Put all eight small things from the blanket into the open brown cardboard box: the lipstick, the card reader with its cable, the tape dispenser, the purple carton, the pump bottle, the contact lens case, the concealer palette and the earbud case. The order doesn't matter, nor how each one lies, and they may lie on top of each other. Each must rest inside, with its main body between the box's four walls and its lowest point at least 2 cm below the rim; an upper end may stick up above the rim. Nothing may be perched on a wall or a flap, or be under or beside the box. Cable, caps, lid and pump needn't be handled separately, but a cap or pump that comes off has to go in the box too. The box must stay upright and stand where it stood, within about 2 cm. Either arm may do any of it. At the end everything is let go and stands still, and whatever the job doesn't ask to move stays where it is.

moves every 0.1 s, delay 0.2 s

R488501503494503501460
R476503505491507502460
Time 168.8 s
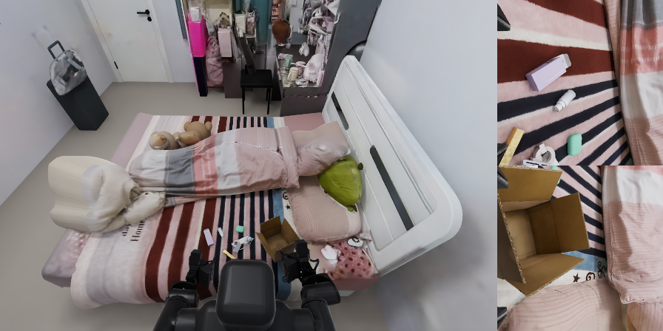C548 R556779363489558581599499515104e570774249 L442812366512556582599501485105e431771237

R476492509494504502460
R479499507487505501468e523501562
R480500509482509500481e535496571
R470499511479512501490e594466585
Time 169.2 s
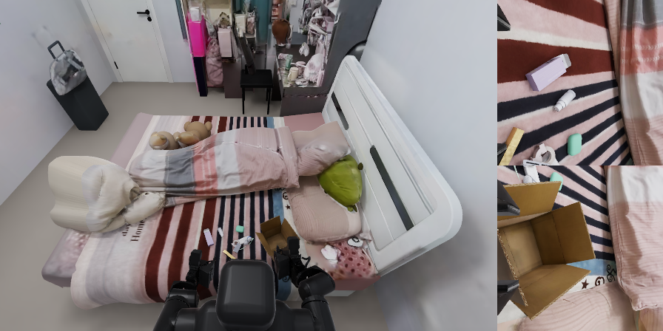C548 R548781364492564577600502509060e567777259 L442812366512556582599501485105e431771237

R463500511475514502500e637420614
R478514500472513499500e624415603
R491536492465518493500e601393614
R498545495465521489500e564384617
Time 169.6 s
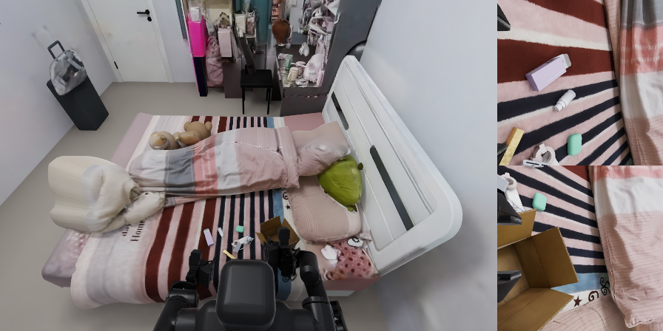C548 R532773371487565575599511507046e584771277 L442812366512556582599501485105e431771237

R509541499472521488500e535398597
R511538507475523487500e508406590
R505533514480523488500e485420581
R497523518486520490500e472439566
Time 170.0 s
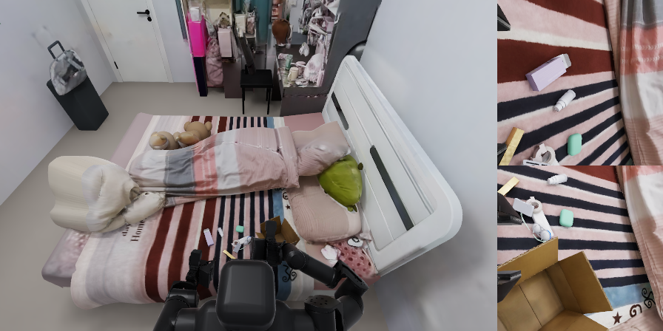C548 R520780369491583555599513496046e602748307 L442812366512556582599501485105e431771237

R486516521491515492500e462460551
R476511520495510496500
R471512515495509499500
R472518513495510499500e460498519
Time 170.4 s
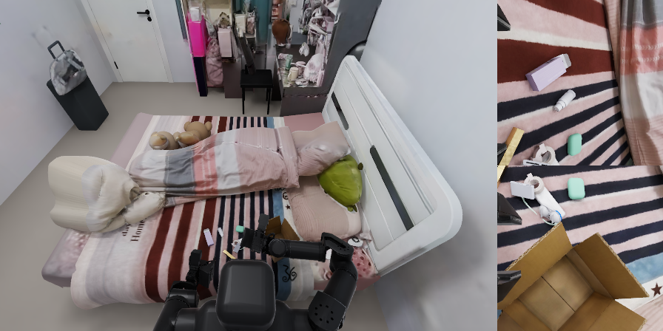C548 R516789374510593537596501471046e593729329 L442812366512556582599501485105e431771237

R474521514496510499500e460499516
R475521514497509500500
R479525514498510500500
R482530513499510500500
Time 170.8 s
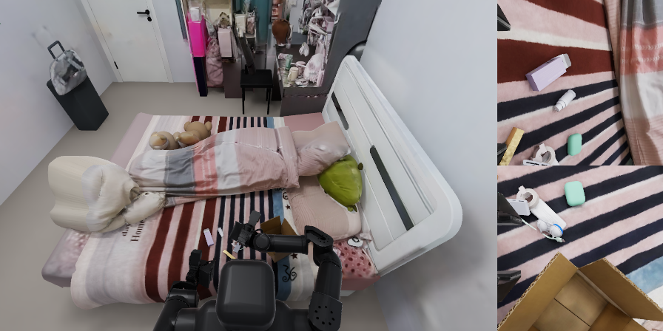C548 R505796380515595528591498458046e577730337 L442812366512556582599501485105e431771237

R484531511499510500500e467504503
R490529509499509501500e474502502
R497523510501507500500
R500520508501506500500
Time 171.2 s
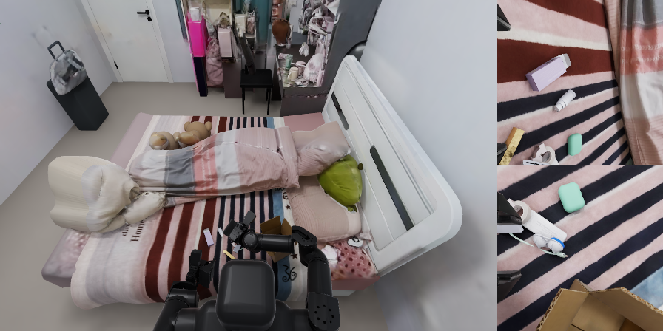C548 R497808385517596524584498445046e564733338 L442812366512556582599501485105e431771237

R498518504501504500500
R498511502
R500509501500502501500e494497502
R501509502501503501500e495496502
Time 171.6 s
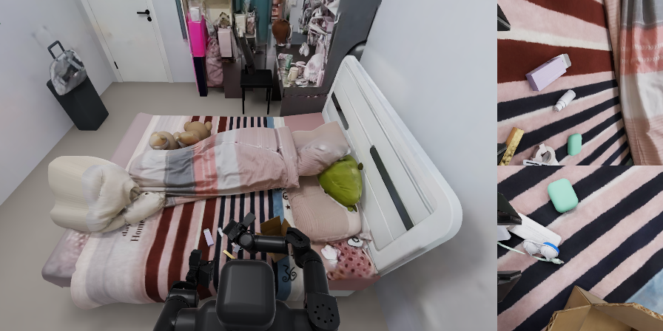C548 R497815388519595524580500440046e559736338 L442812366512556582599501485105e431771237

R502507505
R500506503501502500500
R500506502
R500507501500502501500
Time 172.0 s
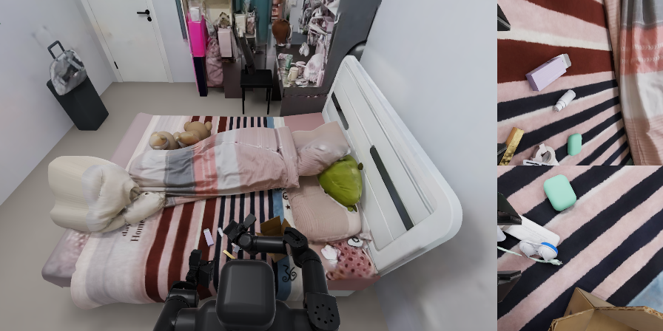C548 R497818389519595524578501437046e557735338 L442812366512556582599501485105e431771237

R500507501
R500506500
R500503500
hold
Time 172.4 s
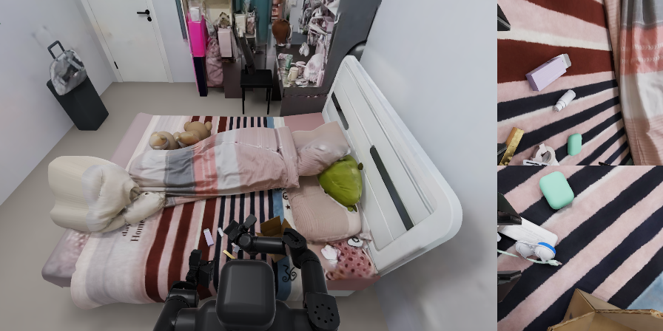C548 R497820390519595524576502435046e556737337 L442812366512556582599501485105e431771237

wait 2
R503508502500503500500
R507514505500505500500
R508518505500504500500
R505517505
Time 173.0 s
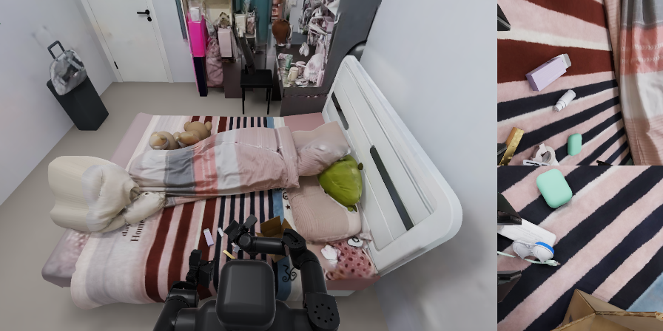C548 R498823390519595524575502434046e555738337 L442812366512556582599501485105e431771237

R503515503
R503513502500501499500
R502508500
R501506500
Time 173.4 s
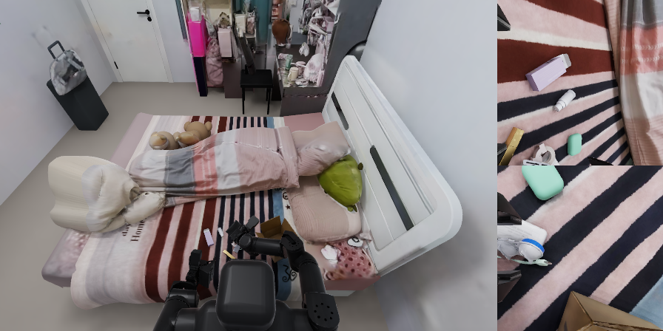C548 R500829392520595524573502432046e553740335 L442812366512556582599501485105e431771237

R501506501
R501507501
R501507501
R501507501
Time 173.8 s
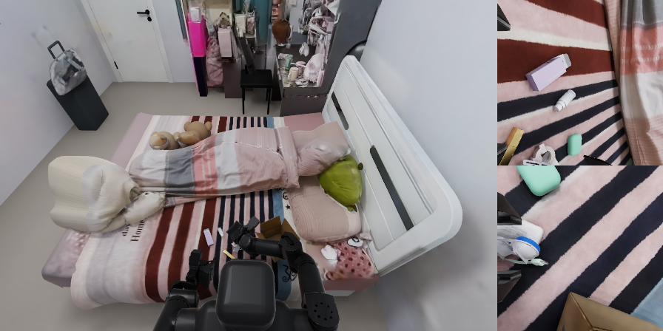C548 R501831393520595524572502431046e552742335 L442812366512556582599501485105e431771237

R501507501
R500504500500500500460
R500501499500500500460e501505497
R500500499500500500466e502504497
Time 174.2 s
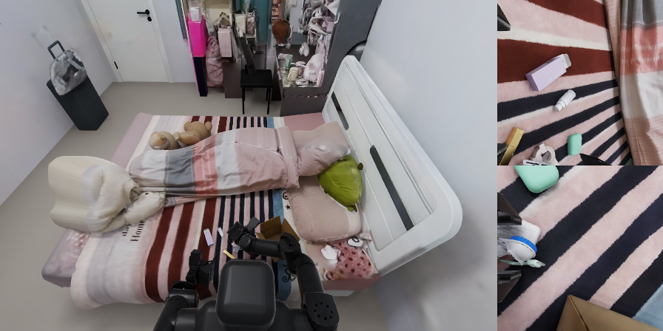C548 R501834394520595524572502431040e551743334 L442812366512556582599501485105e431771237

R500502498499501501477
R501501500500500500477
R501501500500500500477
hold
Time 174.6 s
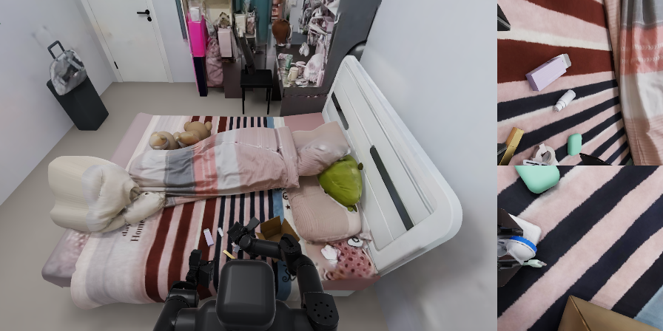C548 R501834393520595524572502431023e551744333 L442812366512556582599501485105e431771237

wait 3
R499486498
R498471496
R493454498
R491445498
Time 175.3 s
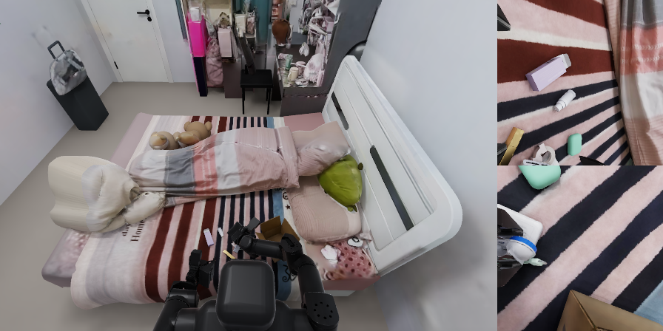C548 R502832392521595523572501431023e553742334 L442812366512556582599501485105e431771237

R490440498
R491439497
R494438498503501502490
R498438498504502503490
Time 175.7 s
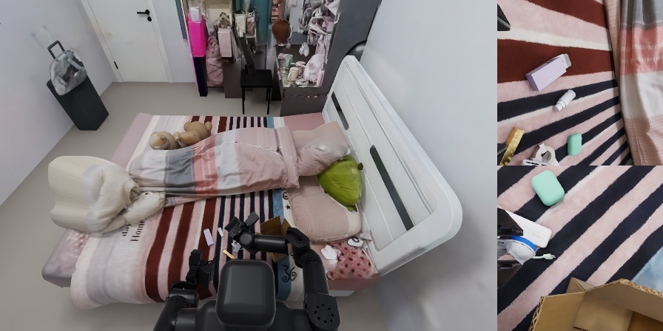C548 R500811389521595522572500431023e559734338 L442812366512556582599501485105e431771237

R510442500504502503490
R521447502504502503490e529458508
R531467505503502502490
R535485507504501501490
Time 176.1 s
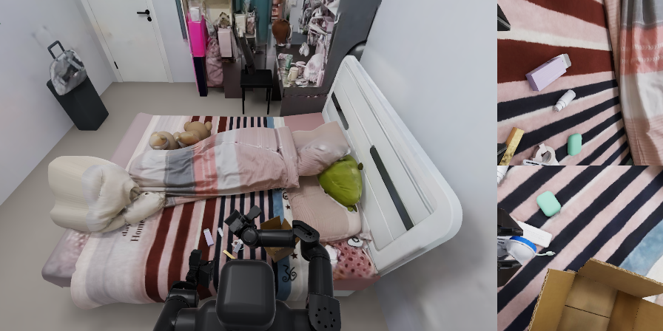C548 R502790387519595524570505429023e567724341 L442812366512556582599501485105e431771237

R537497505
R521498503e517485498
R519504504501501501490e513485498
R526508506503501500490
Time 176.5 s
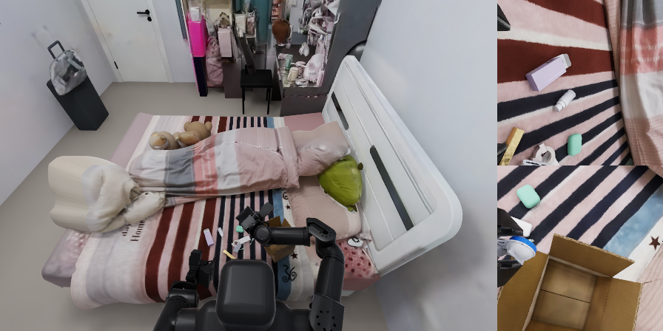C548 R515785389518595527568508427023e580717340 L442812366512556582599501485105e431771237

R535514506502503500490
R521509503
R519513502501501501490e511496496
R521517505e513497494
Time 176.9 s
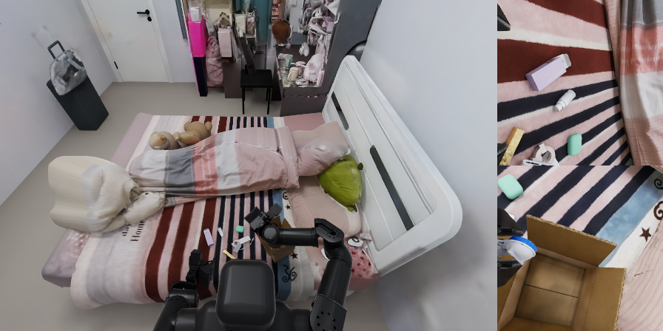C548 R526788391518594529567510426023e587715337 L442812366512556582599501485105e431771237

R531520506501502500490
R519512504
R518517502501501500490
R518522504502501501490
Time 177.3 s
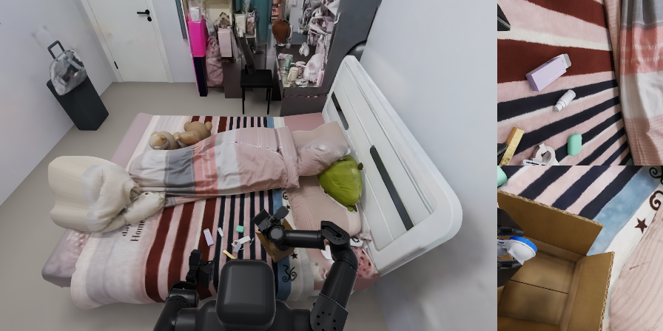C548 R535795392516594530565512425023e592715334 L442812366512556582599501485105e431771237

R526529502
R516518501
R511521500
R508528501501500501490
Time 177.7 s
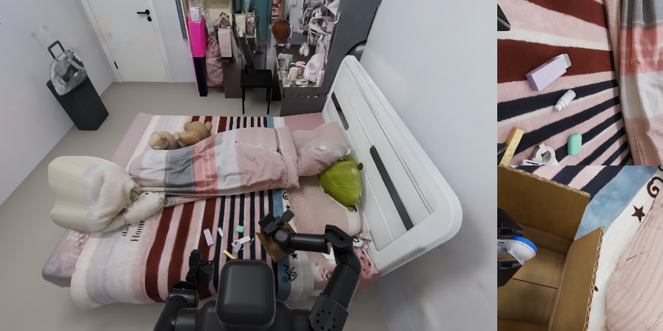C548 R542804393516594531564514425023e596719331 L442812366512556582599501485105e431771237

R512536498
R507523497
R505519498e499515496
R503520501e498516496
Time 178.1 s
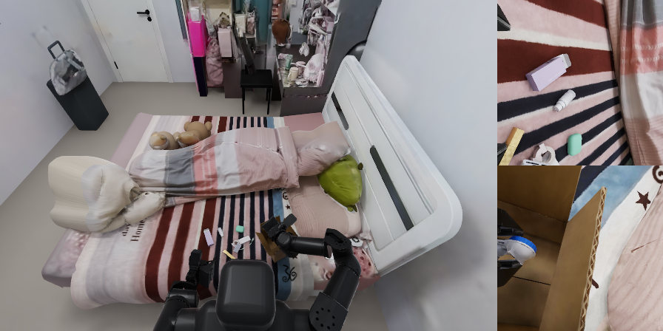C548 R547815393515594531564515425023e596723330 L442812366512556582599501485105e431771237

R505522498
R504517499
R501509500
R501508500
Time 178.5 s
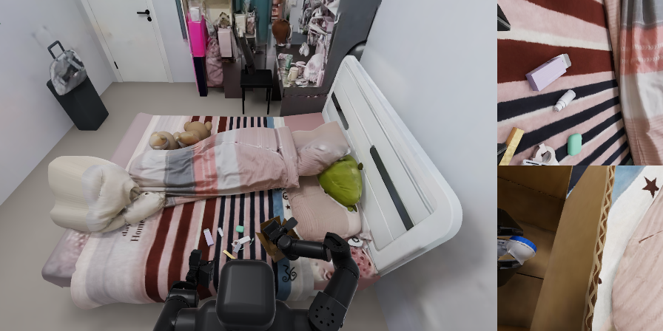C548 R549823393516594531564515424023e596728328 L442812366512556582599501485105e431771237

R500508501
R501508500
R500506500
R500506501
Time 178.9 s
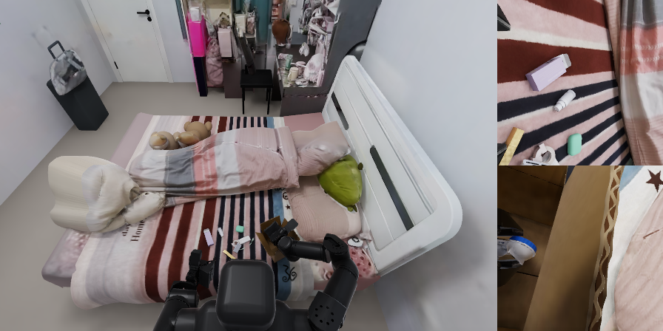C548 R550826393516594531564515424023e595730328 L442812366512556582599501485105e431771237

R500506501
R500506500
R499505500
R499502500500500500514
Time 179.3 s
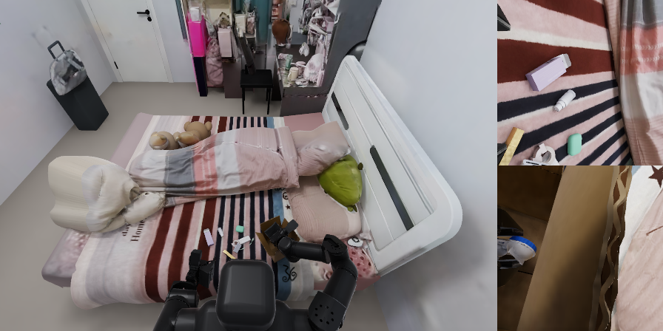C548 R551829393516594531564515424023e595731327 L442812366512556582599501485105e431771237

R498500501500500500514
R498499501501500500512
R498499501
R498499501
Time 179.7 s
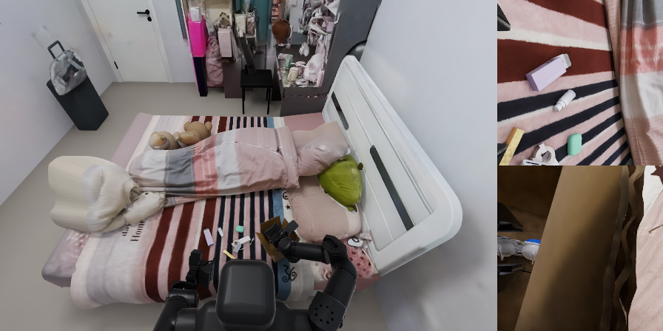C548 R551830392516594531564515424033e595732327 L442812366512556582599501485105e431771237

R498499501
R498499501
hold
hold
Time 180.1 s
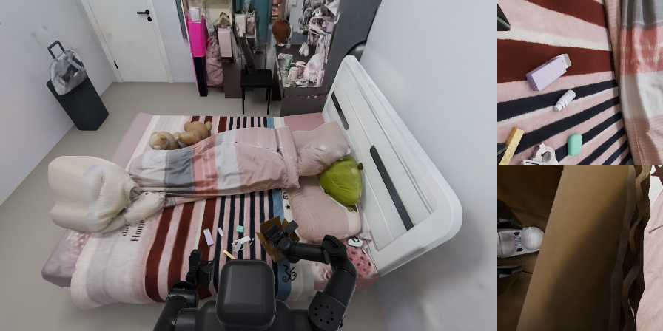C548 R551830392516594532564515425036e594732327 L442812366512556582599501485105e431771237

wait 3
R495485501
R491470501
R488456504500499500500
R487449505500498499500
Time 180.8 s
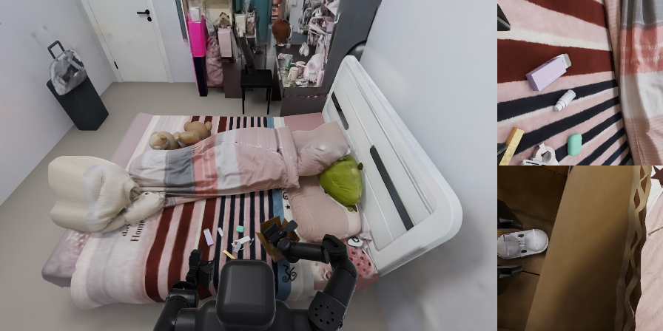C548 R549827392516594531564514424036e595730328 L442812366512556582599501485105e431771237

R486454504501491497500
R487462503502484496500e509484499
R488468498500481494500e509486498
R486470497500482494500
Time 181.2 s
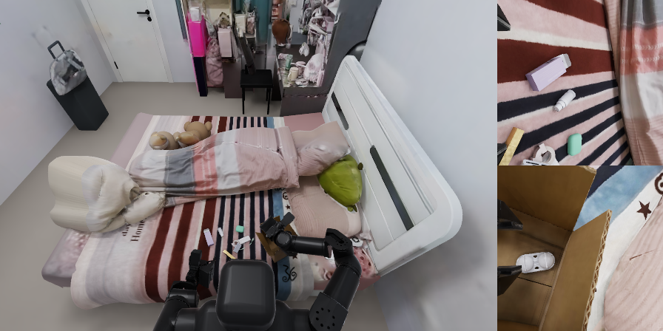C548 R543809393516593533571512431036e597722330 L442812366512556582599501485105e431771237

R482470496501481495533
R482472493501481494533
R480476490500482494523
R477479489500482494507
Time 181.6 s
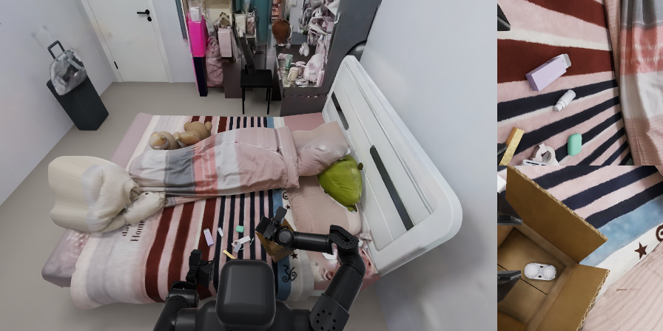C548 R537797391514592537588506453054e598716330 L442812366512556582599501485105e431771237

R474483487500481494500
R473487485500481494500
R473491484501481493500
R472494484501481493500
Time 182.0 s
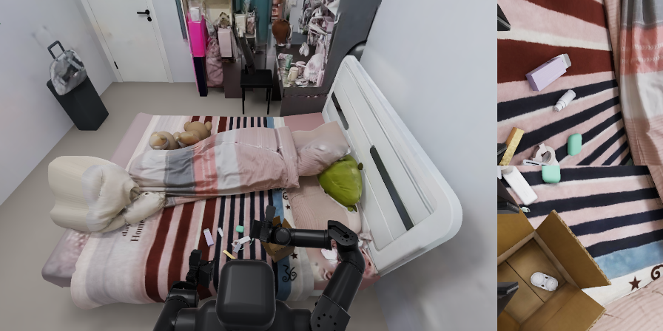C548 R527790386511591540598498479068e596710333 L442812366512556582599501485105e431771237

R472499483500481494500
R472502484500481494500
R472507484500481493500
R472510486500481493500
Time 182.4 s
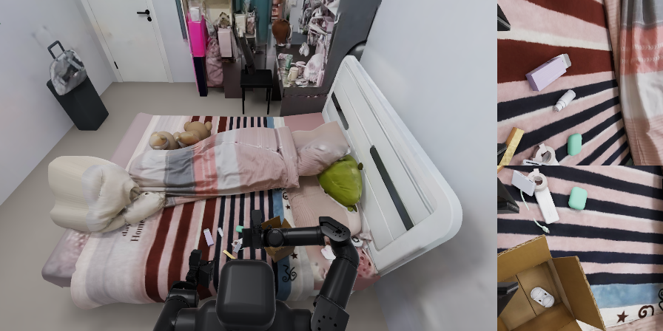C548 R515788380507590543599489506068e589706337 L442812366512556582599501485105e431771237

R474514488500481494500
R476516489500481494500
R478521491500482493500
R478523493500482493500
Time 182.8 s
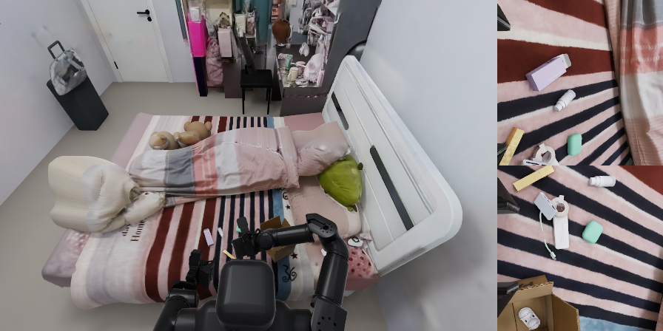C548 R503793374502590544592481533068e579706341 L442812366512556582599501485105e431771237

R481526496500482493500
R483529498500481493500
R486531501500482493500e477518501
R489531503500483493500e480522500
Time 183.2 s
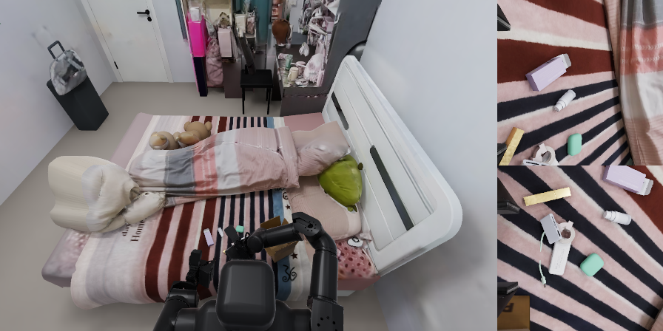C548 R493802372498590545578474557068e567707344 L442812366512556582599501485105e431771237

R493520501499491497500
R495517502500492497500
R496519505500489496500
R498520505500489495500e491517498
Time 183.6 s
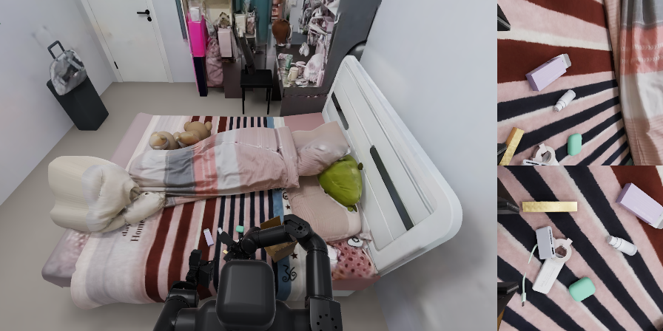C548 R488811373494590544562469572068e559713344 L442812366512556582599501485105e431771237

R500513505500494497500e499518497
R499512501499496499500
R500511503500496498500
R501510503500496497500
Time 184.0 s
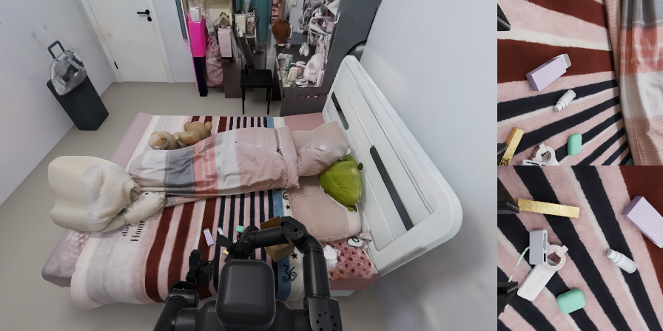C548 R487817375493590543550466579068e556717344 L442812366512556582599501485105e431771237

R501508502500496498500e500513497
R501507503500497498500e503515497
R500508501498498499500
R500508502499497499500
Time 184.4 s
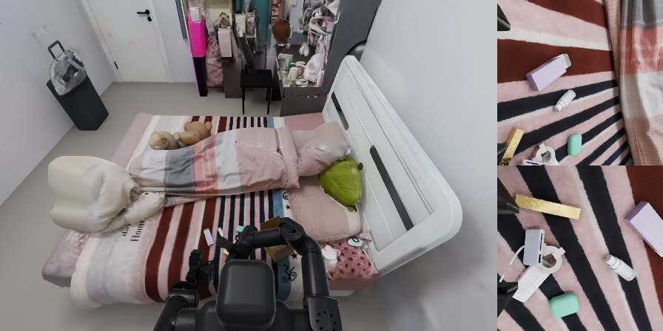C548 R486820376492590544544464582068e555719344 L442812366512556582599501485105e431771237

R501506502
R502505501e502508498
R502503500e503508498
R502502499
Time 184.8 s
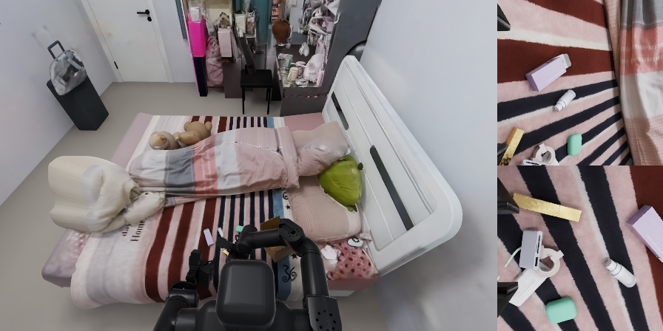C548 R486823377492590543541464584068e554721343 L442812366512556582599501485105e431771237

R502501500
R502500501
R502501500
hold
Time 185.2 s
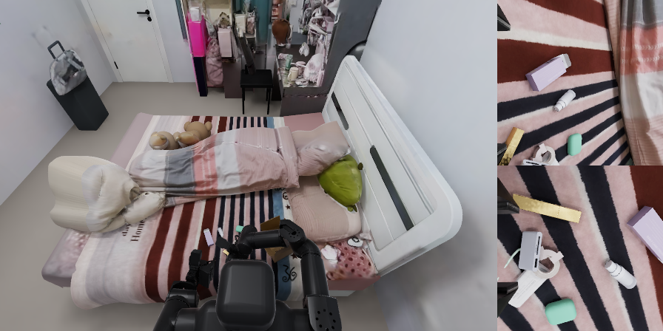C548 R486823376492590542541464584068e554723343 L442812366512556582599501485105e431771237

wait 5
R499508506500502500500
R497516511500504500500
R496513507500503500500
R497512503e496517494
R497513504e498518493
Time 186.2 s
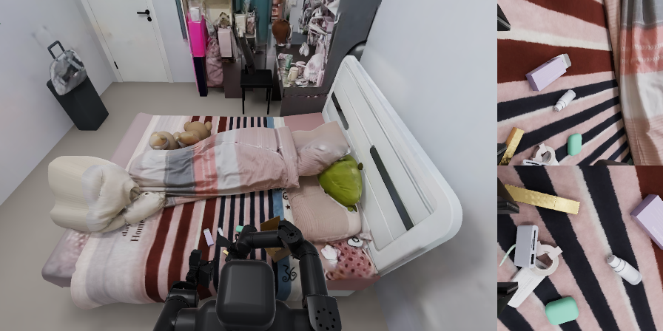C548 R486827379494590543544464582068e552726342 L442812366512556582599501485105e431771237

R498514502
R498511502
R497507502
R497506501
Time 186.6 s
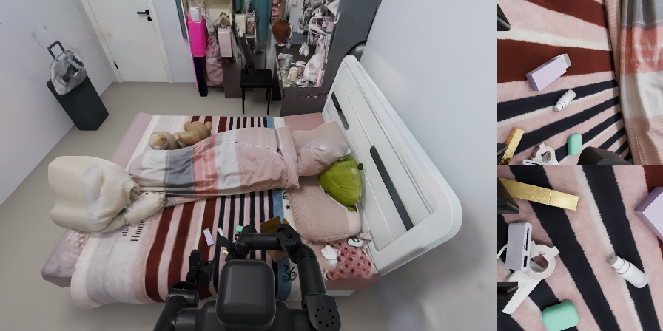C548 R486831381494590543544464582068e551731340 L442812366512556582599501485105e431771237

R497506502e499511495
R498506502e500513494
R498507499
R499507500
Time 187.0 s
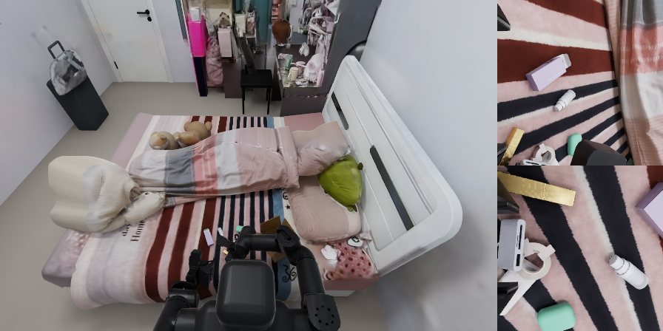C548 R485834383494590543544463582068e550733339 L442812366512556582599501485105e431771237

R498504501
R497501500500500500460
R497500499500500500460
R499500499500500500460
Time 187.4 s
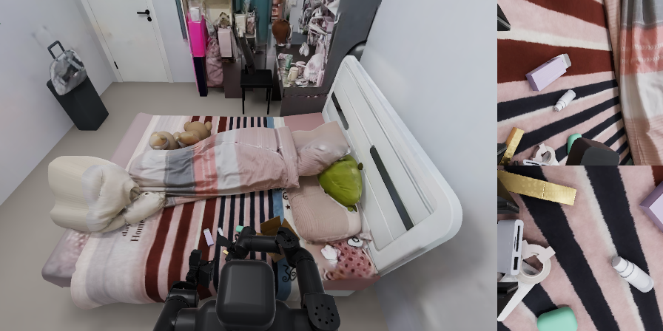C548 R485836383494590542544464582063e549735338 L442812366512556582599501485105e431771237

R499499500500500501460e501504498
R499498500500500501460
R498499498500500500460
R498500499
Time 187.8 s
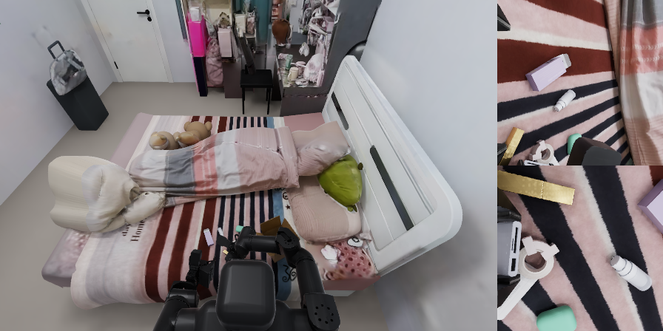C548 R485835383494590543545464582053e549736338 L442812366512556582599501485105e431771237

R498500498
hold
hold
hold
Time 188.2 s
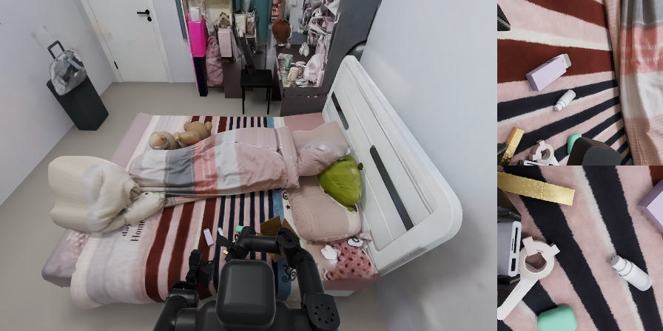C548 R485835383494590543545464582053e550736338 L442812366512556582599501485105e431771237

hold
R495486496
R492472493
R486456493
R486448492
R483444491499498502490e504490504
R484443490498496502490e501489504
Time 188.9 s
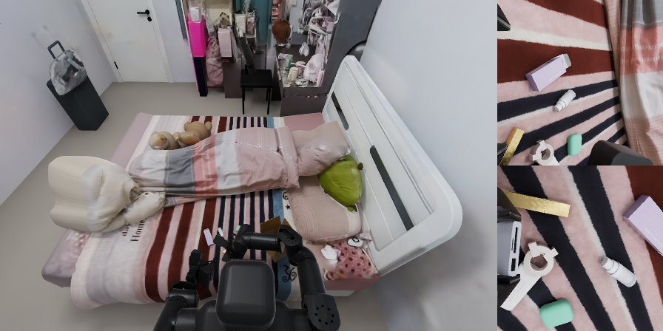C548 R482823379495591542545464582053e551732339 L442812366512556582599501485105e431771237

R492443490493492502490
R502442493490487501490
R522445503491486501490
R535451506491485501490
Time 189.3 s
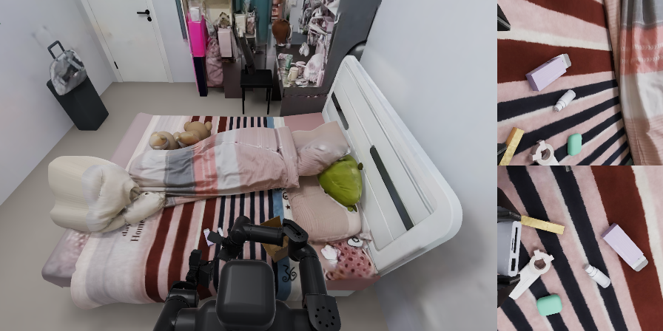C548 R478802373490594533536473589053e554724342 L442812366512556582599501485105e431771237

R540466508493488500490e539453503
R536477508495490500490e534457499
R538484508496490499490
R525489507498494499490
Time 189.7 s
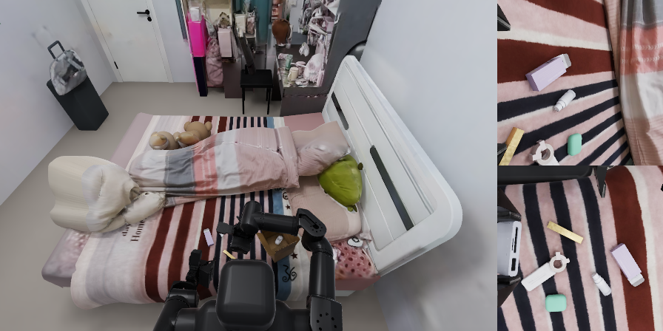C548 R490786372483597515518488598053e566708344 L442812366512556582599501485105e431771237

R525494506497494499490
R531497504494491500490
R540498508494491499490
R527498505497495499490
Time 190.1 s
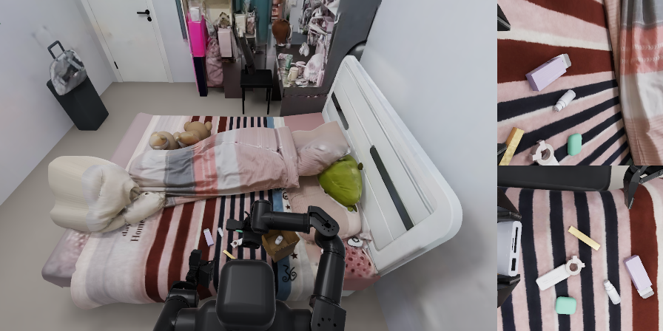C548 R501783374482598506506495600053e576699342 L442812366512556582599501485105e431771237

R526503505496495499490
R530506504493491500490
R539509508494492499490
R527506506496495499490
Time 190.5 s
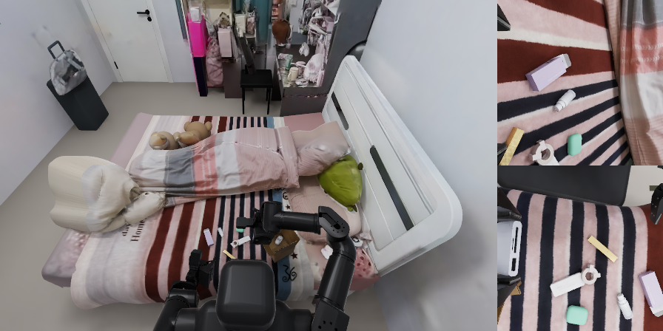C548 R513783375482598496495503600053e584695339 L442812366512556582599501485105e431771237

R523511505496495500490
R526516505494492500490
R534522505492492499490
R523516503495495500490e507514498
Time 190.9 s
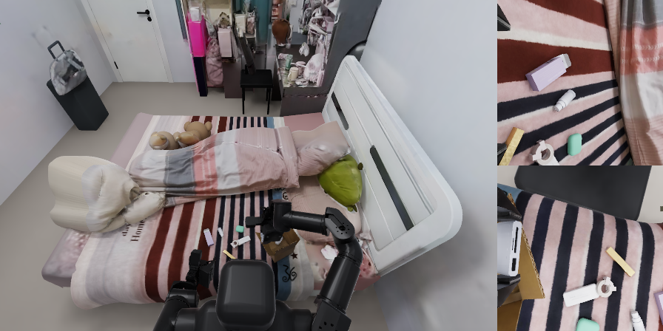C548 R524787376483598486484511598053e589695336 L442812366512556582599501485105e431771237

R518520503495495500490e503518500
R515527501493492500490
R519534502492492499490
R513524500495495500490
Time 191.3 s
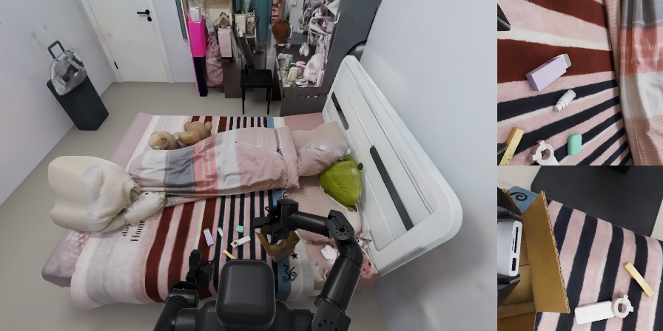C548 R533795377484596476473519594053e591700336 L442812366512556582599501485105e431771237

R508526500496495500490
R504531500495493500490
R505539498493493499490
R504526498495496499490
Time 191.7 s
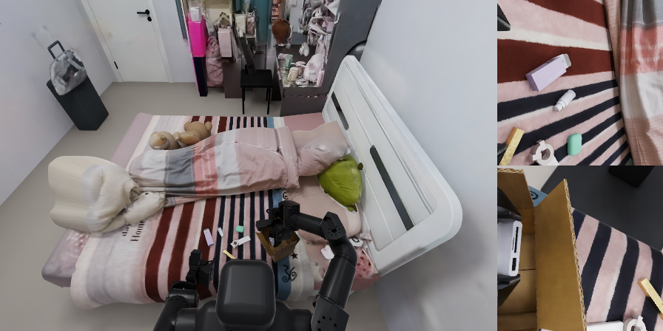C548 R537805378487594468464526590053e588708337 L442812366512556582599501485105e431771237

R502524499
R500523500
R500524498e494521498
R501520498e496518497
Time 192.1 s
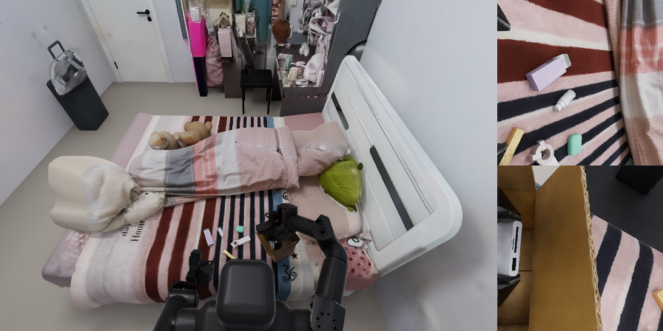C548 R538816377489592462460531586053e582717339 L442812366512556582599501485105e431771237

R499512498
R499509499
R499509501
R499509500
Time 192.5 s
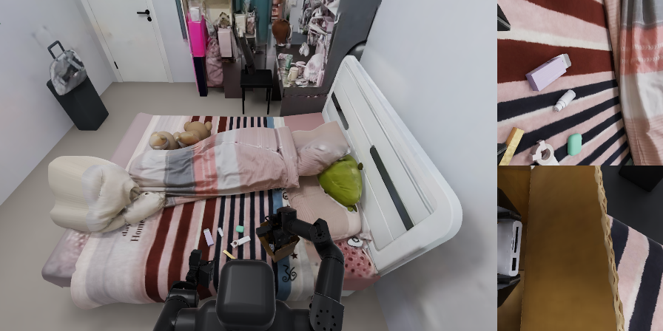C548 R538823377489592462460531586053e580722338 L442812366512556582599501485105e431771237

R499508500
R499507500
R500507501
R500507501
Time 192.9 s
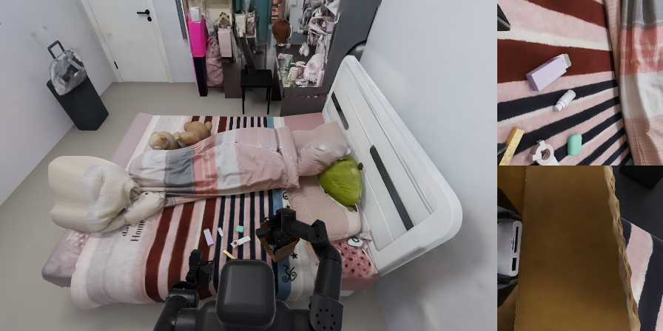C548 R538826376489592462460531586053e578725338 L442812366512556582599501485105e431771237

R500506500
R499503500501499500514
R499501500501499500514
R499500500500500500512
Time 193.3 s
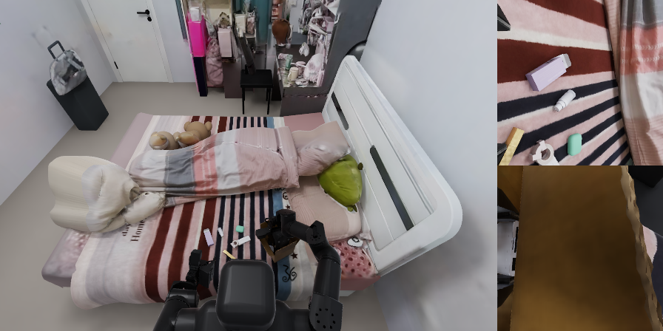C548 R538829377489592462460531586053e577726338 L442812366512556582599501485105e431771237

hold
hold
hold
hold
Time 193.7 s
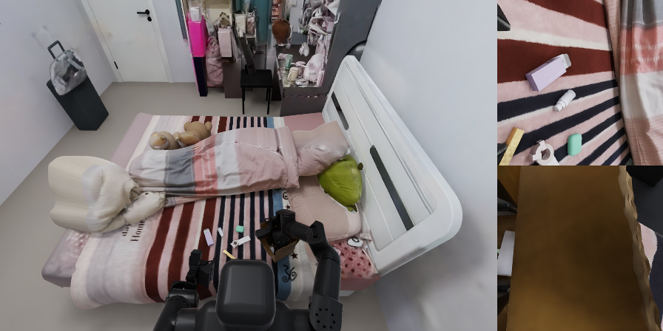C548 R538829377489592462460531586066e578726338 L442812366512556582599501485105e431771237

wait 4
R501485501
R501471501
R501455504
R500448504
R489445505505504503500
R480446505509509505500e527471492
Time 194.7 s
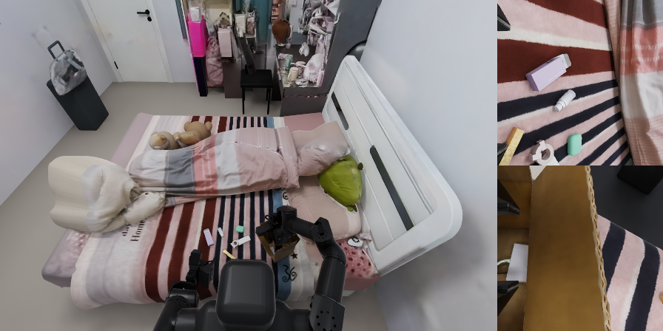C548 R538817376490592461460532586066e583718338 L442812366512556582599501485105e431771237

R466453504509509505495e516480495
R455461504509509506495
R454475503508507505500
R460485502506506504500
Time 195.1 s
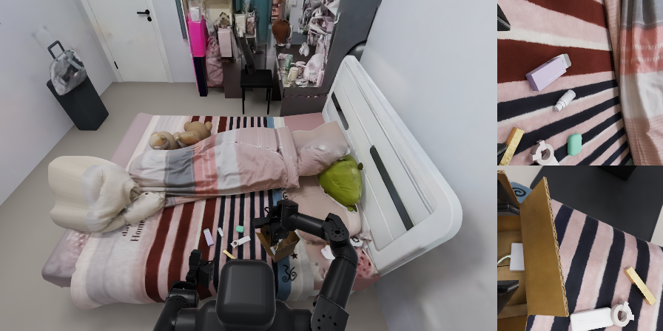C548 R529798379481594473471521593064e589708337 L442812366512556582599501485105e431771237

R462490501505506503500
R476494500503503502500
R475500500503503502500
R470505503505506503500
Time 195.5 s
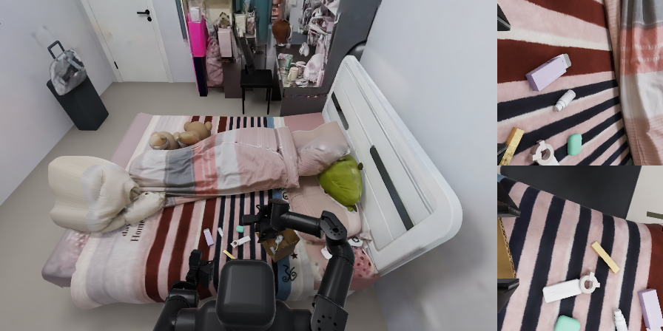C548 R514792380475595484479511597062e585707339 L442812366512556582599501485105e431771237

R462506501505506503500e482519505
R476504500503504502500e489515502
R477511499503504503500
R475518503505506503500
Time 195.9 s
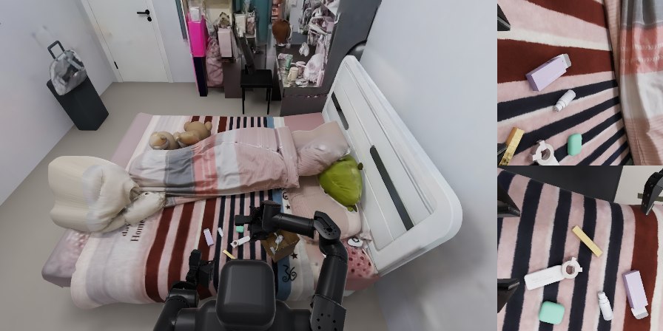C548 R503793382471595492487504599062e580711340 L442812366512556582599501485105e431771237

R469523500504506503500
R481515499502504502500
R486519500502504502500
R486527505504506503500
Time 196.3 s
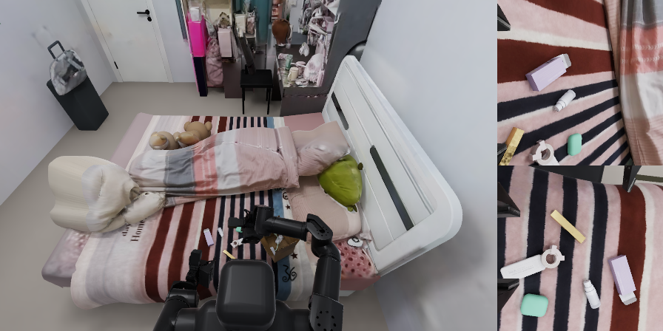C548 R493799384468595501494497600062e574718341 L442812366512556582599501485105e431771237

R484535501504507503500
R490522499502504502500
R493520499500501501500
R494521504501501501500
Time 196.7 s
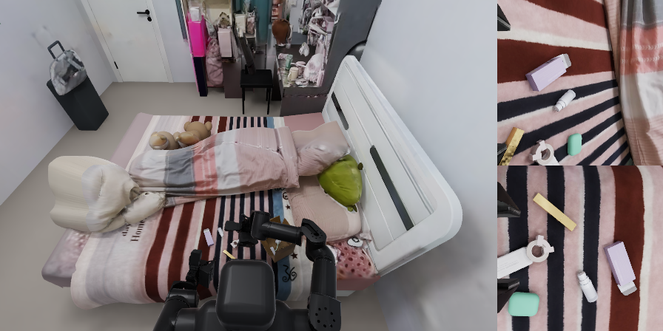C548 R487809385465593509503491600062e570726340 L442812366512556582599501485105e431771237

R495523501e492519494
R496520500501501500500e494517494
R496512498
R497509499
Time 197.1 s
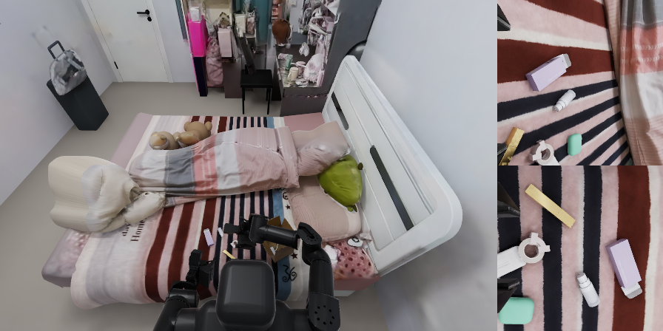C548 R485817387465593511504490599062e567731339 L442812366512556582599501485105e431771237

R498508502
R498509501
R498509500
R498508499
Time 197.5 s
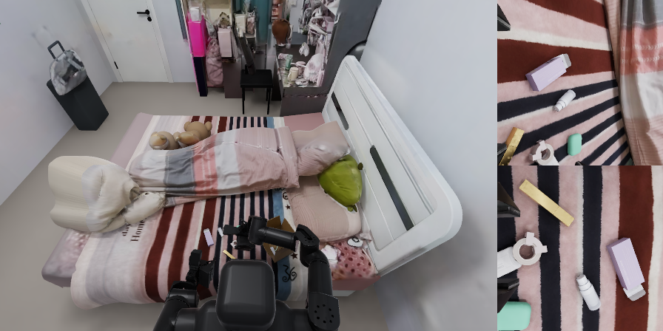C548 R484820387465593511505490599062e565734338 L442812366512556582599501485105e431771237

R499508500
R499507500
R499506500
R499504499
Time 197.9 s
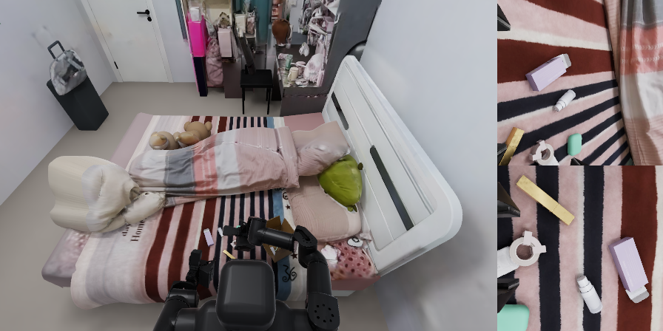C548 R484823387465593511505490599062e564735338 L442812366512556582599501485105e431771237

R499502499
hold
hold
hold
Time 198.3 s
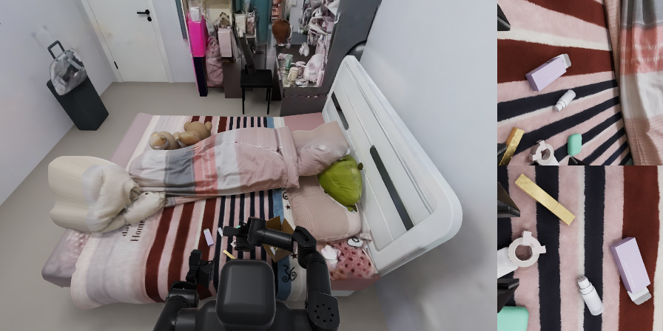C548 R484824387465593511505490599062e563736337 L442812366512556582599501485105e431771237

hold
R496510501
R493518503500501500500
R496515500
R497513500
R496513502
R496513500499501500500
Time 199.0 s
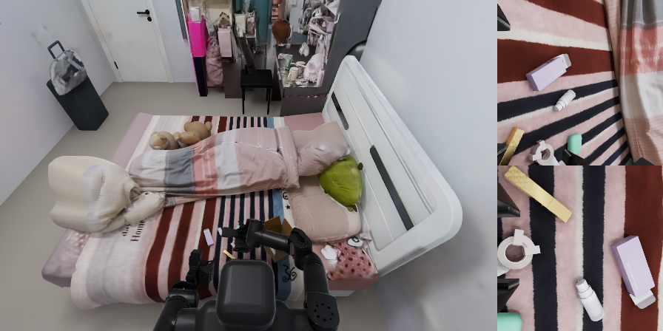C548 R482829388465593512505490599062e559738336 L442812366512556582599501485105e431771237

R497511500
R497507500
R498506500
R498506500
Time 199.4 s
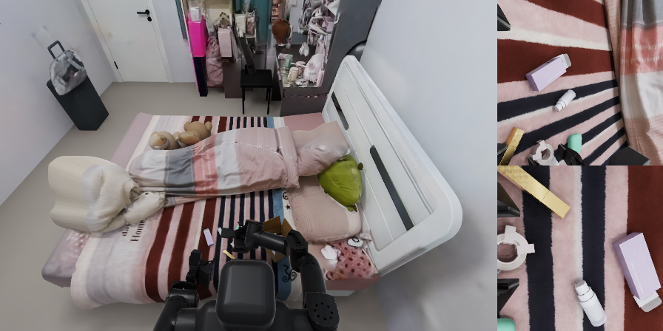C548 R480834388465593511506490599062e555740335 L442812366512556582599501485105e431771237

R498506500
R498506500
R498506500e495507495
R499504500500500500460e498506496
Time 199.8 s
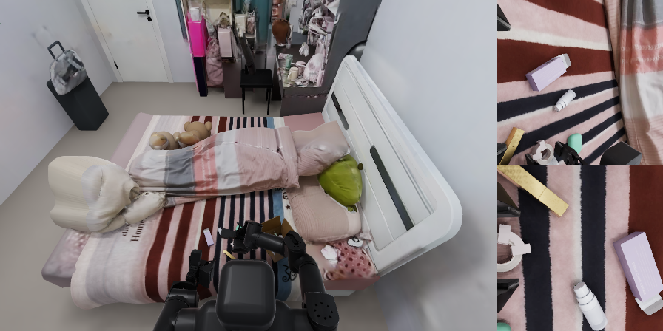C548 R479836389465593511506490599062e553741335 L442812366512556582599501485105e431771237

R498502499499501501460
R500500500500501500460
R500500500500500500460
R500500499500500500460
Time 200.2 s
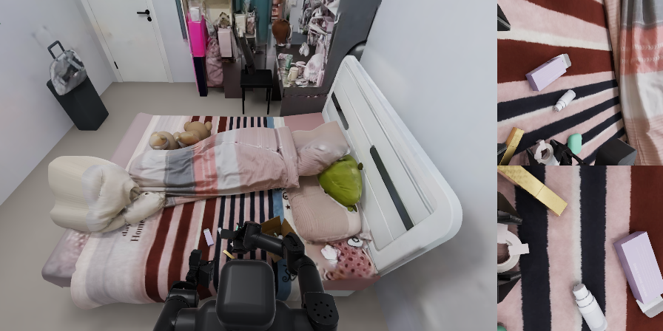C548 R479837389465593512506490599047e552743334 L442812366512556582599501485105e431771237

R500500500500500500460
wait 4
R503485499
R506470498
R507452501500497500490
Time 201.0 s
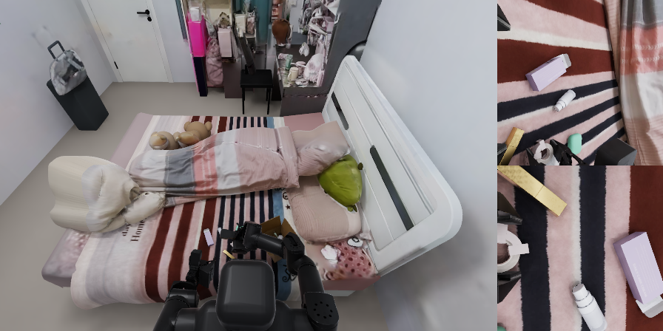C548 R479837388465593511506491599047e553742334 L442812366512556582599501485105e431771237

R508443500498494500490
R513439501497492499490
R519440501496490498490
R527444501496489498490e528467507
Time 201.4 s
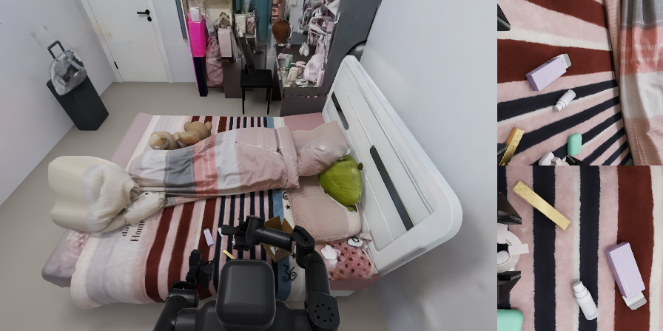C548 R483819386465594505501495600047e563734338 L442812366512556582599501485105e431771237

R532447500496489498490e530468504
R538454498495489498490
R544459499496489498490
R544474500497491498490
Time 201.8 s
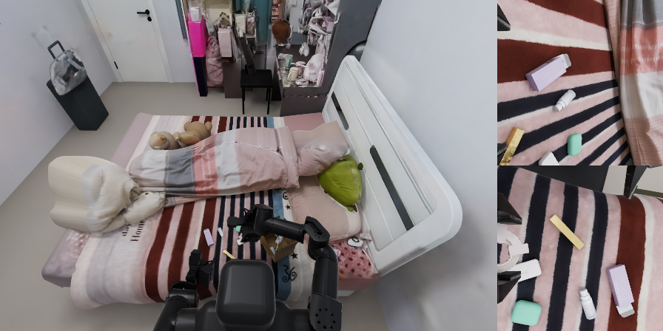C548 R494798384468594491485504599047e574721340 L442812366512556582599501485105e431771237

R539485499497493498490
R537492497496493498490
R525494499498495499490
R525502500498496499490
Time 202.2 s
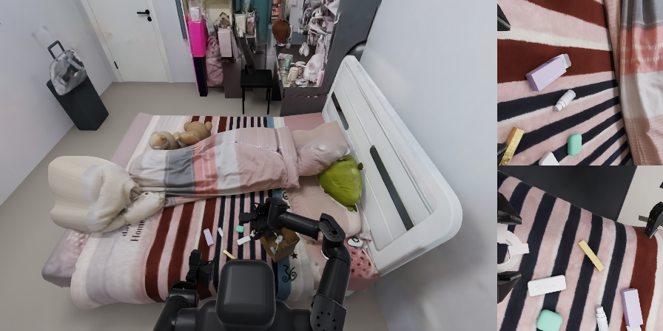C548 R511789382472594481472511595047e585713338 L442812366512556582599501485105e431771237

R530507497497494499490
R537511498497494498490e516508490
R526508498498496498490e511508493
R519515497497497499490
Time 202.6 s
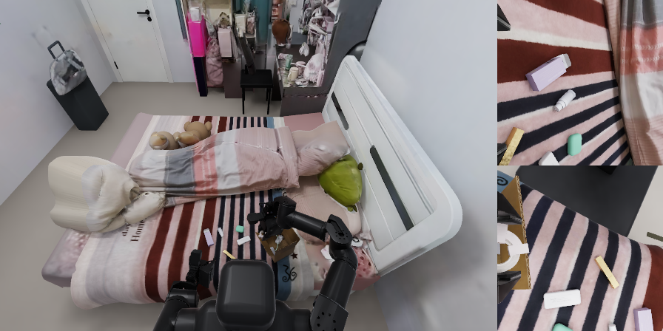C548 R522790381476594475465515592047e591712336 L442812366512556582599501485105e431771237

R520522496496494499490
R526529496495494498490
R519521497497496499490
R511524497497496499490
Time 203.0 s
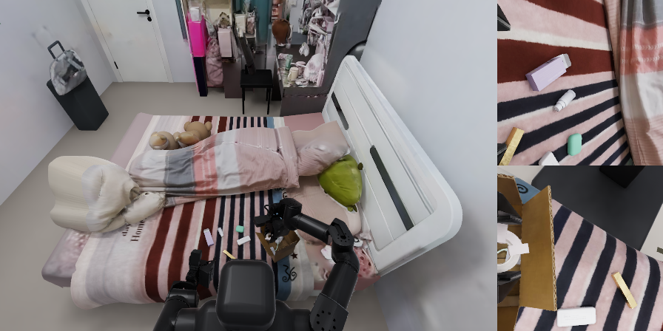C548 R531796379479593469458520588047e593716334 L442812366512556582599501485105e431771237

R508531497497495499490
R509538496496495498490
R506526496497496498490
R503523497
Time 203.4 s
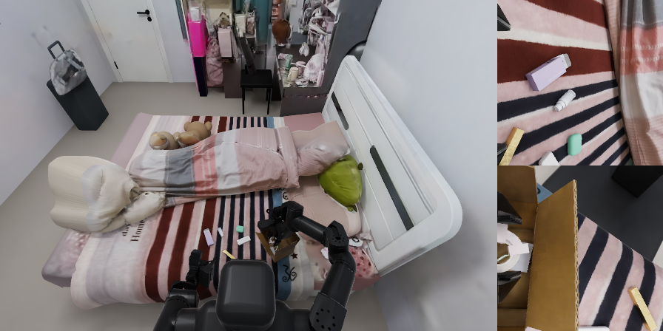C548 R536807379483592464452524585047e590721334 L442812366512556582599501485105e431771237

R501524498
R501525497
R501521497
R500512499e496511498
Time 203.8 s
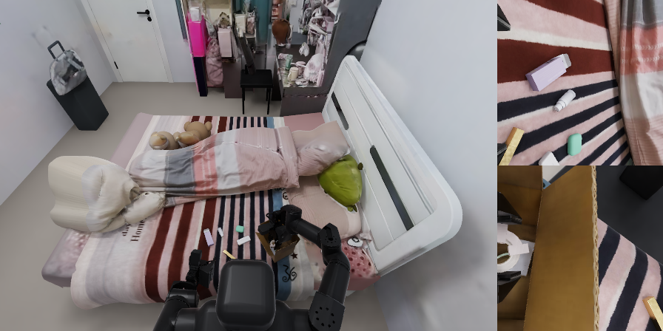C548 R538817378485591463451526583047e586726334 L442812366512556582599501485105e431771237

R500510499e496510497
R498510499
R499510498
R499508499
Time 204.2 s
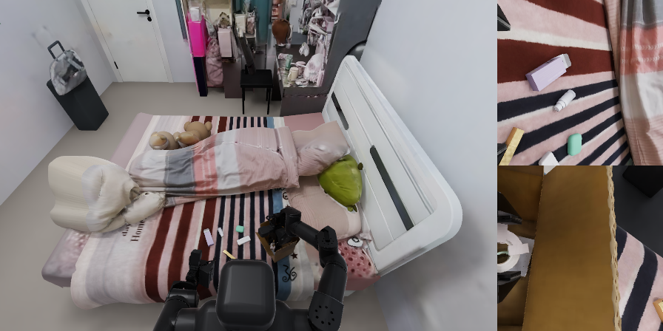C548 R538822377485591462451526583047e584730334 L442812366512556582599501485105e431771237

R499507500
R499507500
R500507499
R500507499
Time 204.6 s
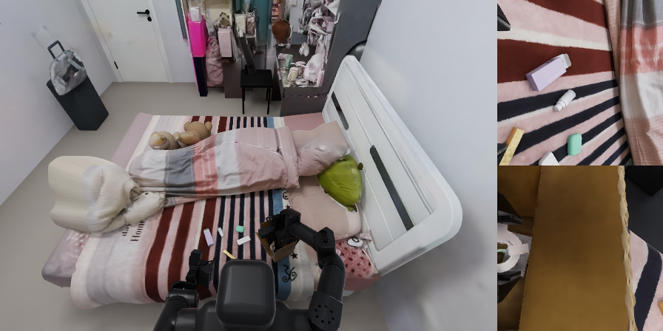C548 R538825377485591462451526583047e583732334 L442812366512556582599501485105e431771237

R500504499500500500514
R499501499500500501514
R499500500500500501512
hold
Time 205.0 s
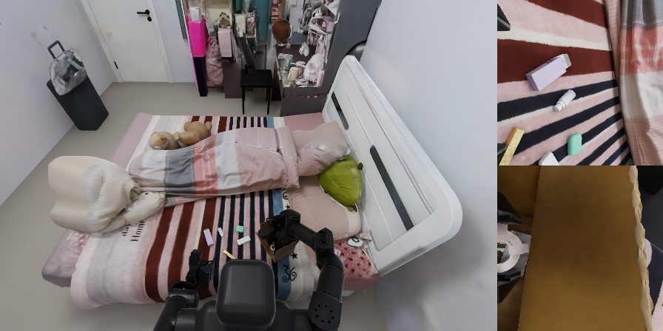C548 R538827377485591462451526583052e582733334 L442812366512556582599501485105e431771237

hold
hold
hold
hold
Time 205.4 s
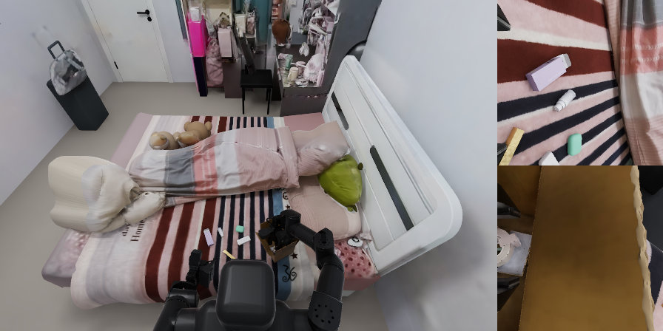C548 R538827377484591462451526583060e582733334 L442812366512556582599501485105e431771237

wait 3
R499486501
R498471501
R498455504
R497446506
R485446507507501499500
R473449507512502498500
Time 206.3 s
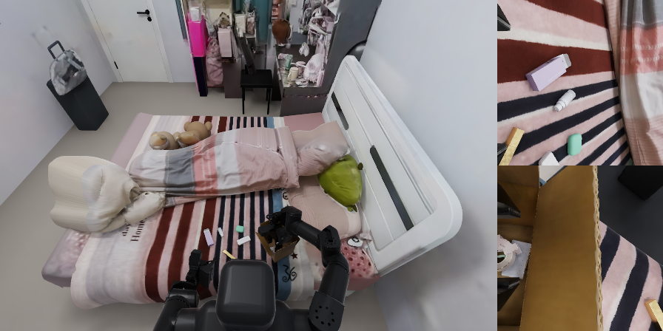C548 R538815377484591461451527583060e587727334 L442812366512556582599501485105e431771237

R461455504513500499496
R455461505513501499500e492489506
R457477505511501499500e484498508
R458489504509500500500
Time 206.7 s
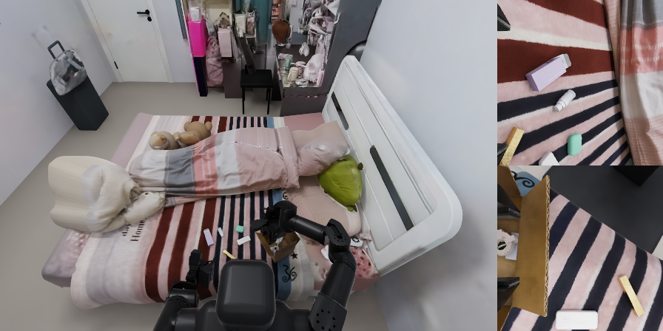C548 R526797380486596476455515588058e590718335 L442812366512556582599501485105e431771237

R464497505508501499500
R477497503505500499500
R481506504505500499500
R478517509507502499500
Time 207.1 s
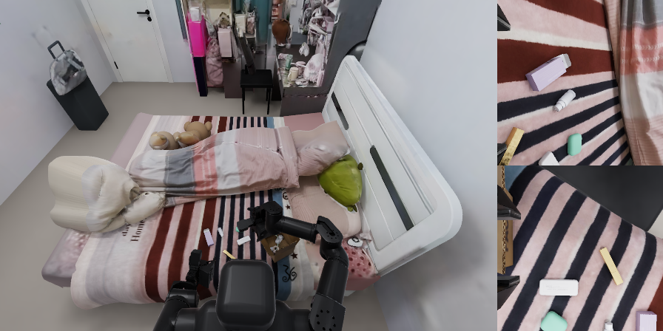C548 R511793382487598488456505590056e582718338 L442812366512556582599501485105e431771237

R473524507507502499500
R484516503504501499500
R490520503504501499500
R491528509507502498500
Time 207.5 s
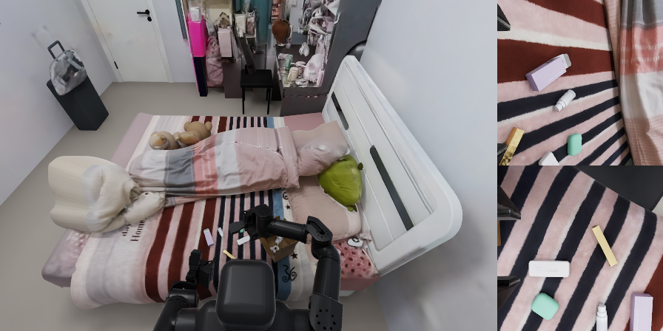C548 R502798386488599498458497591056e575721340 L442812366512556582599501485105e431771237

R488536505506502498500
R493523502503501499500
R497521502503501499500
R497522506505501499500
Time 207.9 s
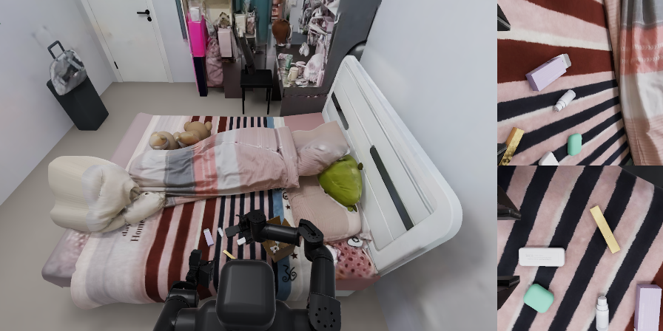C548 R497808389489599507459489591056e569726340 L442812366512556582599501485105e431771237

R497524501504501498500
R498519501503501499500e493516495
R500511501e497512496
R500510500501501500500
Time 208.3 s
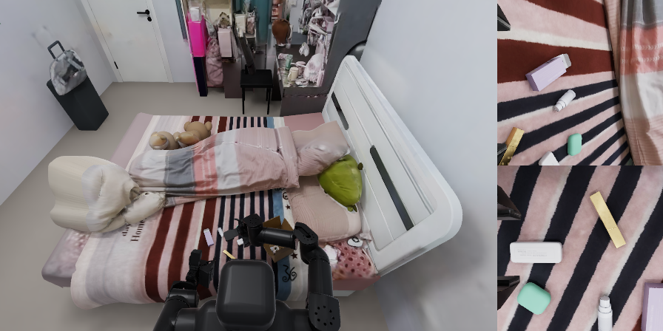C548 R496816391490599513460484590056e565730339 L442812366512556582599501485105e431771237

R499509501
R499509501502501499500
R500508501
R500508500
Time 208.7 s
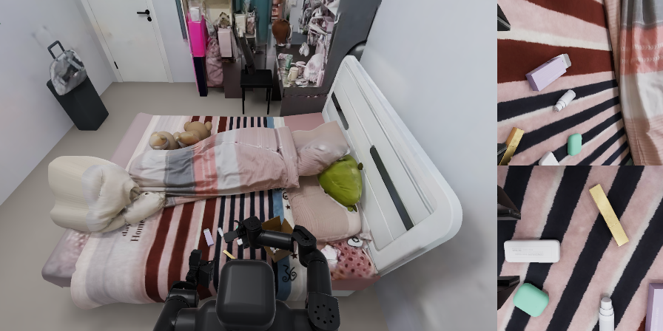C548 R495820391490598516461482590056e564734338 L442812366512556582599501485105e431771237

R501508501501500499500
R501507502502500499500
R500506501
R500504500
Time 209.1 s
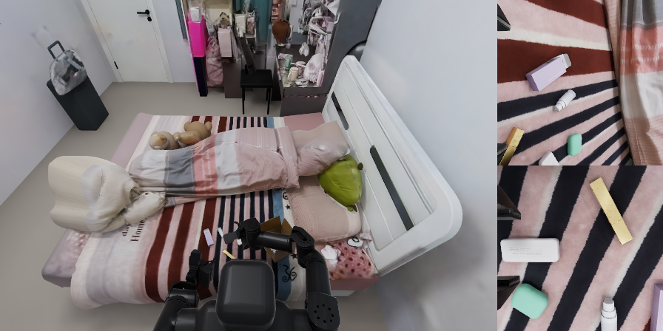C548 R495823392491598517461481590056e562735338 L442812366512556582599501485105e431771237

hold
hold
hold
hold
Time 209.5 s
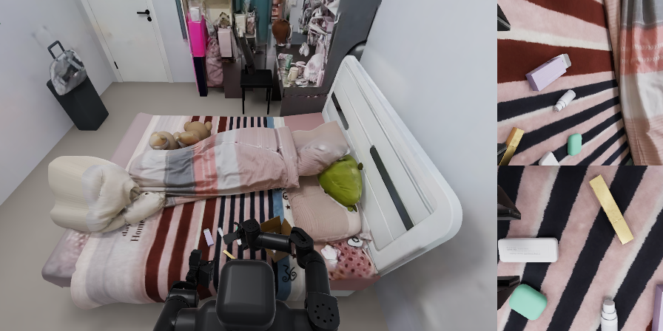C548 R495824392492598518461480590056e561736337 L442812366512556582599501485105e431771237

R499511503
R498519505
R500516502
R500514502
R499514503499500500500
R500514502
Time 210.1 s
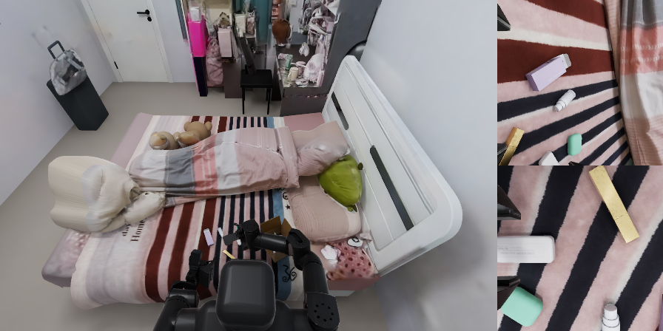C548 R494830394492598518461480590056e558739336 L442812366512556582599501485105e431771237

R500511502
R500508501
R500507500
R500506501
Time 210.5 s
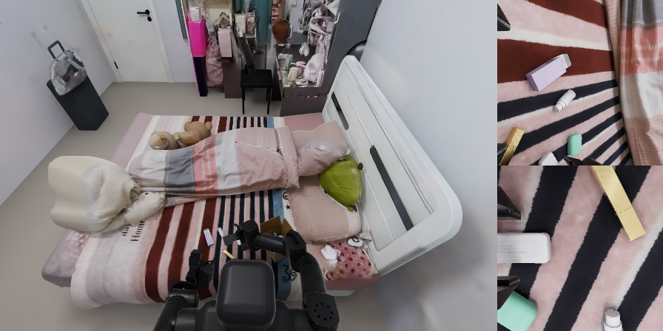C548 R494834395492598517461481590056e555741335 L442812366512556582599501485105e431771237

R500507501
R500507501
R500507500
R500504500e496507496
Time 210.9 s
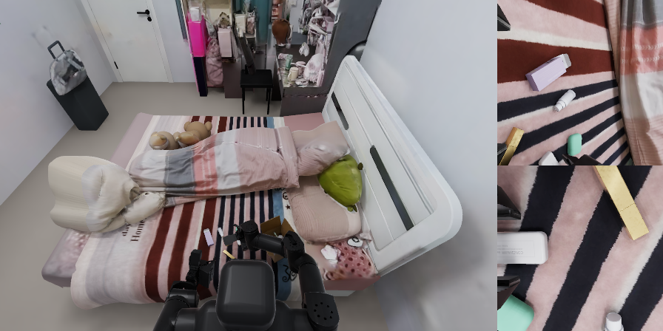C548 R494837395492598517461481590056e553742335 L442812366512556582599501485105e431771237

R500502500499500499460e498506496
R499501499499501500460
R500502499500501500460
R501499499500501500467
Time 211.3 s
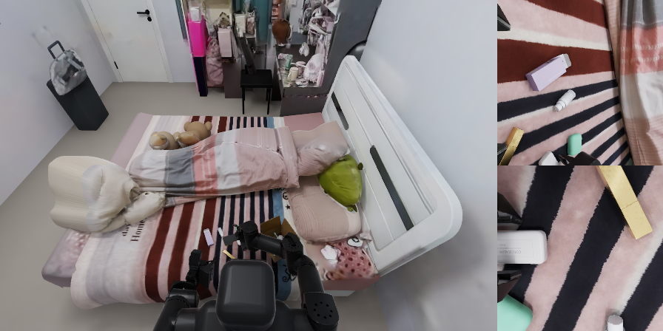C548 R494838395492598517461481590040e552743334 L442812366512556582599501485105e431771237

R502499499500500500467
R502500499500500500467
R501500500
hold
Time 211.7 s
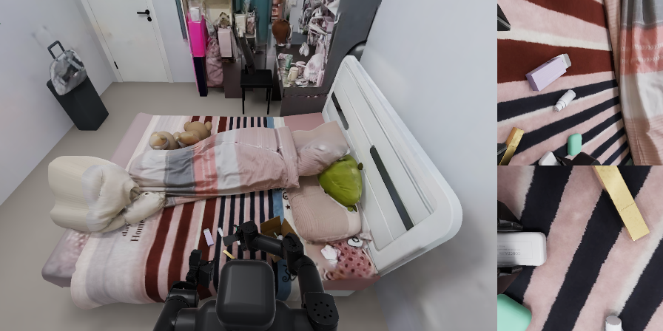C548 R494837395492598517461481590033e552743334 L442812366512556582599501485105e431771237

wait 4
R497485500
R493471499
R487455501
R486448500
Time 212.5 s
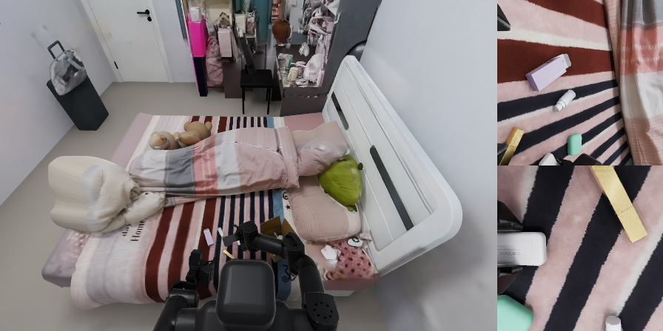C548 R493835394493598517462482591033e553742334 L442812366512556582599501485105e431771237

R485443501500499501490
R484441501498499501490
R494440500495499501490
R504440499492498501490
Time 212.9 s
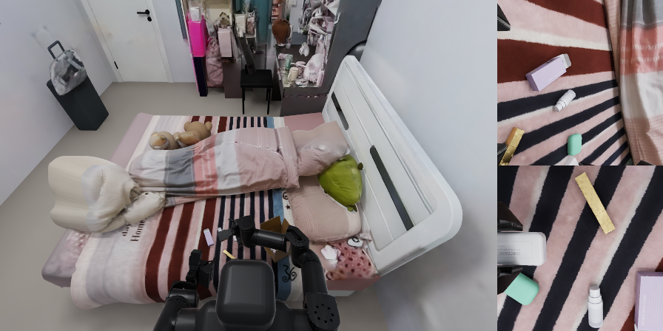C548 R488815393493599515461484591033e557734339 L442812366512556582599501485105e431771237

R525450500491498500490
R538458499492498500490
R542475499493498500490e537490498
R537486498494498500490e531496495
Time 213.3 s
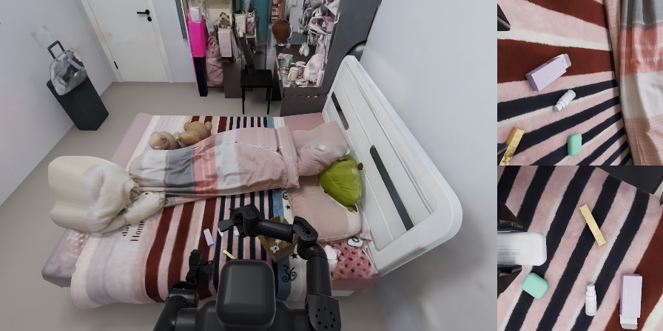C548 R493795390492600501459495591033e563723342 L442812366512556582599501485105e431771237

R535493496493499500490
R522496497495499500490
R523498499496500500490
R530500496494499500490
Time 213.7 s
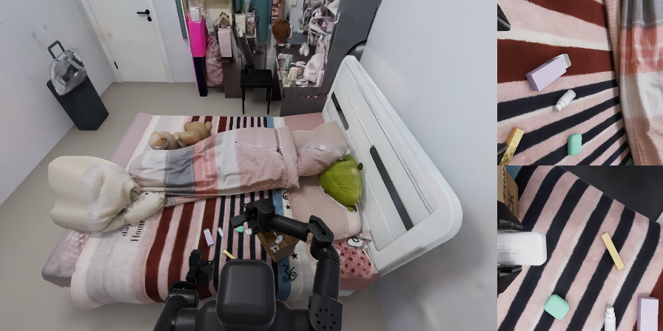C548 R508789389493599492457504590033e576720340 L442812366512556582599501485105e431771237

R538501497494499500490
R524501499496500500490
R524504498495500500490
R529507495494498500490
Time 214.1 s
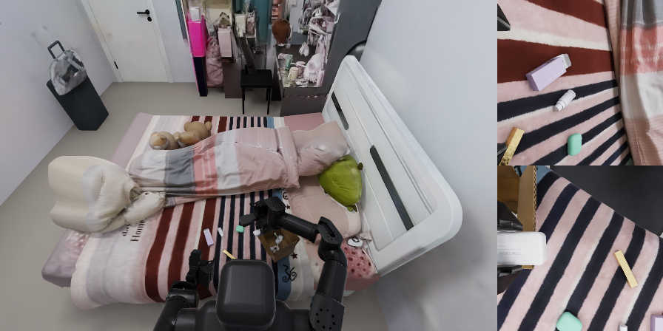C548 R519790387493599485455511589033e583720338 L442812366512556582599501485105e431771237

R538510496493500500490
R524508497495500500490
R523512497495500500490
R526516495494499500490
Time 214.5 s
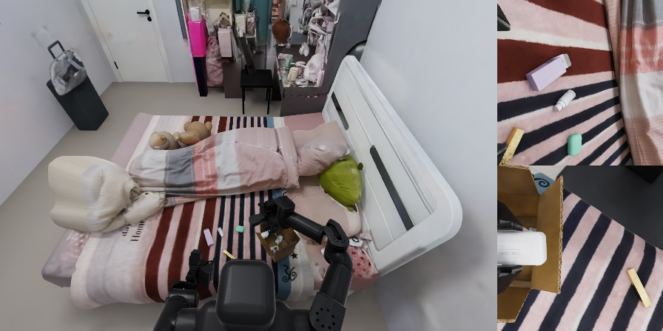C548 R530792385492597477454517587033e589720335 L442812366512556582599501485105e431771237

R534520495493500499490
R522513496495500499490
R514520496496500499490
R510529495495499500490
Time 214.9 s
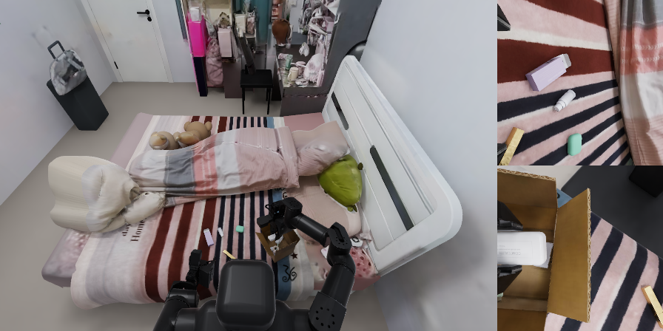C548 R540798383493595469453524585033e591723333 L442812366512556582599501485105e431771237

R512535493494499500490
R507533493496500500490e489511502
R502529495e490508502
R500523496
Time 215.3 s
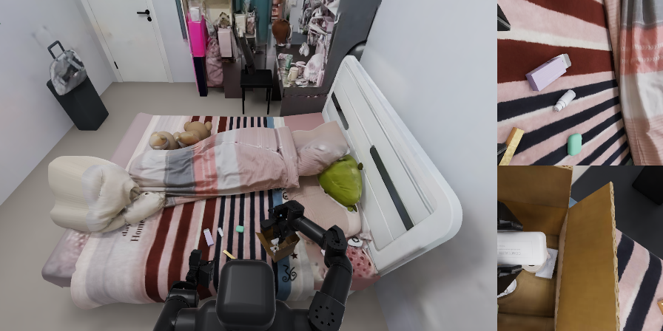C548 R545809381493593464452529583033e589727333 L442812366512556582599501485105e431771237

R500518497
R500511498
R500509498
R499509499
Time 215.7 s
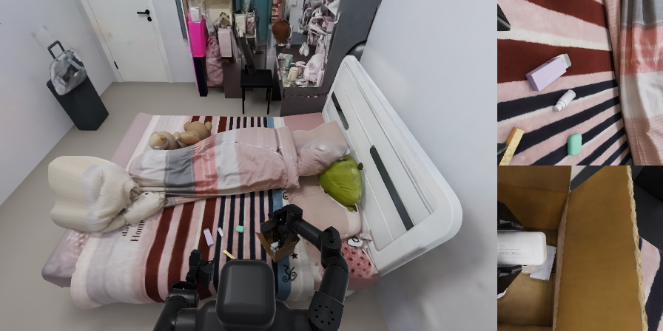C548 R545817380493593463452530583033e586730333 L442812366512556582599501485105e431771237

R499509498
R499508498
R499507499
R500507499
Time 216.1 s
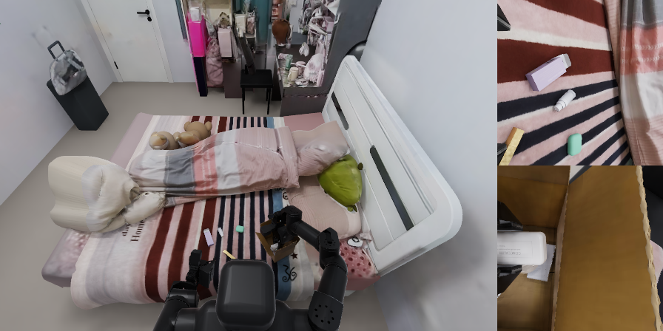C548 R545821380493593463452530583033e585731333 L442812366512556582599501485105e431771237

R500507499
R500506499
R499503499500499500514
R499501500500499500514
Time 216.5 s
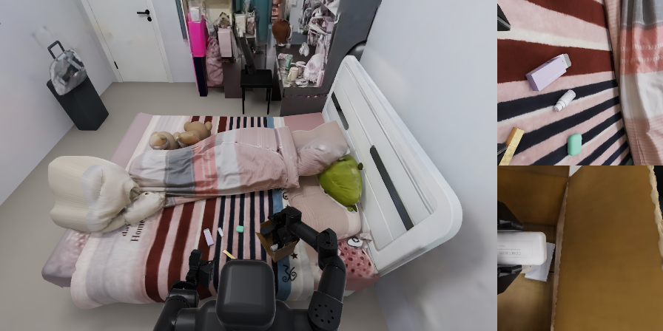C548 R545823379493593463452530583033e584733333 L442812366512556582599501485105e431771237

R499500500500500500512
hold
hold
hold
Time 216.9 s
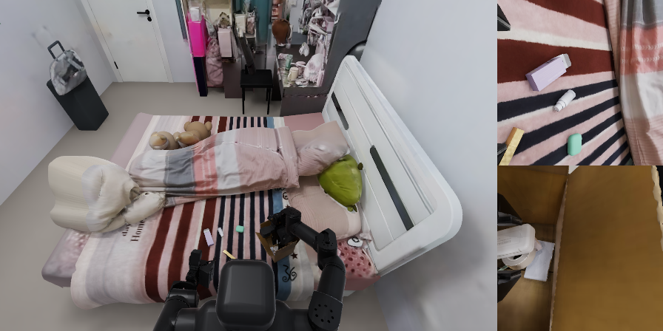C548 R545824379494593463452530582045e583733333 L442812366512556582599501485105e431771237

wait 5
R501485502
R501469504
R501453509
R500445511501502501500
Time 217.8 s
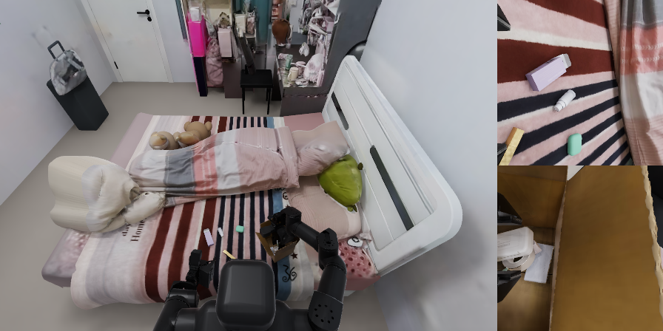C548 R545821379494592462452531582046e585731333 L442812366512556582599501485105e431771237

R491443507504510502500
R483445503506516502500
R474460495506514502492
R470473492505512502492
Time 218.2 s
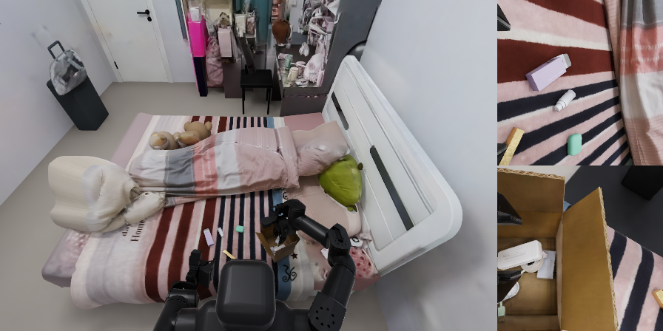C548 R543800381489593465461528588046e592723332 L442812366512556582599501485105e431771237

R468480488503511502494
R467487488504511502500
R465492488504511501500
R463496485503511502500
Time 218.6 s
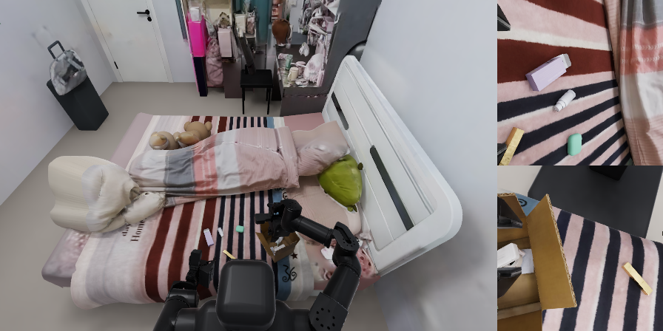C548 R532790378481595474480522595039e595719331 L442812366512556582599501485105e431771237

R476498490502506502500
R477502490502506501500
R471505490503511501500
R462506484502511502500
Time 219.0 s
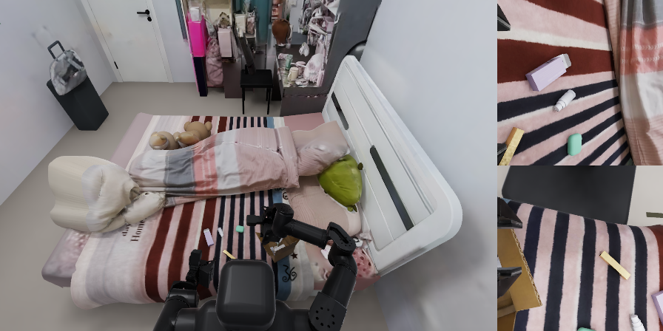C548 R521789375477596482493517598039e592722333 L442812366512556582599501485105e431771237

R476504489501506502500
R477507490501506502500
R473511492503511502500
R463514486502511503500
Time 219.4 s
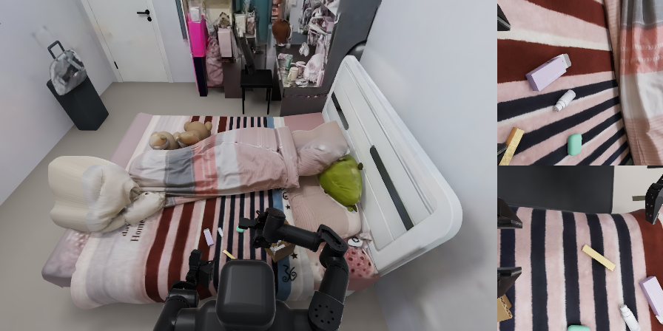C548 R510791371474596489507513599039e585729334 L442812366512556582599501485105e431771237

R476509489500506502500
R478512491500507502500
R475517495503511502500
R469519493503513502500
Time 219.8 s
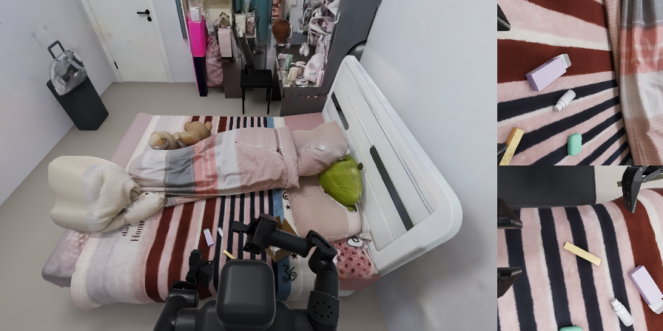C548 R500796368472596496519509598039e577739333 L442812366512556582599501485105e431771237

R480512495501509501500
R481516496500509501500
R478523500502512502500e480525488
R474529494501513502500
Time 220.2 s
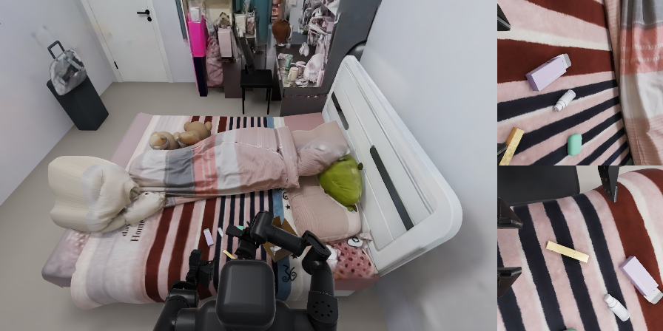C548 R491802367471595505533505594039e571742332 L442812366512556582599501485105e431771237

R484519494500508502500
R486518494499506502500
R488520502502508502500e494508494
R486522499501508502500e495506495
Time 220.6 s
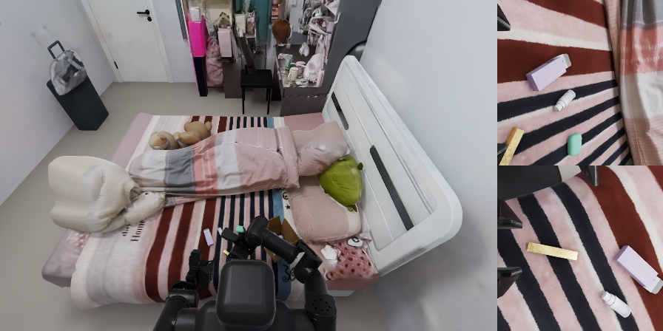C548 R484811367470595512546503589039e563751327 L442812366512556582599501485105e431771237

R493520500501507500500
R495511499500504500500
R494509499500503501500
R495508503501504501500e502495505
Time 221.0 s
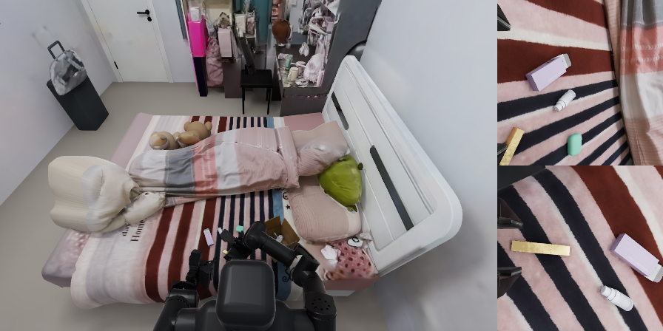C548 R480818367471594518554501584039e561754325 L442812366512556582599501485105e431771237

R496509501500504500500e503492507
R501508504
R500507504501502500500
R498506503501502501500
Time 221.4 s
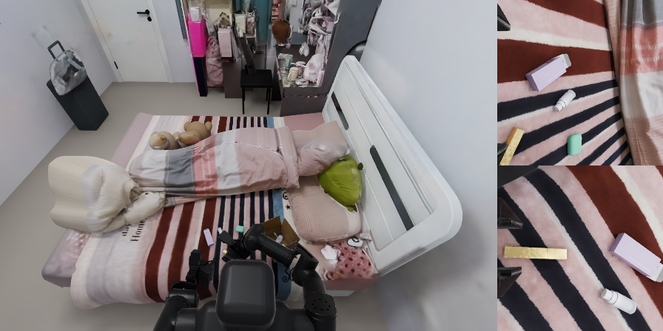C548 R478821367471594519558501581039e561754326 L442812366512556582599501485105e431771237

R497507501500503501500e501496503
R497507500e501495504
R501504503
R501501503
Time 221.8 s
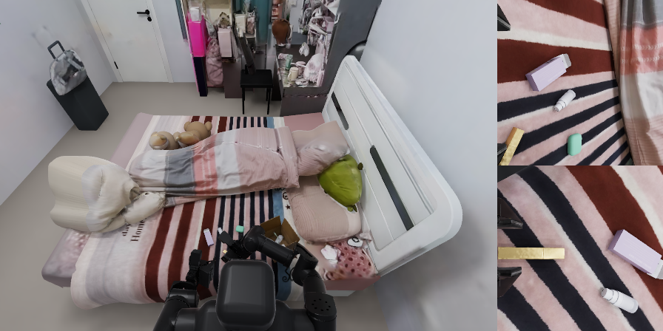C548 R477824368470593521560502580039e561753326 L442812366512556582599501485105e431771237

R500500502
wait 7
R497508504
R494516508
R496511505
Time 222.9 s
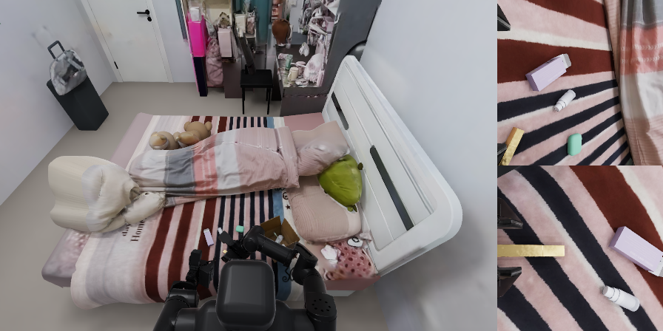C548 R477825369471593521561501579039e561752327 L442812366512556582599501485105e431771237

R496510503500499499500
R494512504
R495513502
R496511501
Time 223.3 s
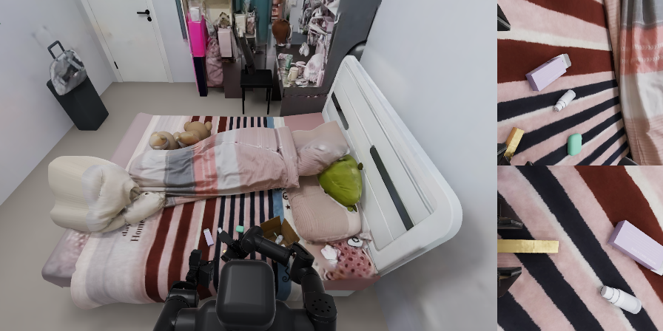C548 R475830371471593521561501580039e558752327 L442812366512556582599501485105e431771237

R496508501
R496507501e496496503
R497506501e497496503
R499506501
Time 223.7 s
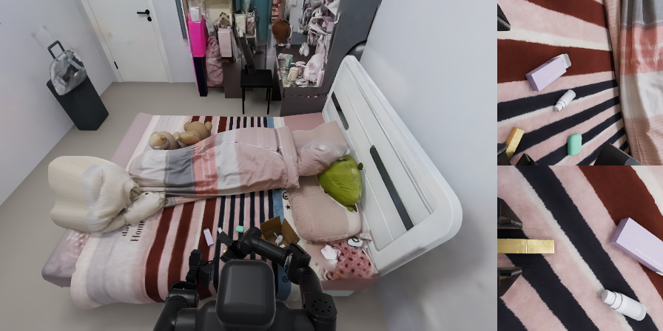C548 R474834372471593521561501580039e555752327 L442812366512556582599501485105e431771237

R497506501
R496505500
R498503500500499500461
R499501499500499500461
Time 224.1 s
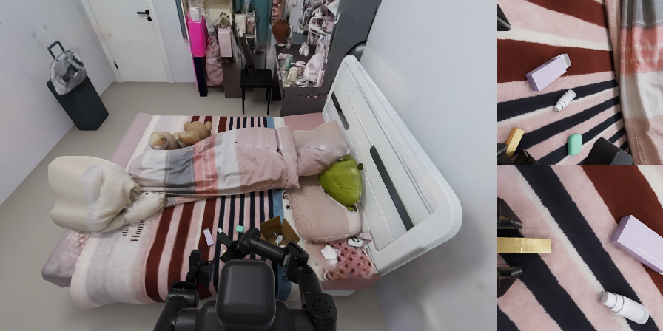C548 R473837373471593521560501580039e554751328 L442812366512556582599501485105e431771237

R499500500501500500474
R499500499500500500485
R499500498500500500485
R499500498500500500485
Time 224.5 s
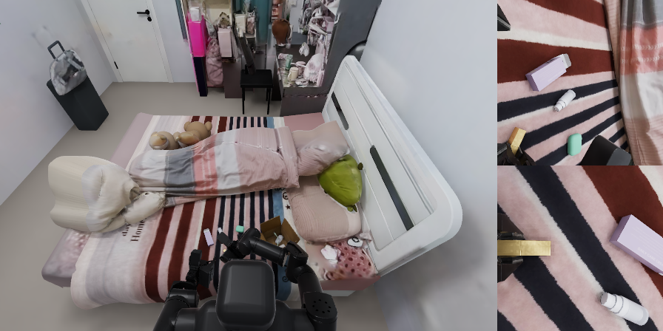C548 R473837373471593522560500580016e553751328 L442812366512556582599501485105e431771237

hold
hold
hold
hold
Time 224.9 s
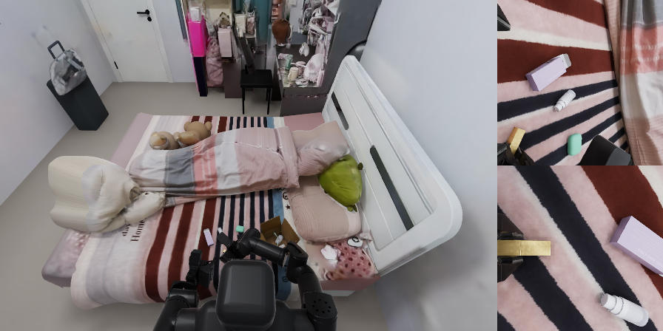C548 R473837373471593522560500580016e553751328 L442812366512556582599501485105e431771237

R502485498 L500500500500500500460
R504471497499500500490 L500500500500500500460
R506463500498500501490 L500500500500500500467e484497501
R508462502498501501490 L500500500500500500486e478496501
R509464503498502500490
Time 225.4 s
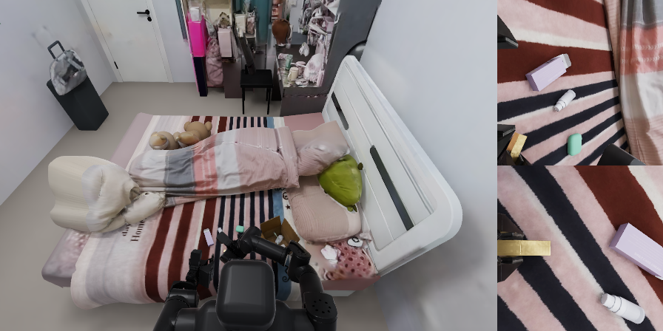C548 R474831371472594519560502580016e556750329 L441812366512556582599501486073e431771238

R510464503497502500490 L504501503497498496500
R513464504497501501490 L505500507494495493500
R515464506498502501490e516481512 L504495512493494492500e495510525
R510477505e512480512 L501494509496496495500e484504518
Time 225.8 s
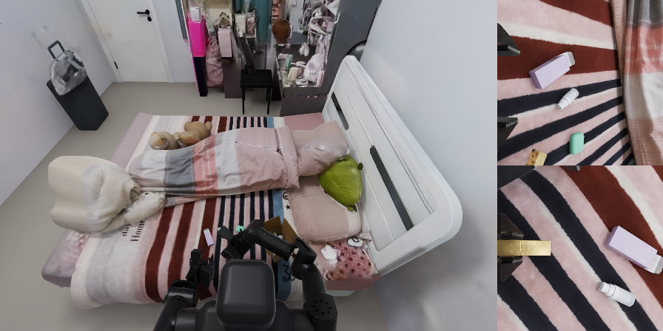C548 R478816370472595515561506579016e560747331 L443813366512559580599497487065e428772240

R514479508500501499490 L500495509496497497500
R520476505497501498490 L503498508493495495500
R523469509497501499490 L505495512494494493500
R515479508e515478509 L501496509496496496500e493504518
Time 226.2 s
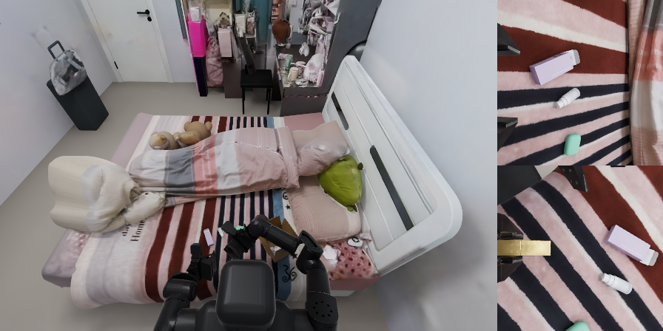C548 R483806370472595512563509578016e566741334 L445812369512565575599487495065e430775248

R518483510500502500490e518476508 L501497508495496496500e490503520
R526481508498501499490 L501499509493495495500
R530477511498502499490 L504497512493495494500
R519484509 L501497508496497497500
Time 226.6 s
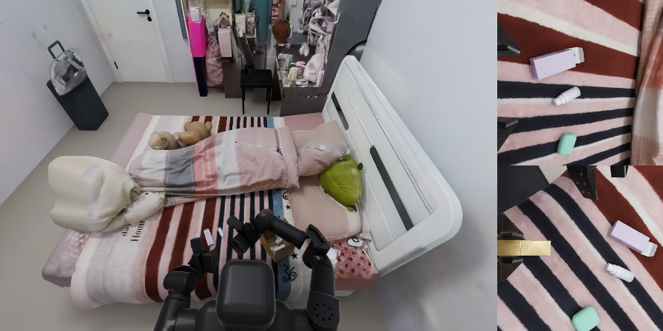C548 R491798372472596508563512576016e572733337 L447812372513570570598478504065e434778257

R521488510499501500490e515479503 L500496509495496497500
R528487509497501500490e519475503 L502498509492494495500e492501525
R537485516498502498490 L504496513493494494500
R523490510 L499500507495497497500
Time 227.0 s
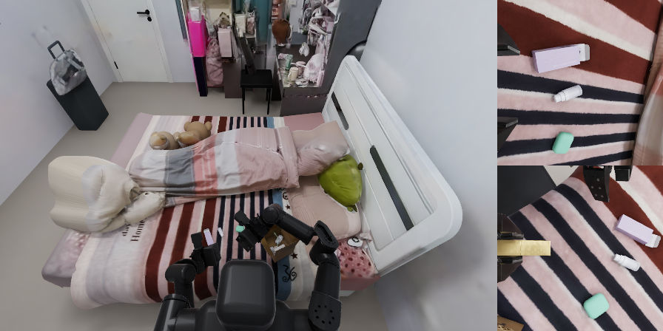C548 R500791374472596504564516575016e578727337 L450811376514575564595471513065e440780267

R523495511499502499490 L501499507495496496500
R529497511497502500490e515482498 L506498509493494494500e492499520
R537497516497503500490e518478498 L507497512492494494500
R526497513 L502499507494497497500
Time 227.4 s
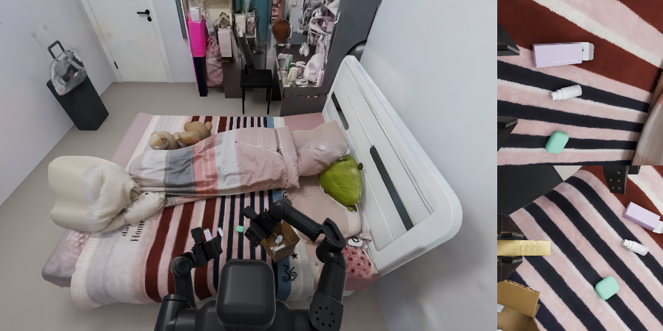C548 R510788377472596501565518574016e584721337 L452811379515580559591466522065e440780275

R524503511499502498490 L503498508494496496500e491498514
R528509511497501499490 L506498509492494495500e493497517
R535511514496502499490e510487497 L505499511491494496500
R523506509e507484499 L500499506494496498500
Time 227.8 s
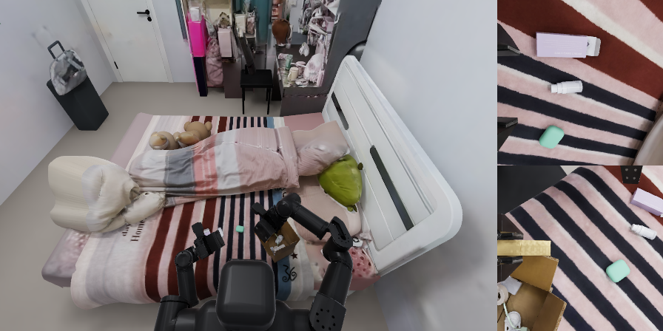C548 R521789381473596498567520572016e588716336 L455811383517584552587462533065e440779282

R521512510499502498490 L503498507494496497500e489497510
R521521510498502499490 L507499509492494495500e490496514
R526528510497502499490 L504500511491493497500
R517519505 L500500505494496499500
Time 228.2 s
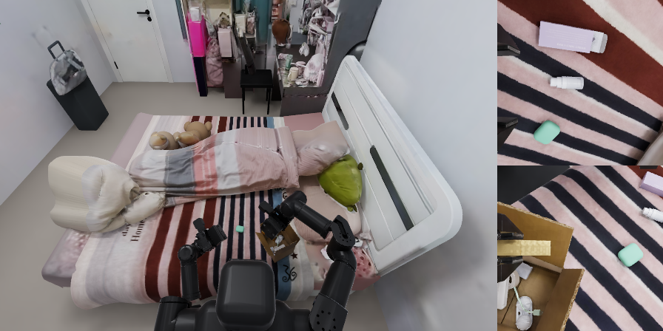C548 R531794385473596495568523570016e590713336 L459810388518587545581460543065e440778288

R509522503498502499490 L503499506494496498500e487496510
R504530503497501500490e490507503 L504501508491493497500e487495514
R506539501496501500490e487512504 L504501510490492497500
R506524501 L501501504493495498500
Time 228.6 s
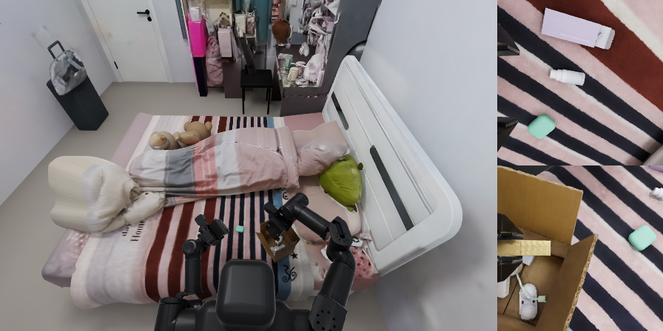C548 R536803387473596492569525568016e589716336 L462810392519590539575461554065e440776294

R503524500 L502501506493494498500e491495513
R499530502 L504503511490490498500e492492519
R500530498 L504502509491493499500
R500527498 L508503509490492498500
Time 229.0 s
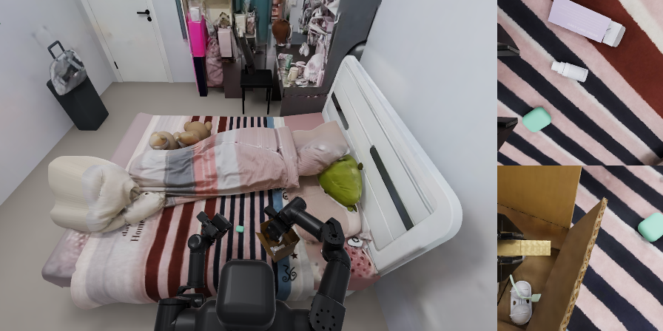C548 R537814388473596490570526567016e585720337 L466811397519593533566463566065e441774300

R499527500 L509506513488487498500
R500519499 L514506515489486498500e498487524
R501508498 L520507513490487498500
L516511510491487499500
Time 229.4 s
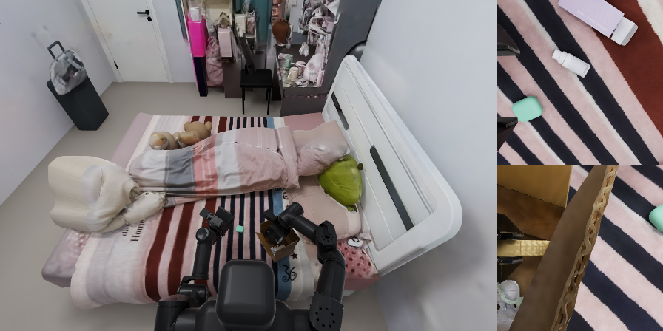C548 R537825388473596490570527567016e582725337 L471812404517595525552469580065e444770308

L515513509491486500500
L512509501493492500500
L510510498495494500500
L511513498495491499500e498493509
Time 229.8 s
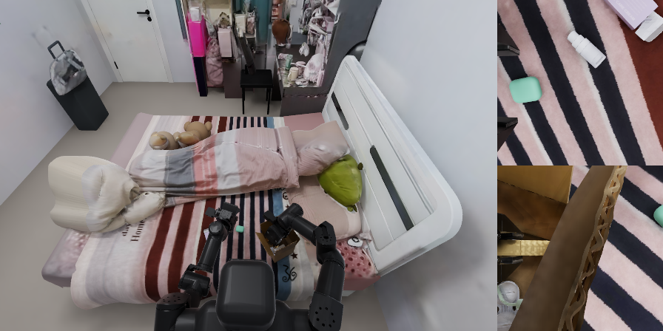C548 R537826387473596489570527566016e581726337 L479815411513597522535475590065e446765316

L511513496494492499500
L501510495495495500500
L500510493495495500500
L504510492496496499500e495497504
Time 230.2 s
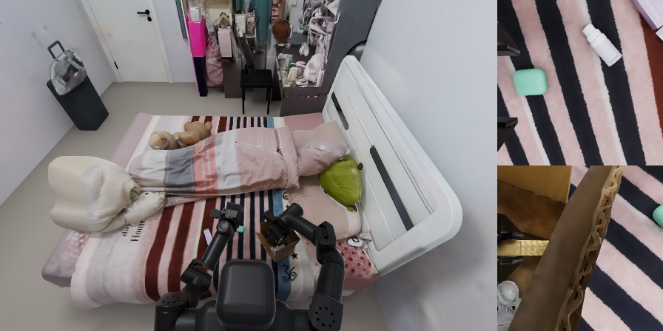C548 R537826387473596490570527566016e581726337 L484818413511597522525476594065e447762319

L504510492496496499500
L496511492495496501500
L495511492495496500500
L500509492496496499500e493497504
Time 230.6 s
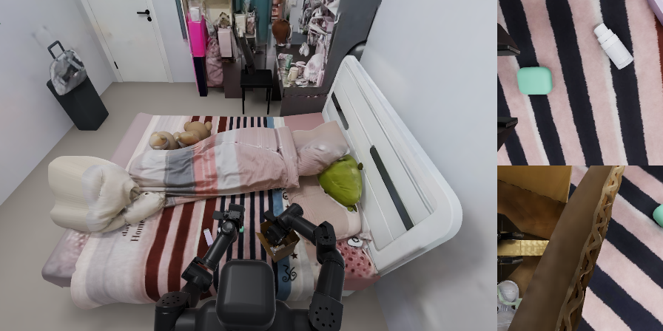C548 R537826387473596490570527566016e581726337 L486821413509597523520476595065e448761321

L502509491495496499500e493496505
L494509492495497501500
R500500500500500500514 L489508492495498500500
R500500500500500500514 L490507492495499499500
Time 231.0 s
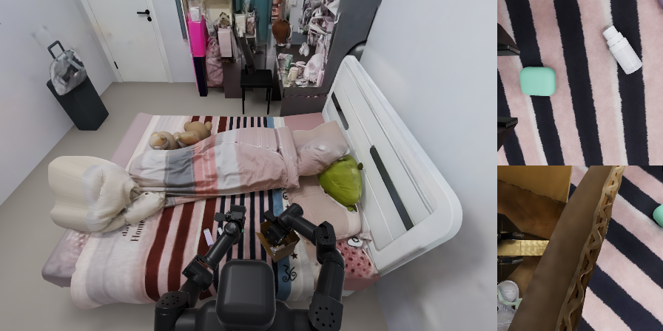C548 R537826387473596490570527566016e581726337 L489822413508597524516475596065e449760322

R500500500500500500511 L490506492495499499500
L489507492495499500500
L489507492495498500500
L493505494497499500500
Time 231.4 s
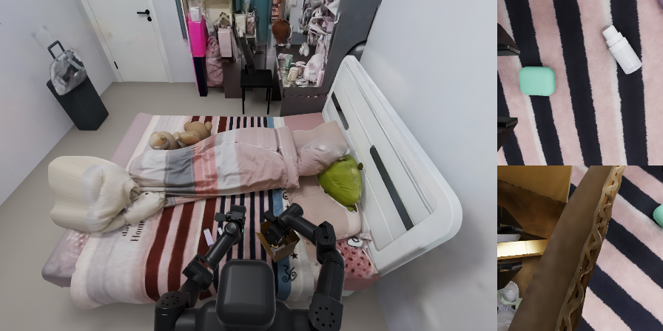C548 R537826387473596490570527566027e581726337 L489823412508597523516476596065e448760322

L497503496
L498501498
hold
hold
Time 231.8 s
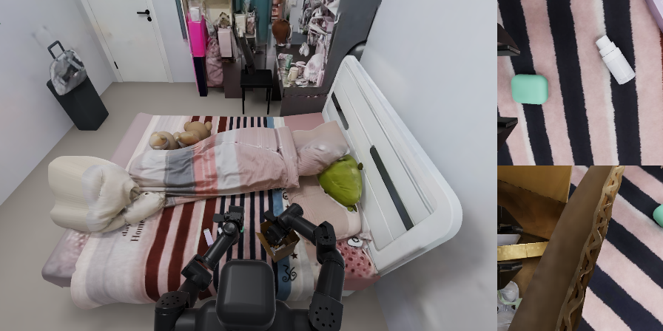C548 R537826387473596490570527566027e581726337 L487824411508598520515479597065e447760322

hold
hold
L501509504
L501518508
L501513504
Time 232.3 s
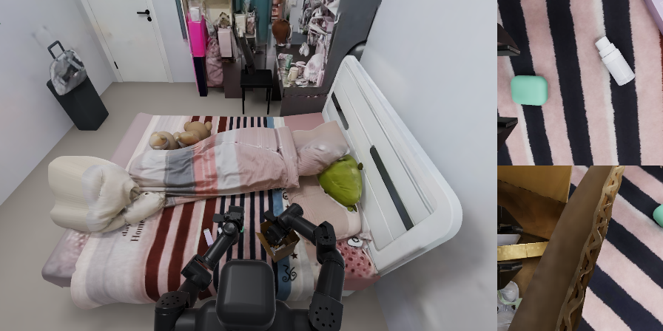C548 R537826387473596490570527566027e581726337 L487825411508598520515479597065e447760322

L499511503
L502513504e502489510
L500515502
L497512503
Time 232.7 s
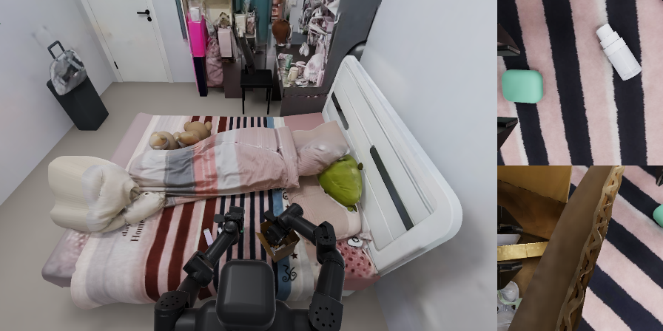C548 R537826387473596490570527566027e581726337 L488830413509598520514479597065e449756325

L499507501
L500504501
L501506502
L500507502
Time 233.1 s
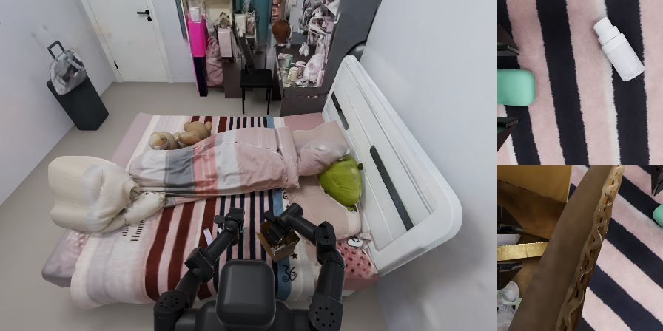C548 R537826387473596490570527566027e581726337 L487834414508598520515479597065e450753328

L499507502
L500507502
L498504501
L496501501500500502460
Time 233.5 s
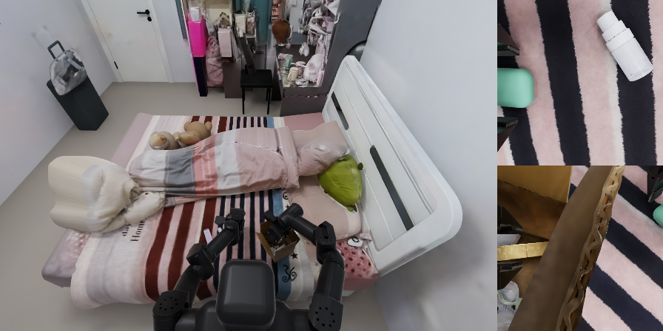C548 R537826387473596490570527566027e581726337 L488837414509598520514479597065e451750330

L498501500500500500460
L500500500
L500500500500500500514
L500500500500500500514
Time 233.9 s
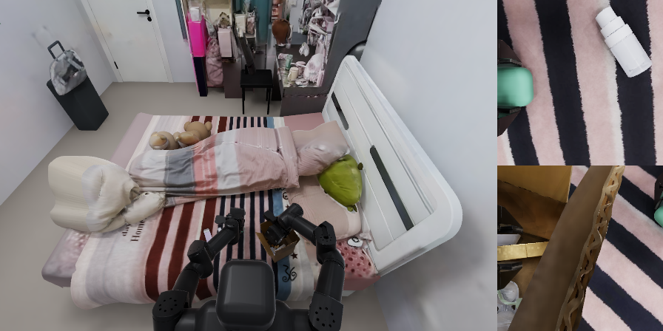C548 R537826387473596490570527566027e581726337 L488837415509598520515479597041e451748332

L500500500500500500511
hold
hold
hold
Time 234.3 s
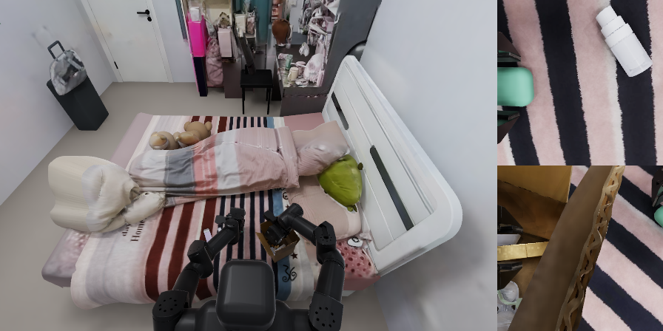C548 R537826387473596490570527566027e581726337 L488837415509598520515479597053e451748332

L500501500500500500460
L500502500500500500460
L500501500500500500460
L500501499500500500460
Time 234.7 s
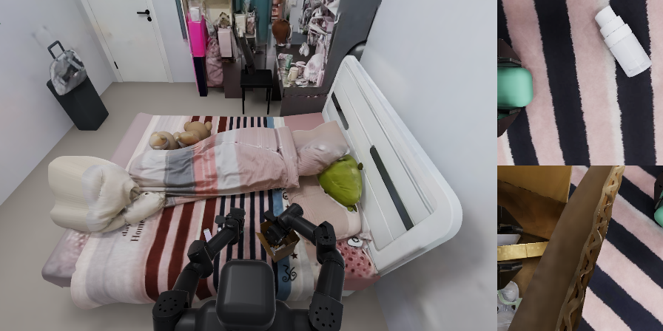C548 R537826387473596490570527566027e581726337 L488837415509598520515479597042e451748332

L500501499500500500460
L500501499500500500460
hold
hold
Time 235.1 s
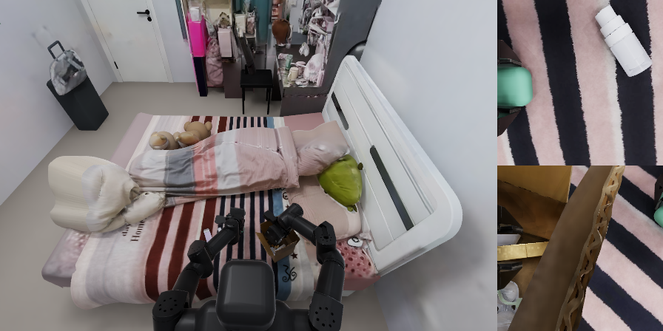C548 R537826387473596490570527566027e581726337 L488837415509598520515479597041e450749332

L500488497
L499474495
L505465486
L511464473
L514472466
L514479467
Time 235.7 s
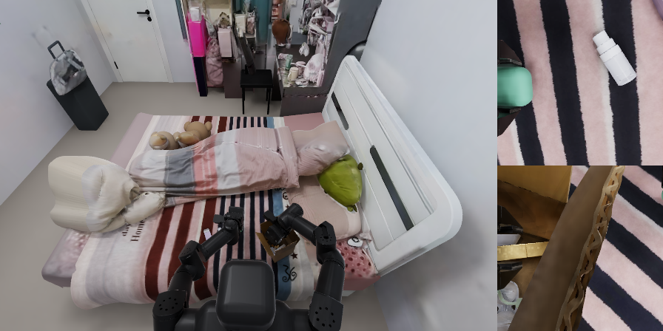C548 R537826387473596490570527566027e581726337 L486827410507598519514480597041e440751330

L511483469
L510486468
L510487467
L511489466e488498498
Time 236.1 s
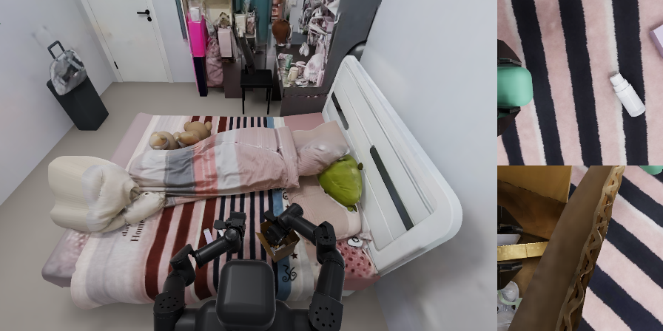C548 R537826387473596490570527566027e581726337 L490819397508598520514479597041e431755326

L511493466e490497500
L511496467
L511498467
L511511470
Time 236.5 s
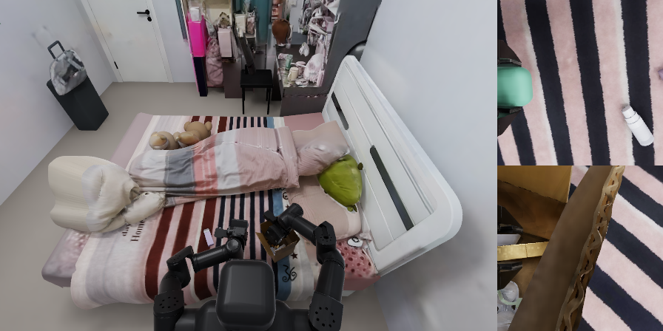C548 R537826387473596490570527566027e581726337 L493816383508598520514479597041e426756324

L511522475
L510523479
L507523490
L504522499
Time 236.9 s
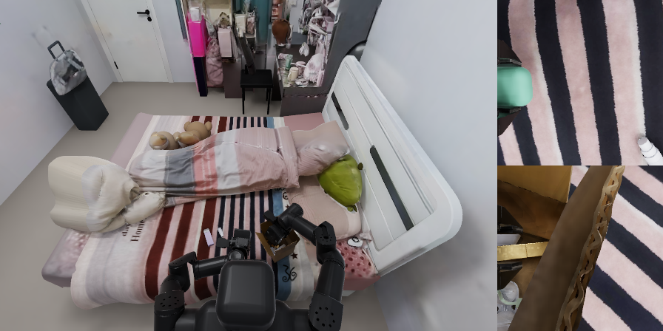C548 R537826387473596490570527566027e581726337 L497821372509598520515479597041e427760320

L502520500e505504497
L502515501
L502507501
L502507500
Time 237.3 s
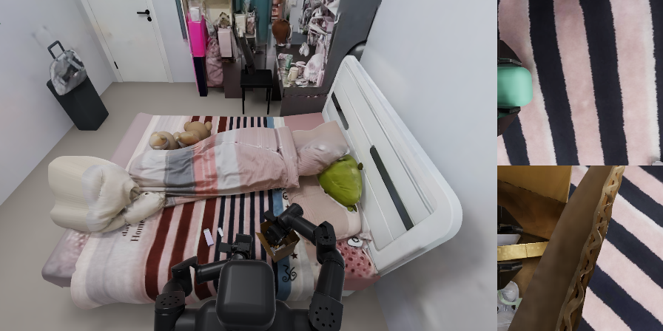C548 R537826387473596490570527566027e581726337 L499830370509598520515479597041e429763317

L502507502
L502508501
L502506501
L502506501
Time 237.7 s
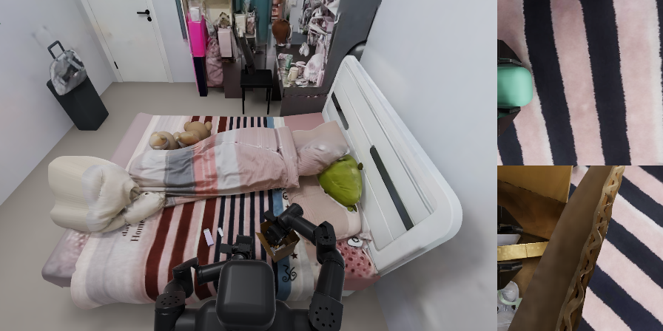C548 R537826387473596490570527566027e581726337 L499834370508598520515479597041e431764316

L502506501
L502505501
L501502501500500500516
L501500501500500500516
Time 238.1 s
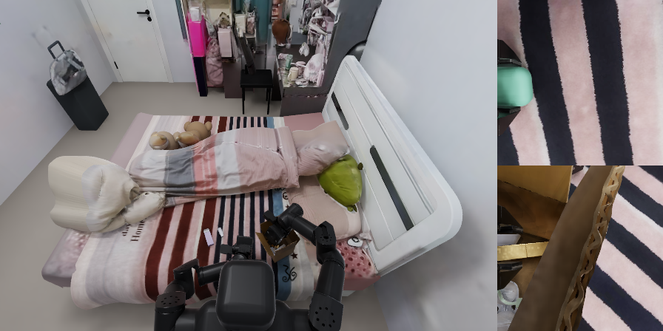C548 R537826387473596490570527566027e581726337 L499836370508598520515479597041e432765315

L501499501500500500514
L501499501500500500505
L501499502
L501498502
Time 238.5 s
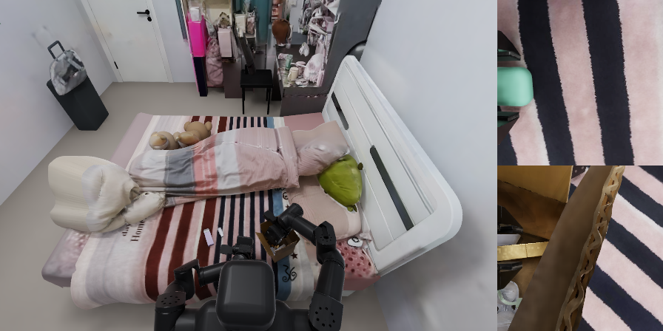C548 R537826387473596490570527566027e581726337 L499837370508598520515479597055e432765315

hold
hold
hold
hold
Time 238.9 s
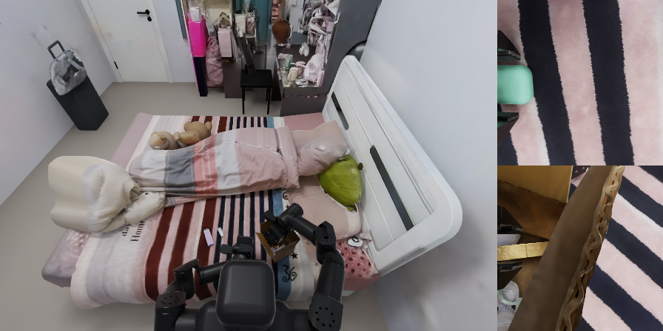C548 R537826387473596490570527566027e581726337 L500837371508598520515479597055e432764316

hold
L499485498500502500500
L498470497500504500500
L498477501502503500500
L492480506501507502490
L484477508500512504490
L482472514502512503493
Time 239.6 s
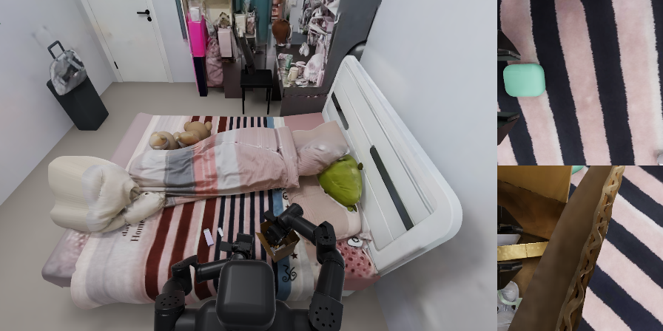C548 R537826387473596490570527566027e581726337 L499828370509598519520480596054e428761319

R501489500 L480478514501512503500
R501478500 L476483517500513503500
R500472503 L474484520500512503500
R499467503502499500500 L475486521501512503500e477475509
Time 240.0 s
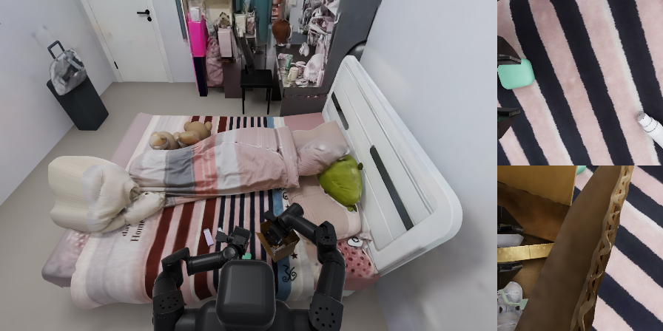C548 R537824387473596489570527566027e582725337 L492819375508598518538481590046e419754323

R500463502 L474489521501512503500e479475508
R500460502501498500500 L471491522501512504500
R499474503 L481495515501507503500
R492476499502495498500 L482497515500506502500
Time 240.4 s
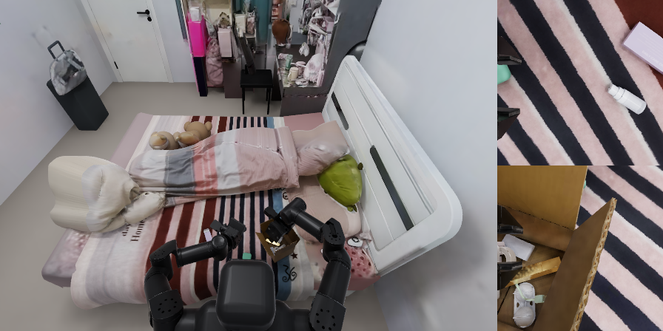C548 R538811386474596489570526567027e586719337 L482814383507598517555482581046e410745326

R487471493503491497500 L478499517500510502500
R482464494504488497500 L469498524501510504500
R488475497503492498500 L479498516500507503500
R482482494503492498536 L481501515500507502500
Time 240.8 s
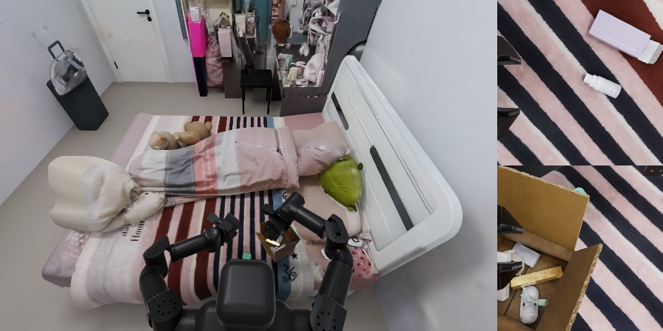C548 R535801385478597490564523573027e587713337 L474812389507598516567484573046e406739327

R475483489503491497536 L477505518500510503500
R467480486503489497525 L470505522500510504500
R477485491503492498508e487482506 L479503516500507503500
R476493491503492498500e485484506 L483508514500507502500
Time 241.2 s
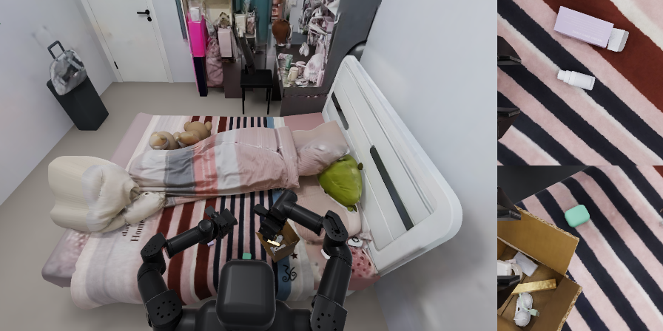C548 R527793382483598491556517581058e584708339 L467813396505599515577486562046e404735329

R475498490504490496500 L484513515500510502500
R466498484503488497500 L477515518500509504500
R477499488502492497500 L482510514500505503500
R479507490502492497500 L489512508500504502500
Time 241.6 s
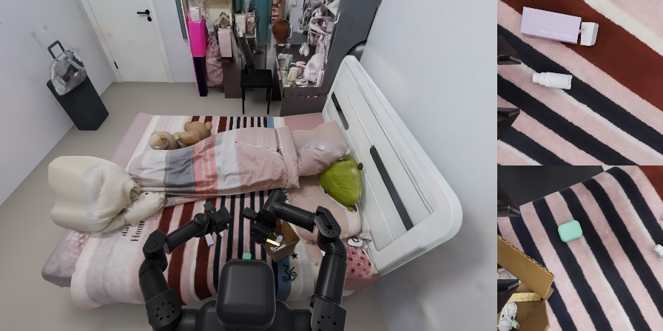C548 R516791378487599493546512588063e577704342 L460816403505599515585488551046e407733332

R476516490503490497500e475496505 L493516506500506502500
R472522486503489497500e470499505 L493519506500507503500
R485515492502493496500 L493512505500504502500
R490520495502493497500 L495505502
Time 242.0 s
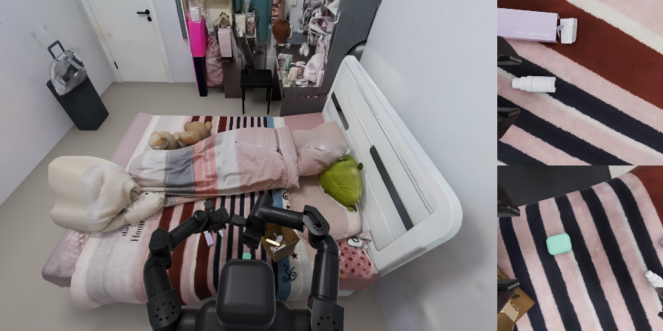C548 R506795373492600495535508594063e568705344 L457822406504599515590490543046e411733334

R491530496503491497500 L497501501
R490537491502489496500
R493525493501492497500
R498523496500496499500
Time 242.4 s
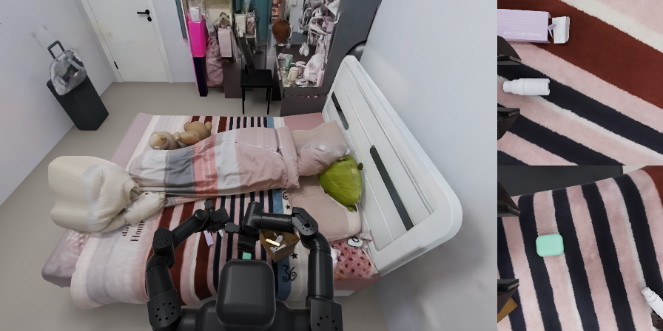C548 R501804372497600499523502597063e561707345 L456823407503599514590491542046e414733335

R500524500501497499500
R501526498
R499521497500498499500e497520497
R500512498e500516497
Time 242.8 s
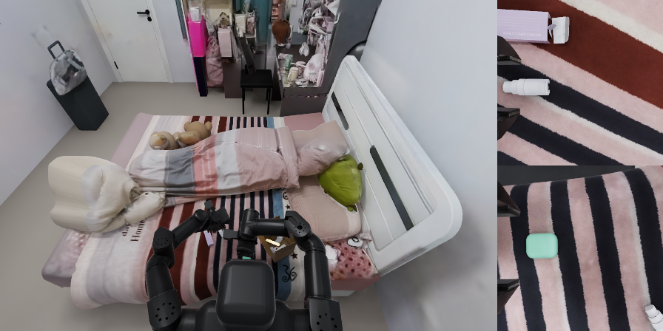C548 R500814371499600500517500599063e557712345 L456824407503599515591491541046e414733335

R498510495
R499510499
R499510499
R499508499
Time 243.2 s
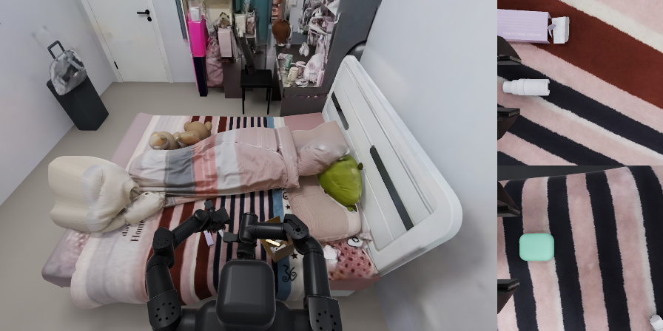C548 R500820371500600500515500599063e556717344 L456824407503599515591491541046e414733335

R499507499
R499507499e501511497
R499507499e501512497
R499507497
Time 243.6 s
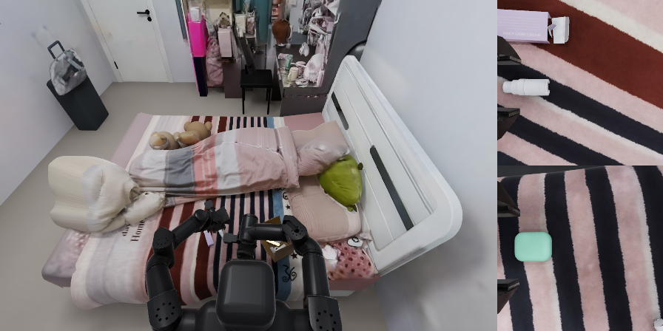C548 R500823371500600500515500599063e555719343 L456824407503599515591491541046e414733335

R500504499
hold
hold
hold
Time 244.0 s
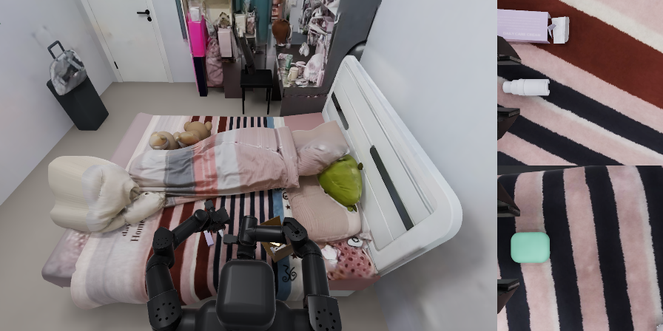C548 R500825370500600500515500599063e555723343 L456824407503599515591491541046e414733335

hold
R499510500 L501510502
R499519500 L501519504
R501516498 L501516501
R501513498 L499514500
R499513500 L501514502
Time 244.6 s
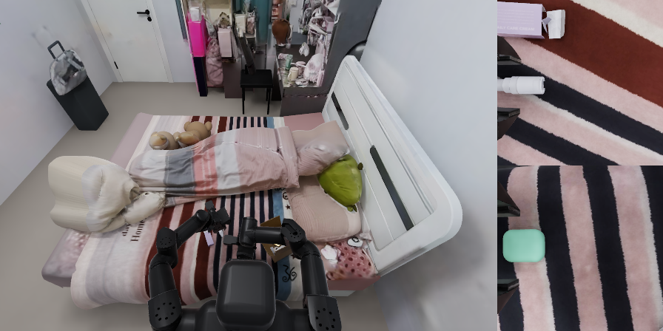C548 R500829371500600500515500599063e554725342 L456828408503599515591491541046e417734336

R500514499e499516495 L502515500
R501511498e501516495 L500512500
R499508496 L499508500
R500506499 L501507500
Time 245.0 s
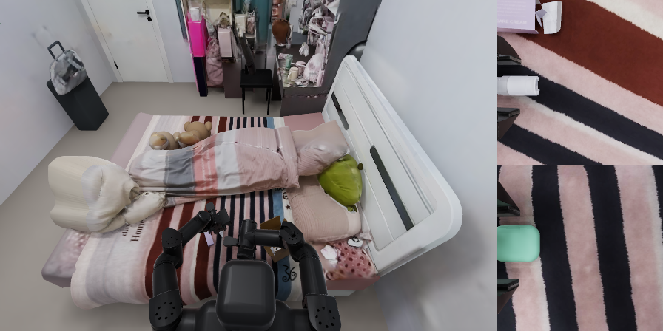C548 R500834371500600501515499599063e553729341 L456833409503599515591491541046e422736337

R500506500 L502507500
R500507499 L502508499
R500507499 L500508499
R500506500 L501507499
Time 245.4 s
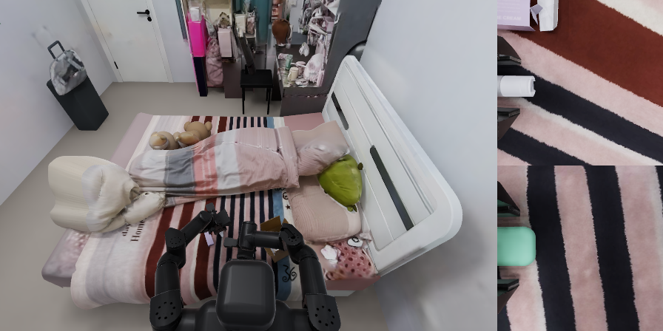C548 R500836370500600500515500599063e553731340 L456835410503599515591491541046e425737337

R500504500500500500460e502508497 L501504499500500500460
R500501499500500500460e502507497 L501502499500500500460
R500500497499501501460 L501502499500500500466
R500500499499500500460 L501501499500500500478
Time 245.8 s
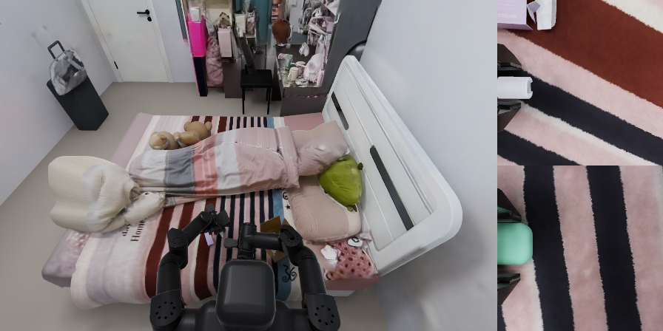C548 R500838371500600500515499599046e552733339 L456837410503599515591491541029e427738337

R501500500500500500460 L501501499500500500478
R500500500500500500460 L501501499500500500478
hold
hold
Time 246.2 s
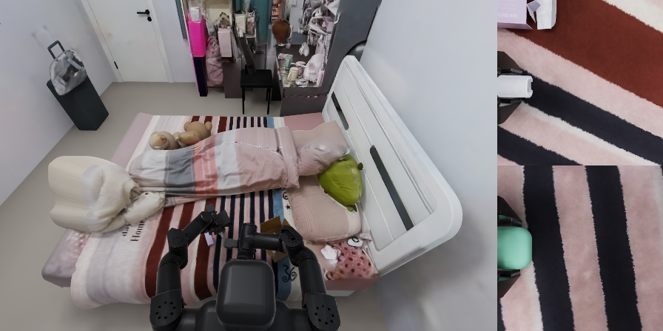C548 R500838370500600500515500599041e553734339 L456837410503599515591491541023e427738337

hold
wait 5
R498485500
R496470499
R495475503
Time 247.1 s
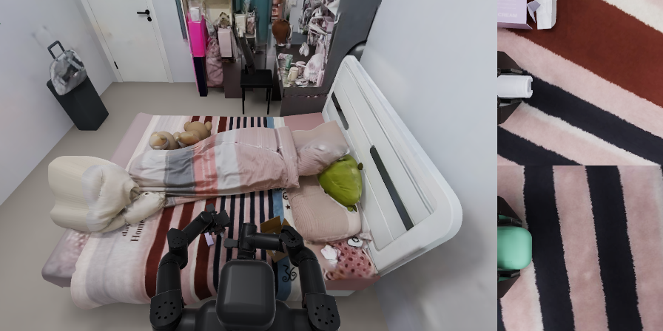C548 R500838370500600499516501599041e553733339 L456837410503599515591491542023e427738337

R496475503501498501490
R498469500499496501490
R495461501498495501490
R498473503
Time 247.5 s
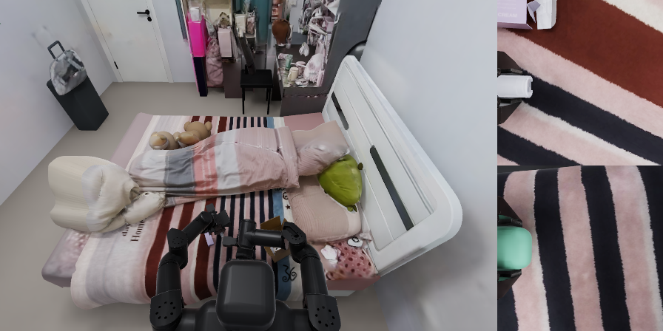C548 R498828369499600498514502599041e555728341 L456837410503599515591491542023e427738337

R501474504499496501490e509484504
R505468502497494502490
R504461505498493502490
R503472506499495502490
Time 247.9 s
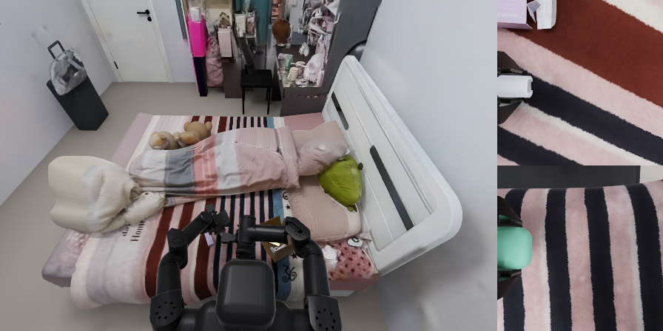C548 R498816368498600493507507600041e557721343 L456837410503599515591491542023e427738337

R508474507499495502490
R515471506498494501490
R517465509498493501490
R512475507499495501490
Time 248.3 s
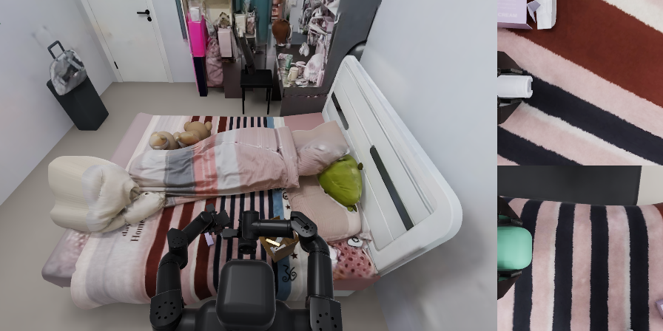C548 R500804369496599489498511599041e563711344 L456837410503599515591491542023e426738337

R525474511498493502490 L501487498500498500490
R539469512495490503490 L501472496500496500490
R545475519497492502490e538482490 L509468494500493498490
R540486515497493501490e531493491 L516471491501491498490
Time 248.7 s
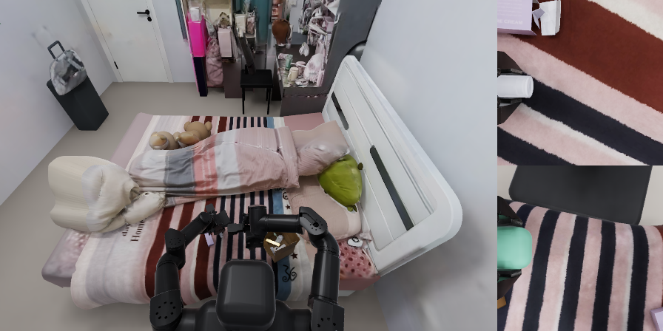C548 R508793371494598482487517598041e571702343 L455835409501599514590493544023e423737336

R536493509496493502490 L518476487501490499490
R525495508498496501490 L514484490500493499490
R526501510499497501490 L516487489500493498490
R529505510497494502490 L516488484501490499490
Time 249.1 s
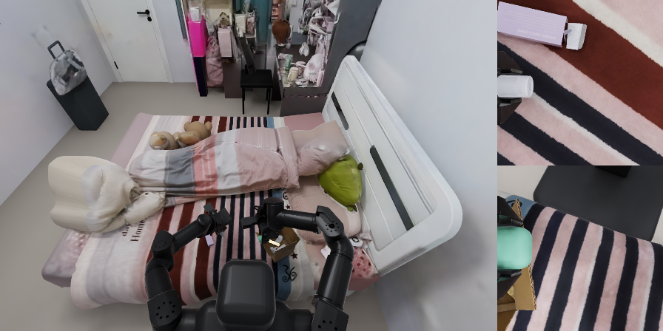C548 R523787376493597476475521595041e583697340 L459824405499599515583493556023e412736333

R538509511496494501490 L520488480501489499490e493512489
R526507507498497501490 L517491486500494499490e498509493
R522514505497497501490 L516493486500493498490
R523521506496494502490 L516493484500489499490
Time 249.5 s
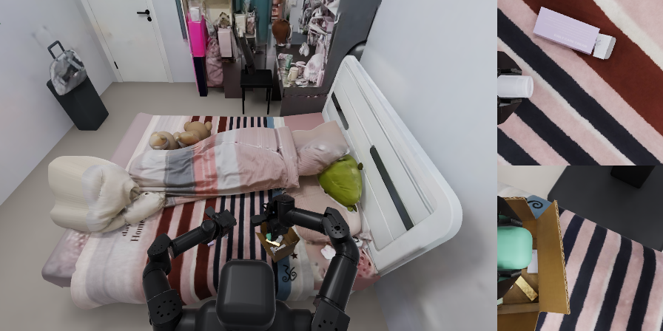C548 R534789379493596472467524591041e588699337 L464821398497599515574492566023e409739330

R529528506496494501490 L522495479500489499490
R521520503497496501490 L517496486501493499490
R512523501497497501490e499522500 L517497485500493499490
R508531500497495502490 L517498483500490500490e509503503
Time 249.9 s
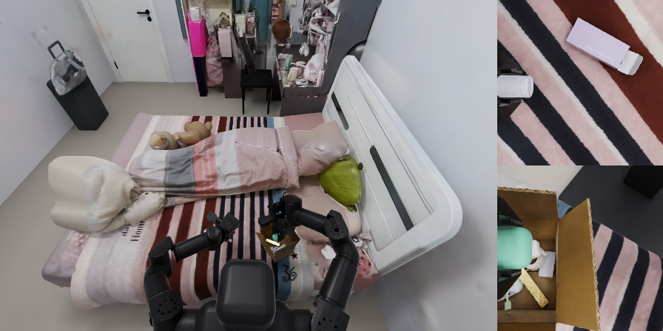C548 R543796381494594467459527587041e589705337 L470819391496599514564492576023e410743328

R506538497496494502490 L523499479500490499490e512503505
R504527497497497501490 L515499485500494500490
R502527497 L516502484500492500490
R500532498 L520505479501487500490
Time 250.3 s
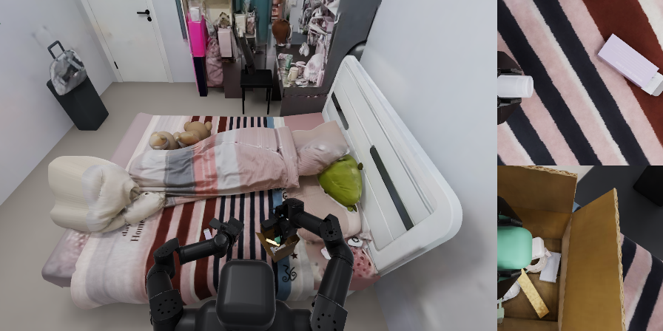C548 R546808381494593463452530582041e587714337 L476819384494599513553492584023e414745328

R500531496 L523506476500489499490
R500527496 L521510477499489500490e522503507
R500525497 L521513478500486500490e527503508
R500521497 L518510481500490501490
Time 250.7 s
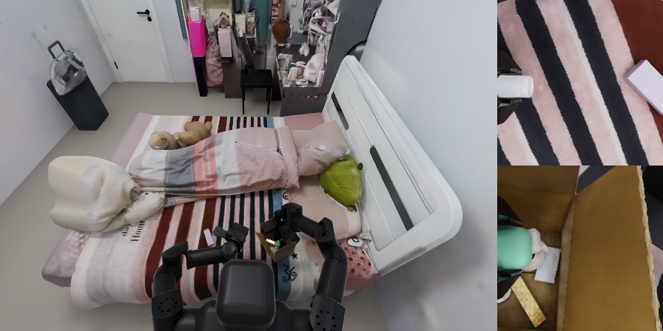C548 R547819380494593463452530582041e583721338 L484821376492599513538491592023e421749328

R500512498 L512515485500490500490
R500504499 L509518490500489500490
L509517490499491500490
L507512494500493500490
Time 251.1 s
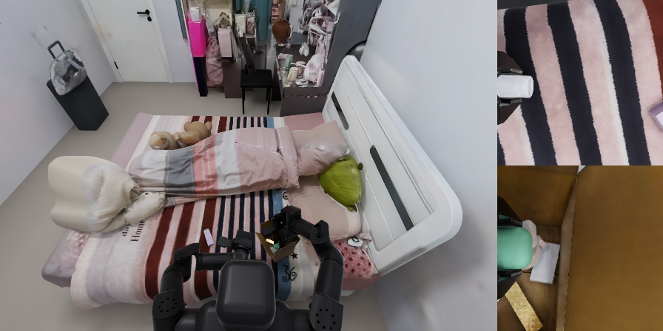C548 R547825379494592462452530582041e580725337 L490827368490599511522491597023e430752328

L503507497500496500490
L501506500500497500490
L501507502e505500500
L501508501500498500490e505501500
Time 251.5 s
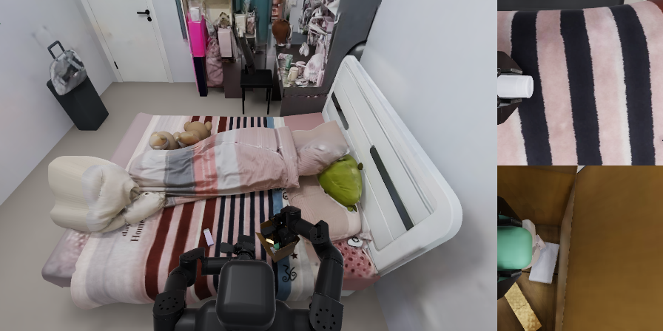C548 R546825379494592462452530582041e580725337 L492832365489599510514492599023e435756326

L500506501
L500505501501498500490
L501505501
L502505501500498500490
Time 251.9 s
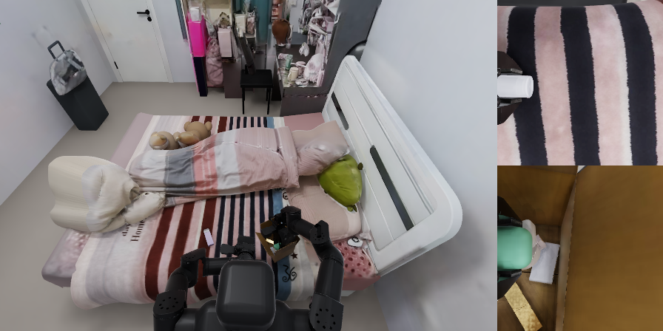C548 R547825379494593462452530582041e580725337 L492835365488599510511492599023e437757325

L501504501
R500500501500500500514 L501502501500499500516
R500500501500500500514 L500500501500500500516
R499500500500499500512 L500500501500500500513
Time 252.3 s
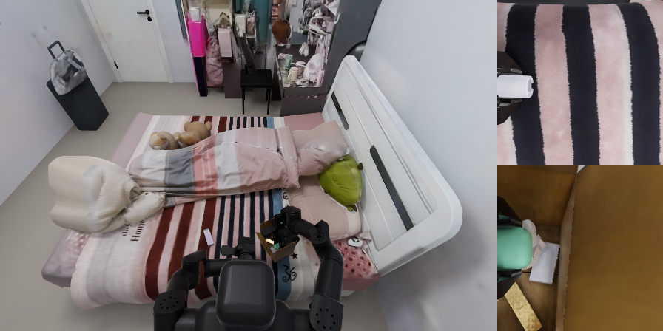C548 R547825379494593463452530582041e580725337 L492837365488599510510491599024e438758324

R499500499500499500505
hold
hold
hold
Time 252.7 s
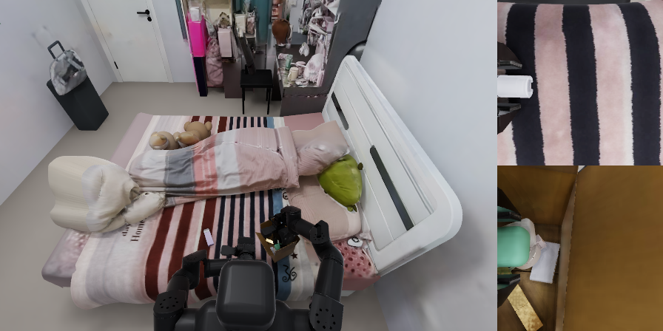C548 R546825379494593463452530582053e580725337 L492837365488599510509491599037e438758324

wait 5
R500485502 L501485500500502499500
R500471503 L501470499499503499500
R500456506 L492461506499510500500
R500449506 L482460511499518500500
R490455503503504500500 L475470514499517499522
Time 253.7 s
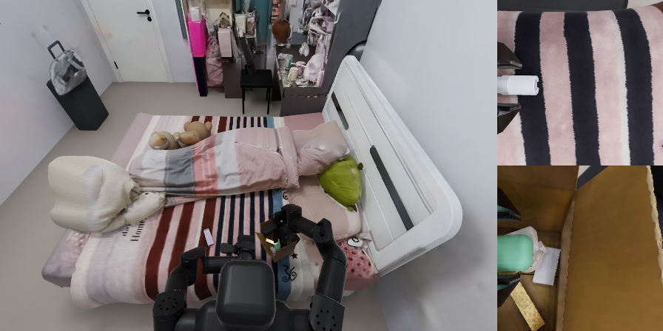C548 R547818379495592462452531582054e583720338 L492829365489599508514493599037e434754327

R480464498505507499500 L476480513499514499522
R475469493504506499500 L476485512498513499515e468474505
R485480496502503500500e507492497 L487490508499507500500e483479506
R482485496503503500491e504496498 L484491510500507500500
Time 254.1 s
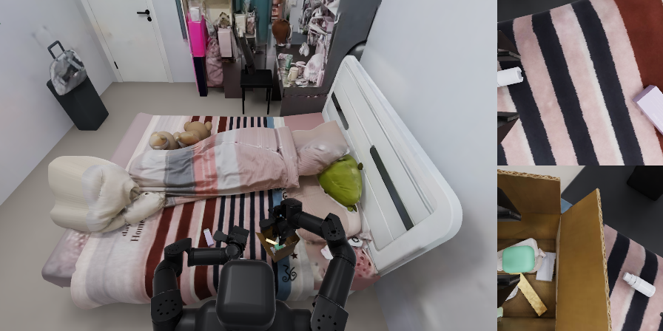C548 R542802379494594466458529586054e589709337 L483819370492599508536495593056e420744331

R474486491504507500491 L479494509498511500500
R466481487504506500494 L470491516499511500500
R479486493503503500500 L484493511500507500500
R478490493503503500500 L482496511499507500500
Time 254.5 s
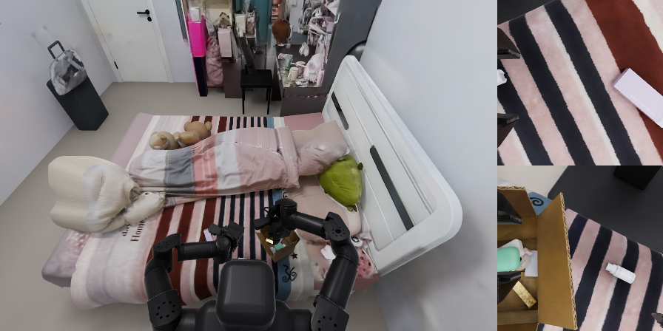C548 R534796377492595471466525591047e590706337 L475815375494600507549497587059e411737332

R472492491503506499500 L478497512498512499500
R463489487504506499500 L468495518499511500500
R476493492503503500500 L481496511500506500500
R476499492502503500500 L482498511499506500500
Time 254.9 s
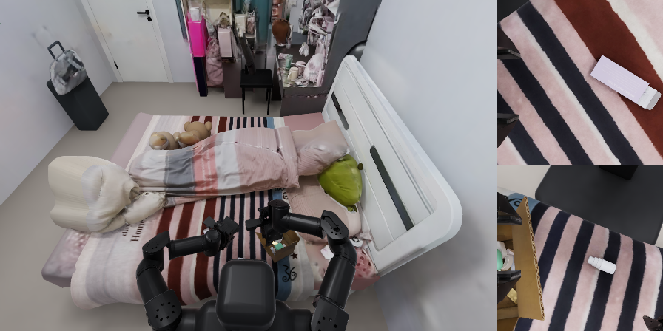C548 R524792374492597476474521594046e586704338 L467813380496600506561498579059e403732330

R471504491504506499500 L477500512498511500500
R462505485504506499500 L468500518499511500500
R476503489501503500500e485515504 L480501510499506500500
R479511491501503500500e486521503 L480503509499507501500
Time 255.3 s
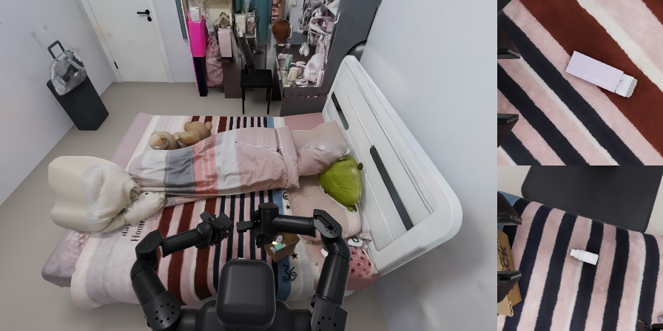C548 R513791371492598483482516597046e580705341 L459812385498600505572498570059e399728329

R476521491503507499500 L476506511498511500500
R470525486503507499500 L468507517498511500500
R481515490501504500500 L478504511499506501500e500504499
R486519492500504500500 L482508509499506501500e504507500
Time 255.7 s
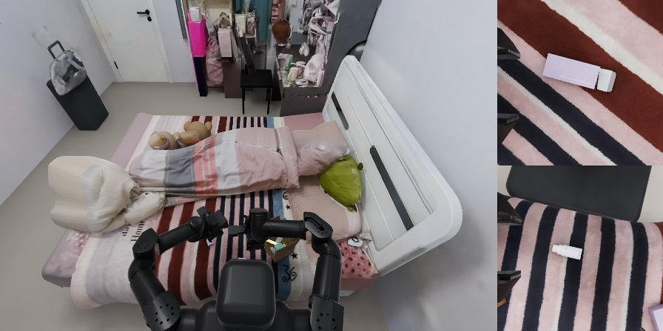C548 R504797369493599488490511599046e573712342 L451813390499600503581499558059e398726329

R487528497503507499500 L483514509498510499500
R484535491503507499500 L474516513499510500500
R490522491500504500500 L482510508499506501500
R494520493500504500500 L489512503499504501500
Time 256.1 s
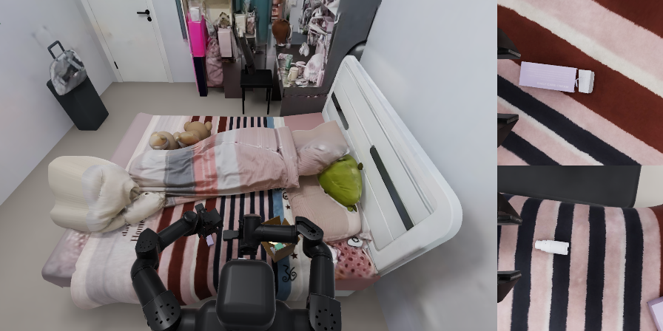C548 R498806367493600494497506600046e566721342 L444817395501600502588499547059e401727330

R495522499502505500500 L495515502499506500500
R495524495501504499500e490513496 L492516501499505501500
R496519496501504499500e491508497 L493514500499504501500
R497510499 L495509499
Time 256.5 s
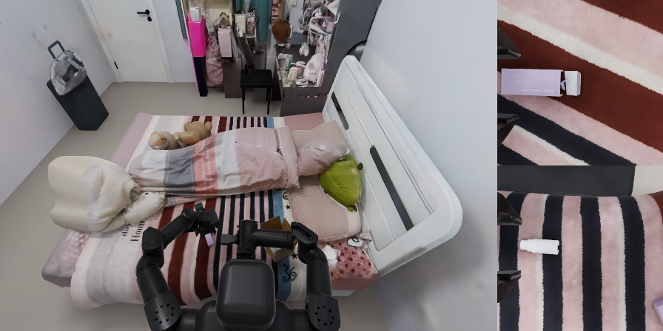C548 R495814366493600497503503600046e563729340 L441822397501600501592499539059e405728333

R498509498 L497504499
R498510499500502500500 L498502499
R499511499 L499502498
R499509498500502500500 L499502498
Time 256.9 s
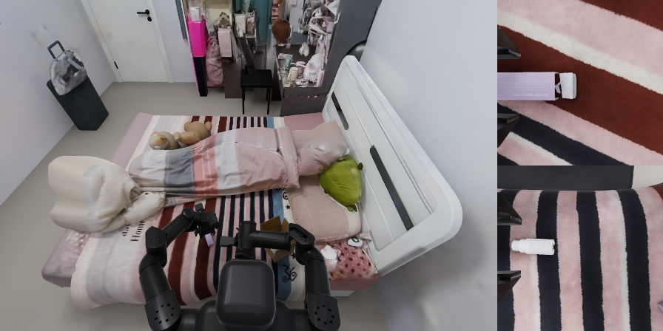C548 R495819366494600498506502600046e560732339 L439824397501600500593499537059e407729334

R499508499
R498507498501502500500e497499501
R498507499e496498501
R499505501
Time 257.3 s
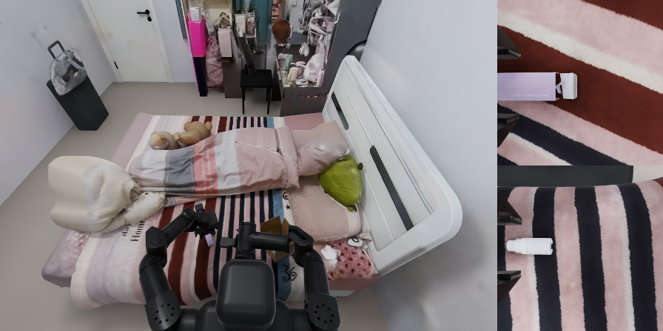C548 R494822365494600499509501600046e560734339 L439824397500600500593500537059e407729334

R500503501
hold
hold
hold
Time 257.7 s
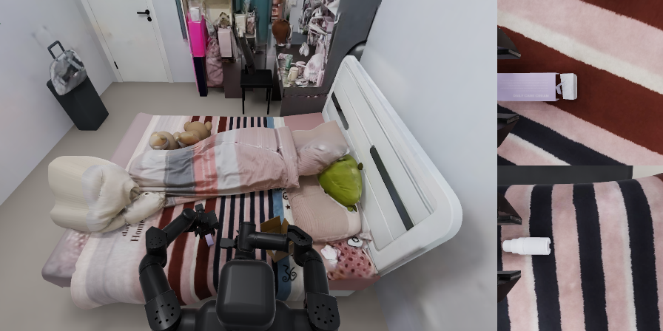C548 R494824366495600500510500600046e559734339 L439825397500600500593500537059e408729334

R498511499 L500510501500499500500
R498520498 L500519502500498500500
R500516497499499499500 L500515500
R500514498 L499512500
R499513500 L500512501
R500514498 L501513499
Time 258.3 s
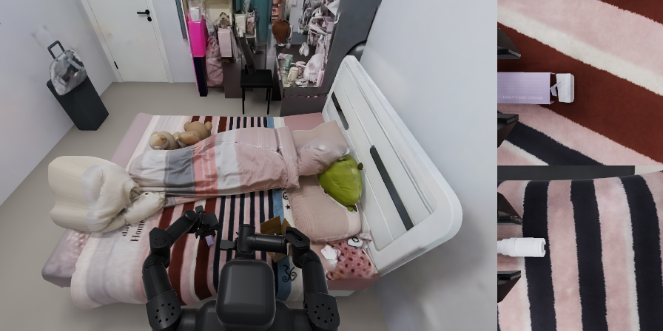C548 R494829365495600500509501600046e557736338 L439830397500600500592500539059e411731334

R500512498 L500511499500499501500
R500508498 L500507500
R500506499 L501506500
R499506499 L501506501
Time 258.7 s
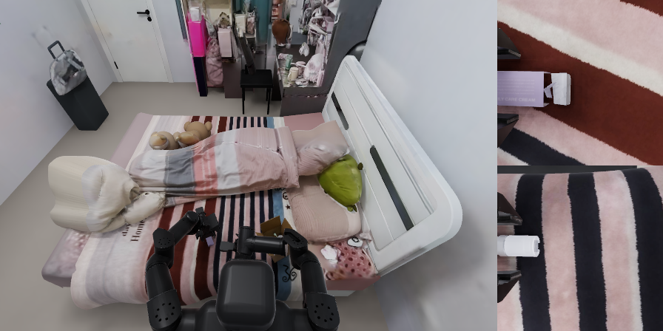C548 R493834365495600500509500600046e555738337 L439835397499600500592500539059e414734335

R499507499 L501506500
R499507498 L501506500
R500507498 L501506500
R500504499500499500460 L501504500500500499460
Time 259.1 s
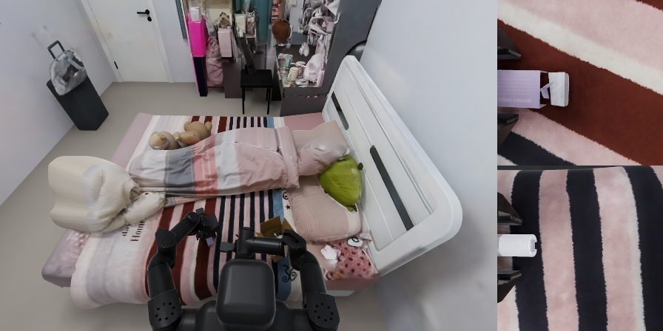C548 R493836365495600500509500600046e555738337 L439837398499600501592500539059e416735335

R500502499500500500460 L500501500500500499460
R499500499500500501465 L500500500500500500460
R499500499500500501477 L501500500500500500463
R500500499500500500477 L501500500500500500463
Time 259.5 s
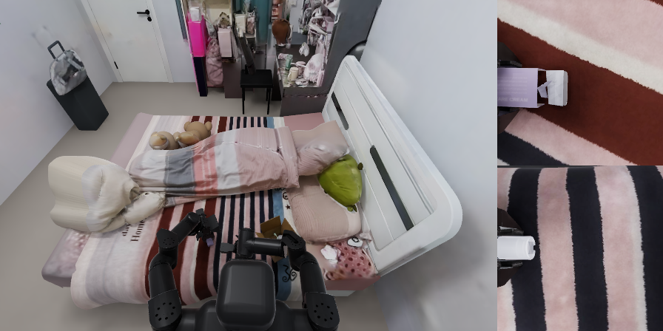C548 R493838365495600500508500600023e554739336 L439838398500600501592500539037e417735335

R500500500500500500477 L501499500500500500463
hold
hold
hold
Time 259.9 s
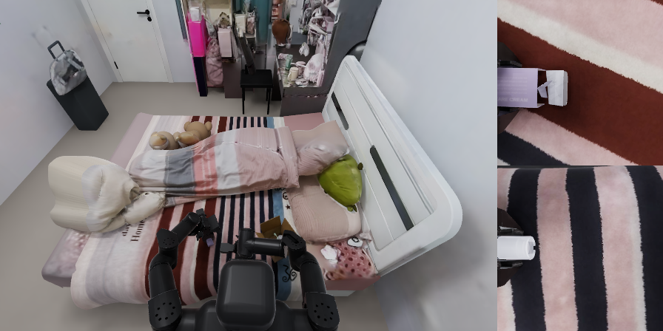C548 R493838365495600500508500600023e555739336 L439838397500600500592500539037e417735335

hold
R500485500
R501470500
R500461503500502501490
R501460504500504502490
R501461504500505502490
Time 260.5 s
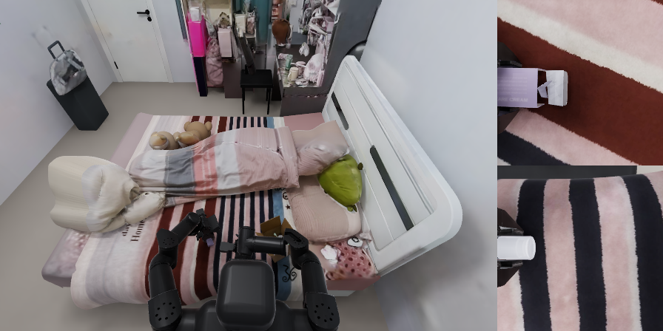C548 R493831364495600499509501600023e557737337 L439838397500600500592500539037e417735335

R500476504500503501490
R503467506499507503490 L501486500500498500490
R510452506497512504490 L501471499500497500490
R515444514498514505490e524480505 L516463493500491499490
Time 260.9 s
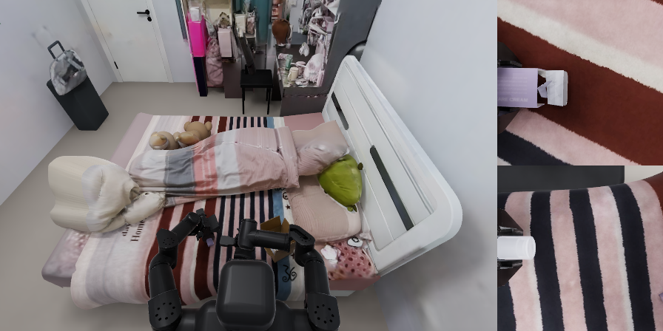C548 R494818365492600499515503599023e561732339 L439837397499600500592501540037e415735335

R519446516498514506490e527467508 L531463485500484499490
R526457523499513504490 L540475479500487498490
R527468525500511503490 L538487479500490498490e489510487
R526476518498510502490 L533492479500489499490e494513489
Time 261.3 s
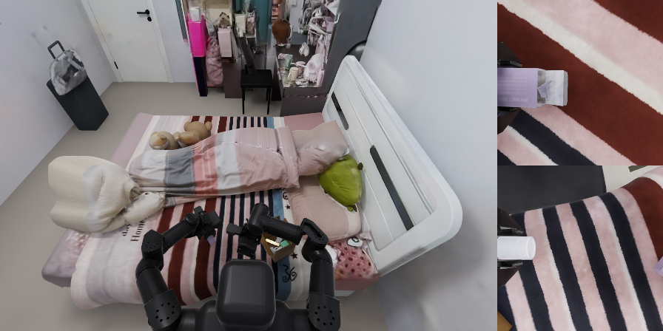C548 R500798368485599496533509594023e570725340 L444824394498600500583501556037e403731330

R518484513499507501490e515479501 L521495486500493499490
R521489516500507501490e517479499 L522496487500494499490
R529492520499508502490 L525498484500489500490
R534492523499509502490 L532498479500489499490
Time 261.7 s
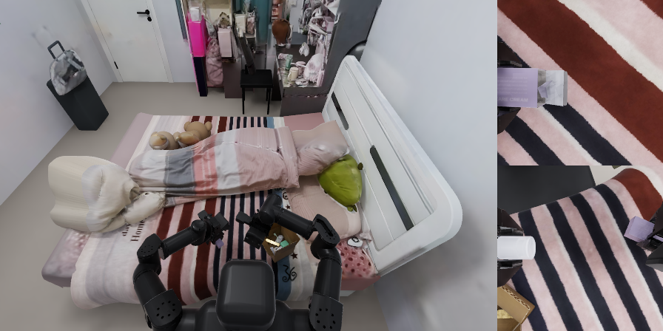C548 R509790374481598495543513589023e578719340 L455820387499600500574501567037e401734327

R522495515500506501490 L523499485500494499490
R521502514499506501490e513486497 L522500487500494499490
R526508516498508502490e515487496 L526502485500490500490
R536511522499510501490 L534503479500489499490
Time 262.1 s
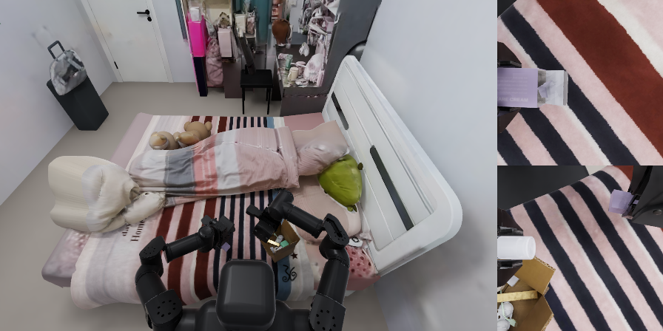C548 R519788380477597496551516584023e585714338 L464819381499600500563500577037e403738326

R523507514499507501490 L522502485500493500490
R518514510499507501490 L521503486499493500490
R517524510498508503490 L525506484500490500490e518506507
R523531511497510502490e506508496 L532508479500490499490e523508507
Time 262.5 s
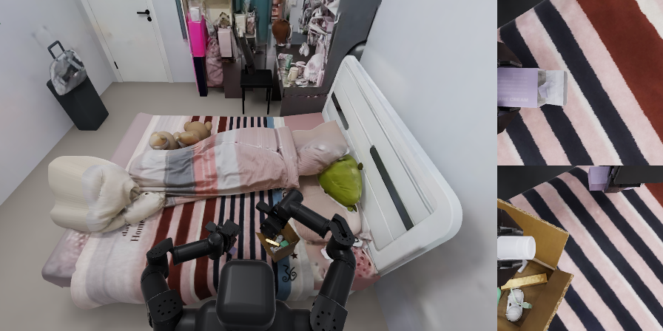C548 R528791386474596497560519578023e590712336 L474819375499600500552500586037e408742327

R516521506498506501490e503503498 L519505486500494500490
R511523503498505501490 L519508487500493500490
R506530503498507502490 L523512485500489501490
R507539500497508502490 L530515479499489500490
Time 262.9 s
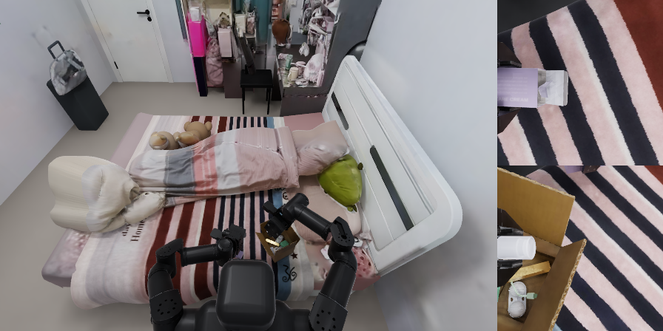C548 R534800390470595498567523571023e591715335 L483821369500600500539500592037e415745329

R504527498498505501490 L517511487499493500490
R502524498 L513514490500494500490
R499524499 L512518492500491500490e519511497
R500525497 L515518489499492500490e520512495
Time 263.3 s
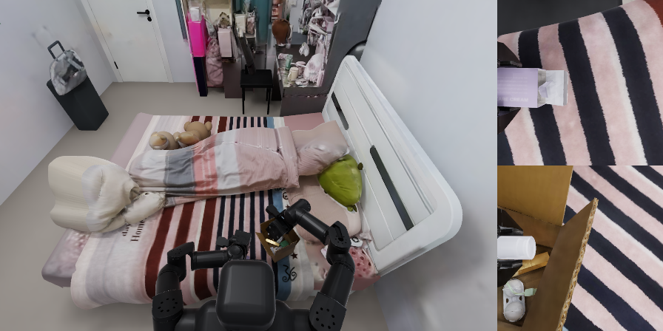C548 R536812391468595498572525565023e590721334 L491826363500600500526500596037e425751328

R500521497 L510514493500494501490
R500512498 L506509495500497500490
R500510498 L502509498500498500490
R500510500 L501510500
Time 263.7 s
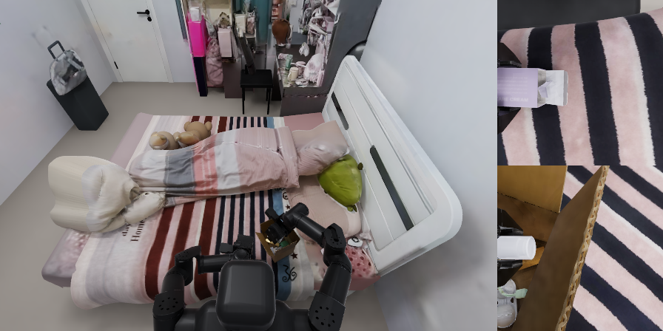C548 R536820390468595498572526565023e588725334 L496832360500600500517500599037e431755326

R500510499 L502510499500498500490
R500509499 L502508499
R500508499 L501507499
R500507499 L501507499500499500490
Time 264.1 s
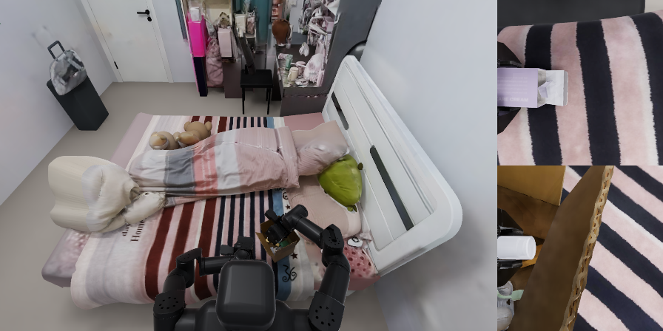C548 R536823390468595498572526565023e587727334 L496835360500600500514500599037e433757325

R500507499 L502507499
R500507499 L502507499
R500504499500500500514 L501504499500499500516
R500502499500500500514 L501502499500499500516
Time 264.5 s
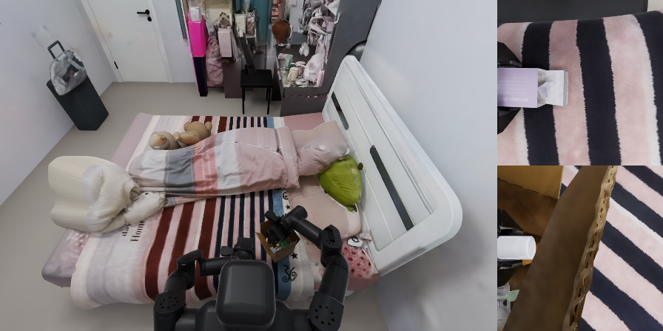C548 R536826390468595498572526565023e586728334 L496837360500600500513500599037e433758324

R500501500500500500512 L502501499500500500514
R501500500 L501501499500500500505
hold
hold
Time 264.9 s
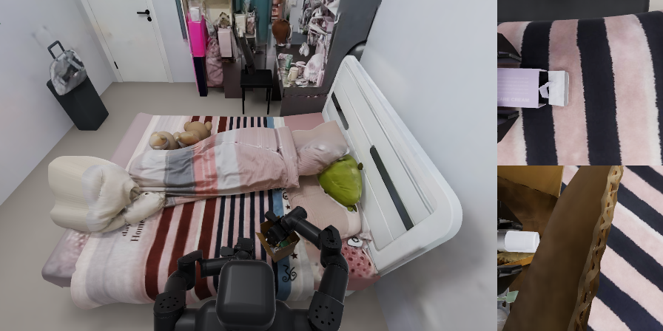C548 R536827390468595498572526565035e586729334 L497838360500600500512500599051e434758323

hold
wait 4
R500486501 L500485500500501500500
R500471501 L500471500
R500455503 L489462506503510501500
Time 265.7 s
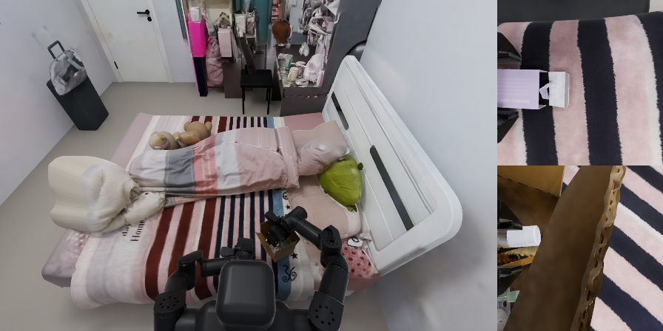C548 R536826389468595498572526565035e586728334 L497837359500600499512501599052e433758324

R499447504 L477462506505517502500
R496451502502495499500 L471472507505516502500
R493458500503491497500 L473482504503514502500
R491462496502490496500 L471487504502513502500
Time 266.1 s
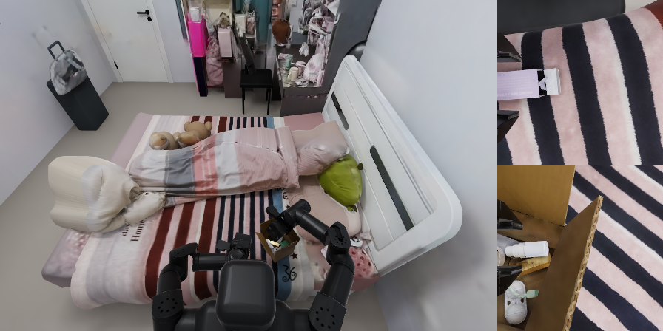C548 R536810389468595497571526565035e590720334 L490824361498600504526497597052e424750329

R494477498501494498500 L483492503502508501500
R487482493502494498523 L482494503502507501500
R482481485502492496523 L475494503502511501500
R474475482502490497515 L466493506503512502500e467477494
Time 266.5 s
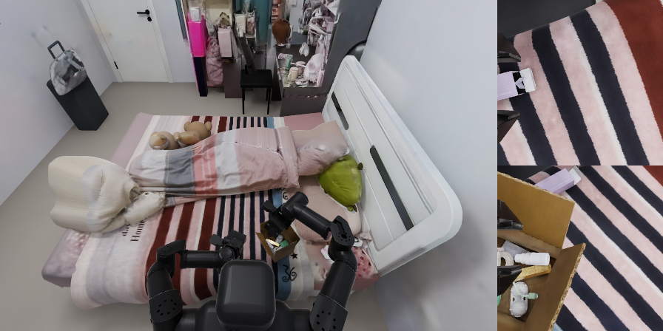C548 R534797388473596496565521573039e591713335 L481819363497600507540494591052e412743329

R483484490502494499500 L482495503502507501500e482482499
R482492488501494498500 L482496502501507501500
R477496481501492496500e487491507 L474496503502511502500
R468494476502490497500e483488508 L466496506503511503500
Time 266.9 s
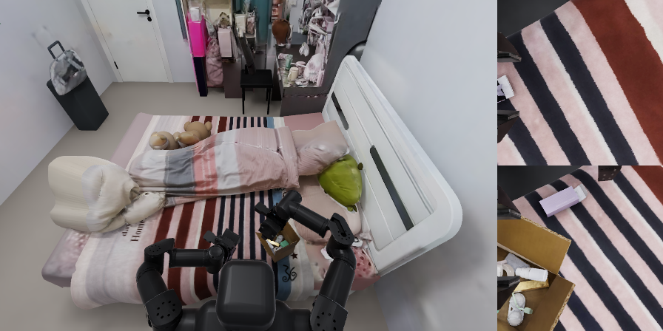C548 R527791383477597496559517579057e588710337 L472817365497599511552492585052e402736327

R482496487502494498500 L481497503502507501500
R483503487501494498500 L481497503501507501500
R478509482502492496500 L475497503502511501500
R471512475501490496500e476496508 L466497506503511502500
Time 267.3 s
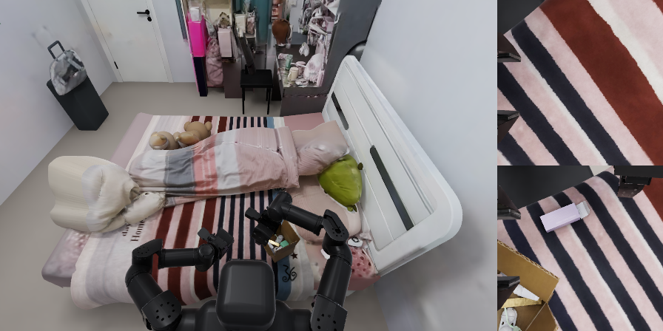C548 R518790376481598496551513585057e584707339 L462816367497599515563491577052e394731323

R482508483500493498500e484492505 L479499502501507502500
R487512488502494497500 L480499504502507501500
R483519486502492496500 L474499505503511501500
R476525478500490496500 L464499506503511503500e482492479
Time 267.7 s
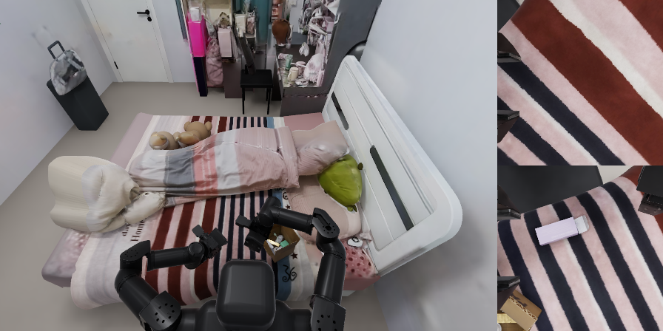C548 R509793370486599496543509590057e577707342 L452815369498598518573489567052e386726318

R485516486500494498500 L479499503501506502500e490497486
R489520490501494498500 L481499503501505501500
R489528491502492497500e480507502 L477499504502510501500
R485534483500491496500e474511502 L468500506502510502500
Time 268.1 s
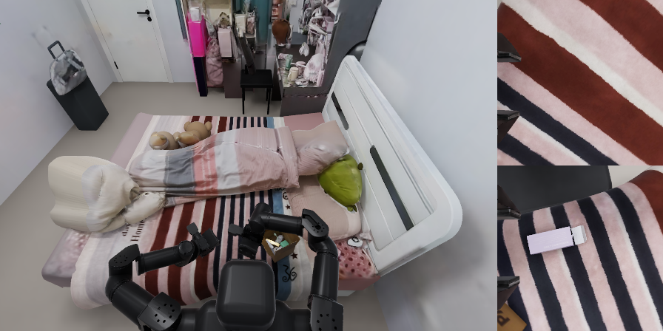C548 R502801365490599497533506594057e569710343 L442815371498598522582489556052e381723312

R493521491500495497500 L481500503501505501500
R495519494500495498500 L485500503501504501500
R496522497501495498500 L486500502501506501500
R496523493500495498500 L482500503501504501500
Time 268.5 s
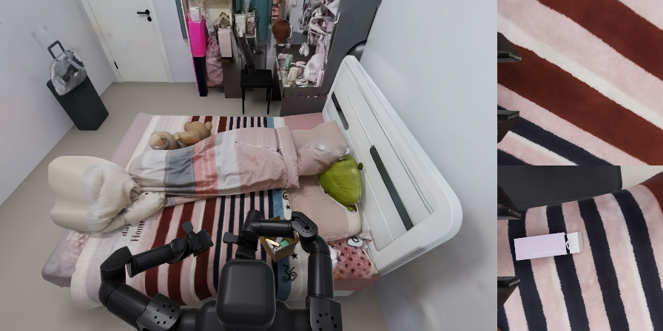C548 R498810362495600498524503597057e562713344 L434815373500597524588489546052e378720308

R497519494500496498500 L486500502501503501500
R498511496500497498500 L492500501
R498509497500498499500 L497500500
R499510499501498499500e498511498
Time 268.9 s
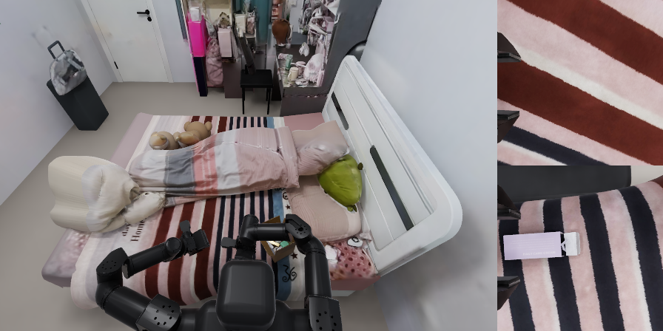C548 R497818361497600499518502598057e558717344 L429815374500597526591489541052e376719306

R499510497e498512497
R498509495499498500500
R498507497
R499507498500498499500
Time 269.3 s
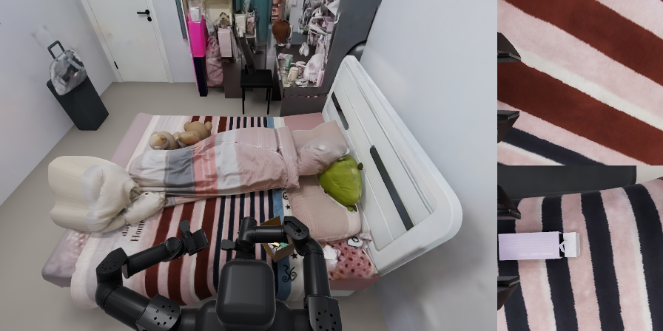C548 R497821361499600500516501599057e557719343 L429815374500597526591489541052e376719306

R499508498
R499507498
R499504498
R499502498e500506498
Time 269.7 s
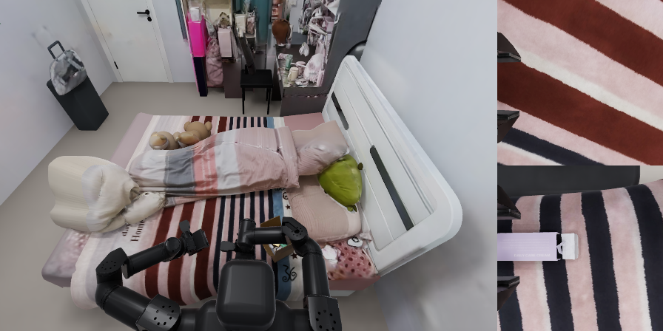C548 R497824360499600500513500599057e556721343 L429815374500597526591489541052e376718306

R499501499e501506499
R499501497
R499500498
hold
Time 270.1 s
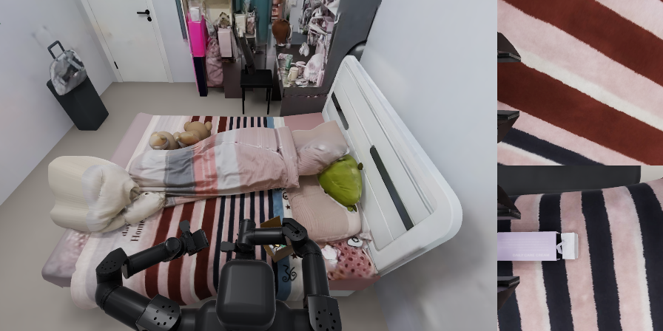C548 R497824361499600500513500599057e556722343 L429815374500597526591489541052e376718306

hold
hold
R498510499500499500500
R497519500
R499516498
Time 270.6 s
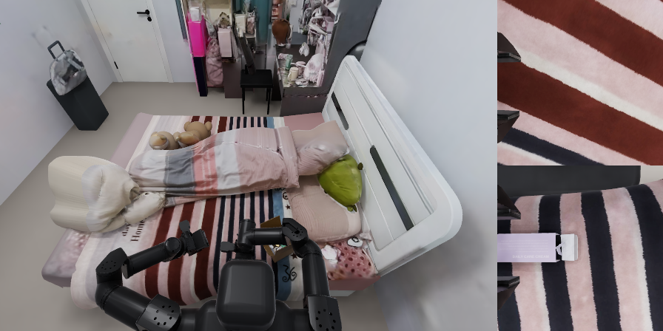C548 R497825360499600500513500599057e555723343 L429815374500597526591489541052e376718306

R500514499
R499514500
R500514499e499516494
R500512499e501516494
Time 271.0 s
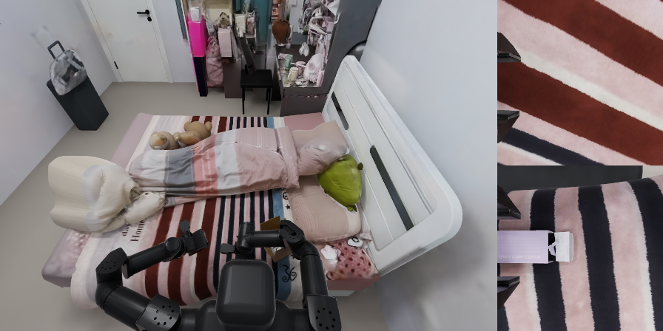C548 R496831360499600500513500599057e554726342 L429815374500597526591489541052e376718306

R499508497
R500506498
R499506500
R499507500
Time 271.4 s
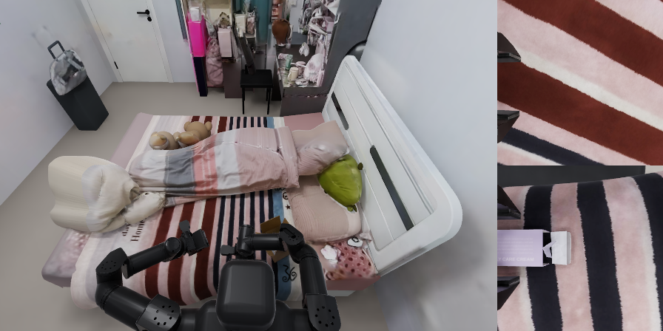C548 R496835360500600500512500599057e553730340 L429815374500597526591489541052e376718306

R500507499
R500507499e500511496
R499504499500499500460e501509496
R499502498499500500460
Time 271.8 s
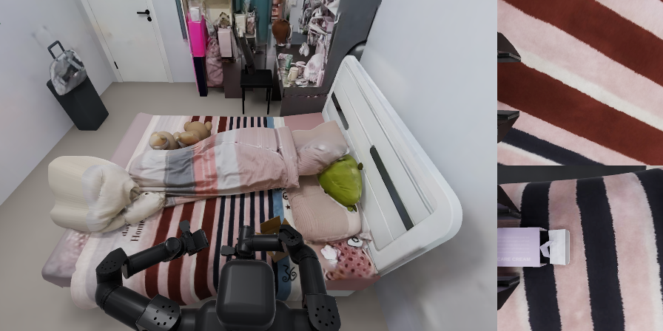C548 R496837360500600500512500599057e553732340 L429815374500597526591489541052e376718306

R500500500500500500460
R500500500500500500463
R500500500500500500463
R500500500500500500463
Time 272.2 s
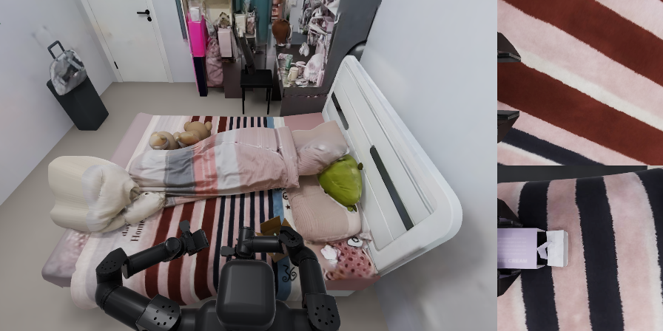C548 R496838360500600500512500599037e553733339 L429815374500597526591489541052e376718306

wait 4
R500486500
R500471500
R499455504500504501490
R499448505500507501490
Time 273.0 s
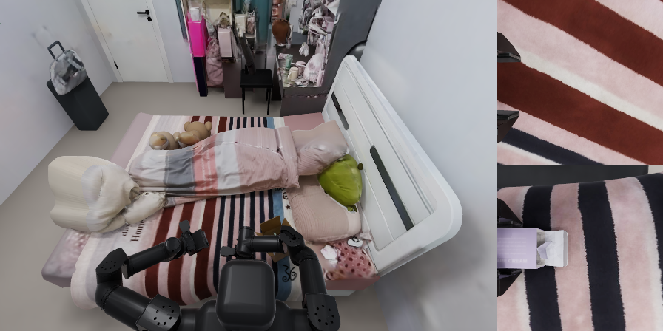C548 R497835359500600499512501599037e554732339 L429815374500597526591489541052e376718306

R501443507499512502490
R504442507498516502490
R512445512498518502490
R517449512497519503490
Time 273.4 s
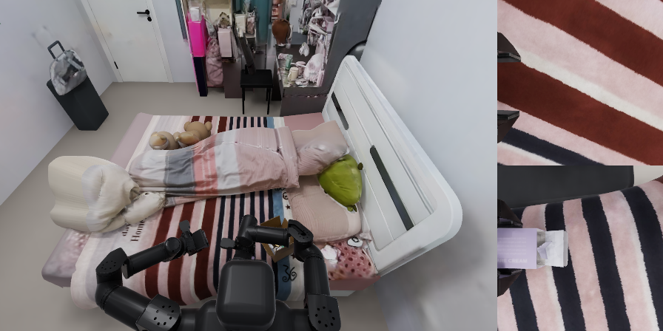C548 R498814360500600497525503597037e560726341 L429815374500597526591489541052e376718306

R528454518497519502490
R536458524498519501490e534457504
R537470524500517500490e532460501
R537480522501513499490
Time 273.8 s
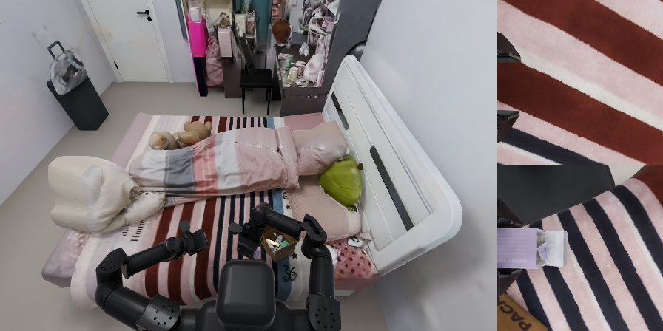C548 R506795363495600492549510587037e569720342 L429815374500597526591489541052e376718306

R533485518499512499490
R519490512499508500490e512480498
R522495513500508500490e513481497
R530496515500509499490
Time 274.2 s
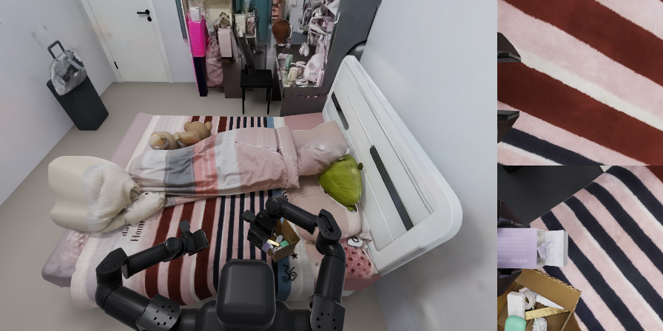C548 R519787370493599491564512576037e580710341 L429815374500597526591489541052e376718306

R536496518499512499490
R521497511499508500490
R521502511499508500490e509490496
R527507512498510501490e510490496
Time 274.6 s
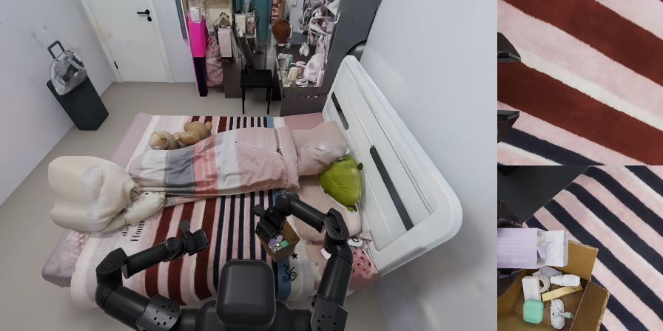C548 R530786375492599490573512567036e585705339 L429815374500597526591489541052e376718306

R537508518499513499490
R523505512500508499490
R511516507500505500490
R507529503499505501490
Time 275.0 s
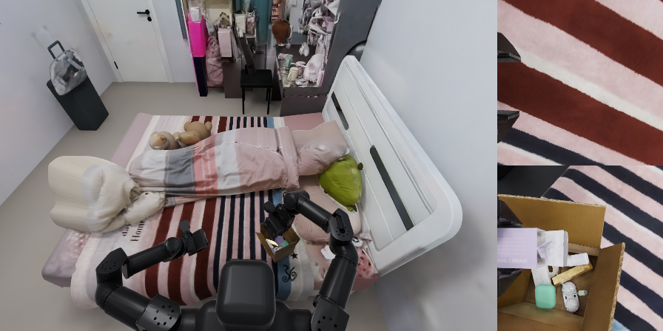C548 R540788379491599489581514557036e589704337 L429815374500597526591489541052e376718306

R510535501499506500490e500511500
R506535500499504500490e498510500
R505536499
R500538498
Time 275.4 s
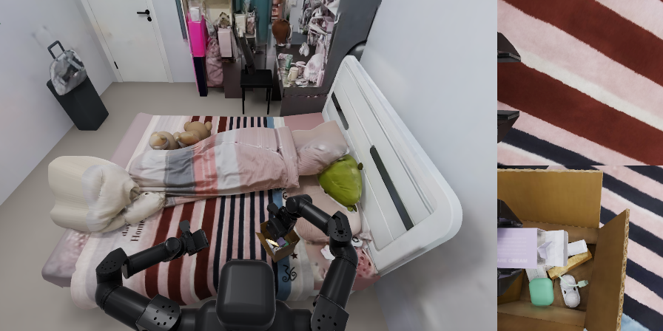C548 R543799381489599489585515551036e589708337 L429815374500597526591489541052e376718306

R500524497
R500521497
R499522500
R500524498
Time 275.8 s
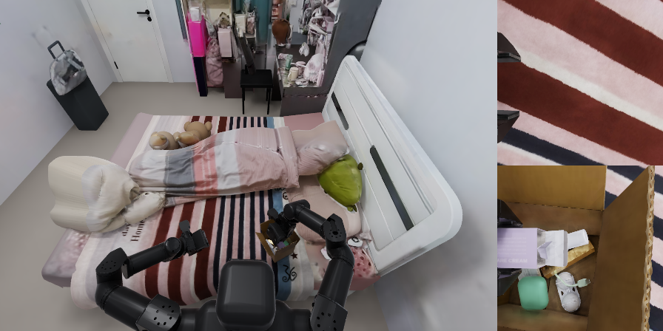C548 R544810380489599489585515550036e587713337 L429815374500597526591489541052e376718306

R500519498
R500511499
R499509500
R499509501
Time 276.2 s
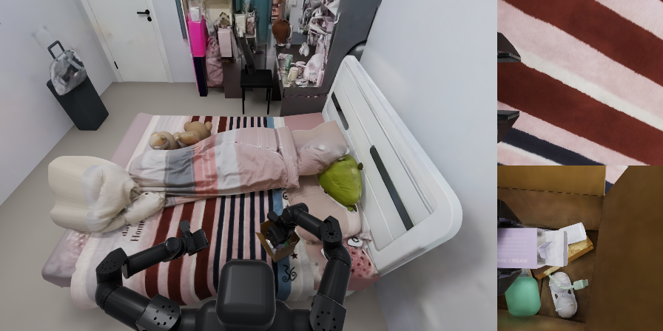C548 R544818380489599489585515550036e586717337 L429815374500597526591489541052e376718306

R500510500
R500509499
R499507500
R499507500
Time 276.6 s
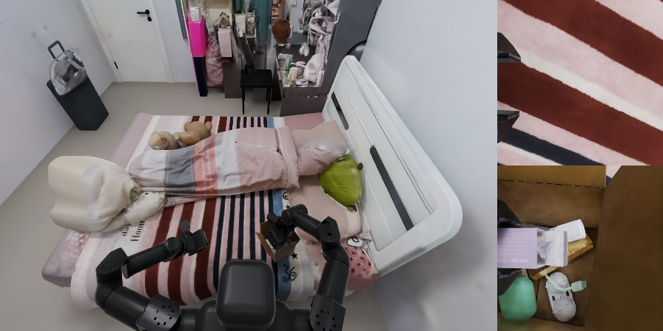C548 R544821380489599489585515550036e585719337 L429815374500597526591489541052e376718306

R500507500
R500506500
R500504500500500500514
R499502501500500500514
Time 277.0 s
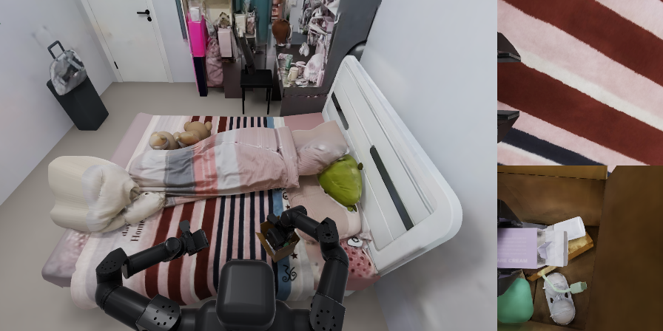C548 R544824379489599489585515550036e584720337 L429815374500597526591489541052e376718306

R499501501500500500512
hold
hold
hold
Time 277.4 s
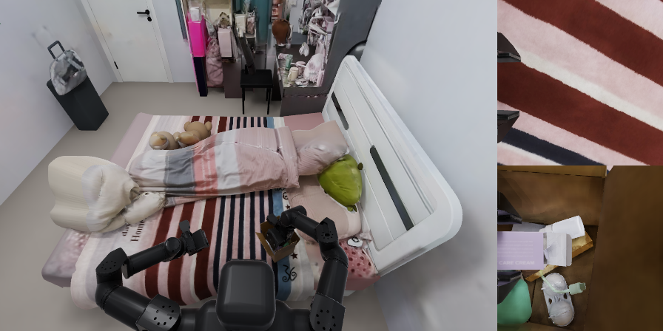C548 R544825380489599489585515550048e583720338 L429815374500597526591489541052e376718306

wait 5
R500486500
R500473501
R500459504
R499452505
R499447505
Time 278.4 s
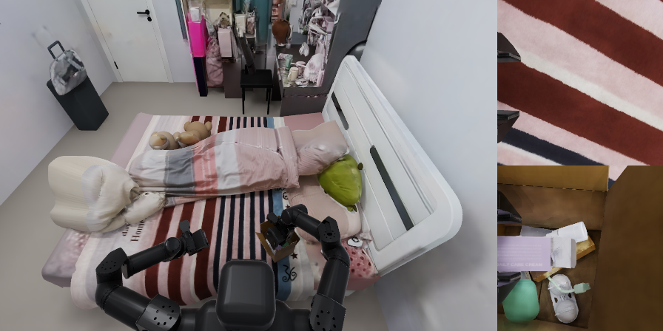C548 R544818379490599488585515550049e585717337 L429815374500597526591489541052e376718306

R499446505
R500451505
R500456505
R501464504
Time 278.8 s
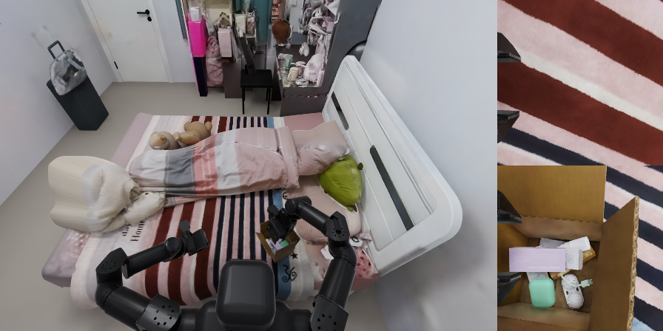C548 R543799380489599488585515550049e589707337 L429815374500597526591489541052e376718306

R501469503
R502483502
R502493501
R501499499
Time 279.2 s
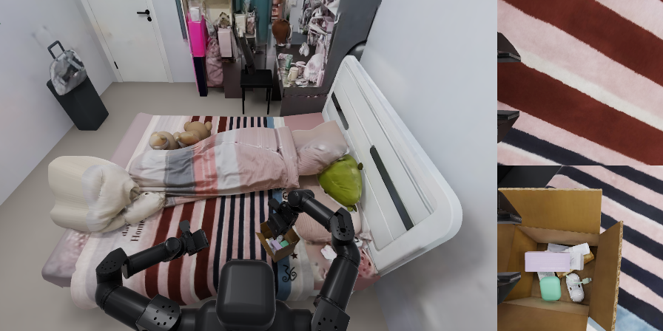C548 R543786381489599489585515550049e589700337 L429815374500597526591489541052e376718306

R501499500
hold
hold
hold
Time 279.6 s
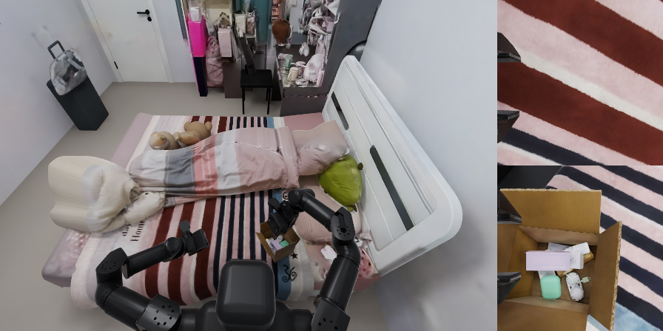C548 R543785381489599489585515550049e590700337 L429815374500597526591489541052e376718306

hold
hold
hold
hold
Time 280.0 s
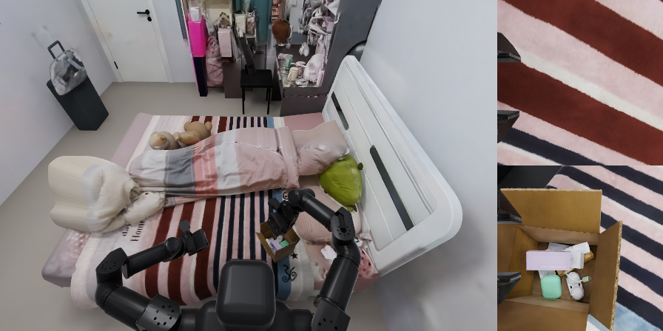C548 R543785381489599489585515550049e590700337 L429815374500597526591489541052e376718306

hold
hold
hold
hold
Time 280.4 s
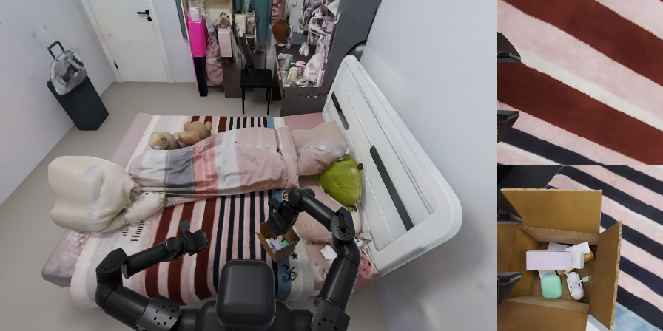C548 R543785381489599489585515550049e590700337 L429815374500597526591489541052e376718306

hold
hold
hold
hold
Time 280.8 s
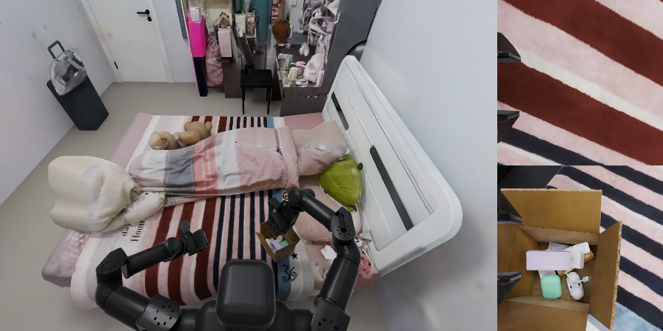C548 R543785381489599489585515550049e590700337 L429815374500597526591489541052e376718306

done
